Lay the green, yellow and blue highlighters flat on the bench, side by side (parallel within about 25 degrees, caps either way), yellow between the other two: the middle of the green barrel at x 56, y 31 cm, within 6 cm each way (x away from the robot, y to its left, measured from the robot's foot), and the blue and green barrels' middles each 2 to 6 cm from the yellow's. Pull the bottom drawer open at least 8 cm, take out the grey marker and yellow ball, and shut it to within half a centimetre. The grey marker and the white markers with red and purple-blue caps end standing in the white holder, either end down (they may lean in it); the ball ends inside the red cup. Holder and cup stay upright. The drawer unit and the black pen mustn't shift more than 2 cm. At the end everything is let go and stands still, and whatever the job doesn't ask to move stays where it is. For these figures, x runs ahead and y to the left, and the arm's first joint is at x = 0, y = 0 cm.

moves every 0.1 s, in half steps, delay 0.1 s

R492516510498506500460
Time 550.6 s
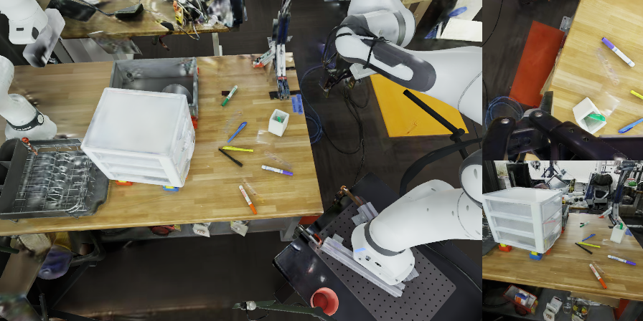C563 R584695416499599485409493460089e630617314

R483532517496512502460
R463568537490526502460
R446596554486538503460
R435620568480546501467
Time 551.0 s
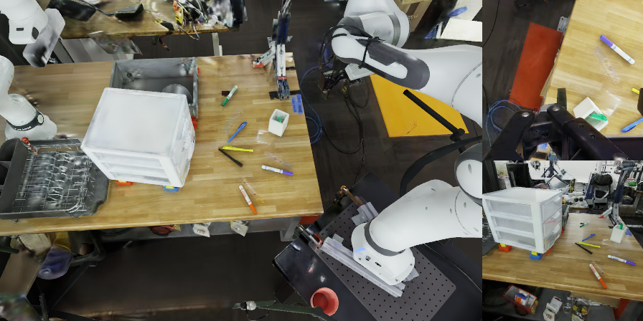C563 R583698417498599484407492464068e629616316

R431630579478550499476
R429630587476552499485
R426626591476552497494
R426624593476552495500
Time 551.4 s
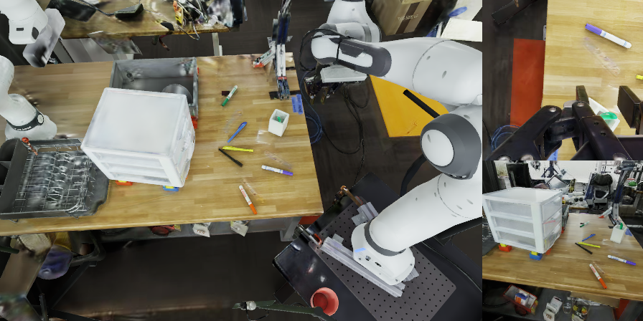C563 R574717425492597476402489486034e619618332

R426622593474550495500
R426622593474550495500
R426622595474550493500
R433616589474546493500
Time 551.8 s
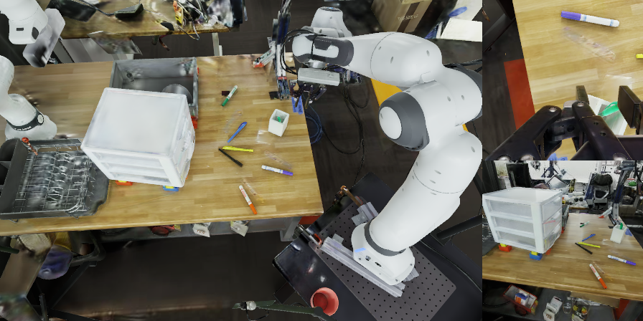C563 R562739436486593465402491516034e606628354

R435606582474542493500
R445584566478534493500
R454564556480528495500
R466532539486520497500
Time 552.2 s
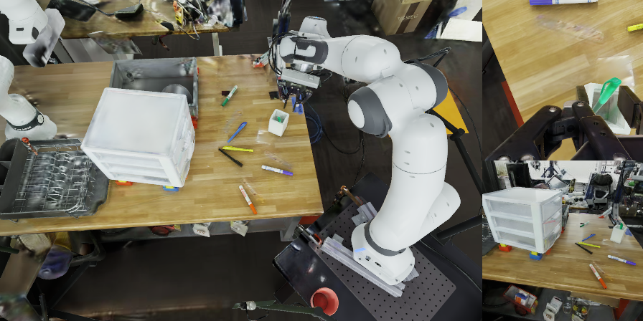C563 R554756446482590459406497535034e597641369

R477508525490512500500
R485492515494508502500
R490486508494506502500
R490486504494506502500
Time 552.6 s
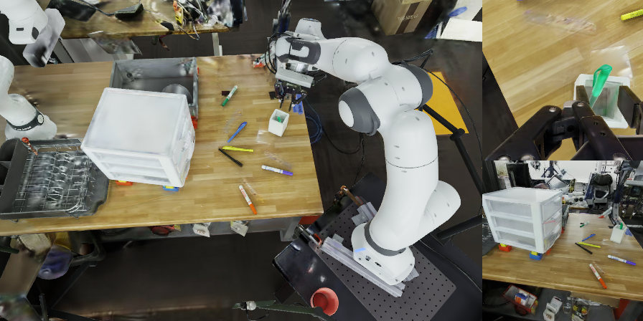C563 R552760450482589458408500539034e595647374

R492488502494506502500
R494494502496504502500
hold
hold
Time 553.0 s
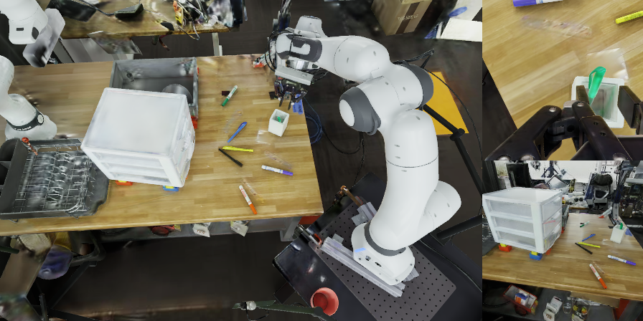C563 R551758450481588457409500541034e595647374

hold
hold
hold
hold
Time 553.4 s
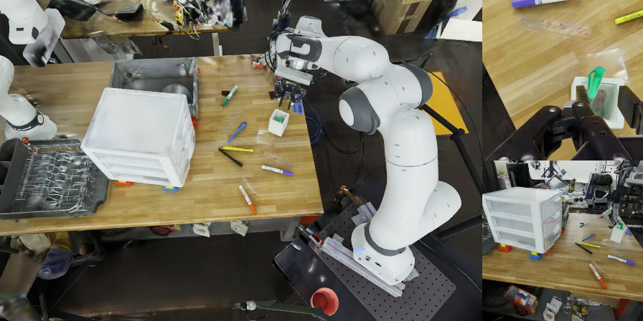C563 R551759450480587456409500542034e595648375

hold
R496516496500504500500
R492534492500508500500
R488552488500510500500
R487568483502510500500
R487574479502506500500
R489572476
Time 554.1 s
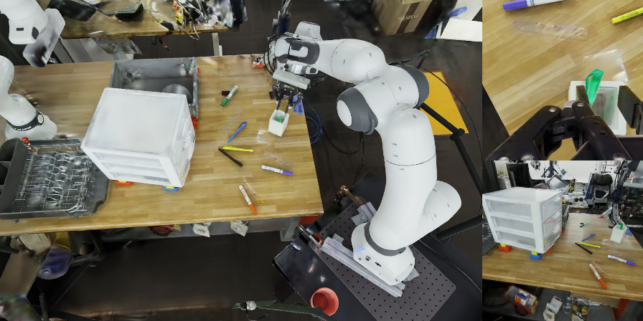C563 R549765449478587455411500545034e594650376

R493554480
R497538486
R500520492
R502510494506500500500
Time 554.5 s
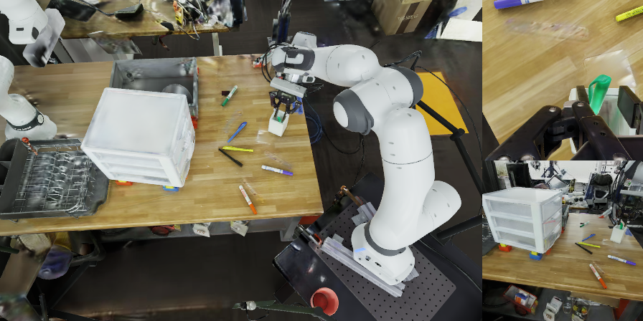C563 R547773446477586455411501546034e593653377

R504506496506500500500
R504506496
R504506494
R504506494
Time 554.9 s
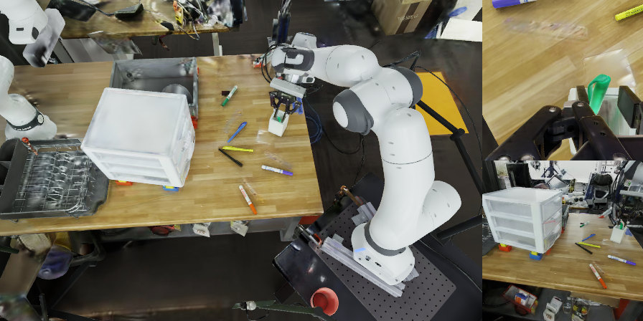C563 R547773447477586455412501547034e593653377

R504502492
R504498492
R504492494
R504490496
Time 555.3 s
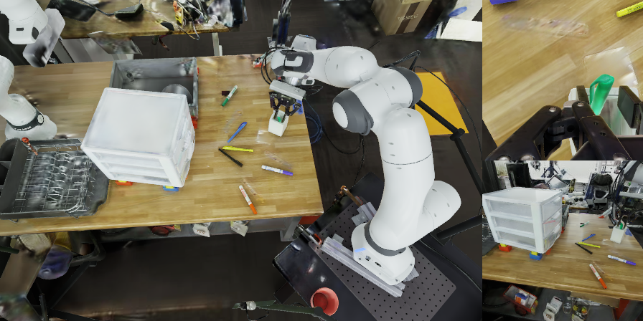C563 R547775446477587456412500547034e592652377

R504492498
R502496500
hold
hold
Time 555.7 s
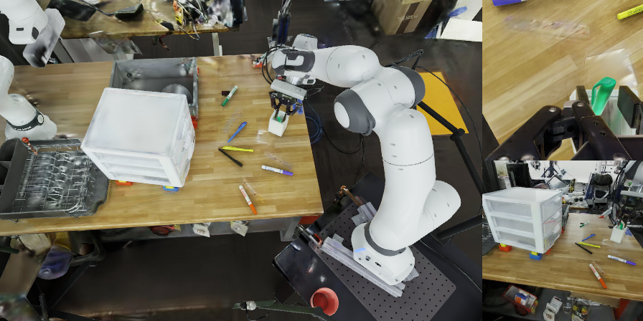C563 R547773446477587457411500546034e593651376

R500504502
R500504502
R500504504
R500504504
R498504504
R498504502
R498504502
R498504502500500500466
R498504504500500500466
R500504504500500500469
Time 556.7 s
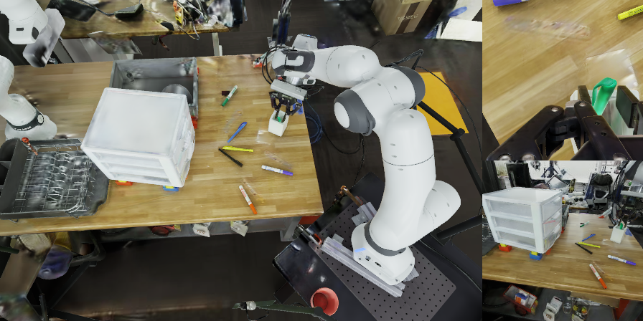C563 R547773445477587457411500546027e593651376

R500502502500500500479
R500502504500500500484
R500502504500500500484
R500502504500500500484
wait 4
R498474498
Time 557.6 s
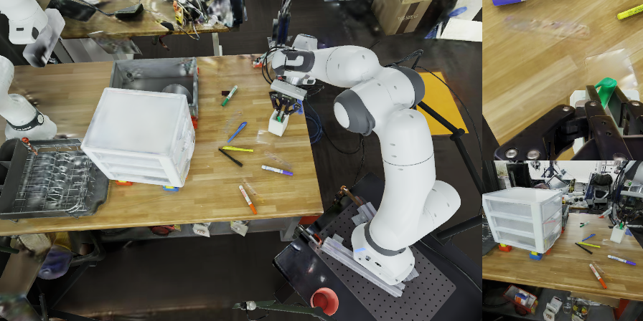C563 R547773445477587457411500546017e593651376

R494446492
R491396482
R489350470
R480328445504500498490
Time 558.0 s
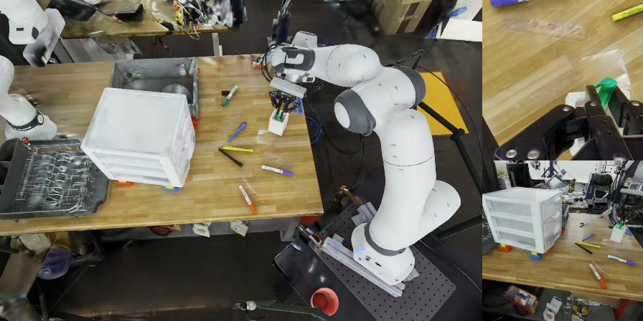C563 R546769447476587458411498546017e593649374

R477328427508498496490
R464392395526492493490
R455458366540486490490
R448518346552482488490
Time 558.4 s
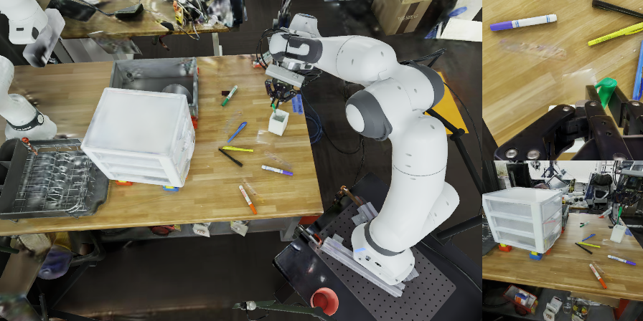C563 R538748443476590465410493543017e595638364

R443548330558480488490
R445556326561478486490
R446554330563476486490
R456542348556478488490
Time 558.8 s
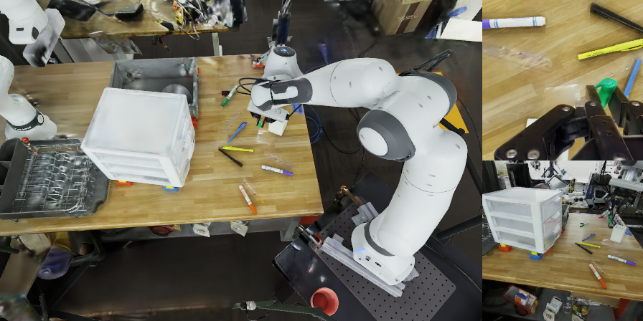C563 R524757424484598492406487530017e593629348

R461532364550480490490
R464526383544482492490
R466524395540482492490
R458528394536482493490
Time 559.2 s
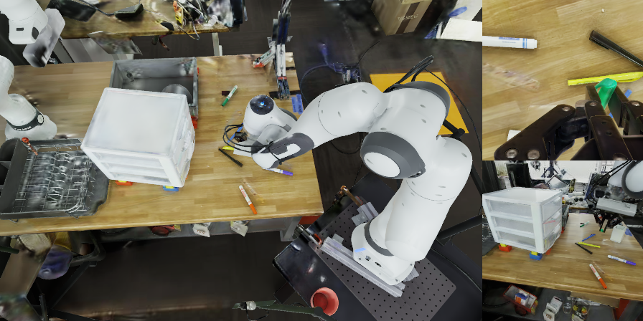C563 R514765405491598517402488515017e589627338

R446538392534482495490
R433550381534482497490
R425560375534480497490
R415564375534478495490
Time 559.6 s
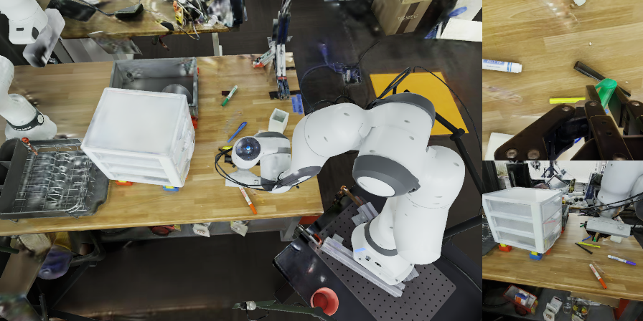C563 R505771388492594534401490503017e582630330

R407566378534478495490
R404566386536480493490
R404564390538480491490
R415568409536482493490
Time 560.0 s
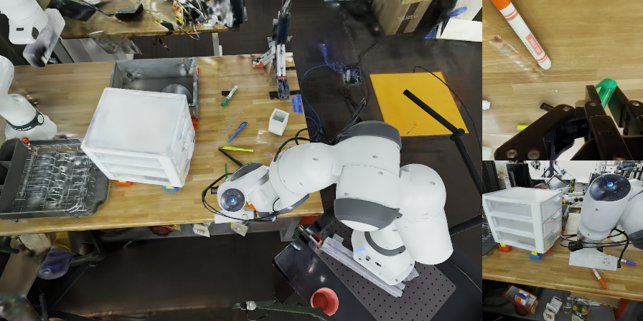C563 R492782367490588547401494490017e570638316

R425570425534482493490
R448574454524488497490
R465576477516494499490
R480558497510498500490
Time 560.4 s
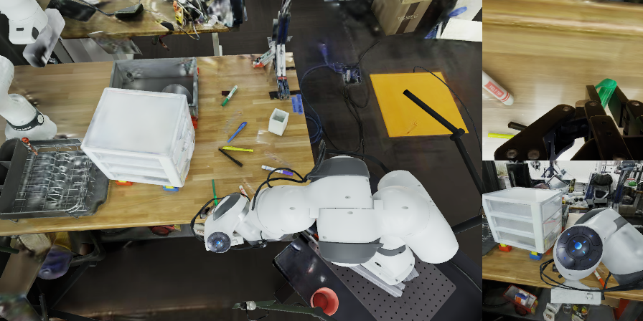C563 R483791354489581557402499482017e561649304

R490538506506498500490
R492514504
R494498502
hold
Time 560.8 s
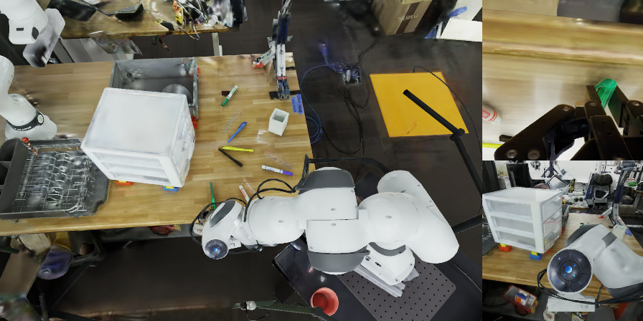C563 R480800354489579560402500481017e556656301

hold
R504498500500500502514
R504500498500500500508
R504500496498500500508
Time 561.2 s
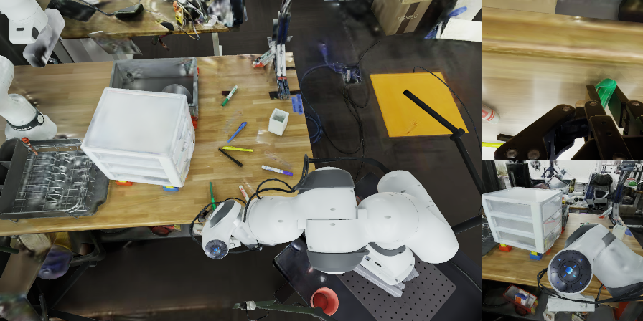C563 R480799355488578561402500481017e556657302

R504498496
R502494496
R500492496
R502492496
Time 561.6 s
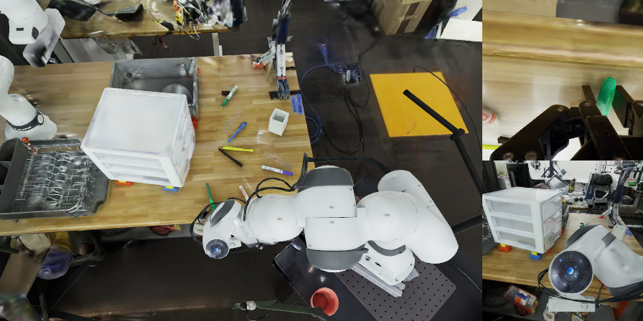C563 R480800354488579560402500481024e556657303

R502492498
R502492500
R504494500
R506496500
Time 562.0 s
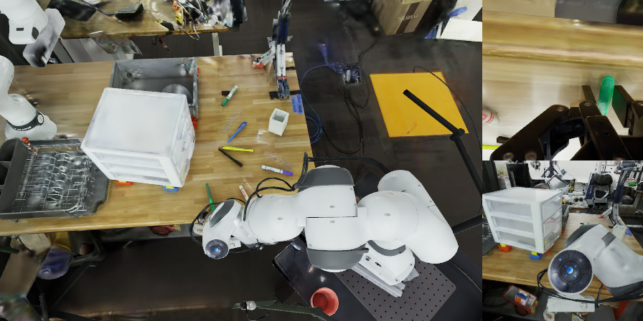C563 R479800354488579560402499481024e556656303

R506498500
R508500500
R508500500
R506500500
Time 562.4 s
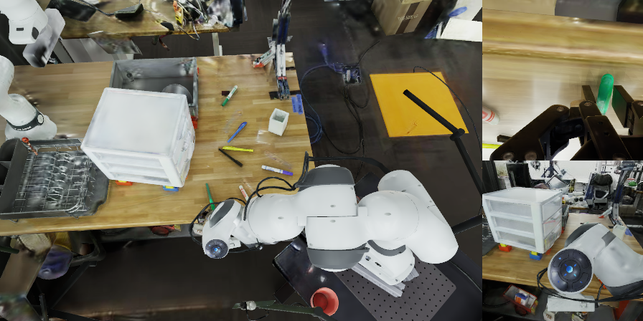C563 R480799354488579560402500481024e556656303

hold
hold
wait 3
R500472502500500500509
R502442506500500500509
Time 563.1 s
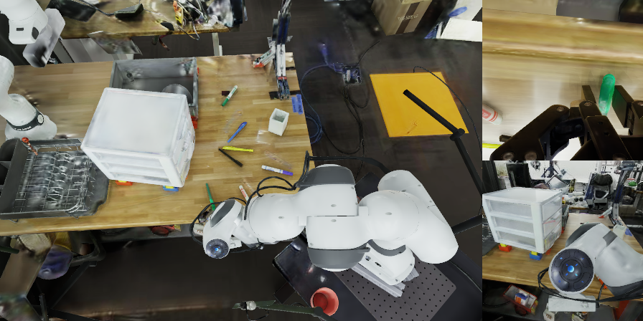C563 R480799354488579560402500481026e557655303

R515430539494484488506
R527428569485468473500
R540448596479458467500
R544470606473454465500
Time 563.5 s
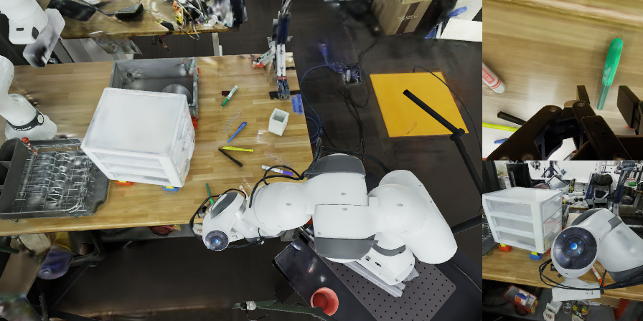C563 R481791360489581558404507473033e560649308

R544488600471452469500
R541498588473452471500
R535504575473454473500
R531506569475454475500
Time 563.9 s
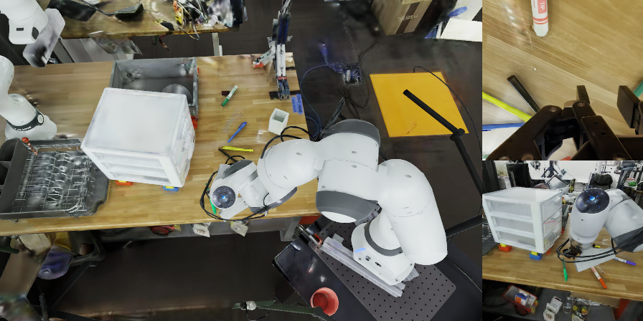C563 R488787378492589546416519449033e565643326

R525506567475456479500
R525506569475456481500
R525506573475458483500
R523506575475458485500
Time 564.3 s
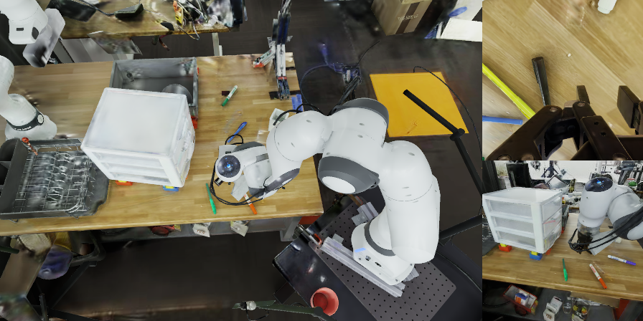C563 R494787389495594534433522429033e570642340

R521506579476456487500
R519508583476456487500
R521510587474456487500
R519516589474456487500
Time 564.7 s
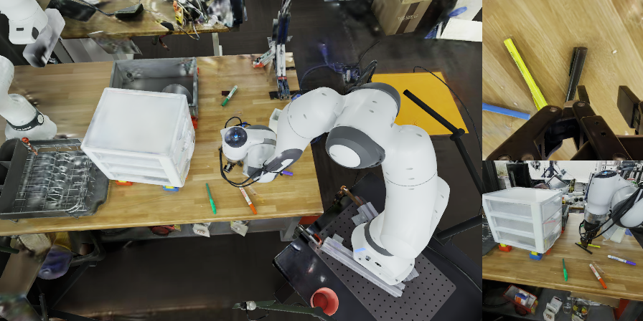C563 R499786400496597523451518415033e576641351

R516522593472454489500
R514528595470452491500
R507532584470456495500
R501534576472462497500
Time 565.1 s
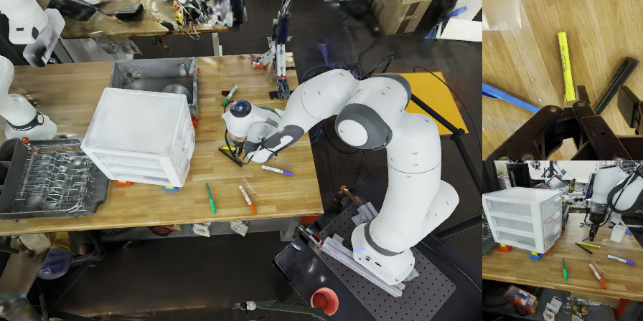C563 R506783415500599511480510403033e585643363

R490536548478478499500
R481536523484490501500
R476534503488498504500
R476532495490502504500
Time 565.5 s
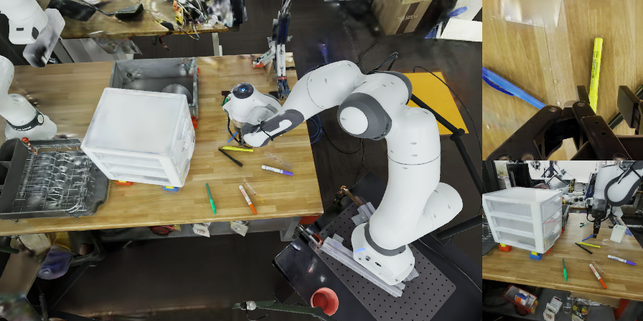C563 R509784424501600504494504400033e589648371

R480528497492504504500
R484526501492504502500
R488524504494504502500
R490518504
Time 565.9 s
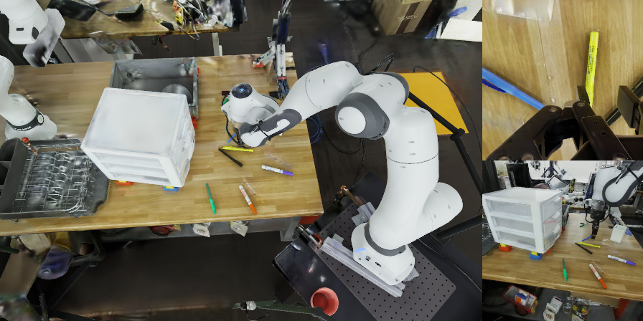C563 R507786423500600501494501400033e588649372

R494512504
R498504502
hold
R504494500
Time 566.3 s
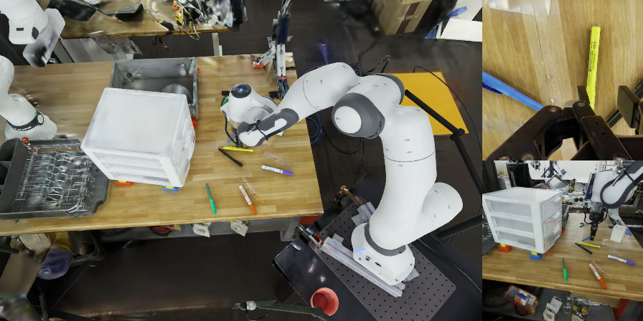C563 R505788423500600499493499400033e587652373

R504494500
R506494500
R506494500
R506494500
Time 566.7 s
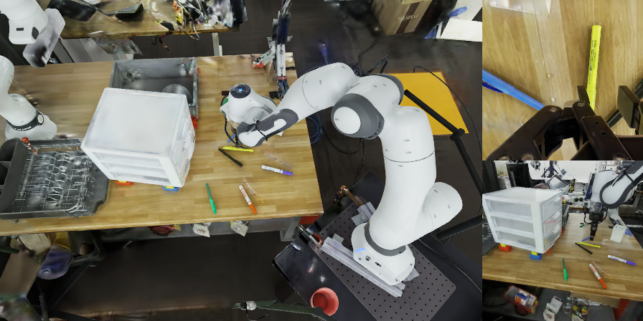C563 R505788423500600499493499400033e587652373

R504494500
R504494498
R504496496
R504498496
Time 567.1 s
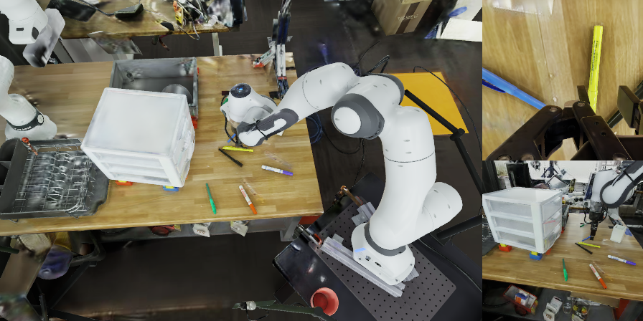C563 R505788424500600500493500400033e587652373

R506500494
R506500494
R504500496
hold
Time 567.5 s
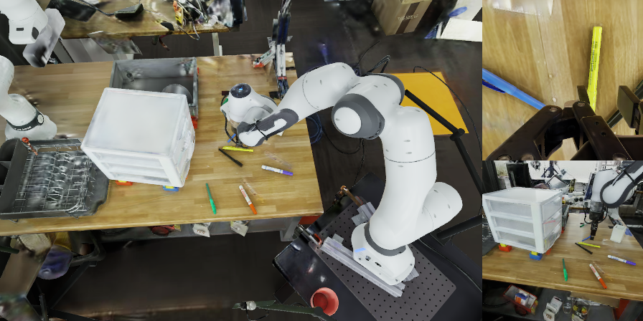C563 R506788424500600500493500400033e587652373

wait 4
R498526500
R496552500
R494572500
R486588501
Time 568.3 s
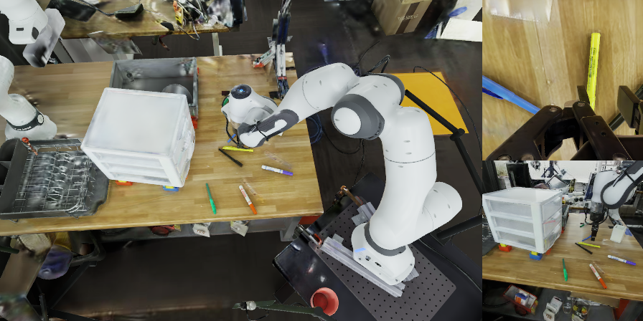C563 R507789423501600499493499400033e586652373

R482580503
R480566509
R477544515
R477526519
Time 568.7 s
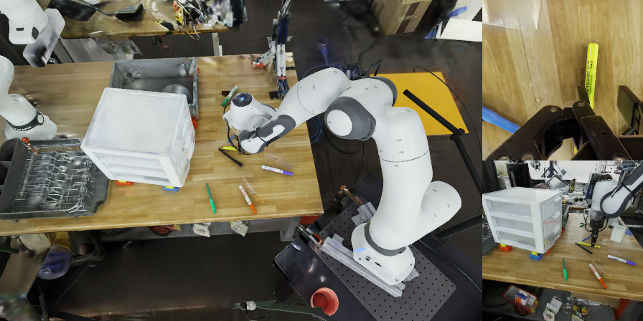C563 R508798421502600498493498400033e584656374

R477518519504502504500
R477516517
R479518515
R479518513
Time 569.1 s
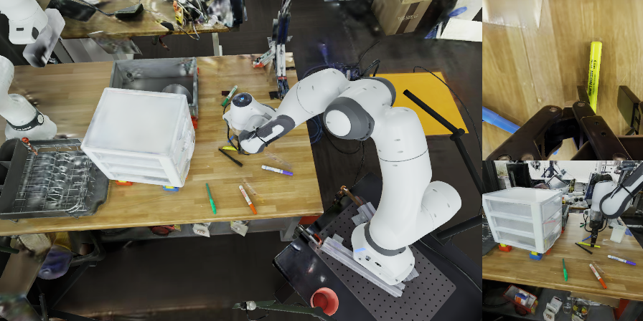C563 R508799421501600498492498400033e584657375

R484518511
R488516510
R492510506
R496502504
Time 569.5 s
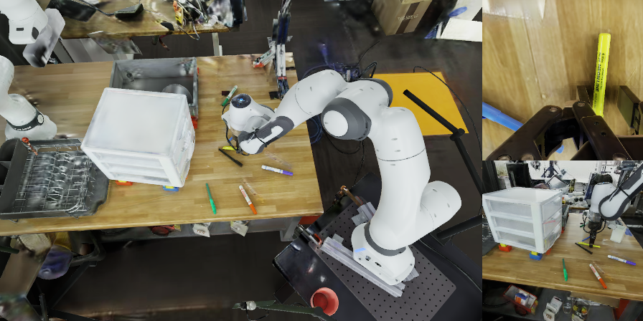C563 R506801423500600499492499400033e583659376

hold
R500498498
R502496496
R502496496
R502496496
R502498496
R502498496
R504498498
R504498498
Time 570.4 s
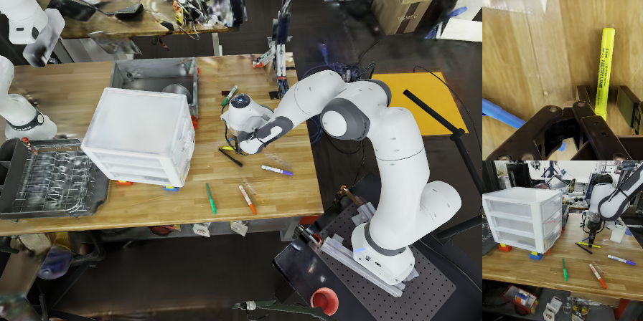C563 R505802423499600499492499400033e583660376

R504498498500500498467
R504498498500500498467
R504498498500500498470
R504498496500500498480
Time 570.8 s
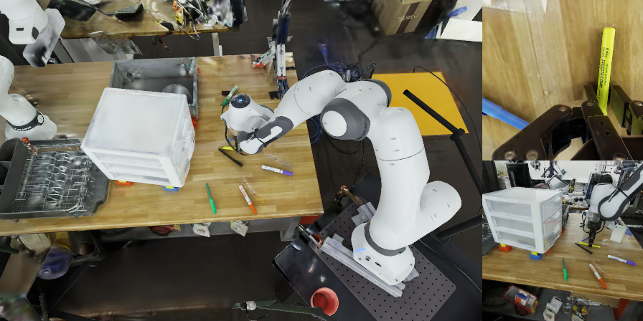C563 R505801423499600500492500400021e583660376

R504498496500500498488
R504498496500500498491
R504498496500500498491
R504498496500500498491
R504498498
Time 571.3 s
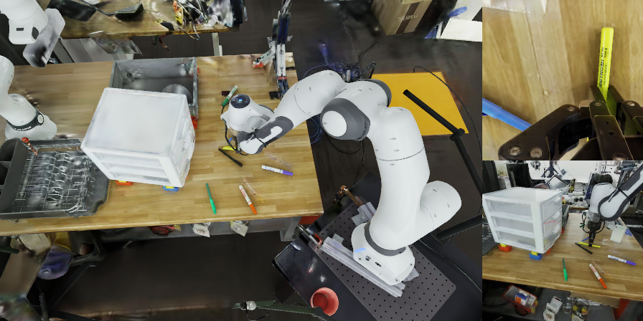C563 R505801423500600500492500400010e583660376

R504498498
R504498500
hold
R502470494
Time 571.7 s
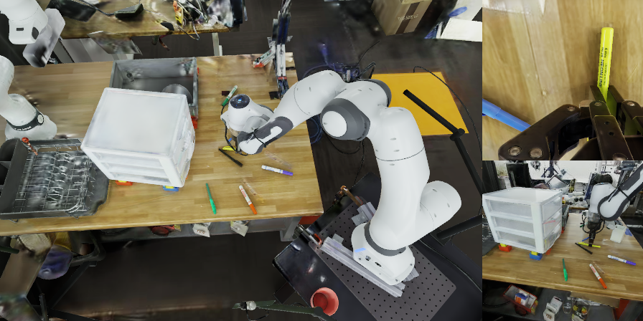C563 R505801423500600499492499400010e583660376

R500442488
R486434457500526502491
R473434427500552502491
R462452394498572502491
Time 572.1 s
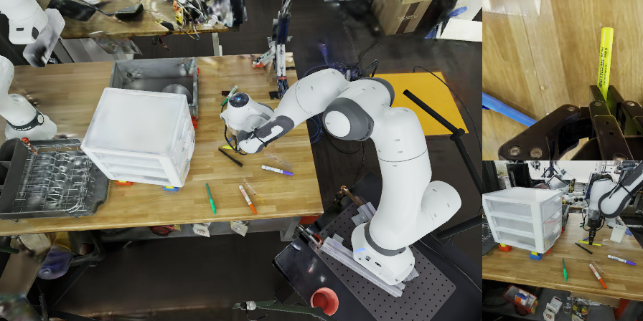C563 R504796421501600500486500401010e582656373

R457470378498580502491
R455482376500584502491
R455490380502586504491
R452492386502586506491
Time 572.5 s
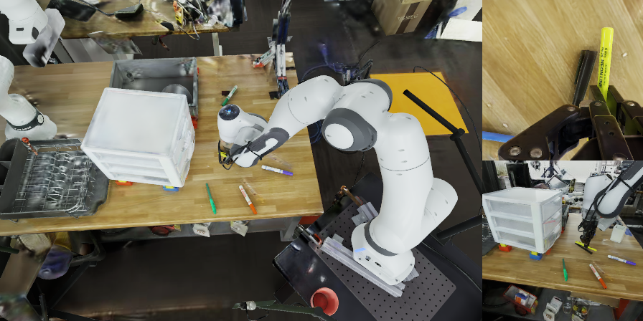C563 R499792405502600500453501412010e578650365

R452494388502588506491
R452494390500588506491
R450496392500588506491
R454506404502582506491
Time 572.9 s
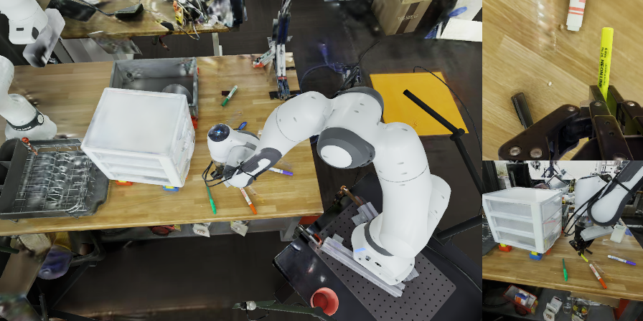C563 R491792384503600500417502445010e571647353

R457516416502578506491
R466538443500554506491
R473556463500530508491
R480558487498514508491
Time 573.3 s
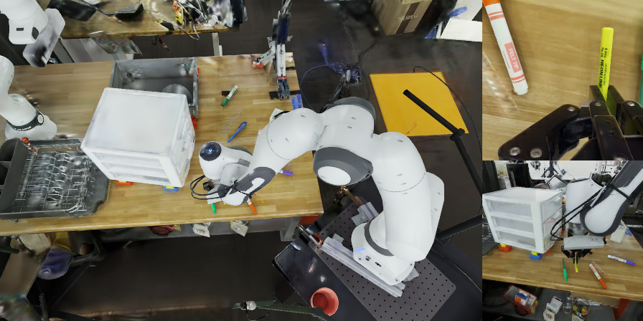C563 R487794370503600501403503476010e566647344

R484554501498508506491
R484540505498506506491
R478524505498504506491
R474516503498502506491
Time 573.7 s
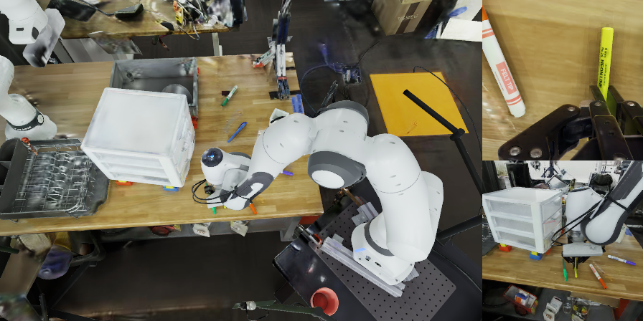C563 R488799369503600501402503480010e564650344

R472512503498502506491
R472512503498502506515
R472512503498502506515
R476512501498502506514
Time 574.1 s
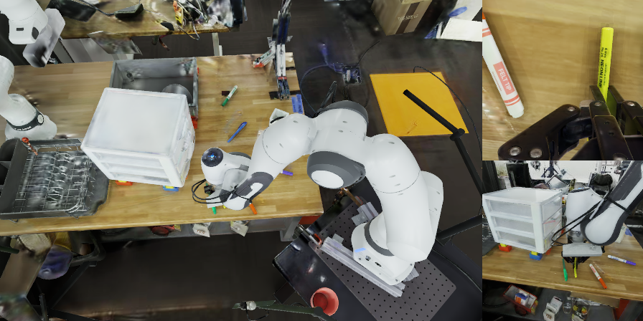C563 R487800369502600501402502481014e564651344

R484512501498500504506
R492510502
R498504502
hold
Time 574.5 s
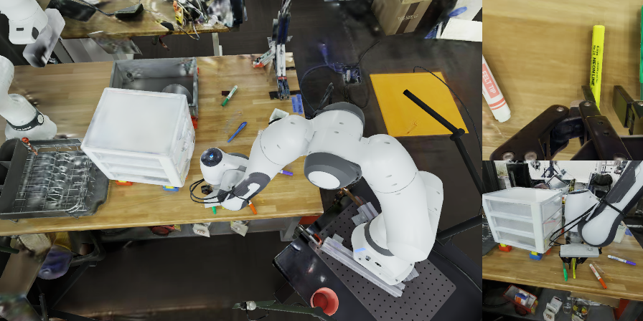C563 R484801369500600500402500482025e562652344

hold
hold
hold
hold
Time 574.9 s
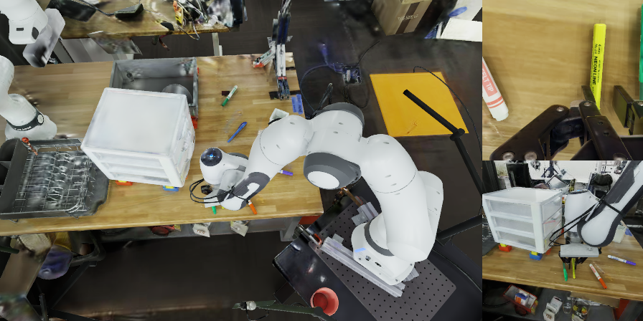C563 R484801369500600500402500481025e562652345

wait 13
R504470502
R504444504
R512428545500514498509
R525422581500528498509
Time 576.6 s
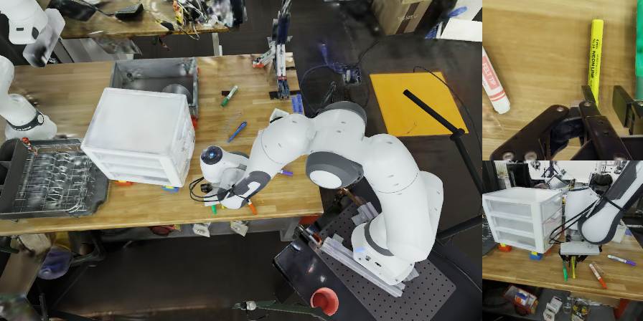C563 R484799370499600501402499481025e563651344

R535442621498540498506
R540466646498548498500
R540488656498552496500
R530500657498554496500
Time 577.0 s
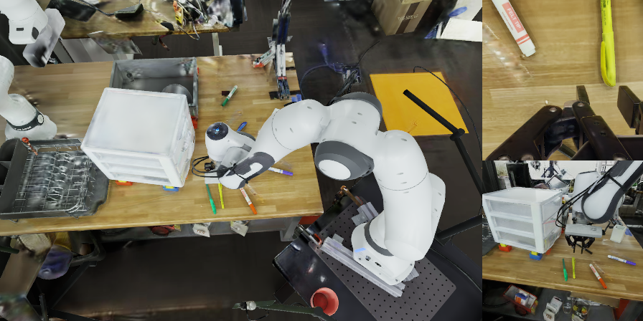C563 R489788389498600501400498501034e569646348

R520506655498556498500
R510512655498556498500
R508516656498556498500
R508520660498556498500
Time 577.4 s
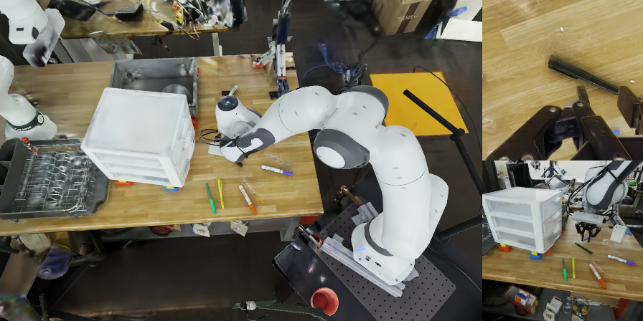C563 R497785413499600501404499528034e572648355

R504520652498552498500
R502522644498548496500
R495522618498540496500
R488524596500532498500
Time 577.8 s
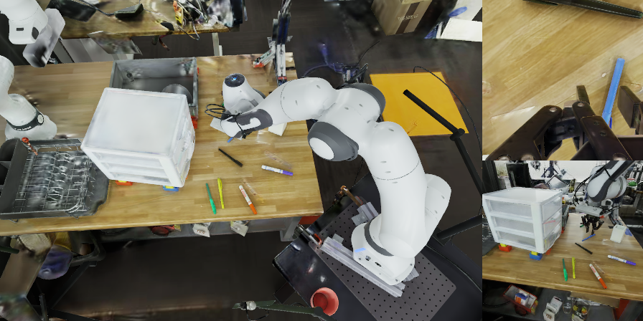C563 R502784435499600500414499551034e572654362

R482524559500522498500
R479524531500514498500
R479524513498508496500
R482520505498506496500
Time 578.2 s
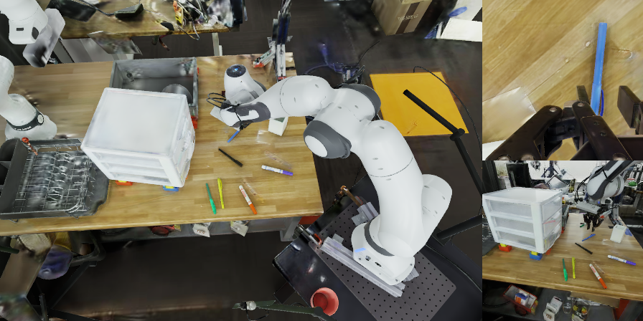C563 R502785444498600501419498559034e571659366

R484518505
R486518505
R486516505
R488510506
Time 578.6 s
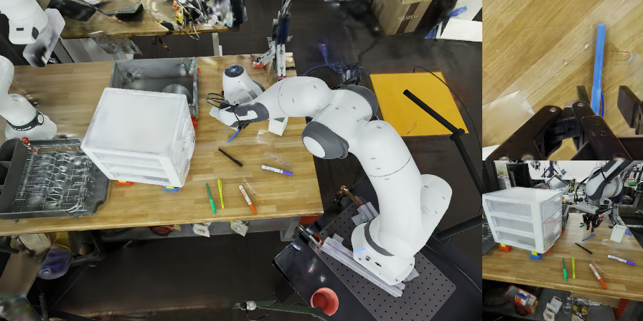C563 R501786444500600500420500561034e570661366

R492504506
R498498506
R502494504
R504494502
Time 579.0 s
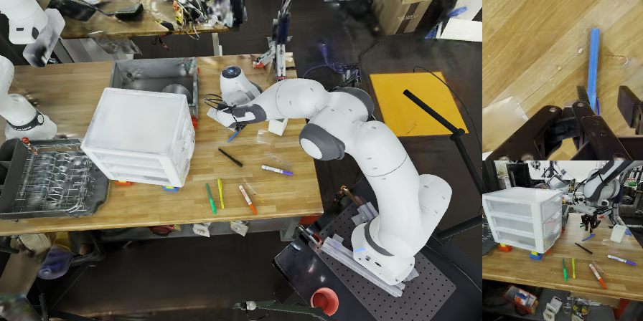C563 R499788444500600500421500561034e569664367

R506496500
R506498498
R504498496
R504498496
R504498496
R504498496
R504498496
R506524498500498500500
R506550498500496500500
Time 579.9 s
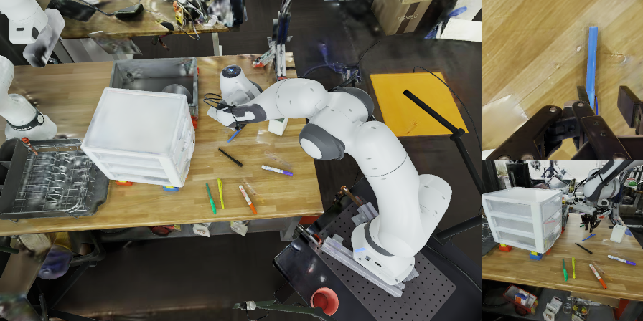C563 R499788445500600500421500561034e569664367

R504570498
R498584504
R494574508504496502500
R488556510504496504500
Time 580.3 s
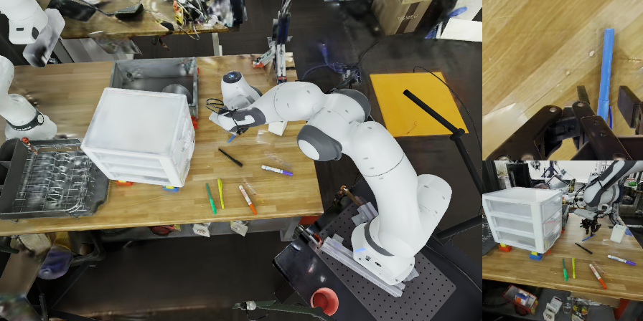C563 R502796443502600499421502561034e568667368

R483532513504496504500
R481514515504496504500
R481506517504496506500
R483506515502496504500
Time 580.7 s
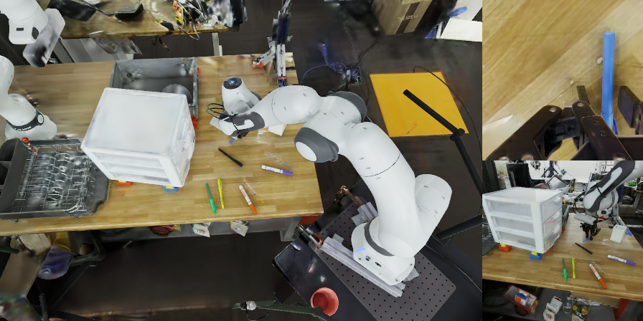C563 R502800443502600499421502561034e567670368

R485508515502496504500
R487508514502496504500
R490508512
R492508510
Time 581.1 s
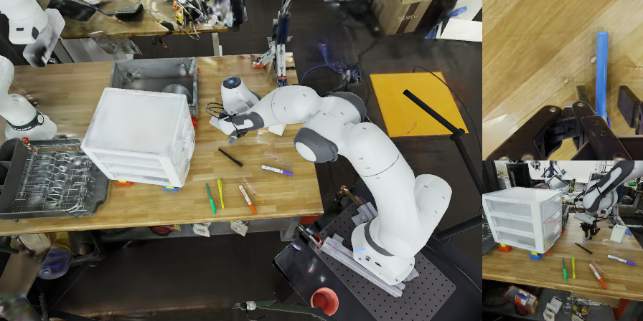C563 R501800444501600500420501560034e567671369

R496506506
R498502504
hold
R498498498
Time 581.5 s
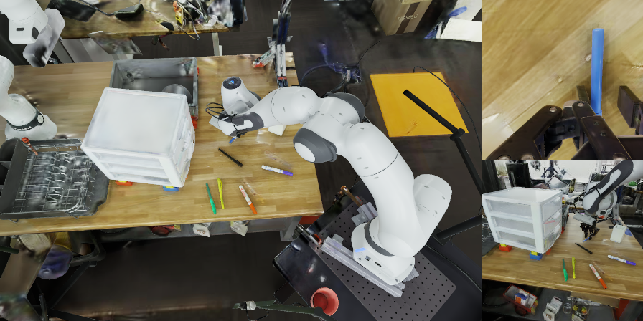C563 R500801445501600500420500559034e567672369

R498498496
R498498496
R500498496
hold
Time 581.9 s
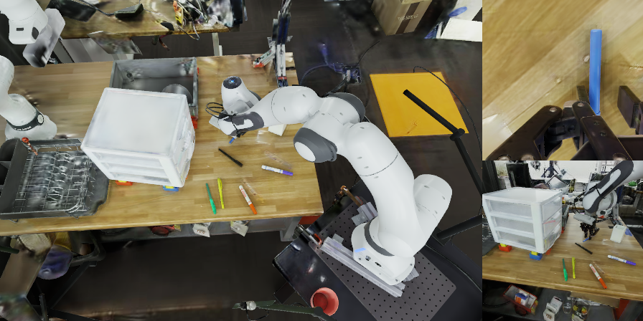C563 R500801445500600500420500559034e567672369

hold
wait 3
R502498498500500500467
R502498498500500500467
R502498498500500500470
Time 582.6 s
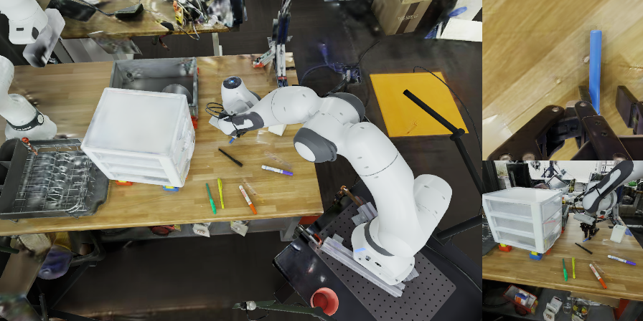C563 R500801445500600500419500559030e567672369

R502498498500500500479
R502498498500500500488
R502498498500500500491
R502498498500500500491
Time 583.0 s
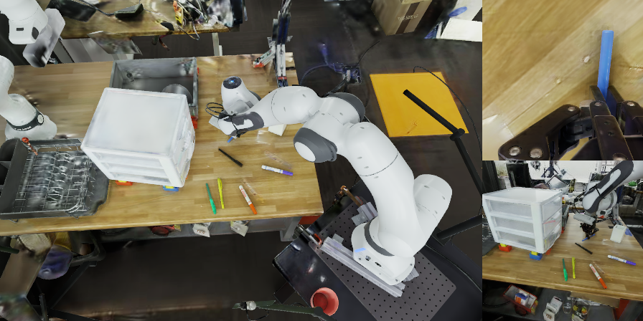C563 R500801445500600500420500559010e567672369

R502498498500500500491
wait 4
R502470492
R502442488
R498432442500484500491
R496434394500468500491
R496454350500454498491
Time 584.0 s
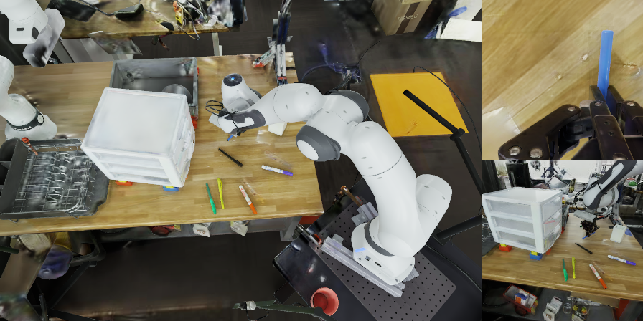C563 R499795442499600500418499557010e568667367

R499474326500448496491
R503488318502446496491
R507494324502444496491
R509494330502444498491
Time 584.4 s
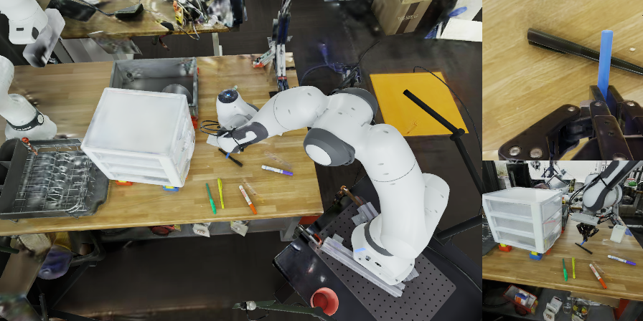C563 R496792417499600499406499534010e569654358

R508492338502444498491
R506488342504446498491
R504488344504446498491
R501500362504448500491
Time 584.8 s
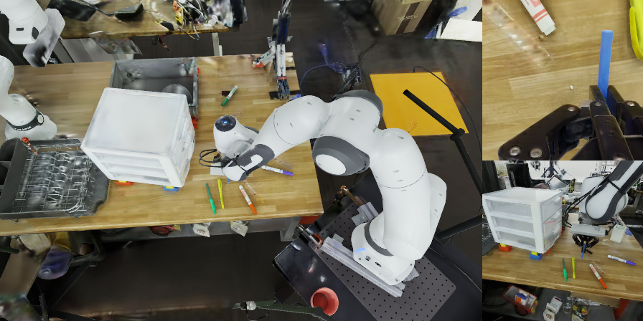C563 R495792390500600498400500506010e569647349

R501512380504452500491
R501534426504468500491
R501552462504482500491
R498548494504492500491
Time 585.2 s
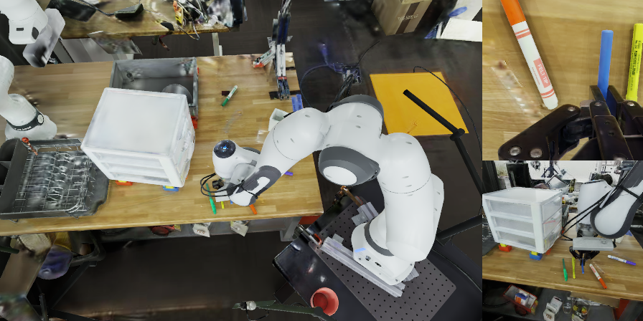C563 R495795370500600498401500484010e569644343

R492544512
R487532520
R485522521
R483514521
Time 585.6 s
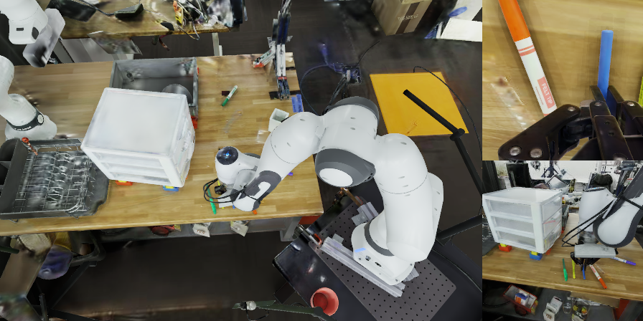C563 R497799368500600498402500482010e567646343

R481512521
R481510517504500500515
R486510511502500500515
R490508504500500500514
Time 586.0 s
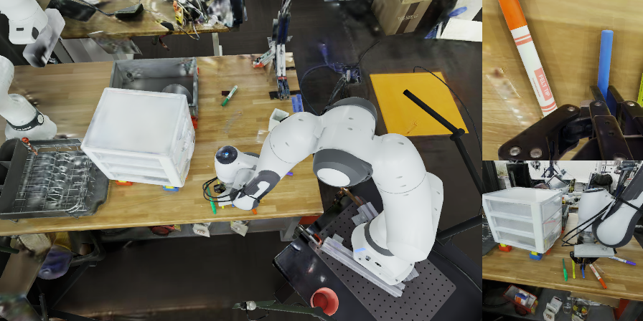C563 R496800370500600500402499481014e567647344

R496506500500500498506
hold
hold
R504496498
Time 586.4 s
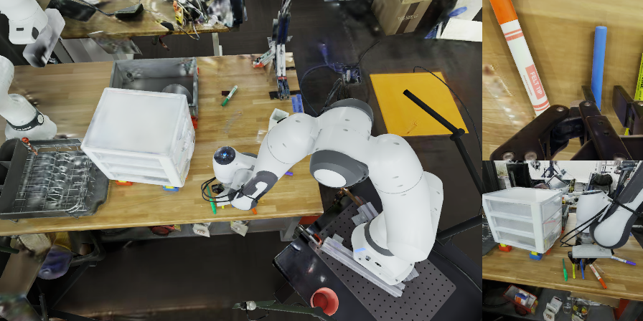C563 R494801370499600500402500480024e565648344

R504496498
R504496498
R504496498
R504496498
R502496500
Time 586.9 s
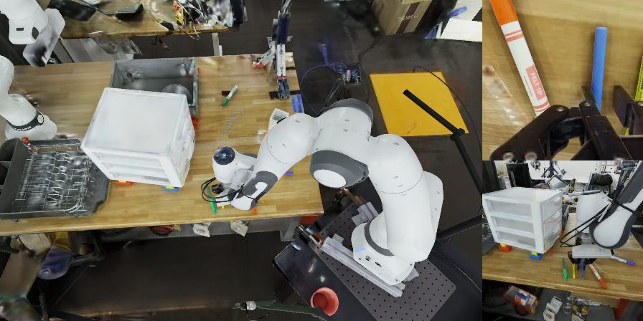C563 R495802370500600500402500480024e565648344

R502496500
R502496500
R502496500
R502496500
R502496500
R502496500
R502496498
hold
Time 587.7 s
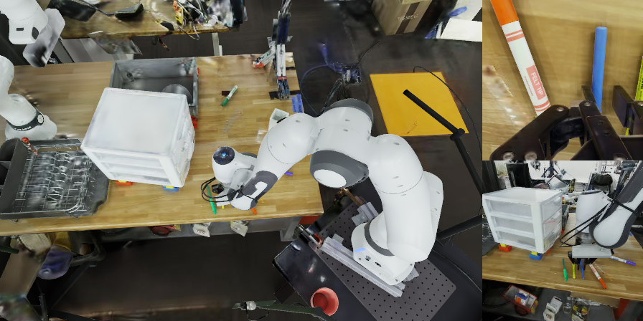C563 R495801370500600500402500481024e565648344

hold
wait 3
R506470500
R510440500
R520428505486494493512
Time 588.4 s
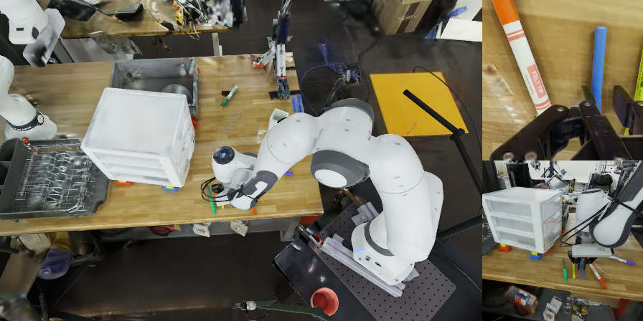C563 R495800370501600500402501481024e566647344

R530424509470486487512
R534440511453478482509
R527458517441472480500
R517476517435472483500
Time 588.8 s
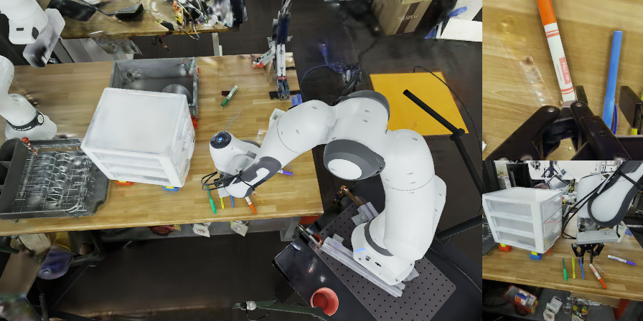C563 R501789371511599488404508474036e572642347

R507490514431472485500
R498506508430474489500
R490516508432476493500
R482522505442482498500
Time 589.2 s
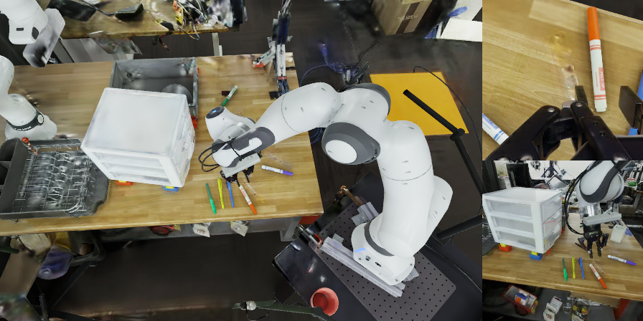C563 R510783375528589463410511458036e574647356

R474522503450488502500
R466522499464494505500
R462518495476498507500
R462514493484502509500
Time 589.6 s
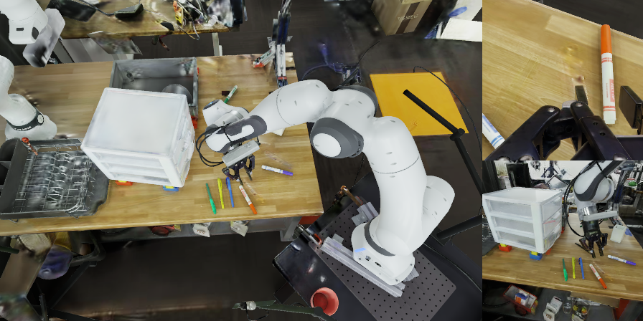C563 R512784376536578449414507450036e572656364

R464512493488502510500
R468510493488502512500
R470510495490502510500
R476512497490502508500
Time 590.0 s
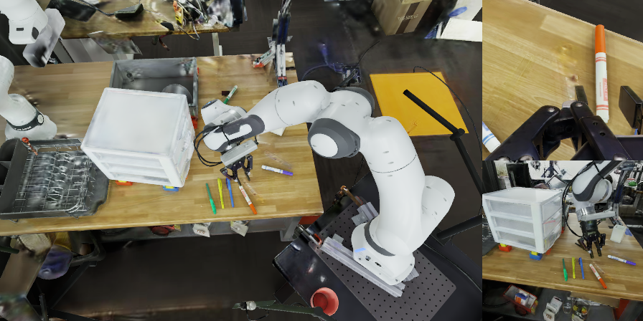C563 R510784375535577447414504450036e571659365

R486510499494502506500
R492508500
R498502500
hold
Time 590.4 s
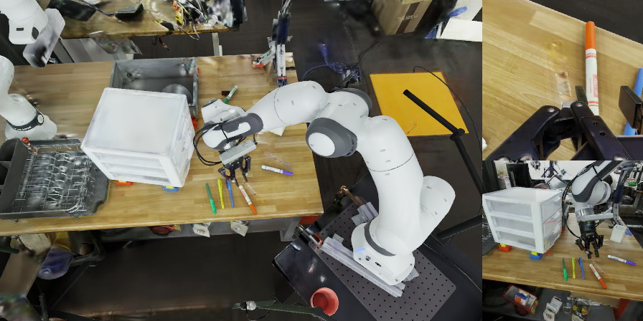C563 R508786375532576444413500451036e571661366

hold
hold
hold
hold
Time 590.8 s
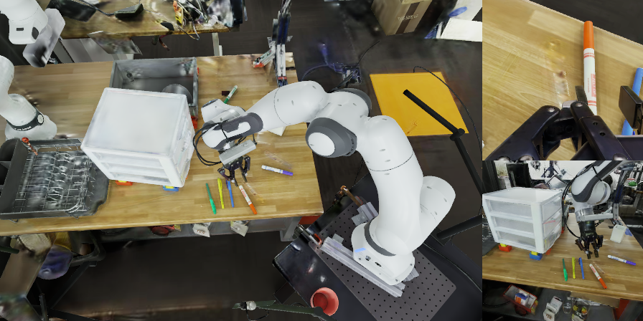C563 R507786375532576444413499451036e571661366

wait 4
R506518494502504498500
R510538490502506498500
R513556486
R513570484
R509572486
R504570488
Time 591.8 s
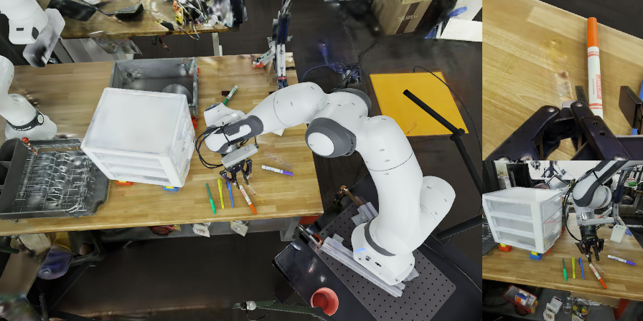C563 R509790374531577444413500451036e570662367

R500556492
R498542494
R496528498
R494520500
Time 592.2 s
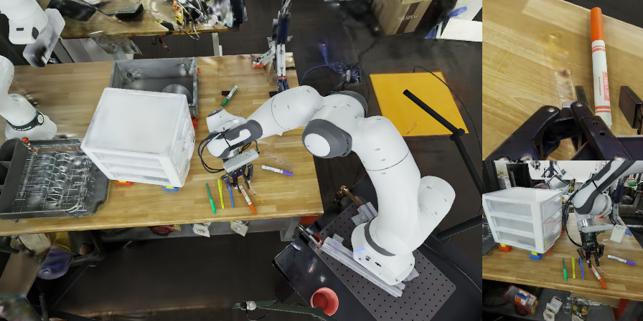C563 R510797372531576443412500452036e569665368

R494516502
R494516502
R496516502
R496516500
R496514500
R496512500
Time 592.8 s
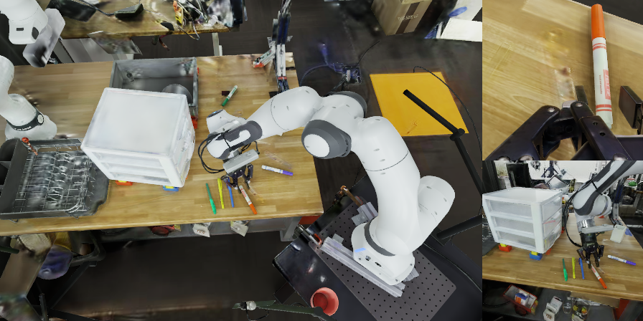C563 R510798372531577444412500452036e569666368

R496508500
R496504502
R496500502
R496498502
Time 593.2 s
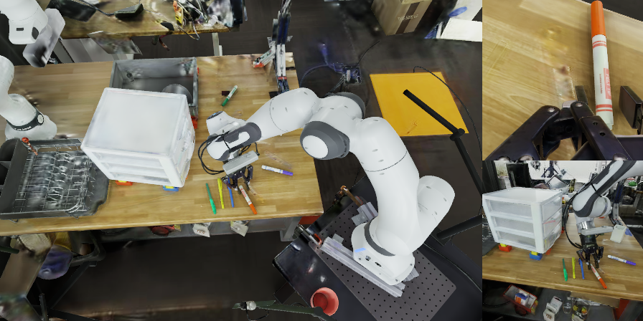C563 R510800372531577444412500452036e568667367

hold
hold
hold
hold
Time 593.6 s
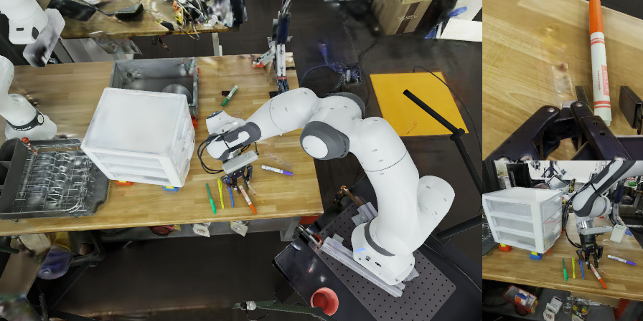C563 R509800373530577444412500453036e568667368

hold
R502498498498500500464
R502498498498500500464
R502498500498500500468
R502498500498500500477
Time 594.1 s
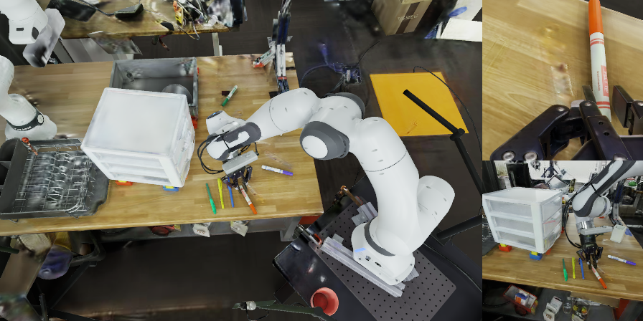C563 R509800372530577444412500453019e568667368

R502498500498500500486
R502498500498500500487
R502498500500500500487
R500498502500500500487
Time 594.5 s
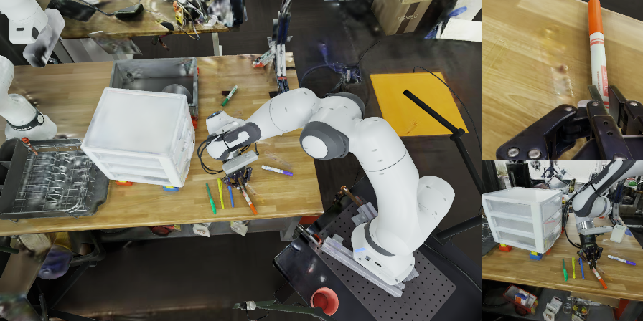C563 R509800372531577443412500453014e568667368

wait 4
R502470500
R502440500
R506390508499492520490
R509346516501486538490
R529330539502476556490
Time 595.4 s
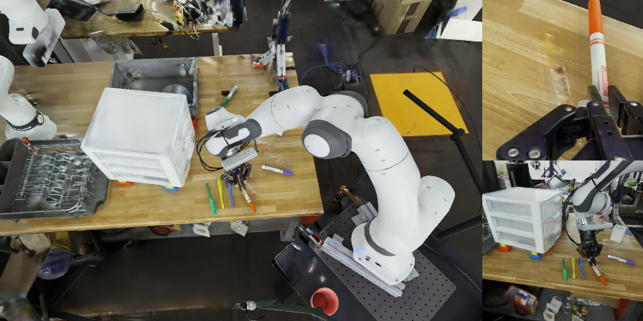C563 R508793374528577443412496452014e571663367

R552332560506472564490
R573360583511468570490
R586388597515466575490
R590410608519464575490
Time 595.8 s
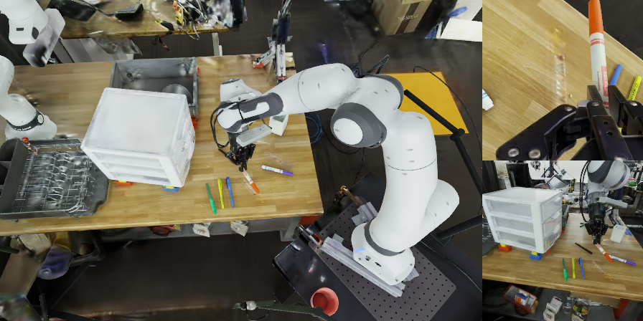C563 R510769386509583445425470441014e585645365

R590422614523464573490
R586426617529462571490
R580426617533462569490
R573424619538462565490
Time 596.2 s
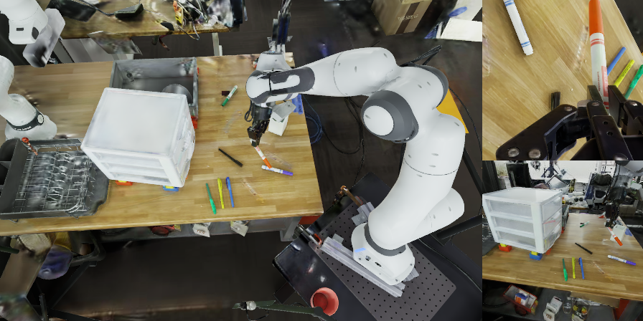C563 R522756407485586452452451427014e600634362

R571424621542462564490
R569424623546464562490
R567426625550464562490
R563442621554464560490
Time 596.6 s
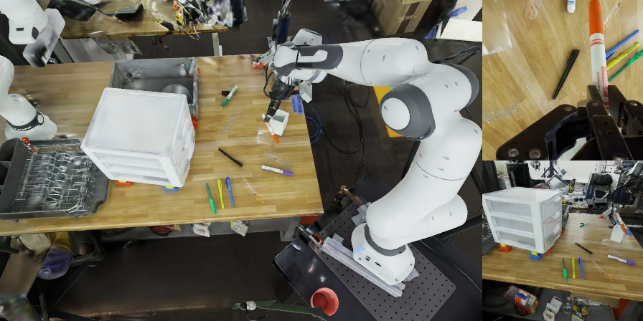C563 R532745428462585463483454413014e610630360

R558458616558464558490
R544500600558468552490
R535536585554472544490
R518560557545478532490
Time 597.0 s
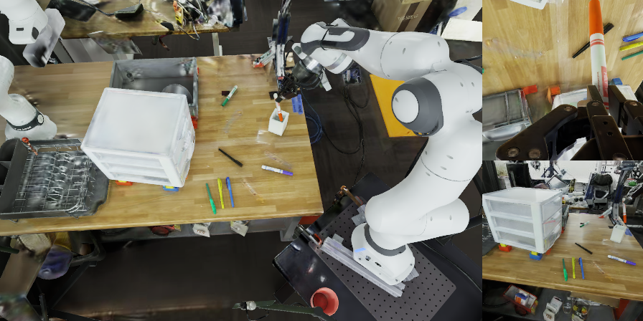C563 R542738446442578476509477403014e616630362

R509572534535484523490
R499554516524490513490
R498532506516494507490
R500512502512498500490
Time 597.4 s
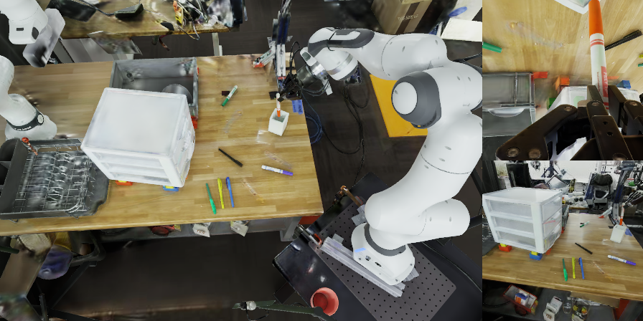C563 R544746451433572482518492402014e619634367

R500500502510500498490
R502498502508500498490
R504500500508500498490
R506500498506500498490
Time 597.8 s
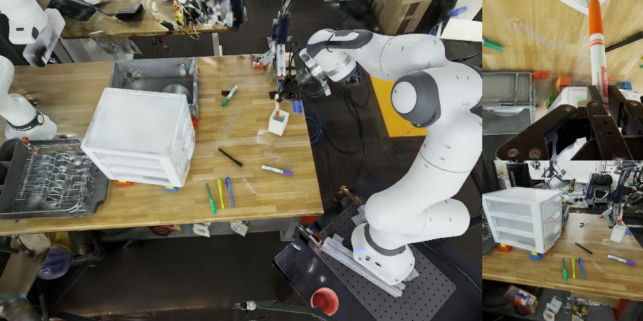C563 R543747452433572483519494402014e619634368

R508500496
R506500492
R504498492
R502498494
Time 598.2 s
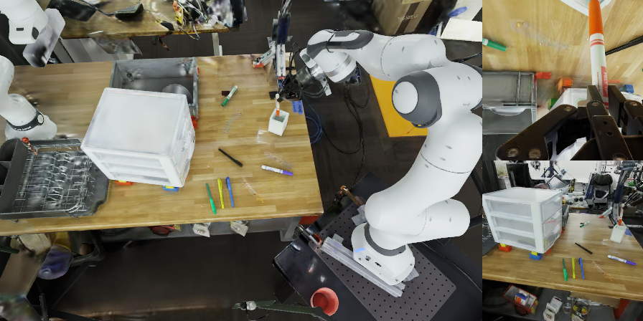C563 R543748452433573484519496402014e620634368

R502498496
hold
hold
hold
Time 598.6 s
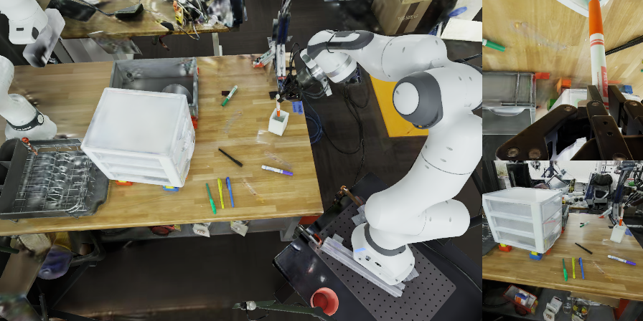C563 R544747451433573485519497402014e620633367

hold
R500524502
R500548502
R498576502
R496598506
R492610508
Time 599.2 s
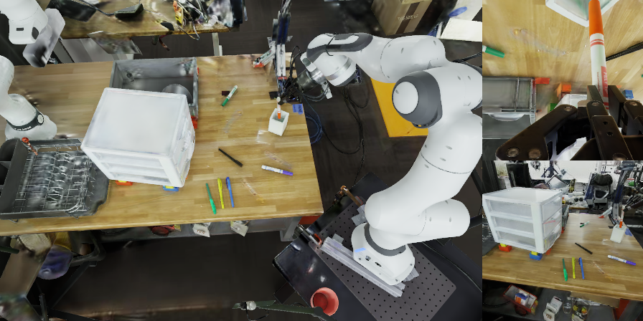C563 R545751451434574485519497402014e620634367

R488614510
R486598511
R485580515
R483550519
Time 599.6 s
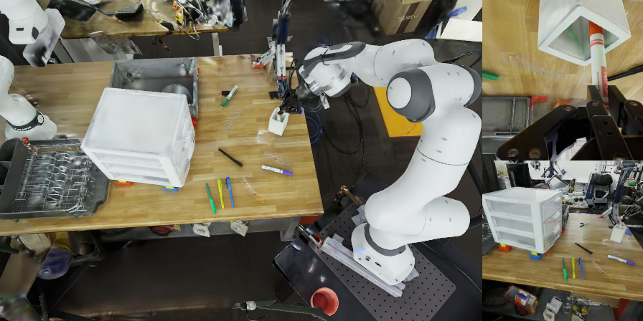C563 R546767449434574485519496402014e620640375

R483528521
R483514521
R485510519
R485510517500498502514
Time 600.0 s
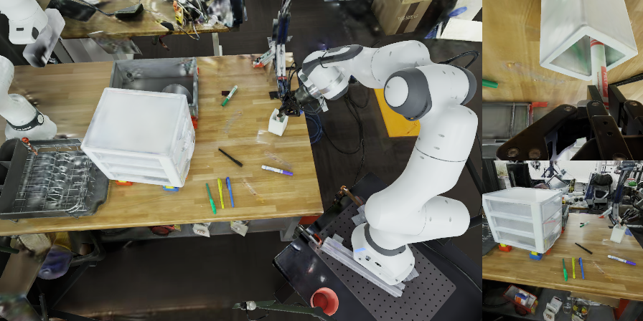C563 R545770450434573485519496402014e620643377

R487512514500498502511
R494512508500500500511
R498510504
R502504502
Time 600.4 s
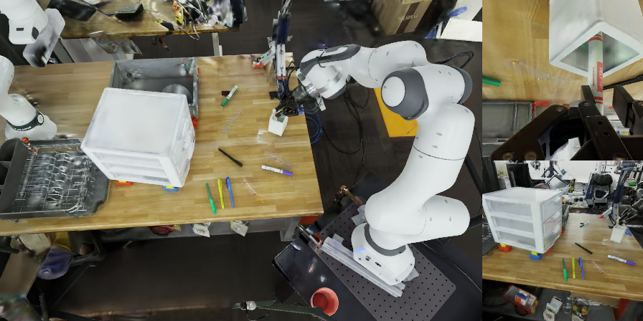C563 R544771452433573485519497402025e619644379

hold
R502496498
R502496498
R502496496
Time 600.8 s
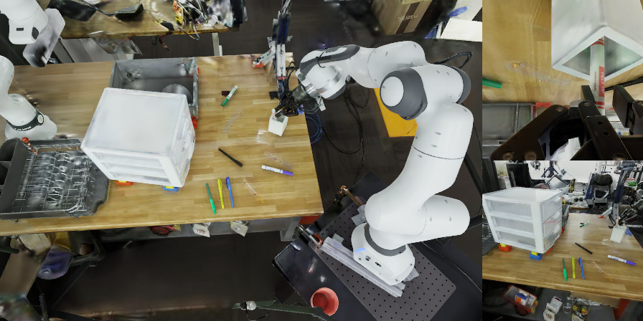C563 R544772452433573485519497402025e619645379

R502496496
R502496496
R502496496
R502496496
R502496496
R502496496
R502498496
R502498496
R502500494
R502500494
R502500494
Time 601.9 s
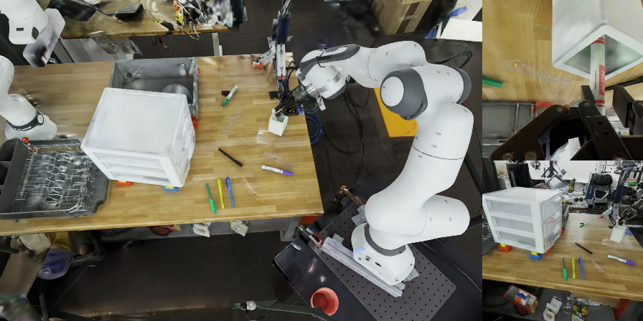C563 R544772452433573485519497402025e619645379

hold
hold
hold
hold
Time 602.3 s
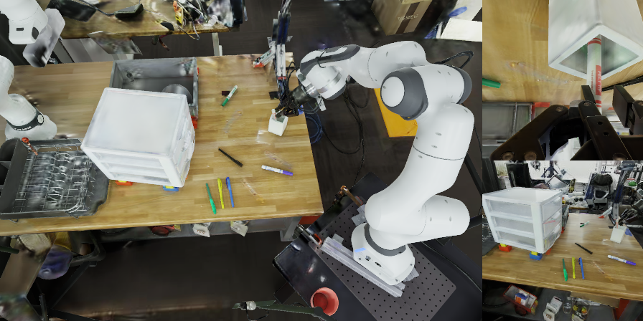C563 R544772451434573485519497402025e619644378

hold
R512476502
R524450505
R525444485495502484511
R522446461489502468511
R507476432484504449509
R489502412482506435500
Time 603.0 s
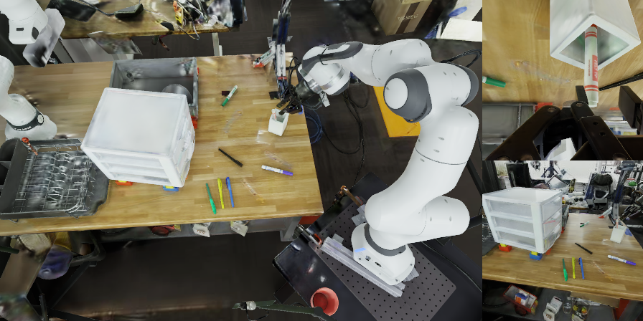C563 R547766451439578485517495402036e618640374

R480524403485510429500
R478538407489512426500
R481544411491514426500
R485546419495516426500
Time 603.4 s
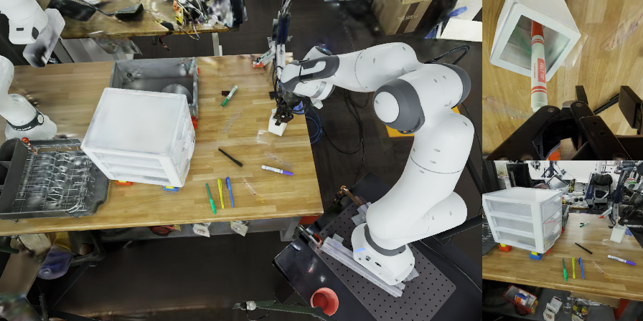C563 R542768436468592479510481402036e607635366

R489546426499518426500
R491546426499518426500
R489546428503518424500
R484548435505516424500
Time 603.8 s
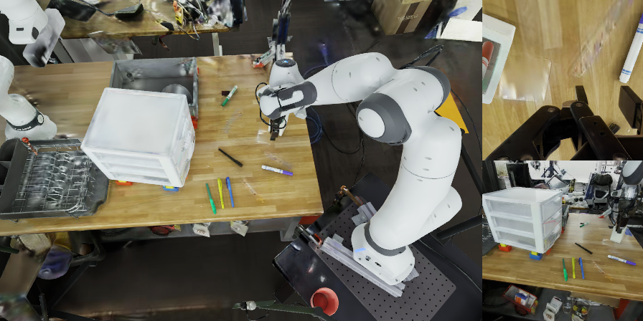C563 R539773421501598479496479402036e595635360

R480552443509516424500
R476556447511516422500
R476558457513514426500
R475558465517512429500
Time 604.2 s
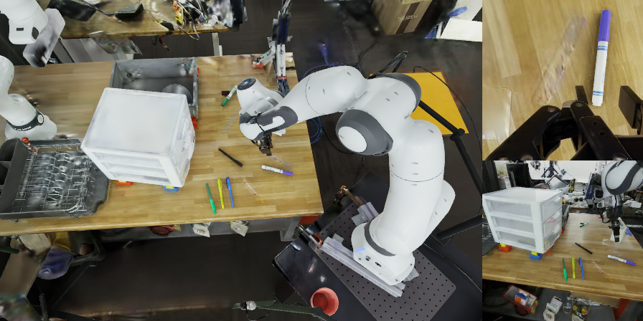C563 R536778406534592479482484403036e583640357

R481552481516510439500
R484544491516508449500
R490532512513504464500
R495522526511502476500
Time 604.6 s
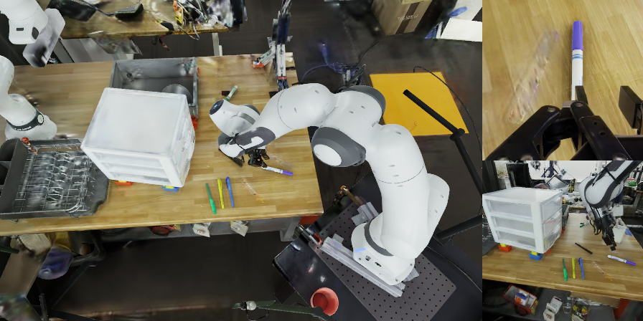C563 R533783397556581480476493403036e571650356

R501514532511502484500
R505508532508502488500
R505506528508502490500
R503508522508500490500
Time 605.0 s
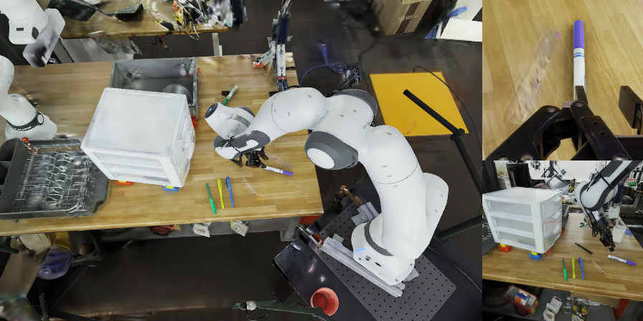C563 R533785398559578481475496403036e568654356

R499510518506500492500
R498510510504500494500
R496508504
R496502500
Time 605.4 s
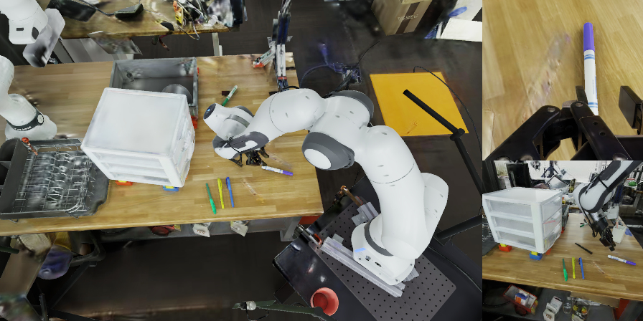C563 R533786401562577483474500403036e567656357

R496498498
R498496498
R500496498
R502496498
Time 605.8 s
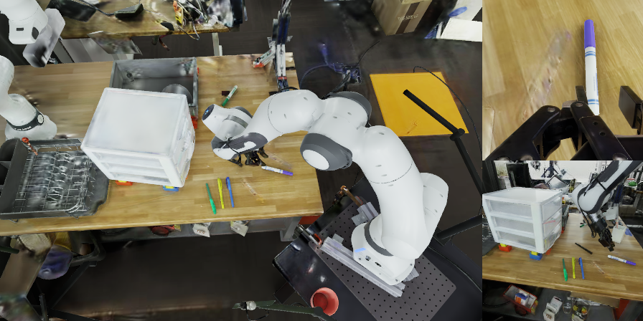C563 R532786401563576484474500403036e566657357

R502496498
R502496498
R502496498
R502496498
R504496498
R508516496
R512536494
R516554495
R516570497
R514576499
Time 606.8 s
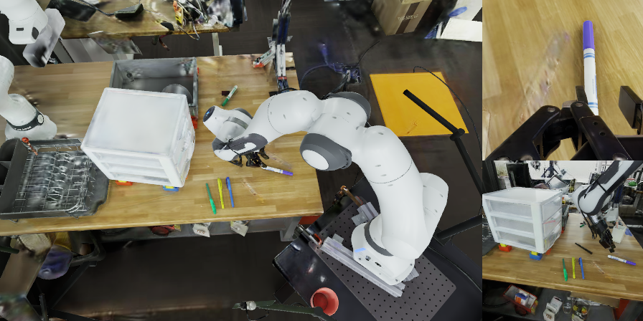C563 R533787400563576483474500403036e566658357

R514574501
R510558504
R506544506
R502528506
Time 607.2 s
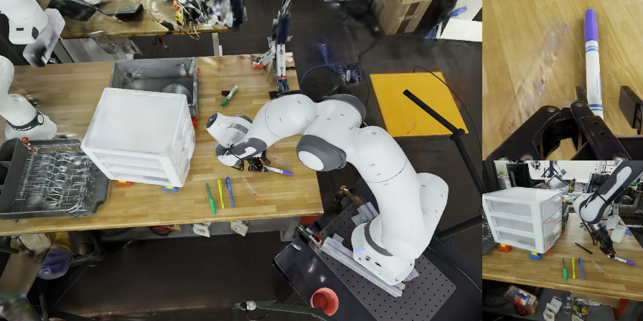C563 R536797399564575483475500403036e564662359

R498520508
R498516508
R498516508
R498516508
R498516508
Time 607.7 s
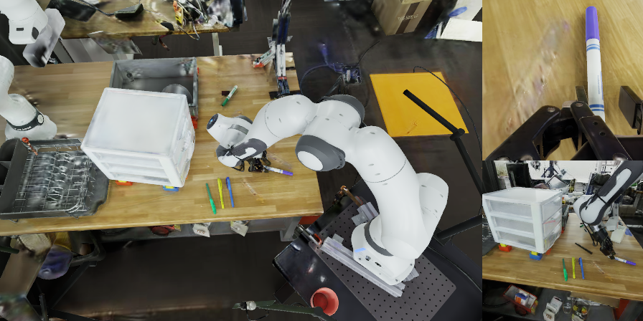C563 R536798399564575483475500403036e564662359

R500514506
R502510504
R502506502
hold
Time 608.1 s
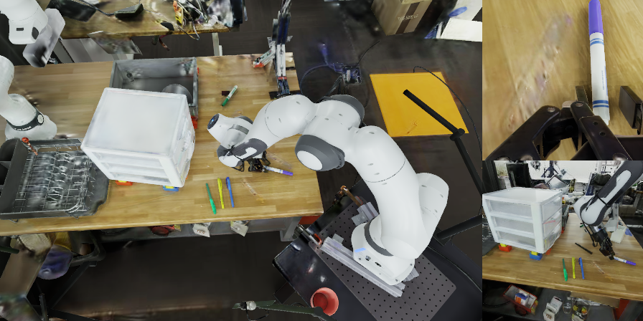C563 R536799400562576483474500403036e564663360

hold
hold
hold
R500498500500500500464
R500498500500500500464
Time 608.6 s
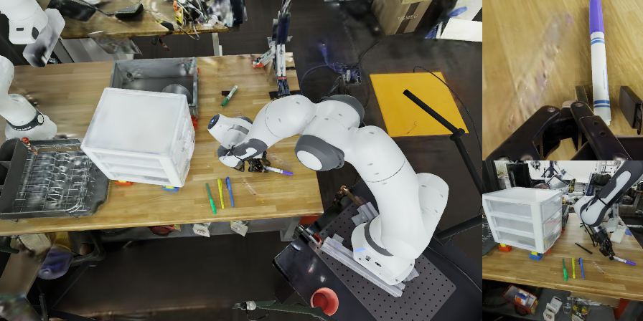C563 R536800400562576483474500403035e564663360

R500498500500500500468
R500498500500500500477
R500498500500500500486
R500498500500500500487
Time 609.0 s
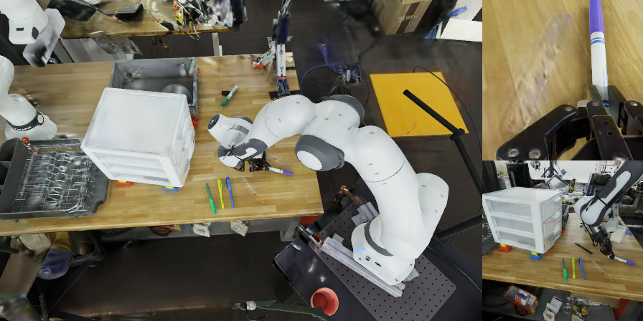C563 R536800400562576483474500403014e565662360

R500498500500500500487
R500498500500500500487
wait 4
R500468500
R500436500
R502390504501500518490
R506350506503500534490
R517332525502500550490
R531328537502500562490
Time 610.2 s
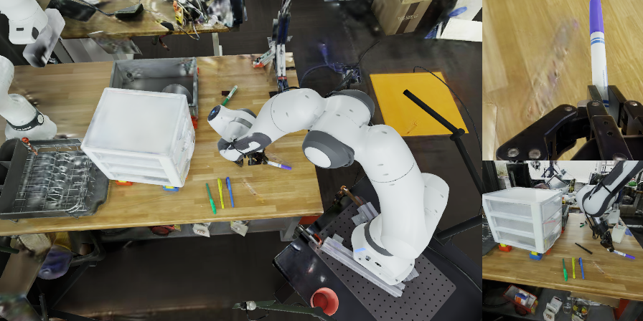C563 R533791403558580486474501403014e568656358

R540350554501500570490
R546374564501500574490
R545394576503498574490
R543402588505496574490
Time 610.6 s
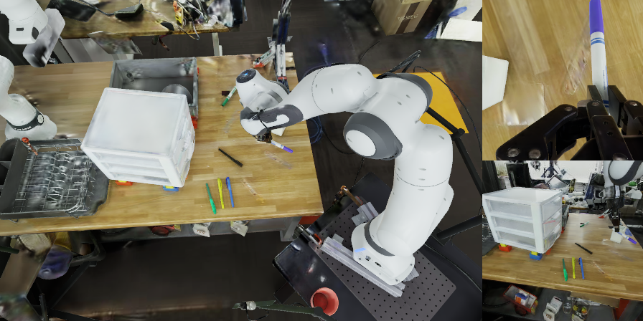C563 R536765417524596489474496404014e589633352

R536406597507496572490
R530404603509496572490
R524404607511496572490
R522406611515494573490
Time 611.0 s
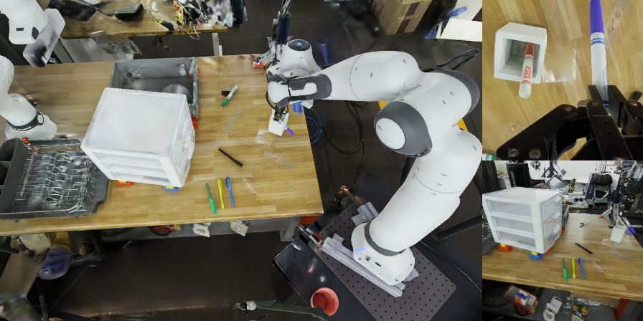C563 R543751435487599493476490403014e603626349

R516428605517494571490
R512448601517496571490
R503490586516496565490
R495524574516496559490
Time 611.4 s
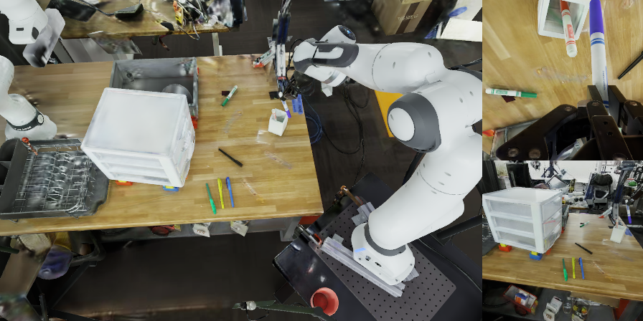C563 R548740450452588500480489403014e610625351

R486548553512494547490
R480556541509494538490
R475538529505494526490
R475514525505494518490
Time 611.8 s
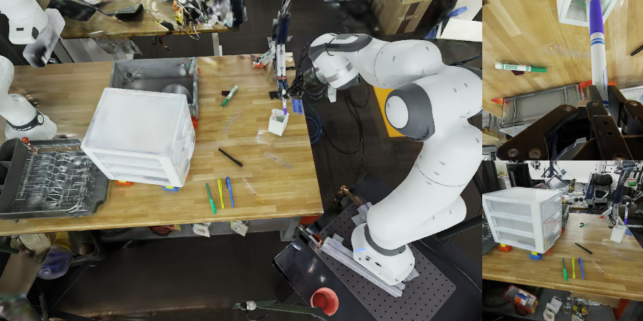C563 R550747456435576504482490402014e612628357

R475496521506496512490
R477486519504496510490
R479484517504496510490
R483488515504498508490
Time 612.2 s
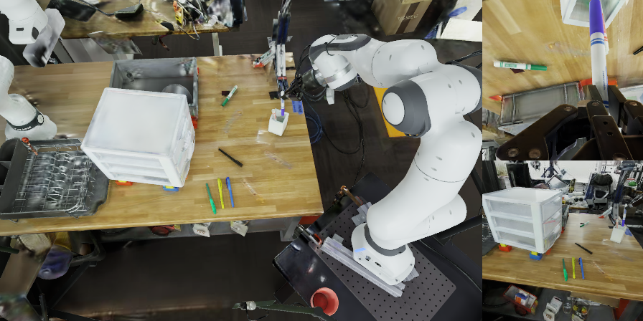C563 R549749457433574504483491402014e612630361

R488494512502498508490
R494500508
R496504504
R498504504
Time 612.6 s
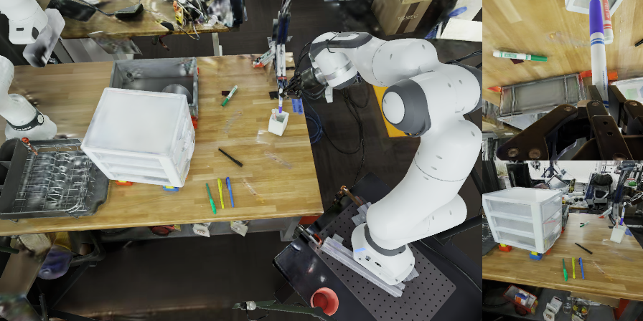C563 R547747458430572505484491402014e612630361

hold
hold
hold
hold
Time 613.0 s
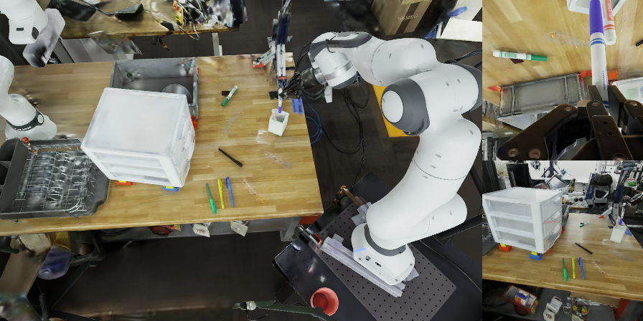C563 R547748459430571504485491402014e612631363

R502498498
R502498496
R502498496
R502498496
R502498496
R502522496
R502544496
R502574496
R504598496
R504612498
R502614502
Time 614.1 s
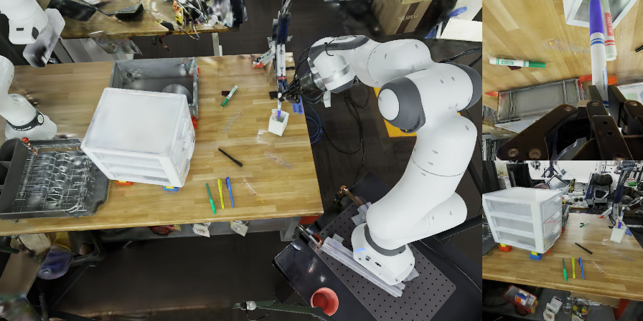C563 R547756458429570504485490402014e611634366

R500596508
R499578514
R497548516
R497528518
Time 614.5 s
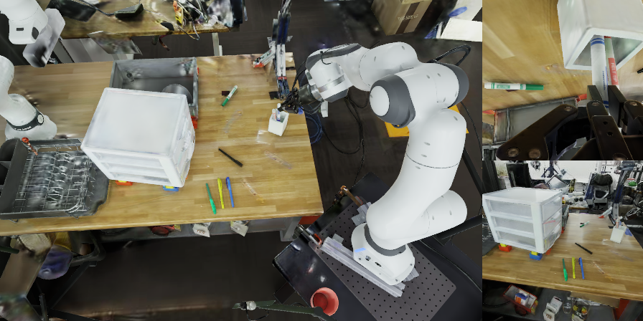C563 R547769456429571503485489402014e610639372

R499514516
R499508514
R502508512504502496514
R502508510504502496511
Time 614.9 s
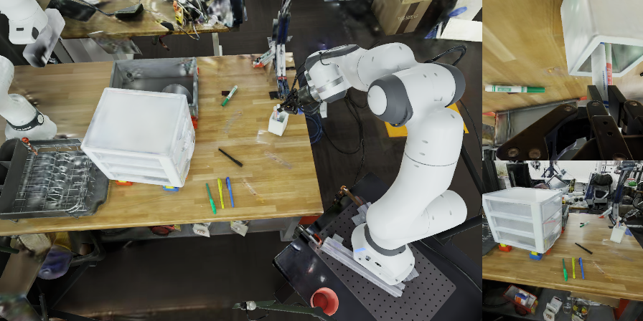C563 R547770457429571503485489402014e610641374

R500508508502502498511
R500508504
R502506504
R502504502
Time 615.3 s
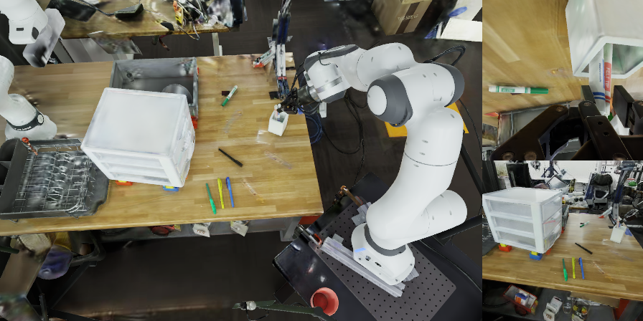C563 R547771458430571505484491402025e610641374

hold
hold
hold
hold
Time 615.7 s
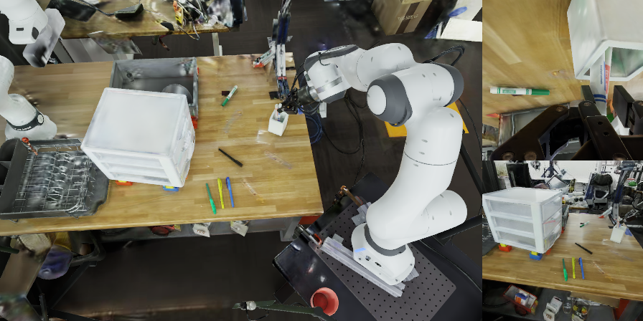C563 R547772458430571505484491402025e610641374

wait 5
R512472496
R524444495
R497414472488512506515
R470390443475524513515
R424396407461532519513
R392414386453538522500
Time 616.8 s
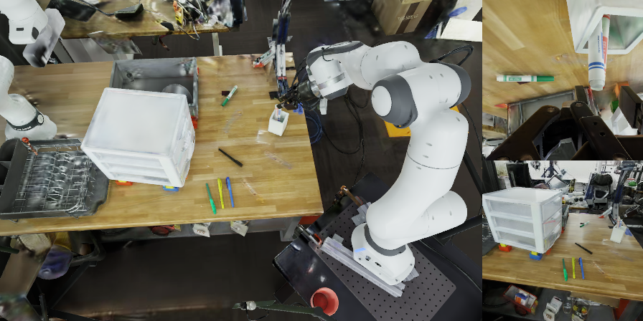C563 R544762458427568507477485404038e610637370

R373442373445540526500
R369466375441542526500
R372488381441542524500
R374500389439542524500
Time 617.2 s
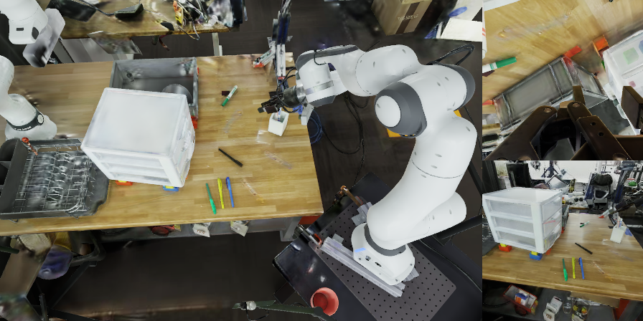C563 R523753443419558506463457417041e607632362

R374506393439540524500
R374510399439538524500
R372520405437536524500
R369530407435534524500
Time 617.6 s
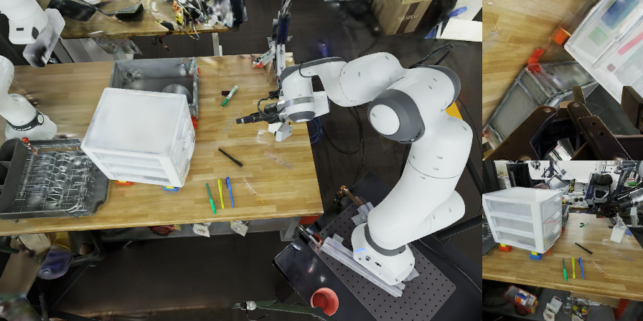C563 R502753427412547508457430443041e601633361

R369544413433532525500
R365554421433530525500
R374560433439526526500
R384562444443522526500
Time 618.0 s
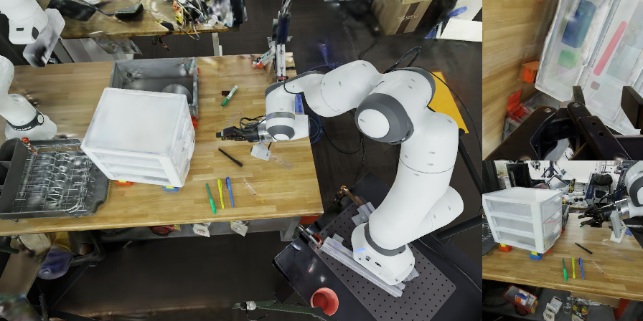C563 R485757413409539509460413471041e595637363

R409554462455516522500
R429544475463512517500
R454528492476508511500
R472512501486506507500
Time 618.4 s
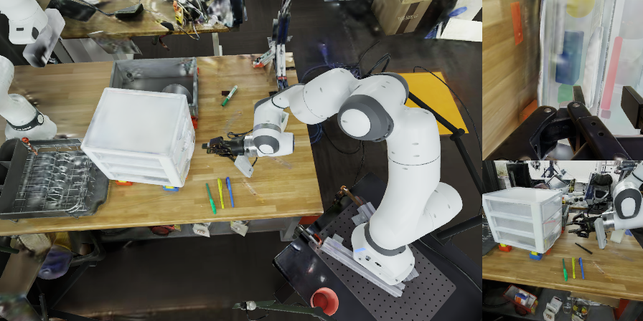C563 R469765404405531509469405498041e587647369

R484502505492504506500
R490496504494502504500
R492496500
R494498498
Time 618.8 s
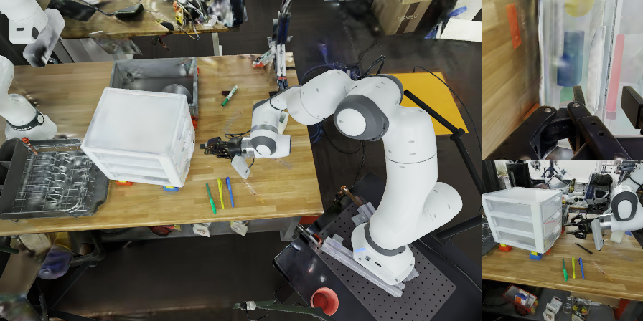C563 R467766405405530510470405502041e586650371

R496500496
R498502496
hold
hold
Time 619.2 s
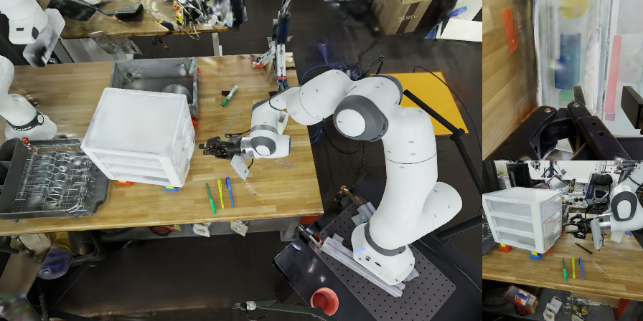C563 R466766404405529510471404503041e586650370

hold
hold
hold
hold
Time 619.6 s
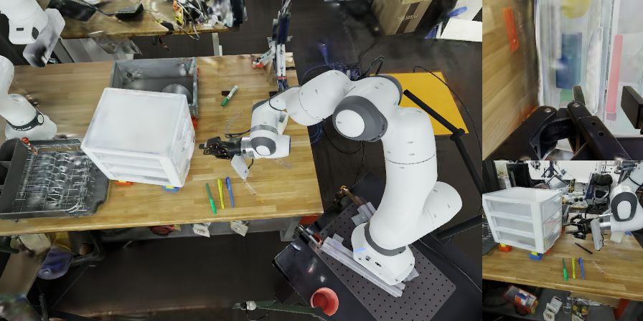C563 R467766404405529510471404504041e585650370

hold
R480506501
R462514503
R446522504
R436532506
R444534508
R451530512
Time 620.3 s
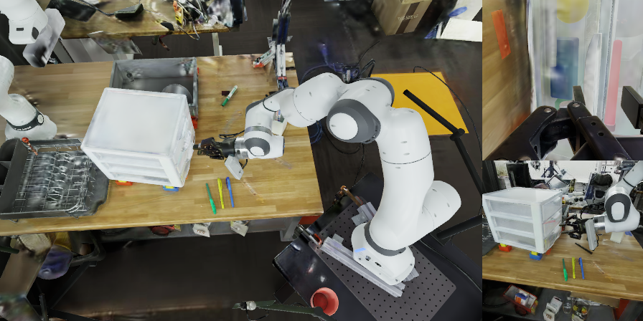C563 R461767404404527509473404503041e582653371

R471524513
R485516513500504496500
R496512512500504496500
R500510510500504494500
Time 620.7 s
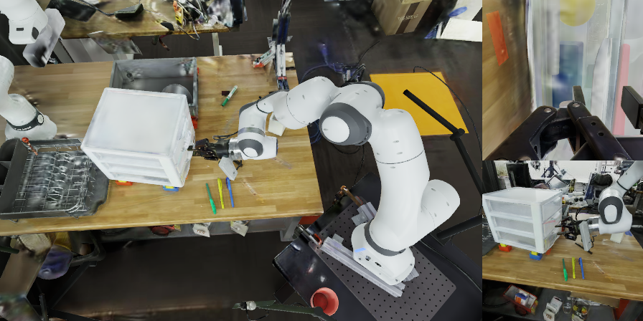C563 R455770404404527508473404503041e579657371

R502508508500504494500
R502508506
R500506504
hold
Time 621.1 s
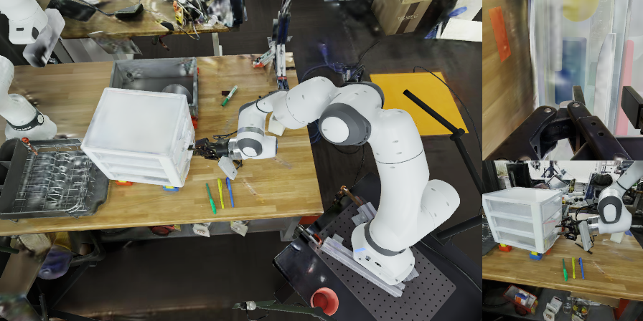C563 R455770405405529509472404503041e578658371

hold
hold
hold
hold
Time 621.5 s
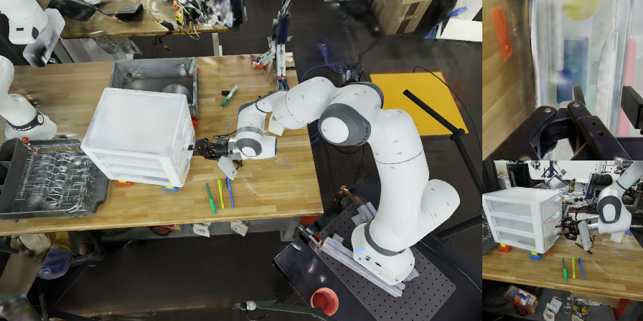C563 R455771405405530510471404504041e578658371

R500500500500500500460
R500498500500500500460
R500498500500500500463
R500498500500500500472
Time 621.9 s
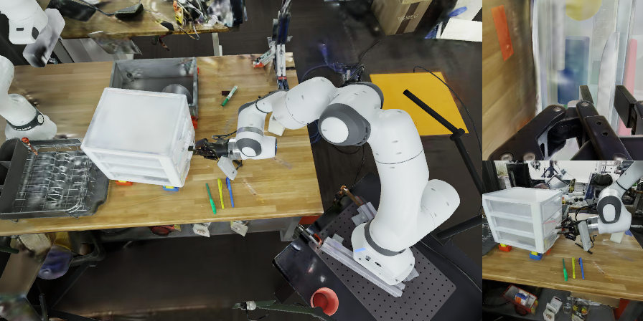C563 R455771405405529510471404503024e578658371

R502500498500500500481
R502502498500500500484
R502502498500500500484
R502502498500500500484
R502502498
R502502498
R502502498
R502502498
R528502495
R556502492
R595502488
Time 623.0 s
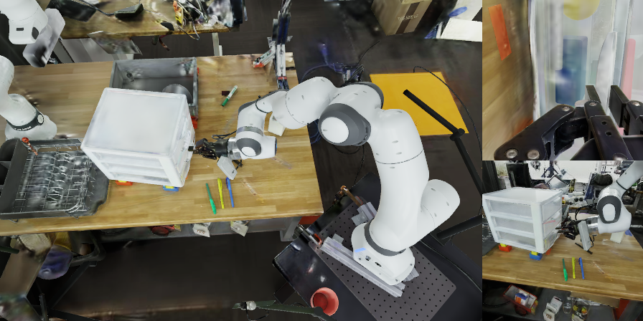C563 R455770405405529510471404503017e579657371

R629502485
R653502482
R665502482
R667502480
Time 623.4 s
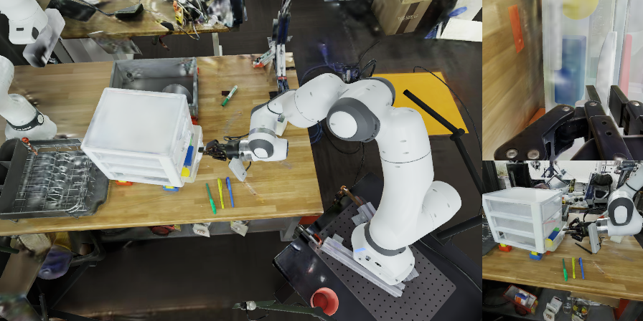C563 R467770404404527511473404503017e584653372

R667502480
R655500482
R643500483
R619500487
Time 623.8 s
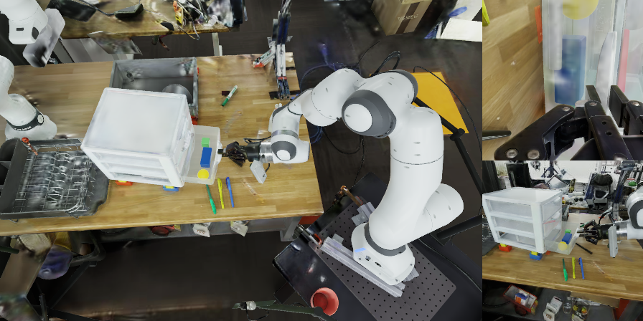C563 R486771402404527511473404503017e592646371

R599500488
R570500491
R548500492
R534500493
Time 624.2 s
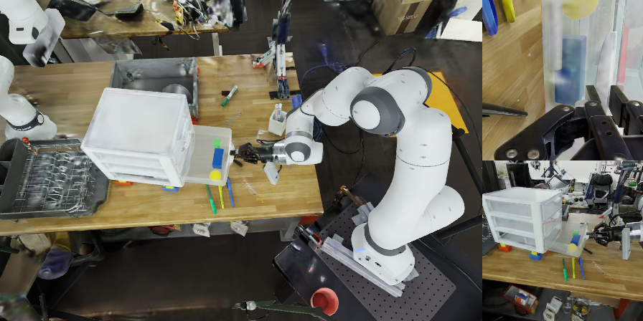C563 R497771401405528511473404503017e596642370

R526500495
R526500495
R524500495
R522500495
R516498497
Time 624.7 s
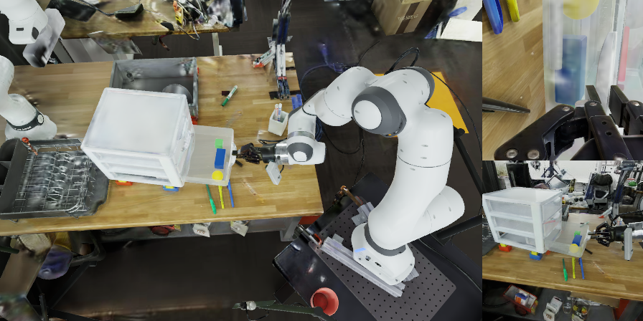C563 R499771401405528511472404503017e597641369

R508498496
hold
hold
R496498498
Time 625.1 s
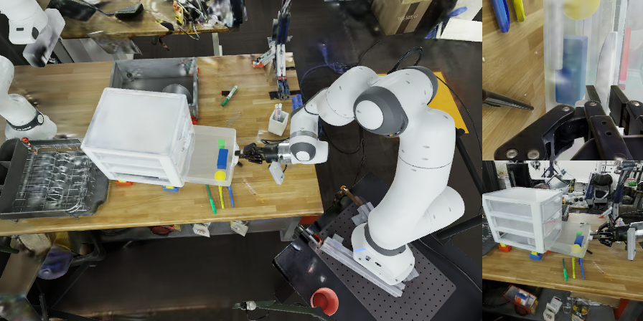C563 R501771401405529510471404503017e597640368

R496500498
R496500498
R496500498
R496500498
R496500498
R496500498
R496500498
R496500498498498500518
R496500498498498500518
R496500500500498500517
R492492504500500504509
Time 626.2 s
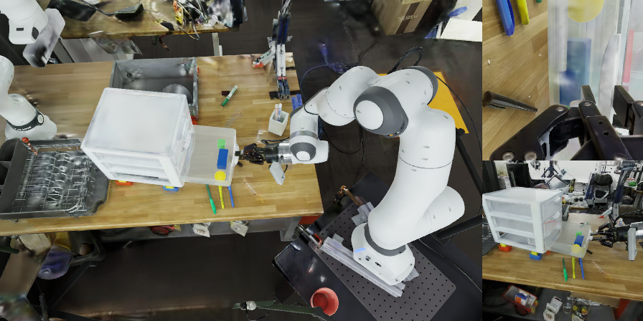C563 R502772400405531509469405504029e598640368

R490490504
R490490504
R492492506
R492492506
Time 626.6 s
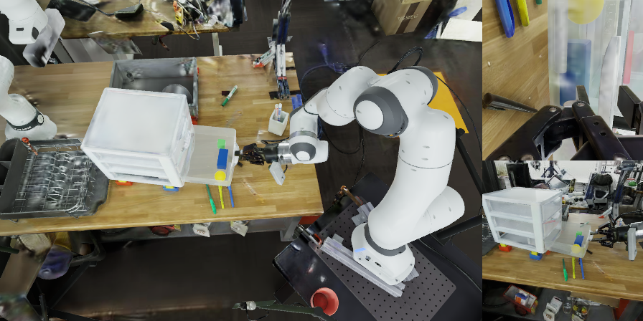C563 R501771400405531509470405504034e597640368

R496494506
R498498504
hold
R524486499500502500527
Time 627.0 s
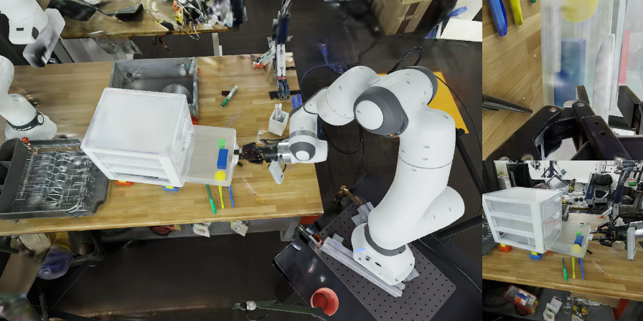C563 R501770400405529509471404503034e598640368

R548468494500502498527
R546438490489496486524
R541410484479492473516
R527390483475490465507
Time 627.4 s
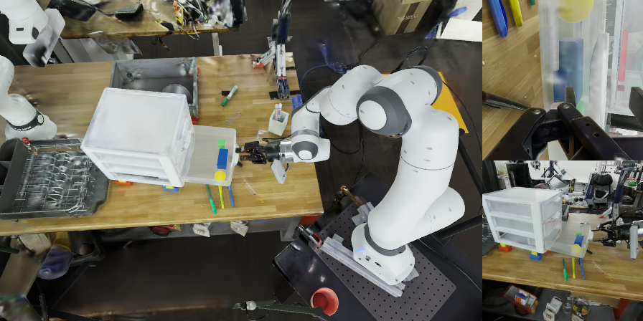C563 R503768400405531507469405507058e599637365

R515380479475490461500
R509384474478492459500
R507396472478494459500
R503412472477496461500
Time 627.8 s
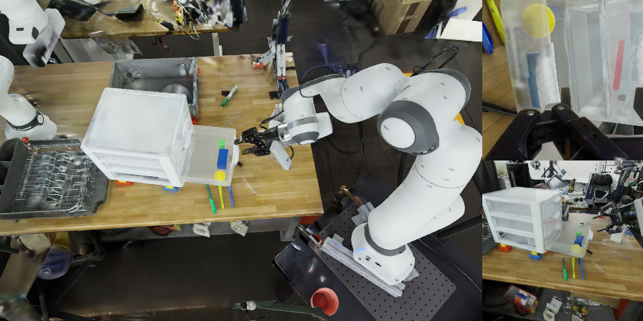C563 R503752399412547495453414518062e603626350

R499424474479496461500
R491434476481498461500
R483442477481500463500
R465454469483500461500
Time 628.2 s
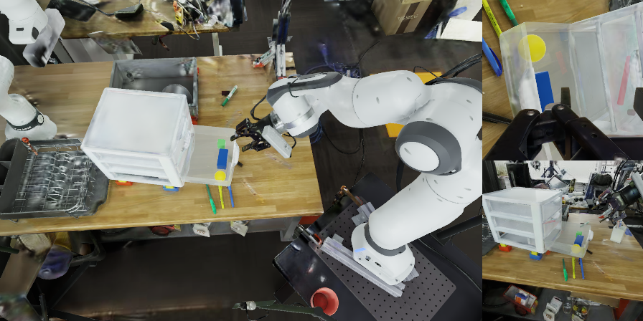C563 R501740395423562484436427525062e605621338

R449466460488500459500
R442484458496500458500
R438500460502500456500
R441518466508500454500
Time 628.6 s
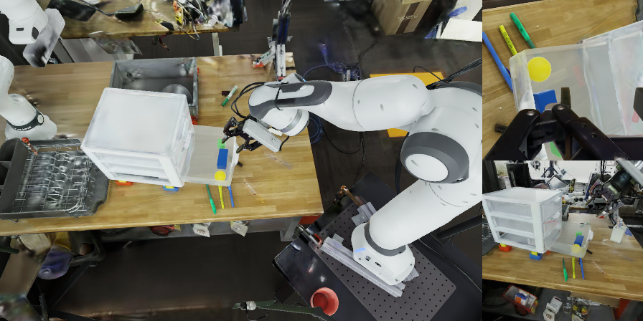C563 R495735388439576478421445528062e605621334

R445532474512500454500
R456546486514500454500
R464554495514500456500
R470568501514498450500
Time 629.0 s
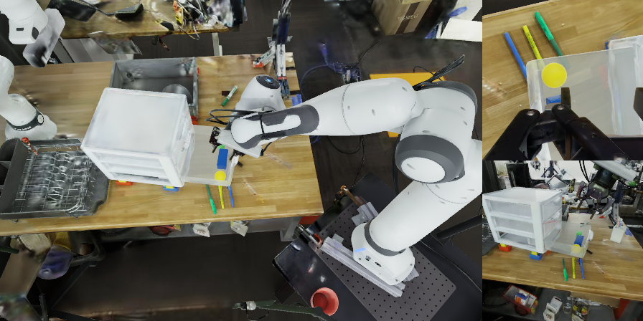C563 R489737382458589483410463524062e601622335

R476578501512496444500
R476592501512496438500
R472600501515494435500
R470602503514494437500
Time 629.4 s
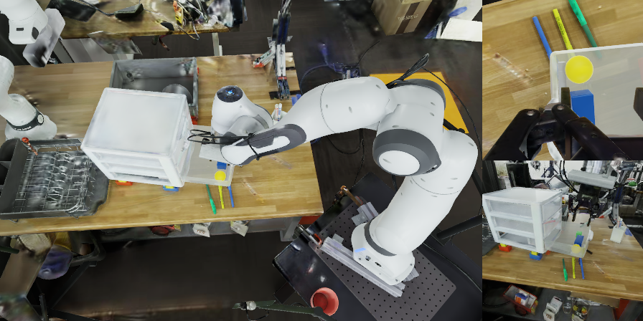C563 R487749380489599492402491519062e590628341

R470600505514494441500
R472584507510496452500
R476570509508498460500
R482544511505498474500
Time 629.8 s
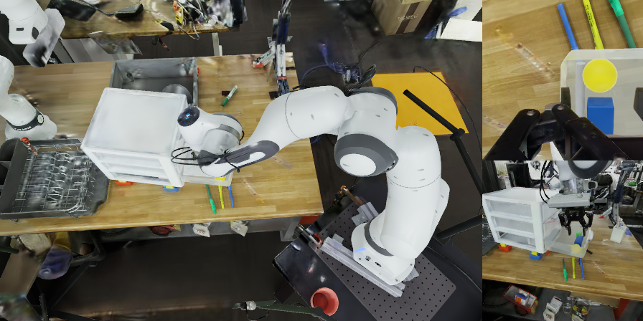C563 R485762379518598499403518517062e575640346

R486522511503498486500
R492508510500498492500
R498500508
R500500504
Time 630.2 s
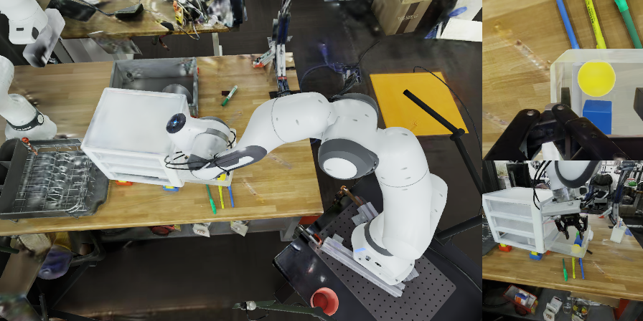C563 R483766380525597501405524517062e569646347

hold
R500506498
R500506498
R500504500
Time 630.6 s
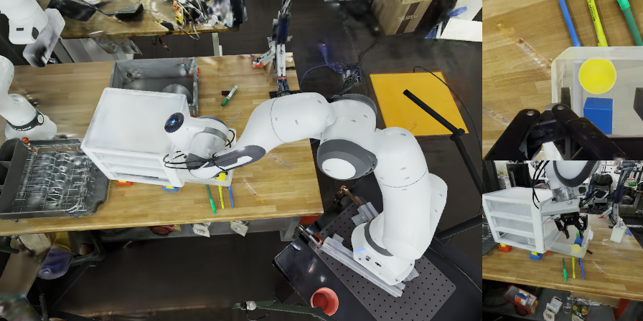C563 R483766380526597501405526517062e568647347

hold
hold
hold
hold
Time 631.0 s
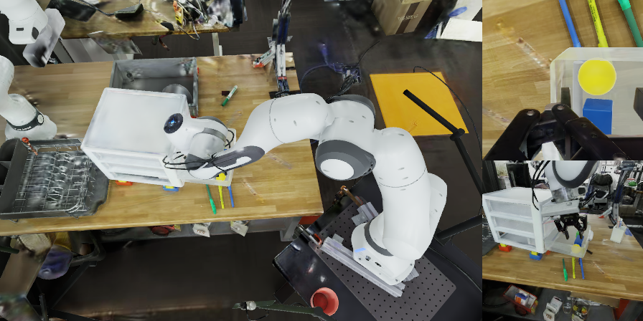C563 R483766380527596501405526517062e568647347

hold
hold
R500522502
R500544506
R502558506
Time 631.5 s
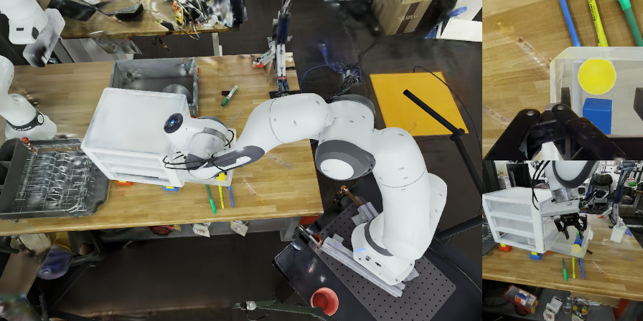C563 R483767380527596501405527516062e568648347

R500566508
R500564506
R502560504
R502552502
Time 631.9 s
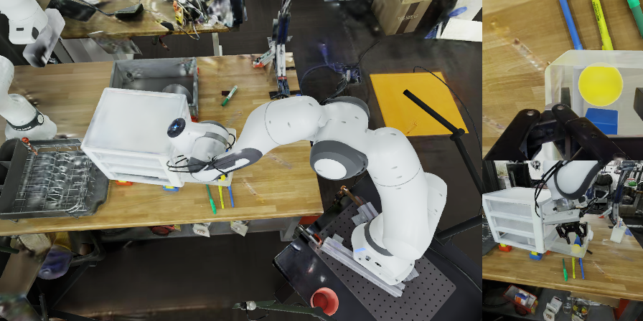C563 R485774381528596500405528516062e566651349

R504548500
R504534500
R502520498
R500510498
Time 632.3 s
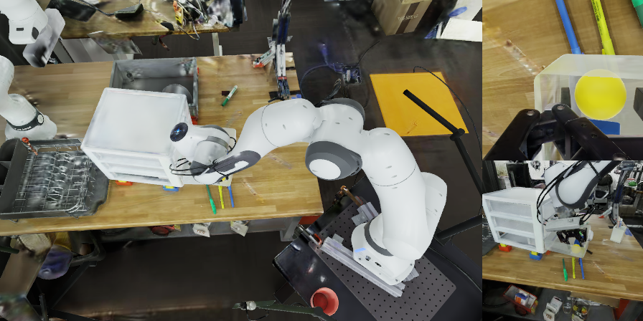C563 R486781382528596500405528516062e564654350

R500504498
hold
hold
R502502498
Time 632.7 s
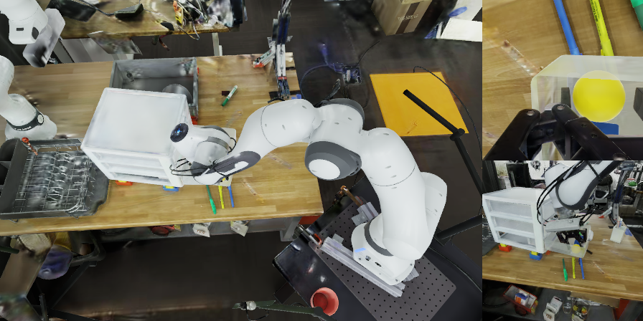C563 R485782382528596500405527516062e564654350

R504500498
R506498498
R504494498
R504492498
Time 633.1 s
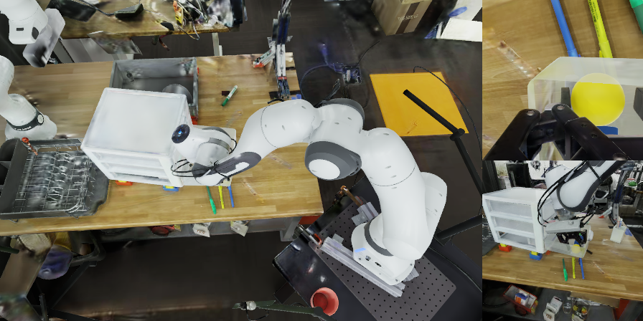C563 R485783381527596500405526516062e564654350

R502492498
R502494500
hold
hold
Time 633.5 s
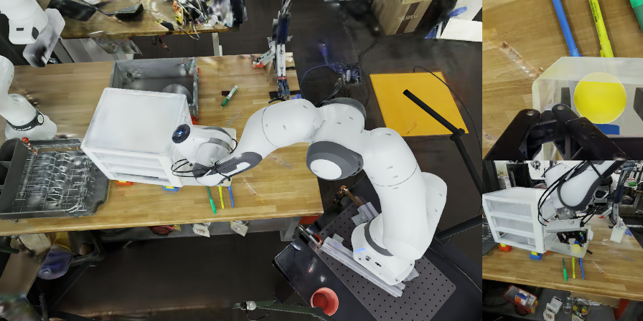C563 R485782381526596501405526516062e564653350

hold
hold
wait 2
R498502500500500500460
R498502500500500500460
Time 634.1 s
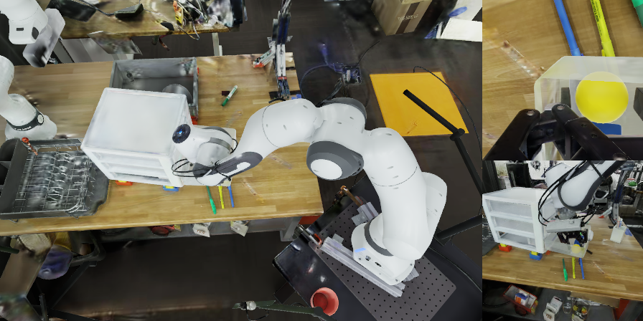C563 R486782381527596501405526516062e565653350

R498502500500500500460
R498502500500500500460
R498502500500500500460
R498502500500500500460
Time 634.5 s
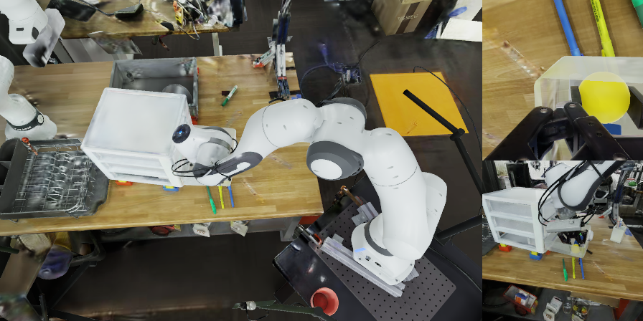C563 R486782381527596501405526516045e565653350

R498502500500500500460
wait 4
R498472500
R496442500
R496390500
R498344498
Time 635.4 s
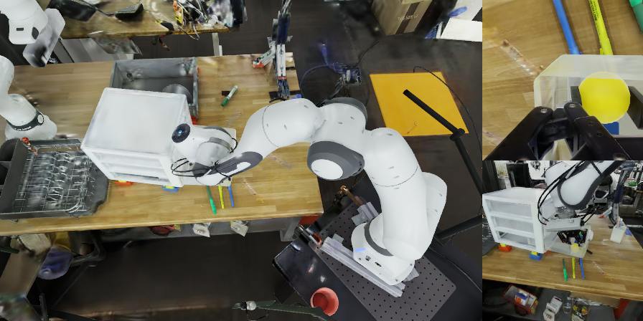C563 R485780382526597502405525516045e566651349

R511314480492496498490
R521304463482490499490
R553334426472482499490
R580370399466478499490
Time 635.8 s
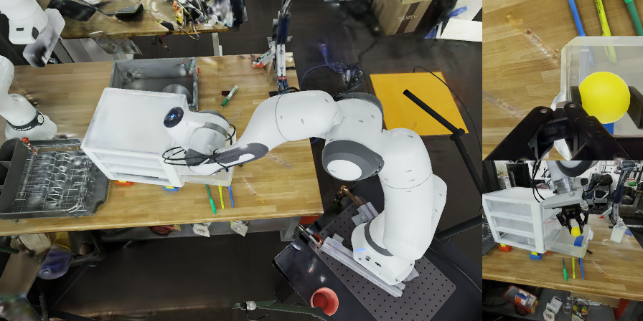C563 R485755381526596502405526515045e572642345

R611426372464476499490
R630466357464474499490
R642490349464474501490
R642498349466474503490
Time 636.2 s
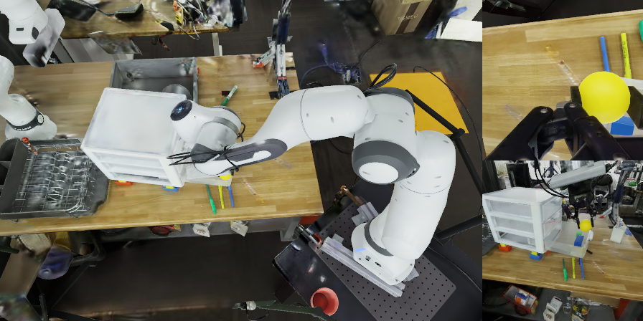C563 R496744364528595490404528500045e583631338

R640500353468476507490
R638498357470476509490
R636496359470478511490
R633496361471478513490
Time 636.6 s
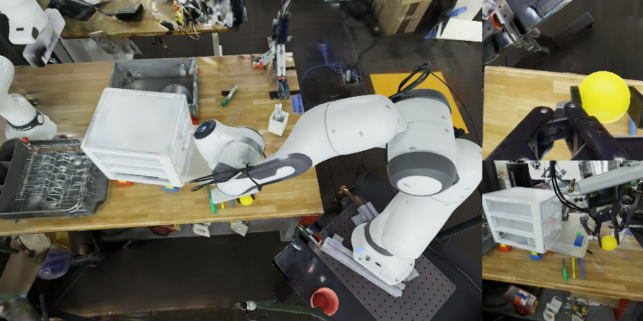C563 R515745341531592477405528483045e595623329

R629496363471478513490
R627496363473478515490
R625496363473480517490
R621498363473480517490
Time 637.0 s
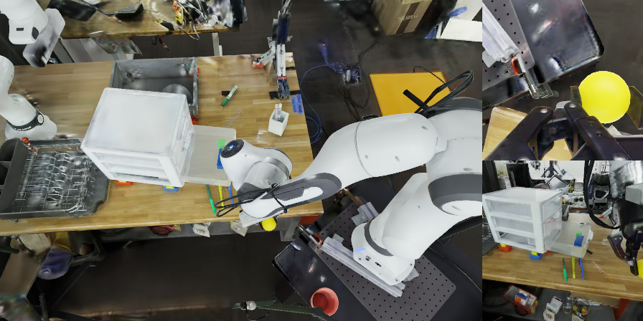C563 R533746320532588466407522470045e608618318

R621498365473480519490
R619498366473480521490
R617500366473482521490
R615500368475482523490
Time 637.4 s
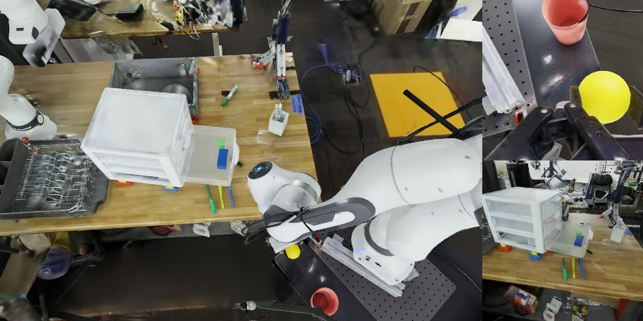C563 R551748298532584456410513458045e622617309

R611518372473482523490
R607536378471480525490
R586562403473482525490
R565582424477486523490
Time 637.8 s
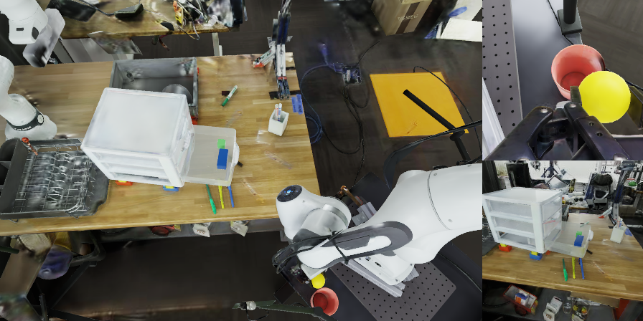C563 R568752278531579447414499448045e636618305

R540576449481490517490
R521566465484492511490
R503542476488494508490
R493522480490498506490
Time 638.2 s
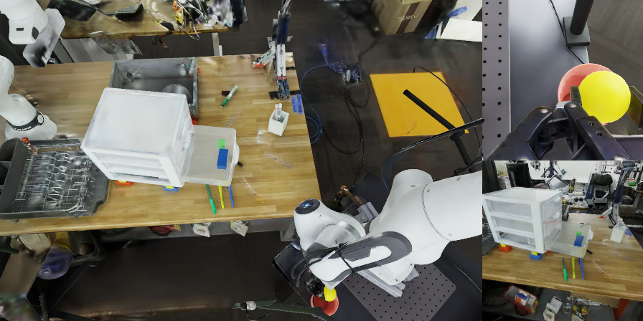C563 R577763271528577443418489444045e634618306

R487508481492498504490
R483498483494500504490
R481494483496500506490
R479494483496500506490
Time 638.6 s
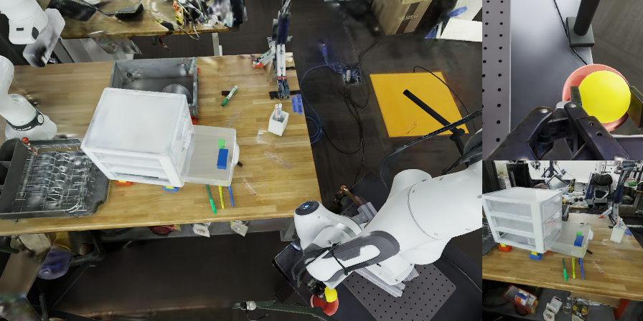C563 R578765271529576442418488443045e628617307

R482494487
R490498492
R496500496
hold
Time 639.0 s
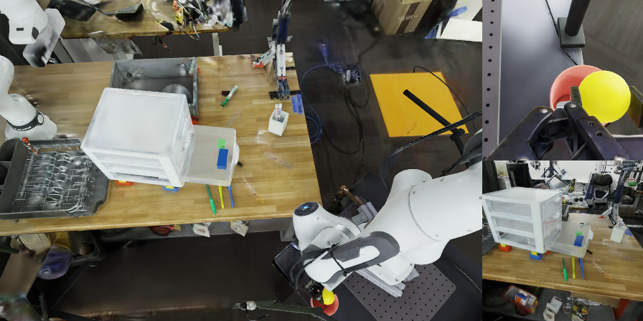C563 R576764269528576441419485443045e628617307

hold
hold
hold
hold
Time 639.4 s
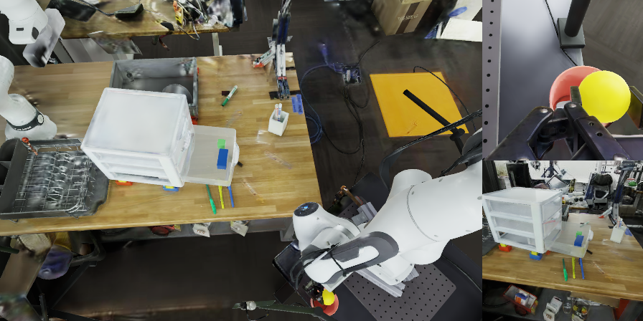C563 R576764269528576441419485443045e628617307

hold
hold
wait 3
R506522490
R513546480
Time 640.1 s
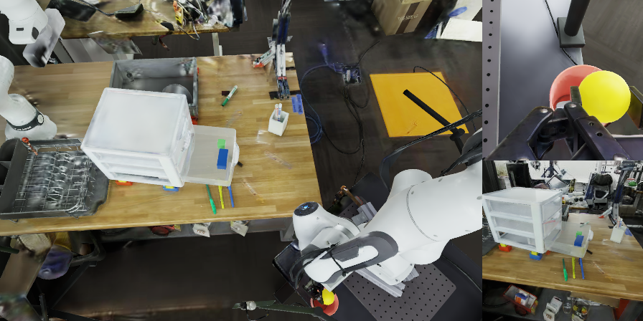C563 R576765269527576441419485444045e627617307

R519564477
R525572475
R521562477
R515548481
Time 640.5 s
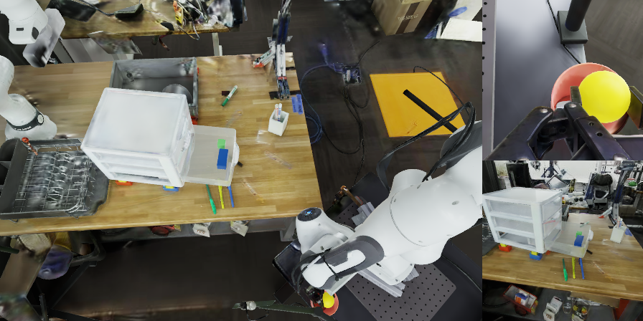C563 R578772267526576441419484444045e618617307

R507530484
R502518490
R500508494500500500514
R500504496
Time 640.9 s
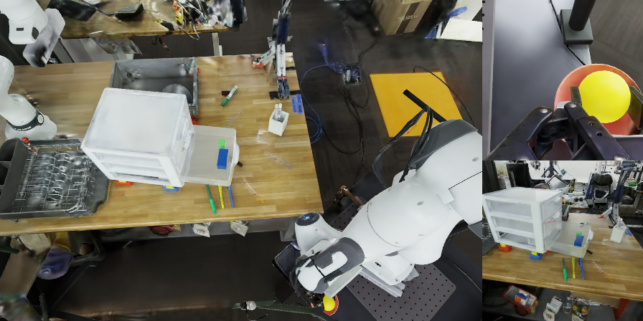C563 R579777265527575440418485444045e608619309

hold
R502502500502498500496
R504502500502498500490
R504502500502500500491
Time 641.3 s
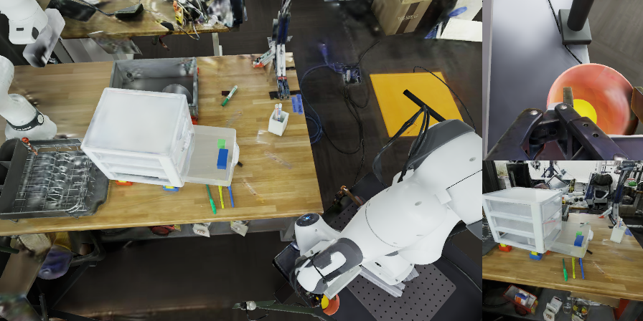C563 R579777264527575440419485444053e607619309

hold
hold
hold
R502500504
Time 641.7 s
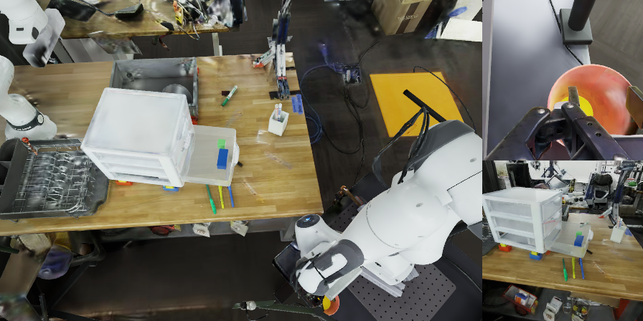C563 R579777264527576440419485443049e607619308

hold
hold
hold
hold
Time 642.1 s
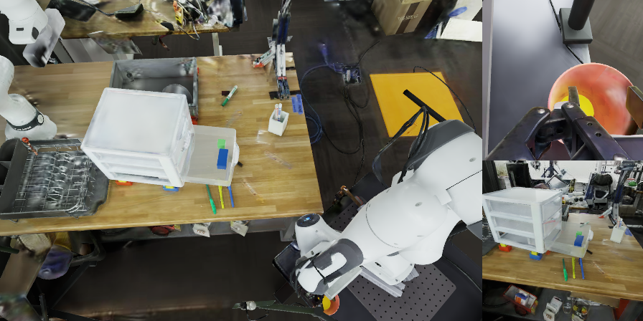C563 R579777264527576440419485444049e607619309

hold
hold
hold
R492472510500500500472
R485444521500500500472
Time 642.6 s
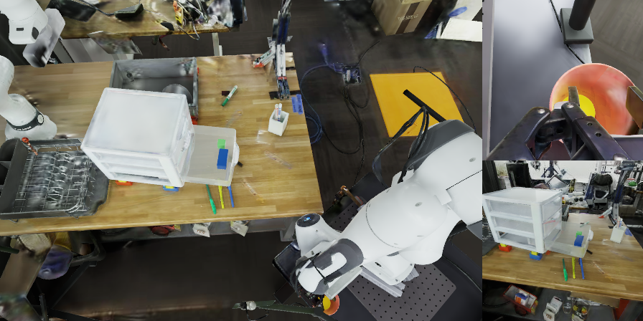C563 R579777264527576440418485444047e608619309

R464410553504500496475
R445386582510502496485
R424386613518508493494
R411396631522512491500
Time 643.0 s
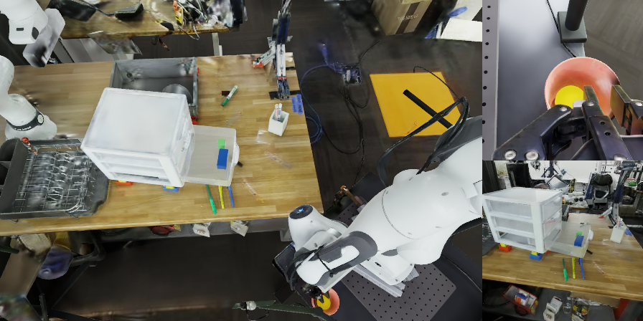C563 R573768271529576441417489445021e618617309

R405414638527514487500
R403428640527516485500
R399444640525516481500
R397456640525516481500
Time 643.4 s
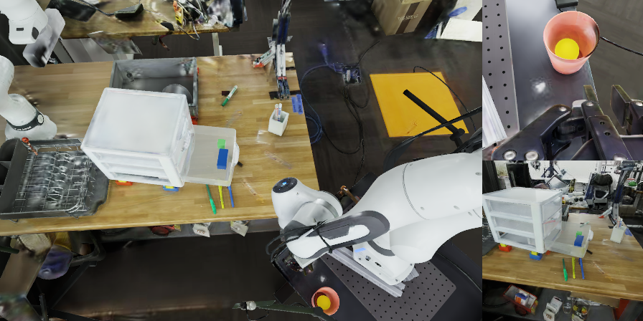C563 R559755290527582450413499451021e626617308

R392470642523516479500
R390480642523516479500
R386486642521516477500
R386488644521516477500
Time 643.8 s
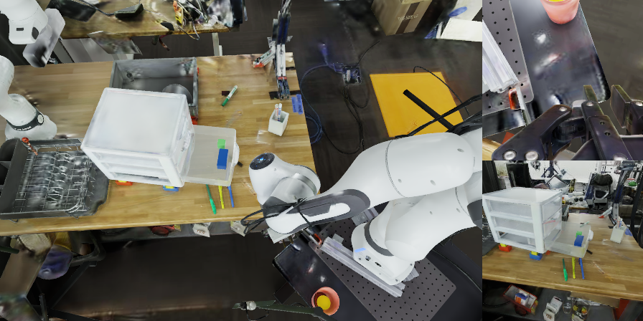C563 R543749311527587460409511461021e617617313

R384488646521516479500
R382490648523516481500
R384490650523516481500
R384490650523518481500
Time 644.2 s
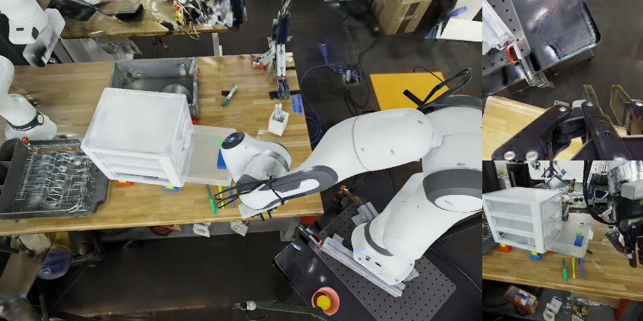C563 R527747331530590469406521472021e603619323

R384490652525518483500
R384492654525518483500
R384496656525518485500
R384498658527520485500
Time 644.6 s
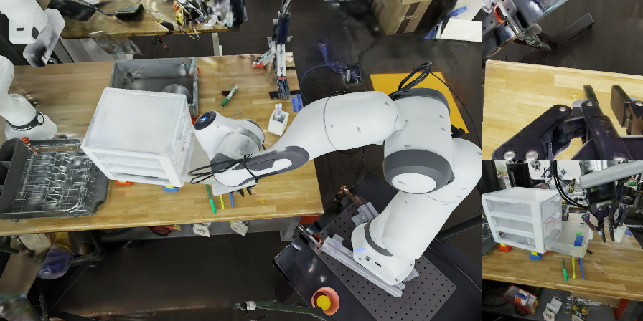C563 R512744349531592477405528484021e592624332

R386526652529520485500
R388554646531522485500
R412598615529520485500
R433632587529520487500
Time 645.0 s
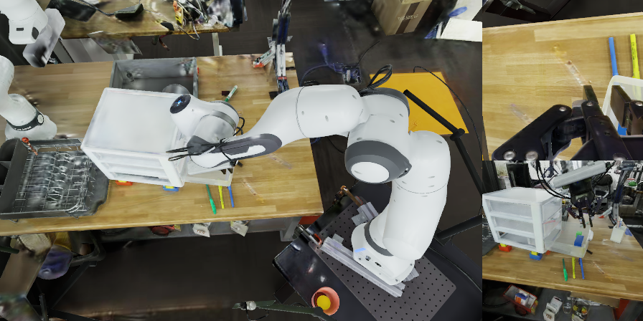C563 R494745371532594488405532501021e578636341

R460640560520514489500
R474630545514506493500
R487602536508502494500
R495576534506500496500
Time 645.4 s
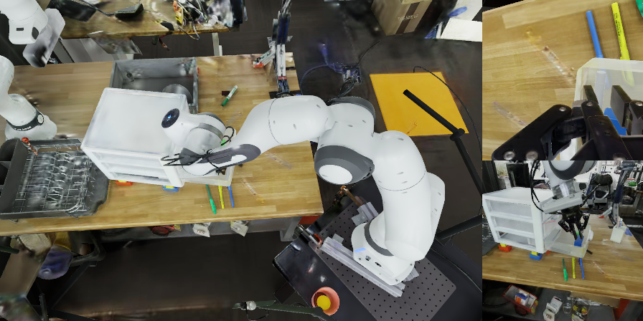C563 R488764377535593493407536511021e567647345

R499544532
R501522530
R501512526
R501508524
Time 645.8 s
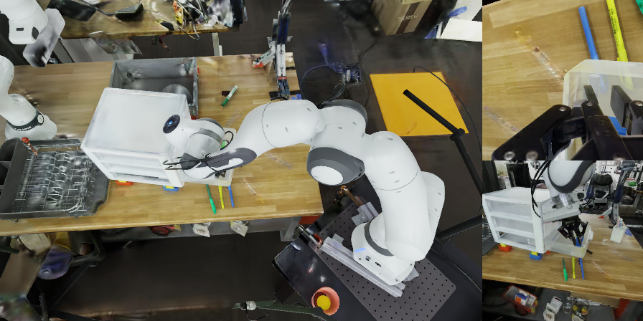C563 R487771378535593493407536512021e564651346

R501510524
R503510524
R503510520
R501510514
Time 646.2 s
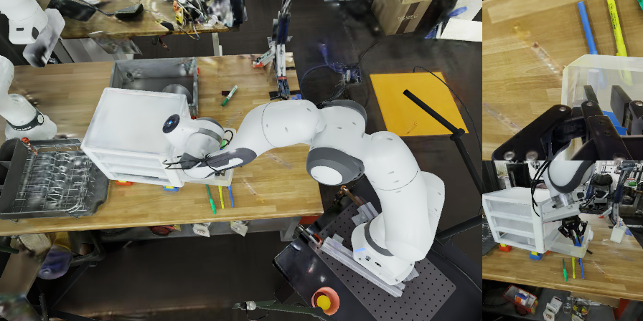C563 R487771379536593495407536512021e564652346

R502506508
hold
hold
R502496500
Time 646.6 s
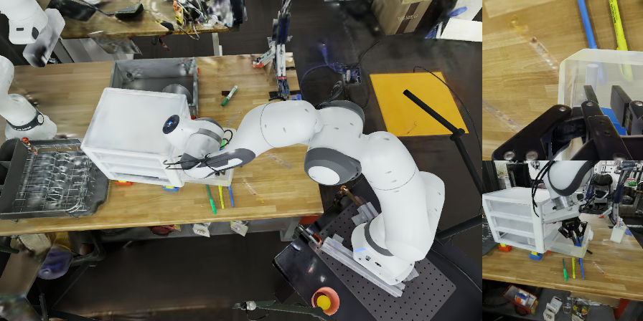C563 R487772381536593496408536512021e563653347

R502496498
R504496498
R504498498
R504498498
R504498498
R502498498
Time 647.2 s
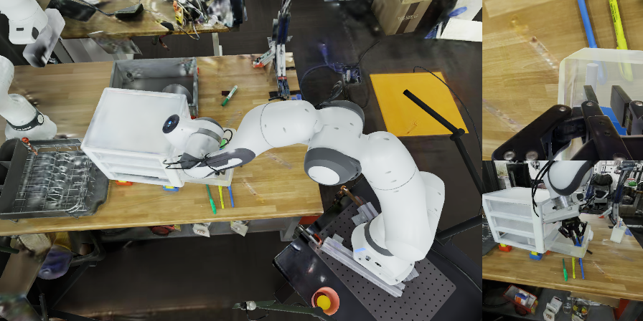C563 R487772381536593496408536512021e563653347

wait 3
R506518496
R510540494
R518556495
R520568495
R518566497
R516556501
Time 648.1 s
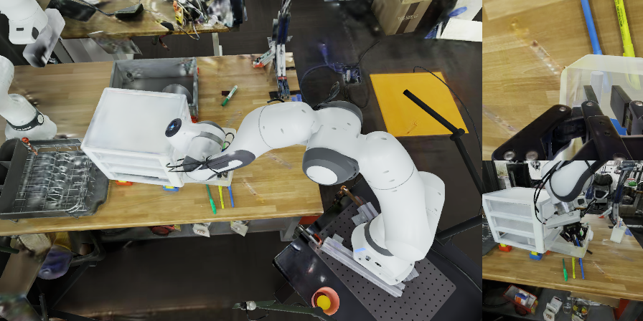C563 R490778380538593495408538511021e562655348

R514544503
R512536502
R508524502
R506518502
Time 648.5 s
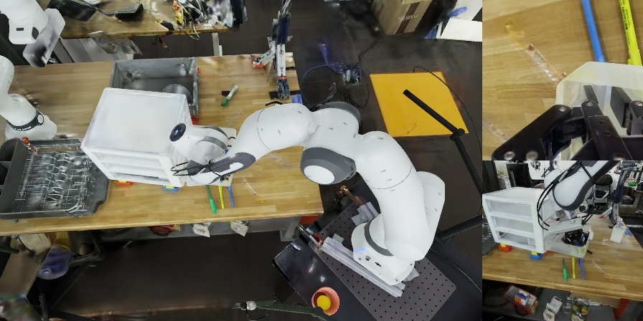C563 R491783380537593494408538511021e562656348

R506514504
R504512504
R504512504
R504512504
R504510504
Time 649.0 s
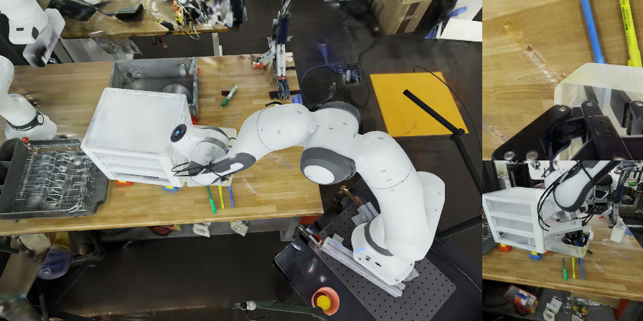C563 R492784379537593494408538511021e562656349

R504510504
R506508504
R506506502
R506506502
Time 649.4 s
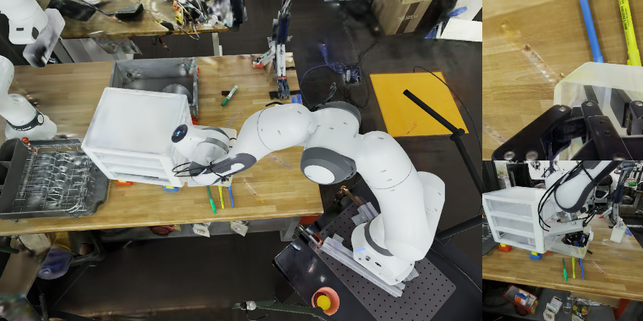C563 R492785380536593495408536511021e562656349

R506504502
R506504502
R504502500
hold
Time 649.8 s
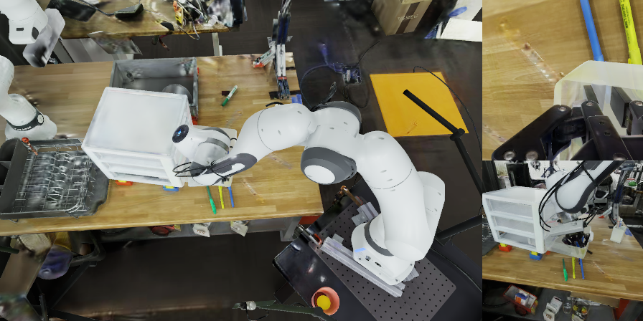C563 R492785380536593495407536511021e562656348

hold
hold
hold
hold
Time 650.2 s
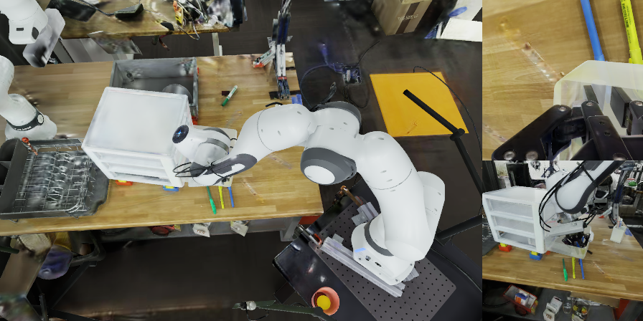C563 R492785380536593496408536512021e562656348

hold
R500500498500500500479
R500500500500500500479
R500500498500500500482
R500500498498500500488
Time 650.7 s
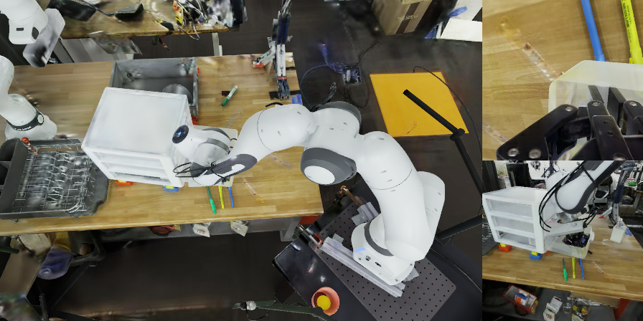C563 R492785380536593496408536512013e562656348

R500500498498500500488
R500500498498500500488
hold
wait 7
R500500498498500500514
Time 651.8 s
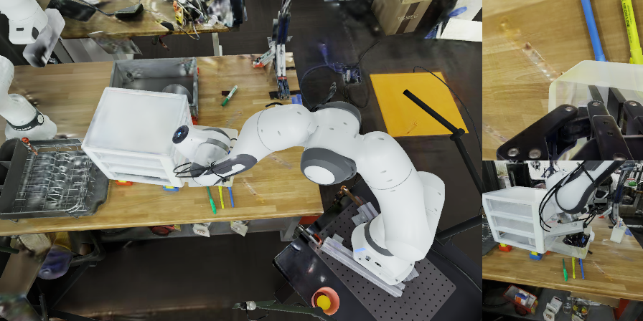C563 R492785380536593496408536512013e562656348

R500500498498500500505
R500500498498500500505
hold
hold
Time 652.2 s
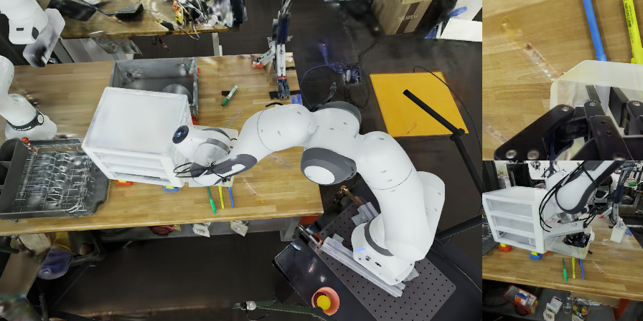C563 R493785380537593496408537512017e562656348

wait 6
R492500500
R490500500
R490500500
R490500500
R490500500
R492500500
R492502500500500500483
R494502500500500500483
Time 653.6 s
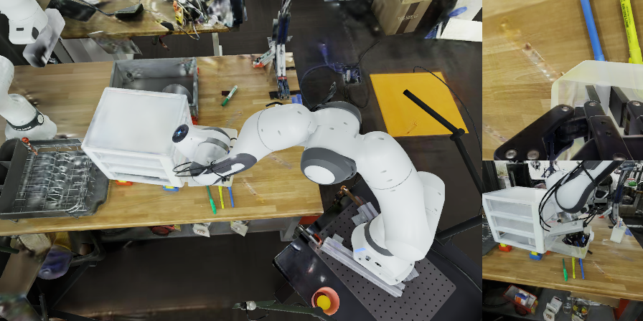C563 R492785380536593495408536512016e562656348

R496504500500500498486
R498506500500500498488
R498506500500500500488
R498504500500500500488
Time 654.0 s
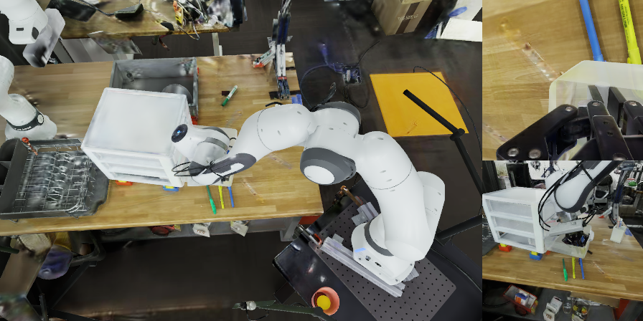C563 R492785380536593495408537512013e562656348

hold
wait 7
R498470500
R496438500
R496386500
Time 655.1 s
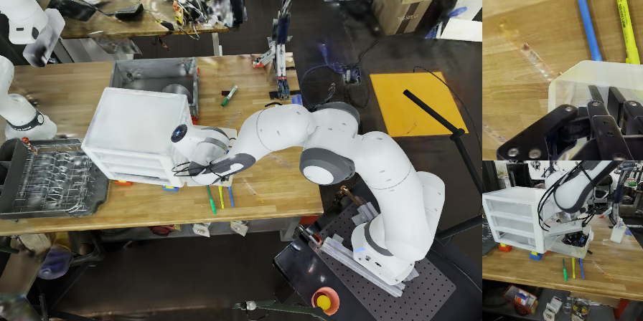C563 R491785380536593495408537512013e562656348

R498338502
R506318508507512514490
R514314513513526531490
R537336521516540543490
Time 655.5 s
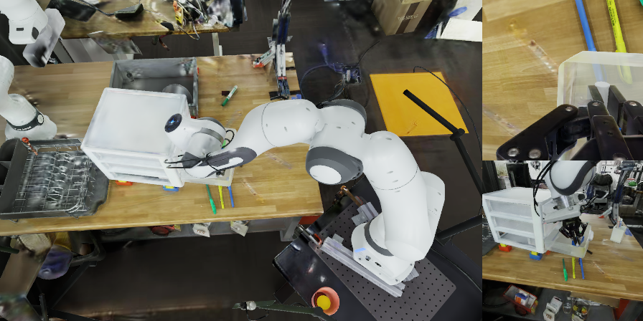C563 R487772380534594494407535513013e564652347

R563360532516552553490
R586396543514558557490
R602420548510562558490
R608444550506562558490
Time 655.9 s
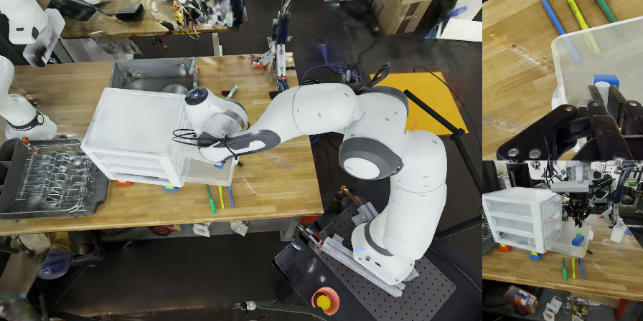C563 R486751387504600495407506537013e580634342

R608456548504562558490
R606464546500556554490
R602468546498550552490
R594470544496542546490
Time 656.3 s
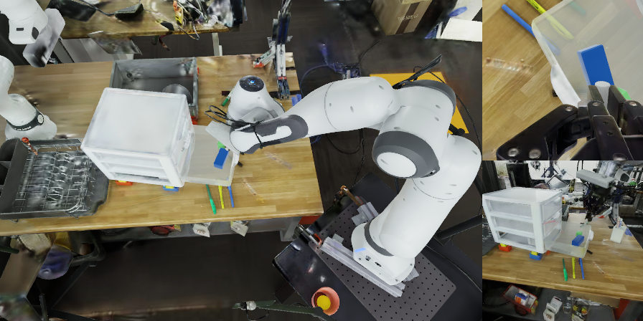C563 R496748397473596497426481564013e594625339

R586470543494538542490
R578470541493534538490
R571470539493532538490
R570468543490532540490
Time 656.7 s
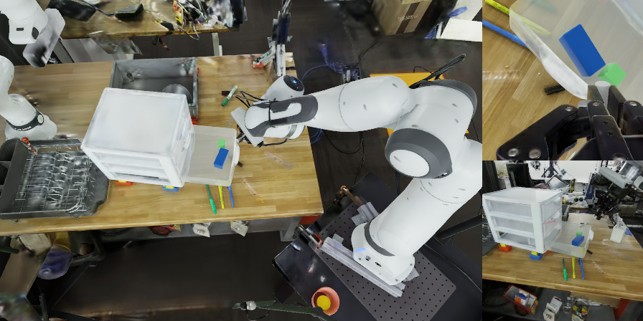C563 R506747406451587499447471580013e600623337

R570468547488532544490
R584468563486534550490
R593464578484538555490
R608462596486542561490
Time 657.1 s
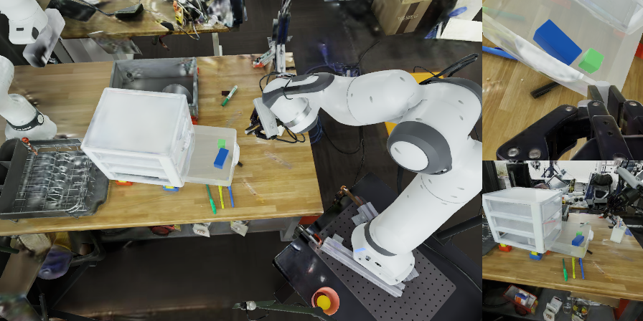C563 R514747415433574504470468590013e603622340

R616464609488544564490
R616472611487544566490
R612482608485542565490
R600504596483538565490
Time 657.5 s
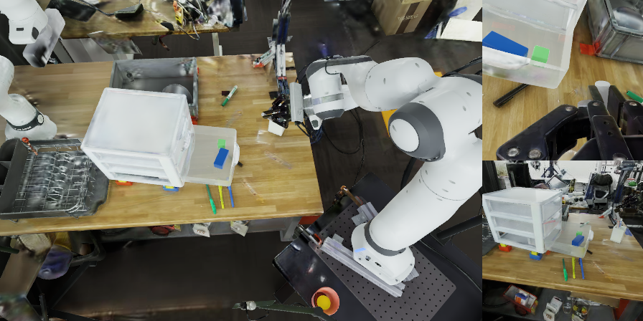C563 R531743433415549518503471596013e608624346

R589524587483534567490
R569550569484528563490
R554570558484524559490
R532570541486518548490
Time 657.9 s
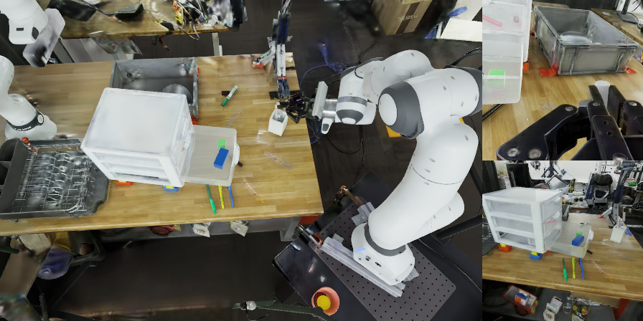C563 R544747445407520531529485595013e610631361

R517562531489512538490
R503532518493506524490
R498504512497502514490
R496482508500500506490
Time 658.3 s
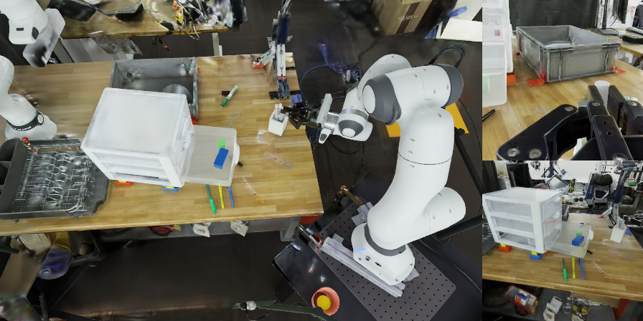C563 R548759449407506537537496593013e609643376

R498470504
R500468502
R502472498
R502474496
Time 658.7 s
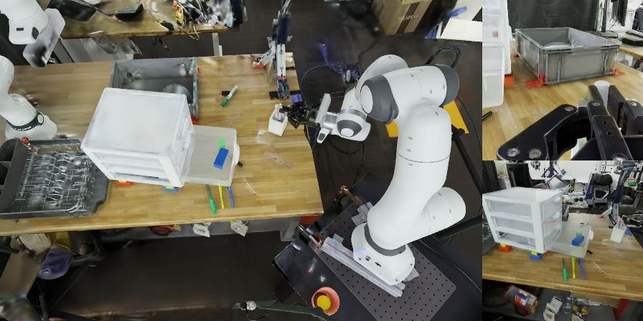C563 R547760451407504537537496593013e609645378

R504478494
R504486492
R504492488
R502500488
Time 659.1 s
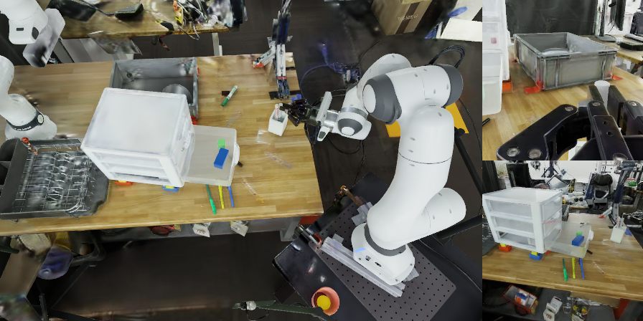C563 R547757451408503538538496593013e610644377

R500502492
R500504496
R498504498
R500504500
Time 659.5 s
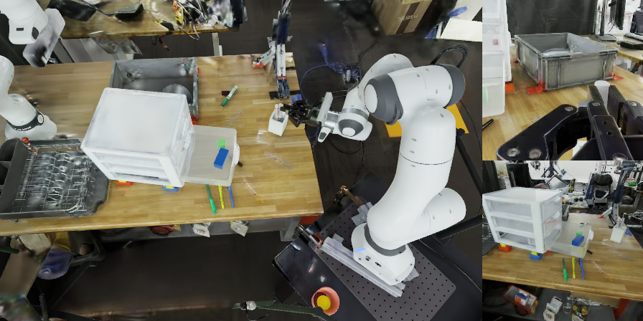C563 R548756450408503538538497592013e610643376

hold
hold
hold
hold
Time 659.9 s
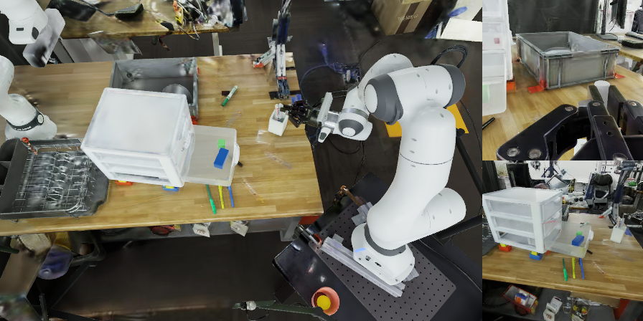C563 R548757450407504538537497593013e610643376

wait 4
R500526504
R502552502
R504582502
R504608504
R502606504
R500594504506498504490
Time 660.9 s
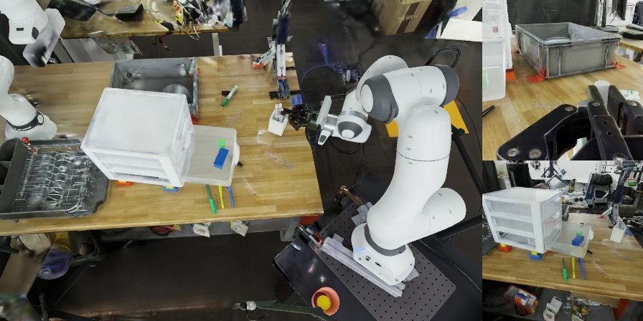C563 R549765450408507537537499593013e609648380

R498562506506498506490
R498536506506500506490
R498518506508500504490
R498508504508500504490
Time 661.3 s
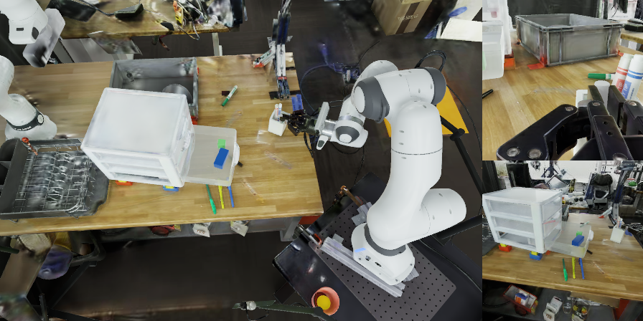C563 R549774450407506537537500593013e609655385

R498506502508500504514
R498506500506500504512
R500510498504500502512
R500510498
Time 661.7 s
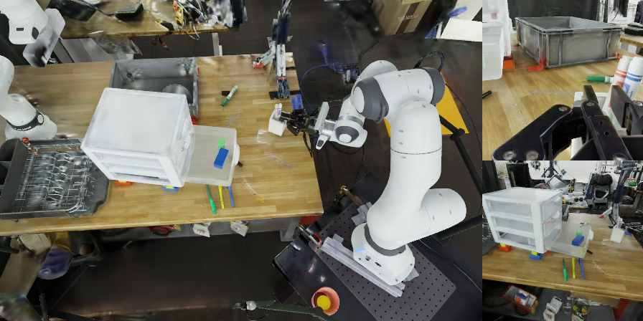C563 R549773450407505537537498593021e609656386

R500506500
hold
hold
hold
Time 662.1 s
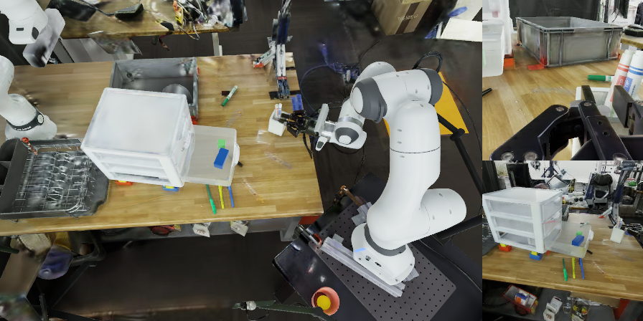C563 R549775450407504537536498593025e609658387

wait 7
R512478490
R527456479
R500452440498494492476
R470454403495488486476
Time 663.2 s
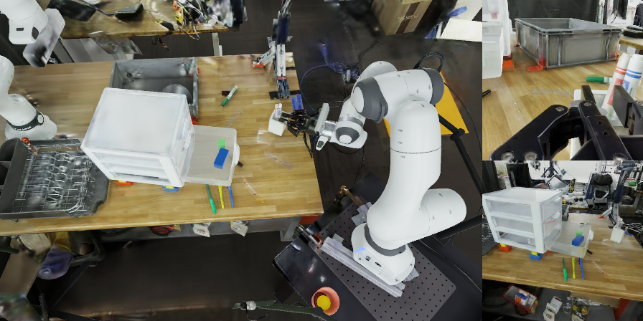C563 R549773450407503537537497593023e609656385

R433470373493482478479
R403486356493478474488
R392496352493476472500
R391502358493478472500
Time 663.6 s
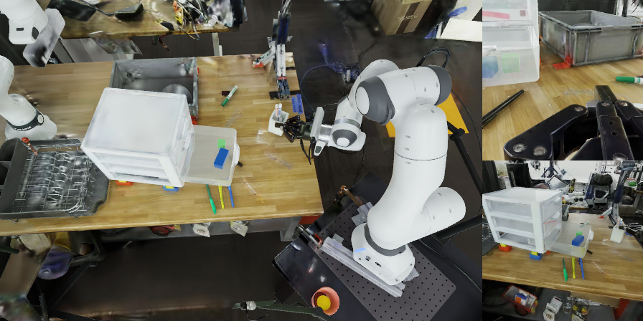C563 R540770435405512529529498596000e606647378

R397504366495482474500
R403506372495482474500
R412504383495484476500
R422504395497486478500
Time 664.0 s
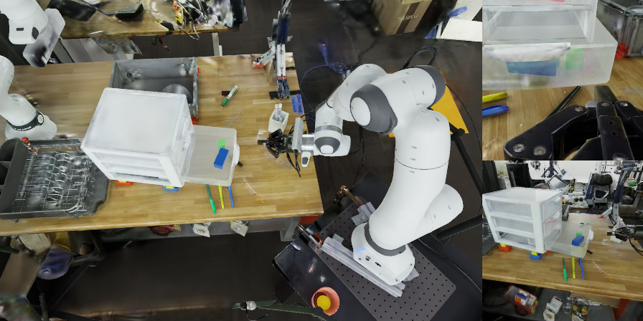C563 R522772414404524517517500598000e598641370

R441500418497490482500
R456500436497492484500
R479498463498496490500
R495496482498500494500
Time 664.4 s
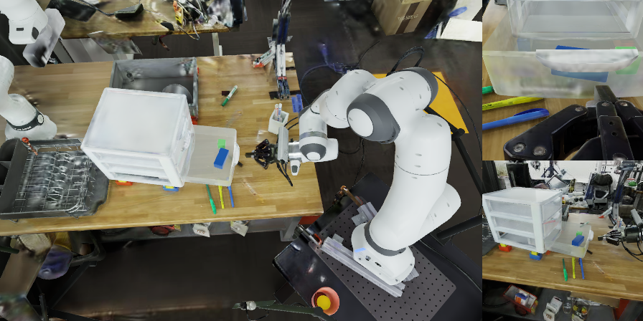C563 R511773401406532510510500600000e593639364

R504496494
R508496498
R508496498
R508496498
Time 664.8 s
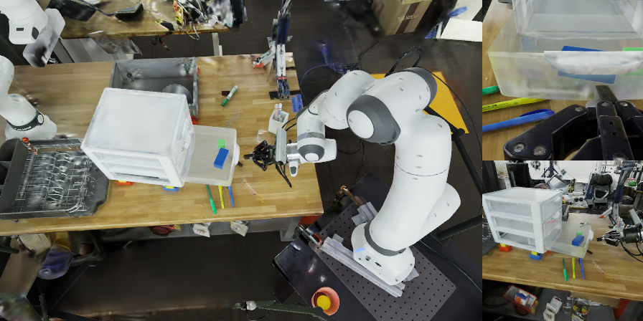C563 R510774400406533509509499600000e593638363

R506494498
R504494498
R500494498
hold
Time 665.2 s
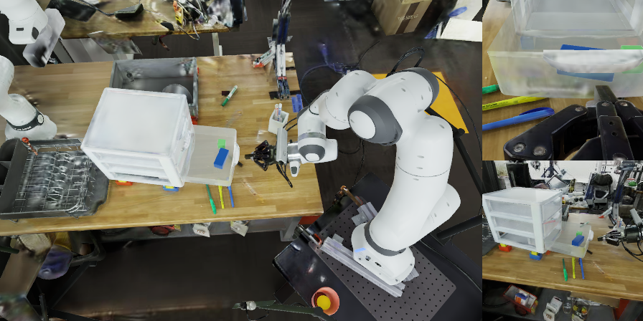C563 R511773400406534510511500599000e593637362

hold
hold
hold
R500504502
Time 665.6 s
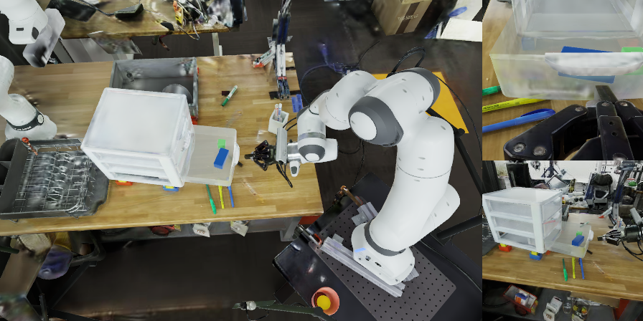C563 R511772400407534510510500599000e593637361

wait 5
R480502503
R462502505
R442504506
R428506507
R414510511
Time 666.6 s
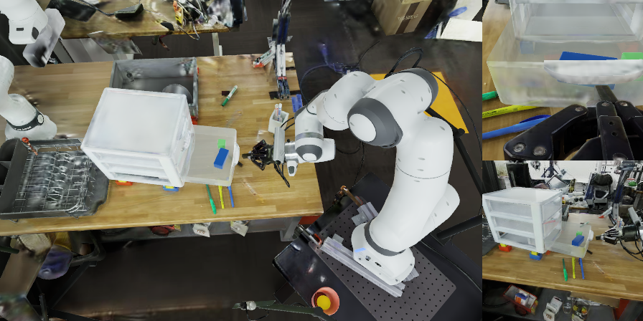C563 R507772400406534510511500599000e592637361

R407512512
R387514516
R369514519
R357514521
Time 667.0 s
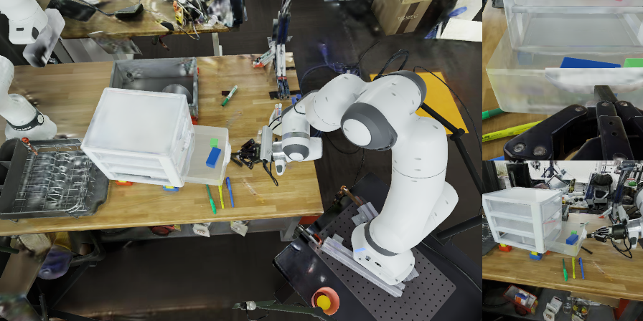C563 R495771401407534510511499599000e587639360

R351516520
R359518521
R367520523
R385522522
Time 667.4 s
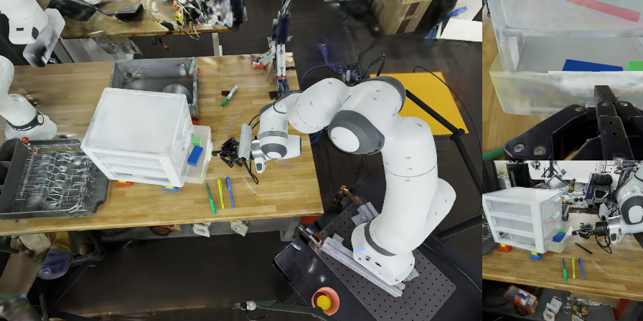C563 R475770402407534510510500599000e580645360

R401524522
R421524521
R435524520
R455522516
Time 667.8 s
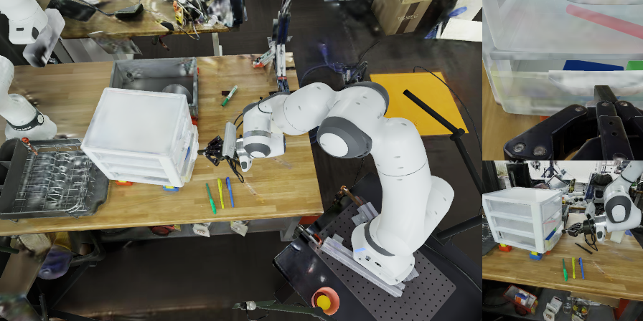C563 R462771403406534509510500600000e575650361

R471520513
R484518511
R488516510
R490514510
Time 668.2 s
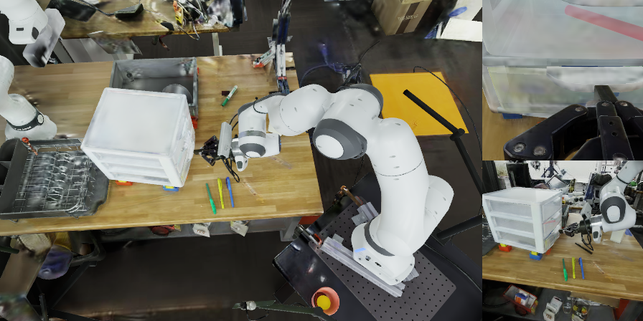C563 R459772404406534509510500600000e573652361

R490512510
R490510508
R494508506
R496504504
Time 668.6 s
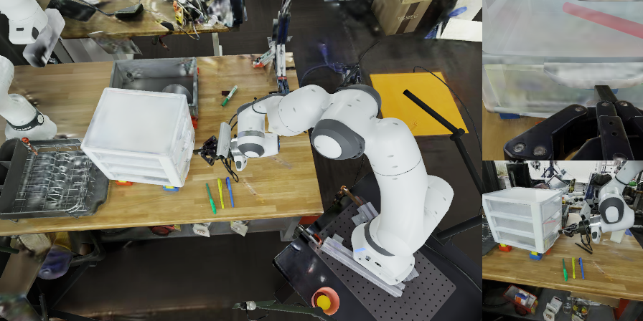C563 R458773405407534510510500599000e572654362

R496500502
R496496502
R498494502
R498492500
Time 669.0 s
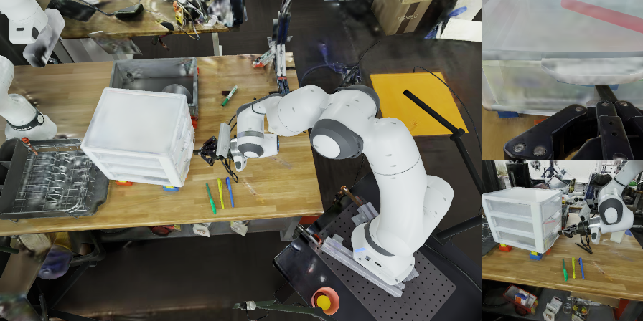C563 R458774405407535510511500599000e572655363

R498492500
R498492500
R498492500
R498492500
R498492500
R522488497
R546486496
R574456493500500500540
R601428486500498500540
R607412478500498498540
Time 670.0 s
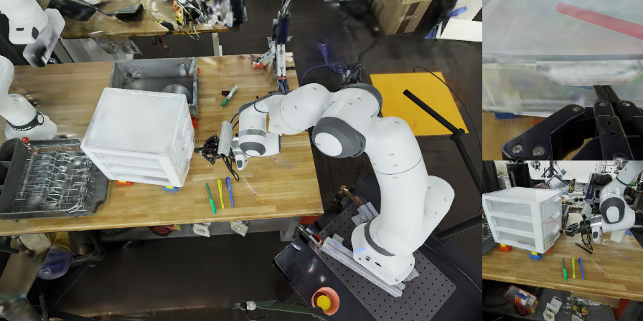C563 R461771407406534511512500599008e574652362

R605406468500496498540
R589422463498496496540
R576440459496494496540
R559470462494494496540
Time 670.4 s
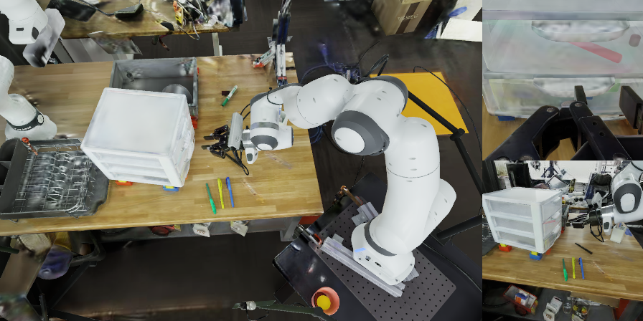C563 R470758408406533513513498599042e582642358

R547492466494494496540
R539506471494496496534
R533512475494496498526
R531512479494496498518
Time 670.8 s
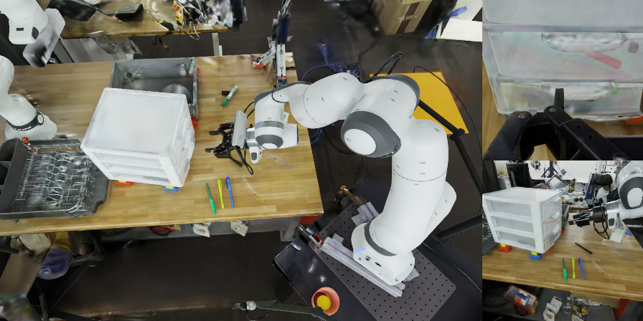C563 R473754406406533512512498599076e585637355

R529510481494496498509
R525504485494498498500
R518498491
R510494494
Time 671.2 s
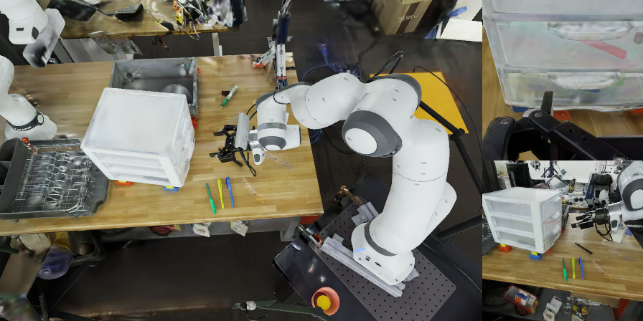C563 R476756404407535510511500599089e586637355

R504494498
hold
hold
R498504502
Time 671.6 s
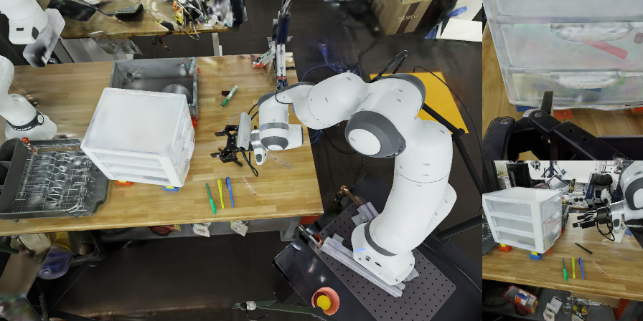C563 R477755403407535510511501599089e587636354

R496506502
R496506500
R496506500
R496506500
R496506500
R496504502
R496504502
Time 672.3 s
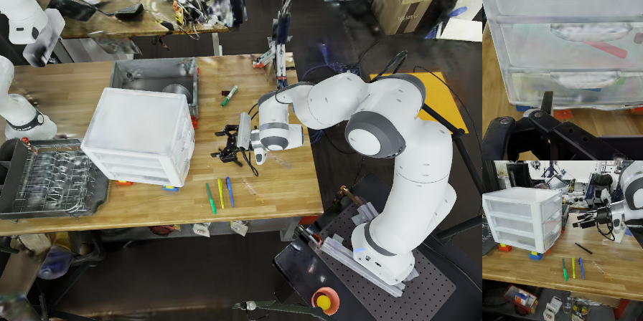C563 R477755403407535510511500599089e587636354

R496504502
R498504504
R498504504
R496502504
R496500504
R496500504
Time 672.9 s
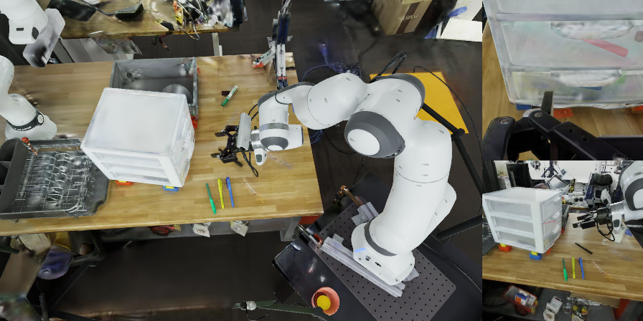C563 R477756403407535510511501599089e587636354

R496500502
hold
hold
hold
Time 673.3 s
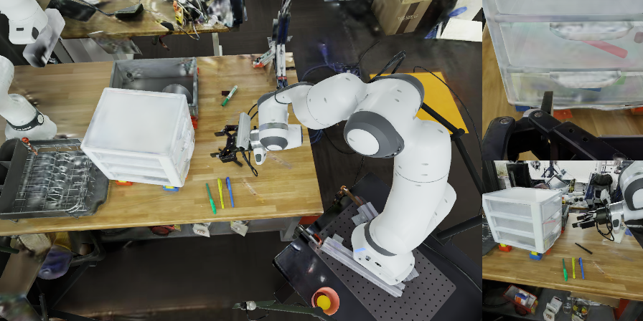C563 R476756403407535510511501599089e586636354

hold
hold
hold
hold
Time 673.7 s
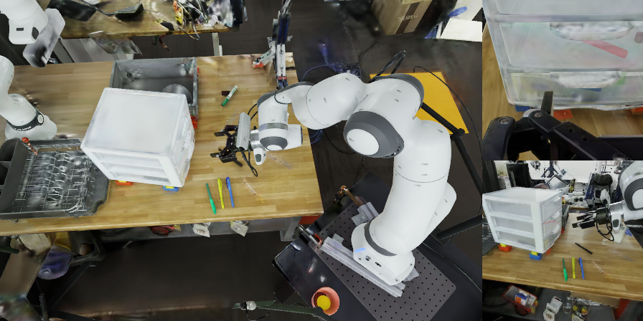C563 R476756403407535510511501599089e586636354

done
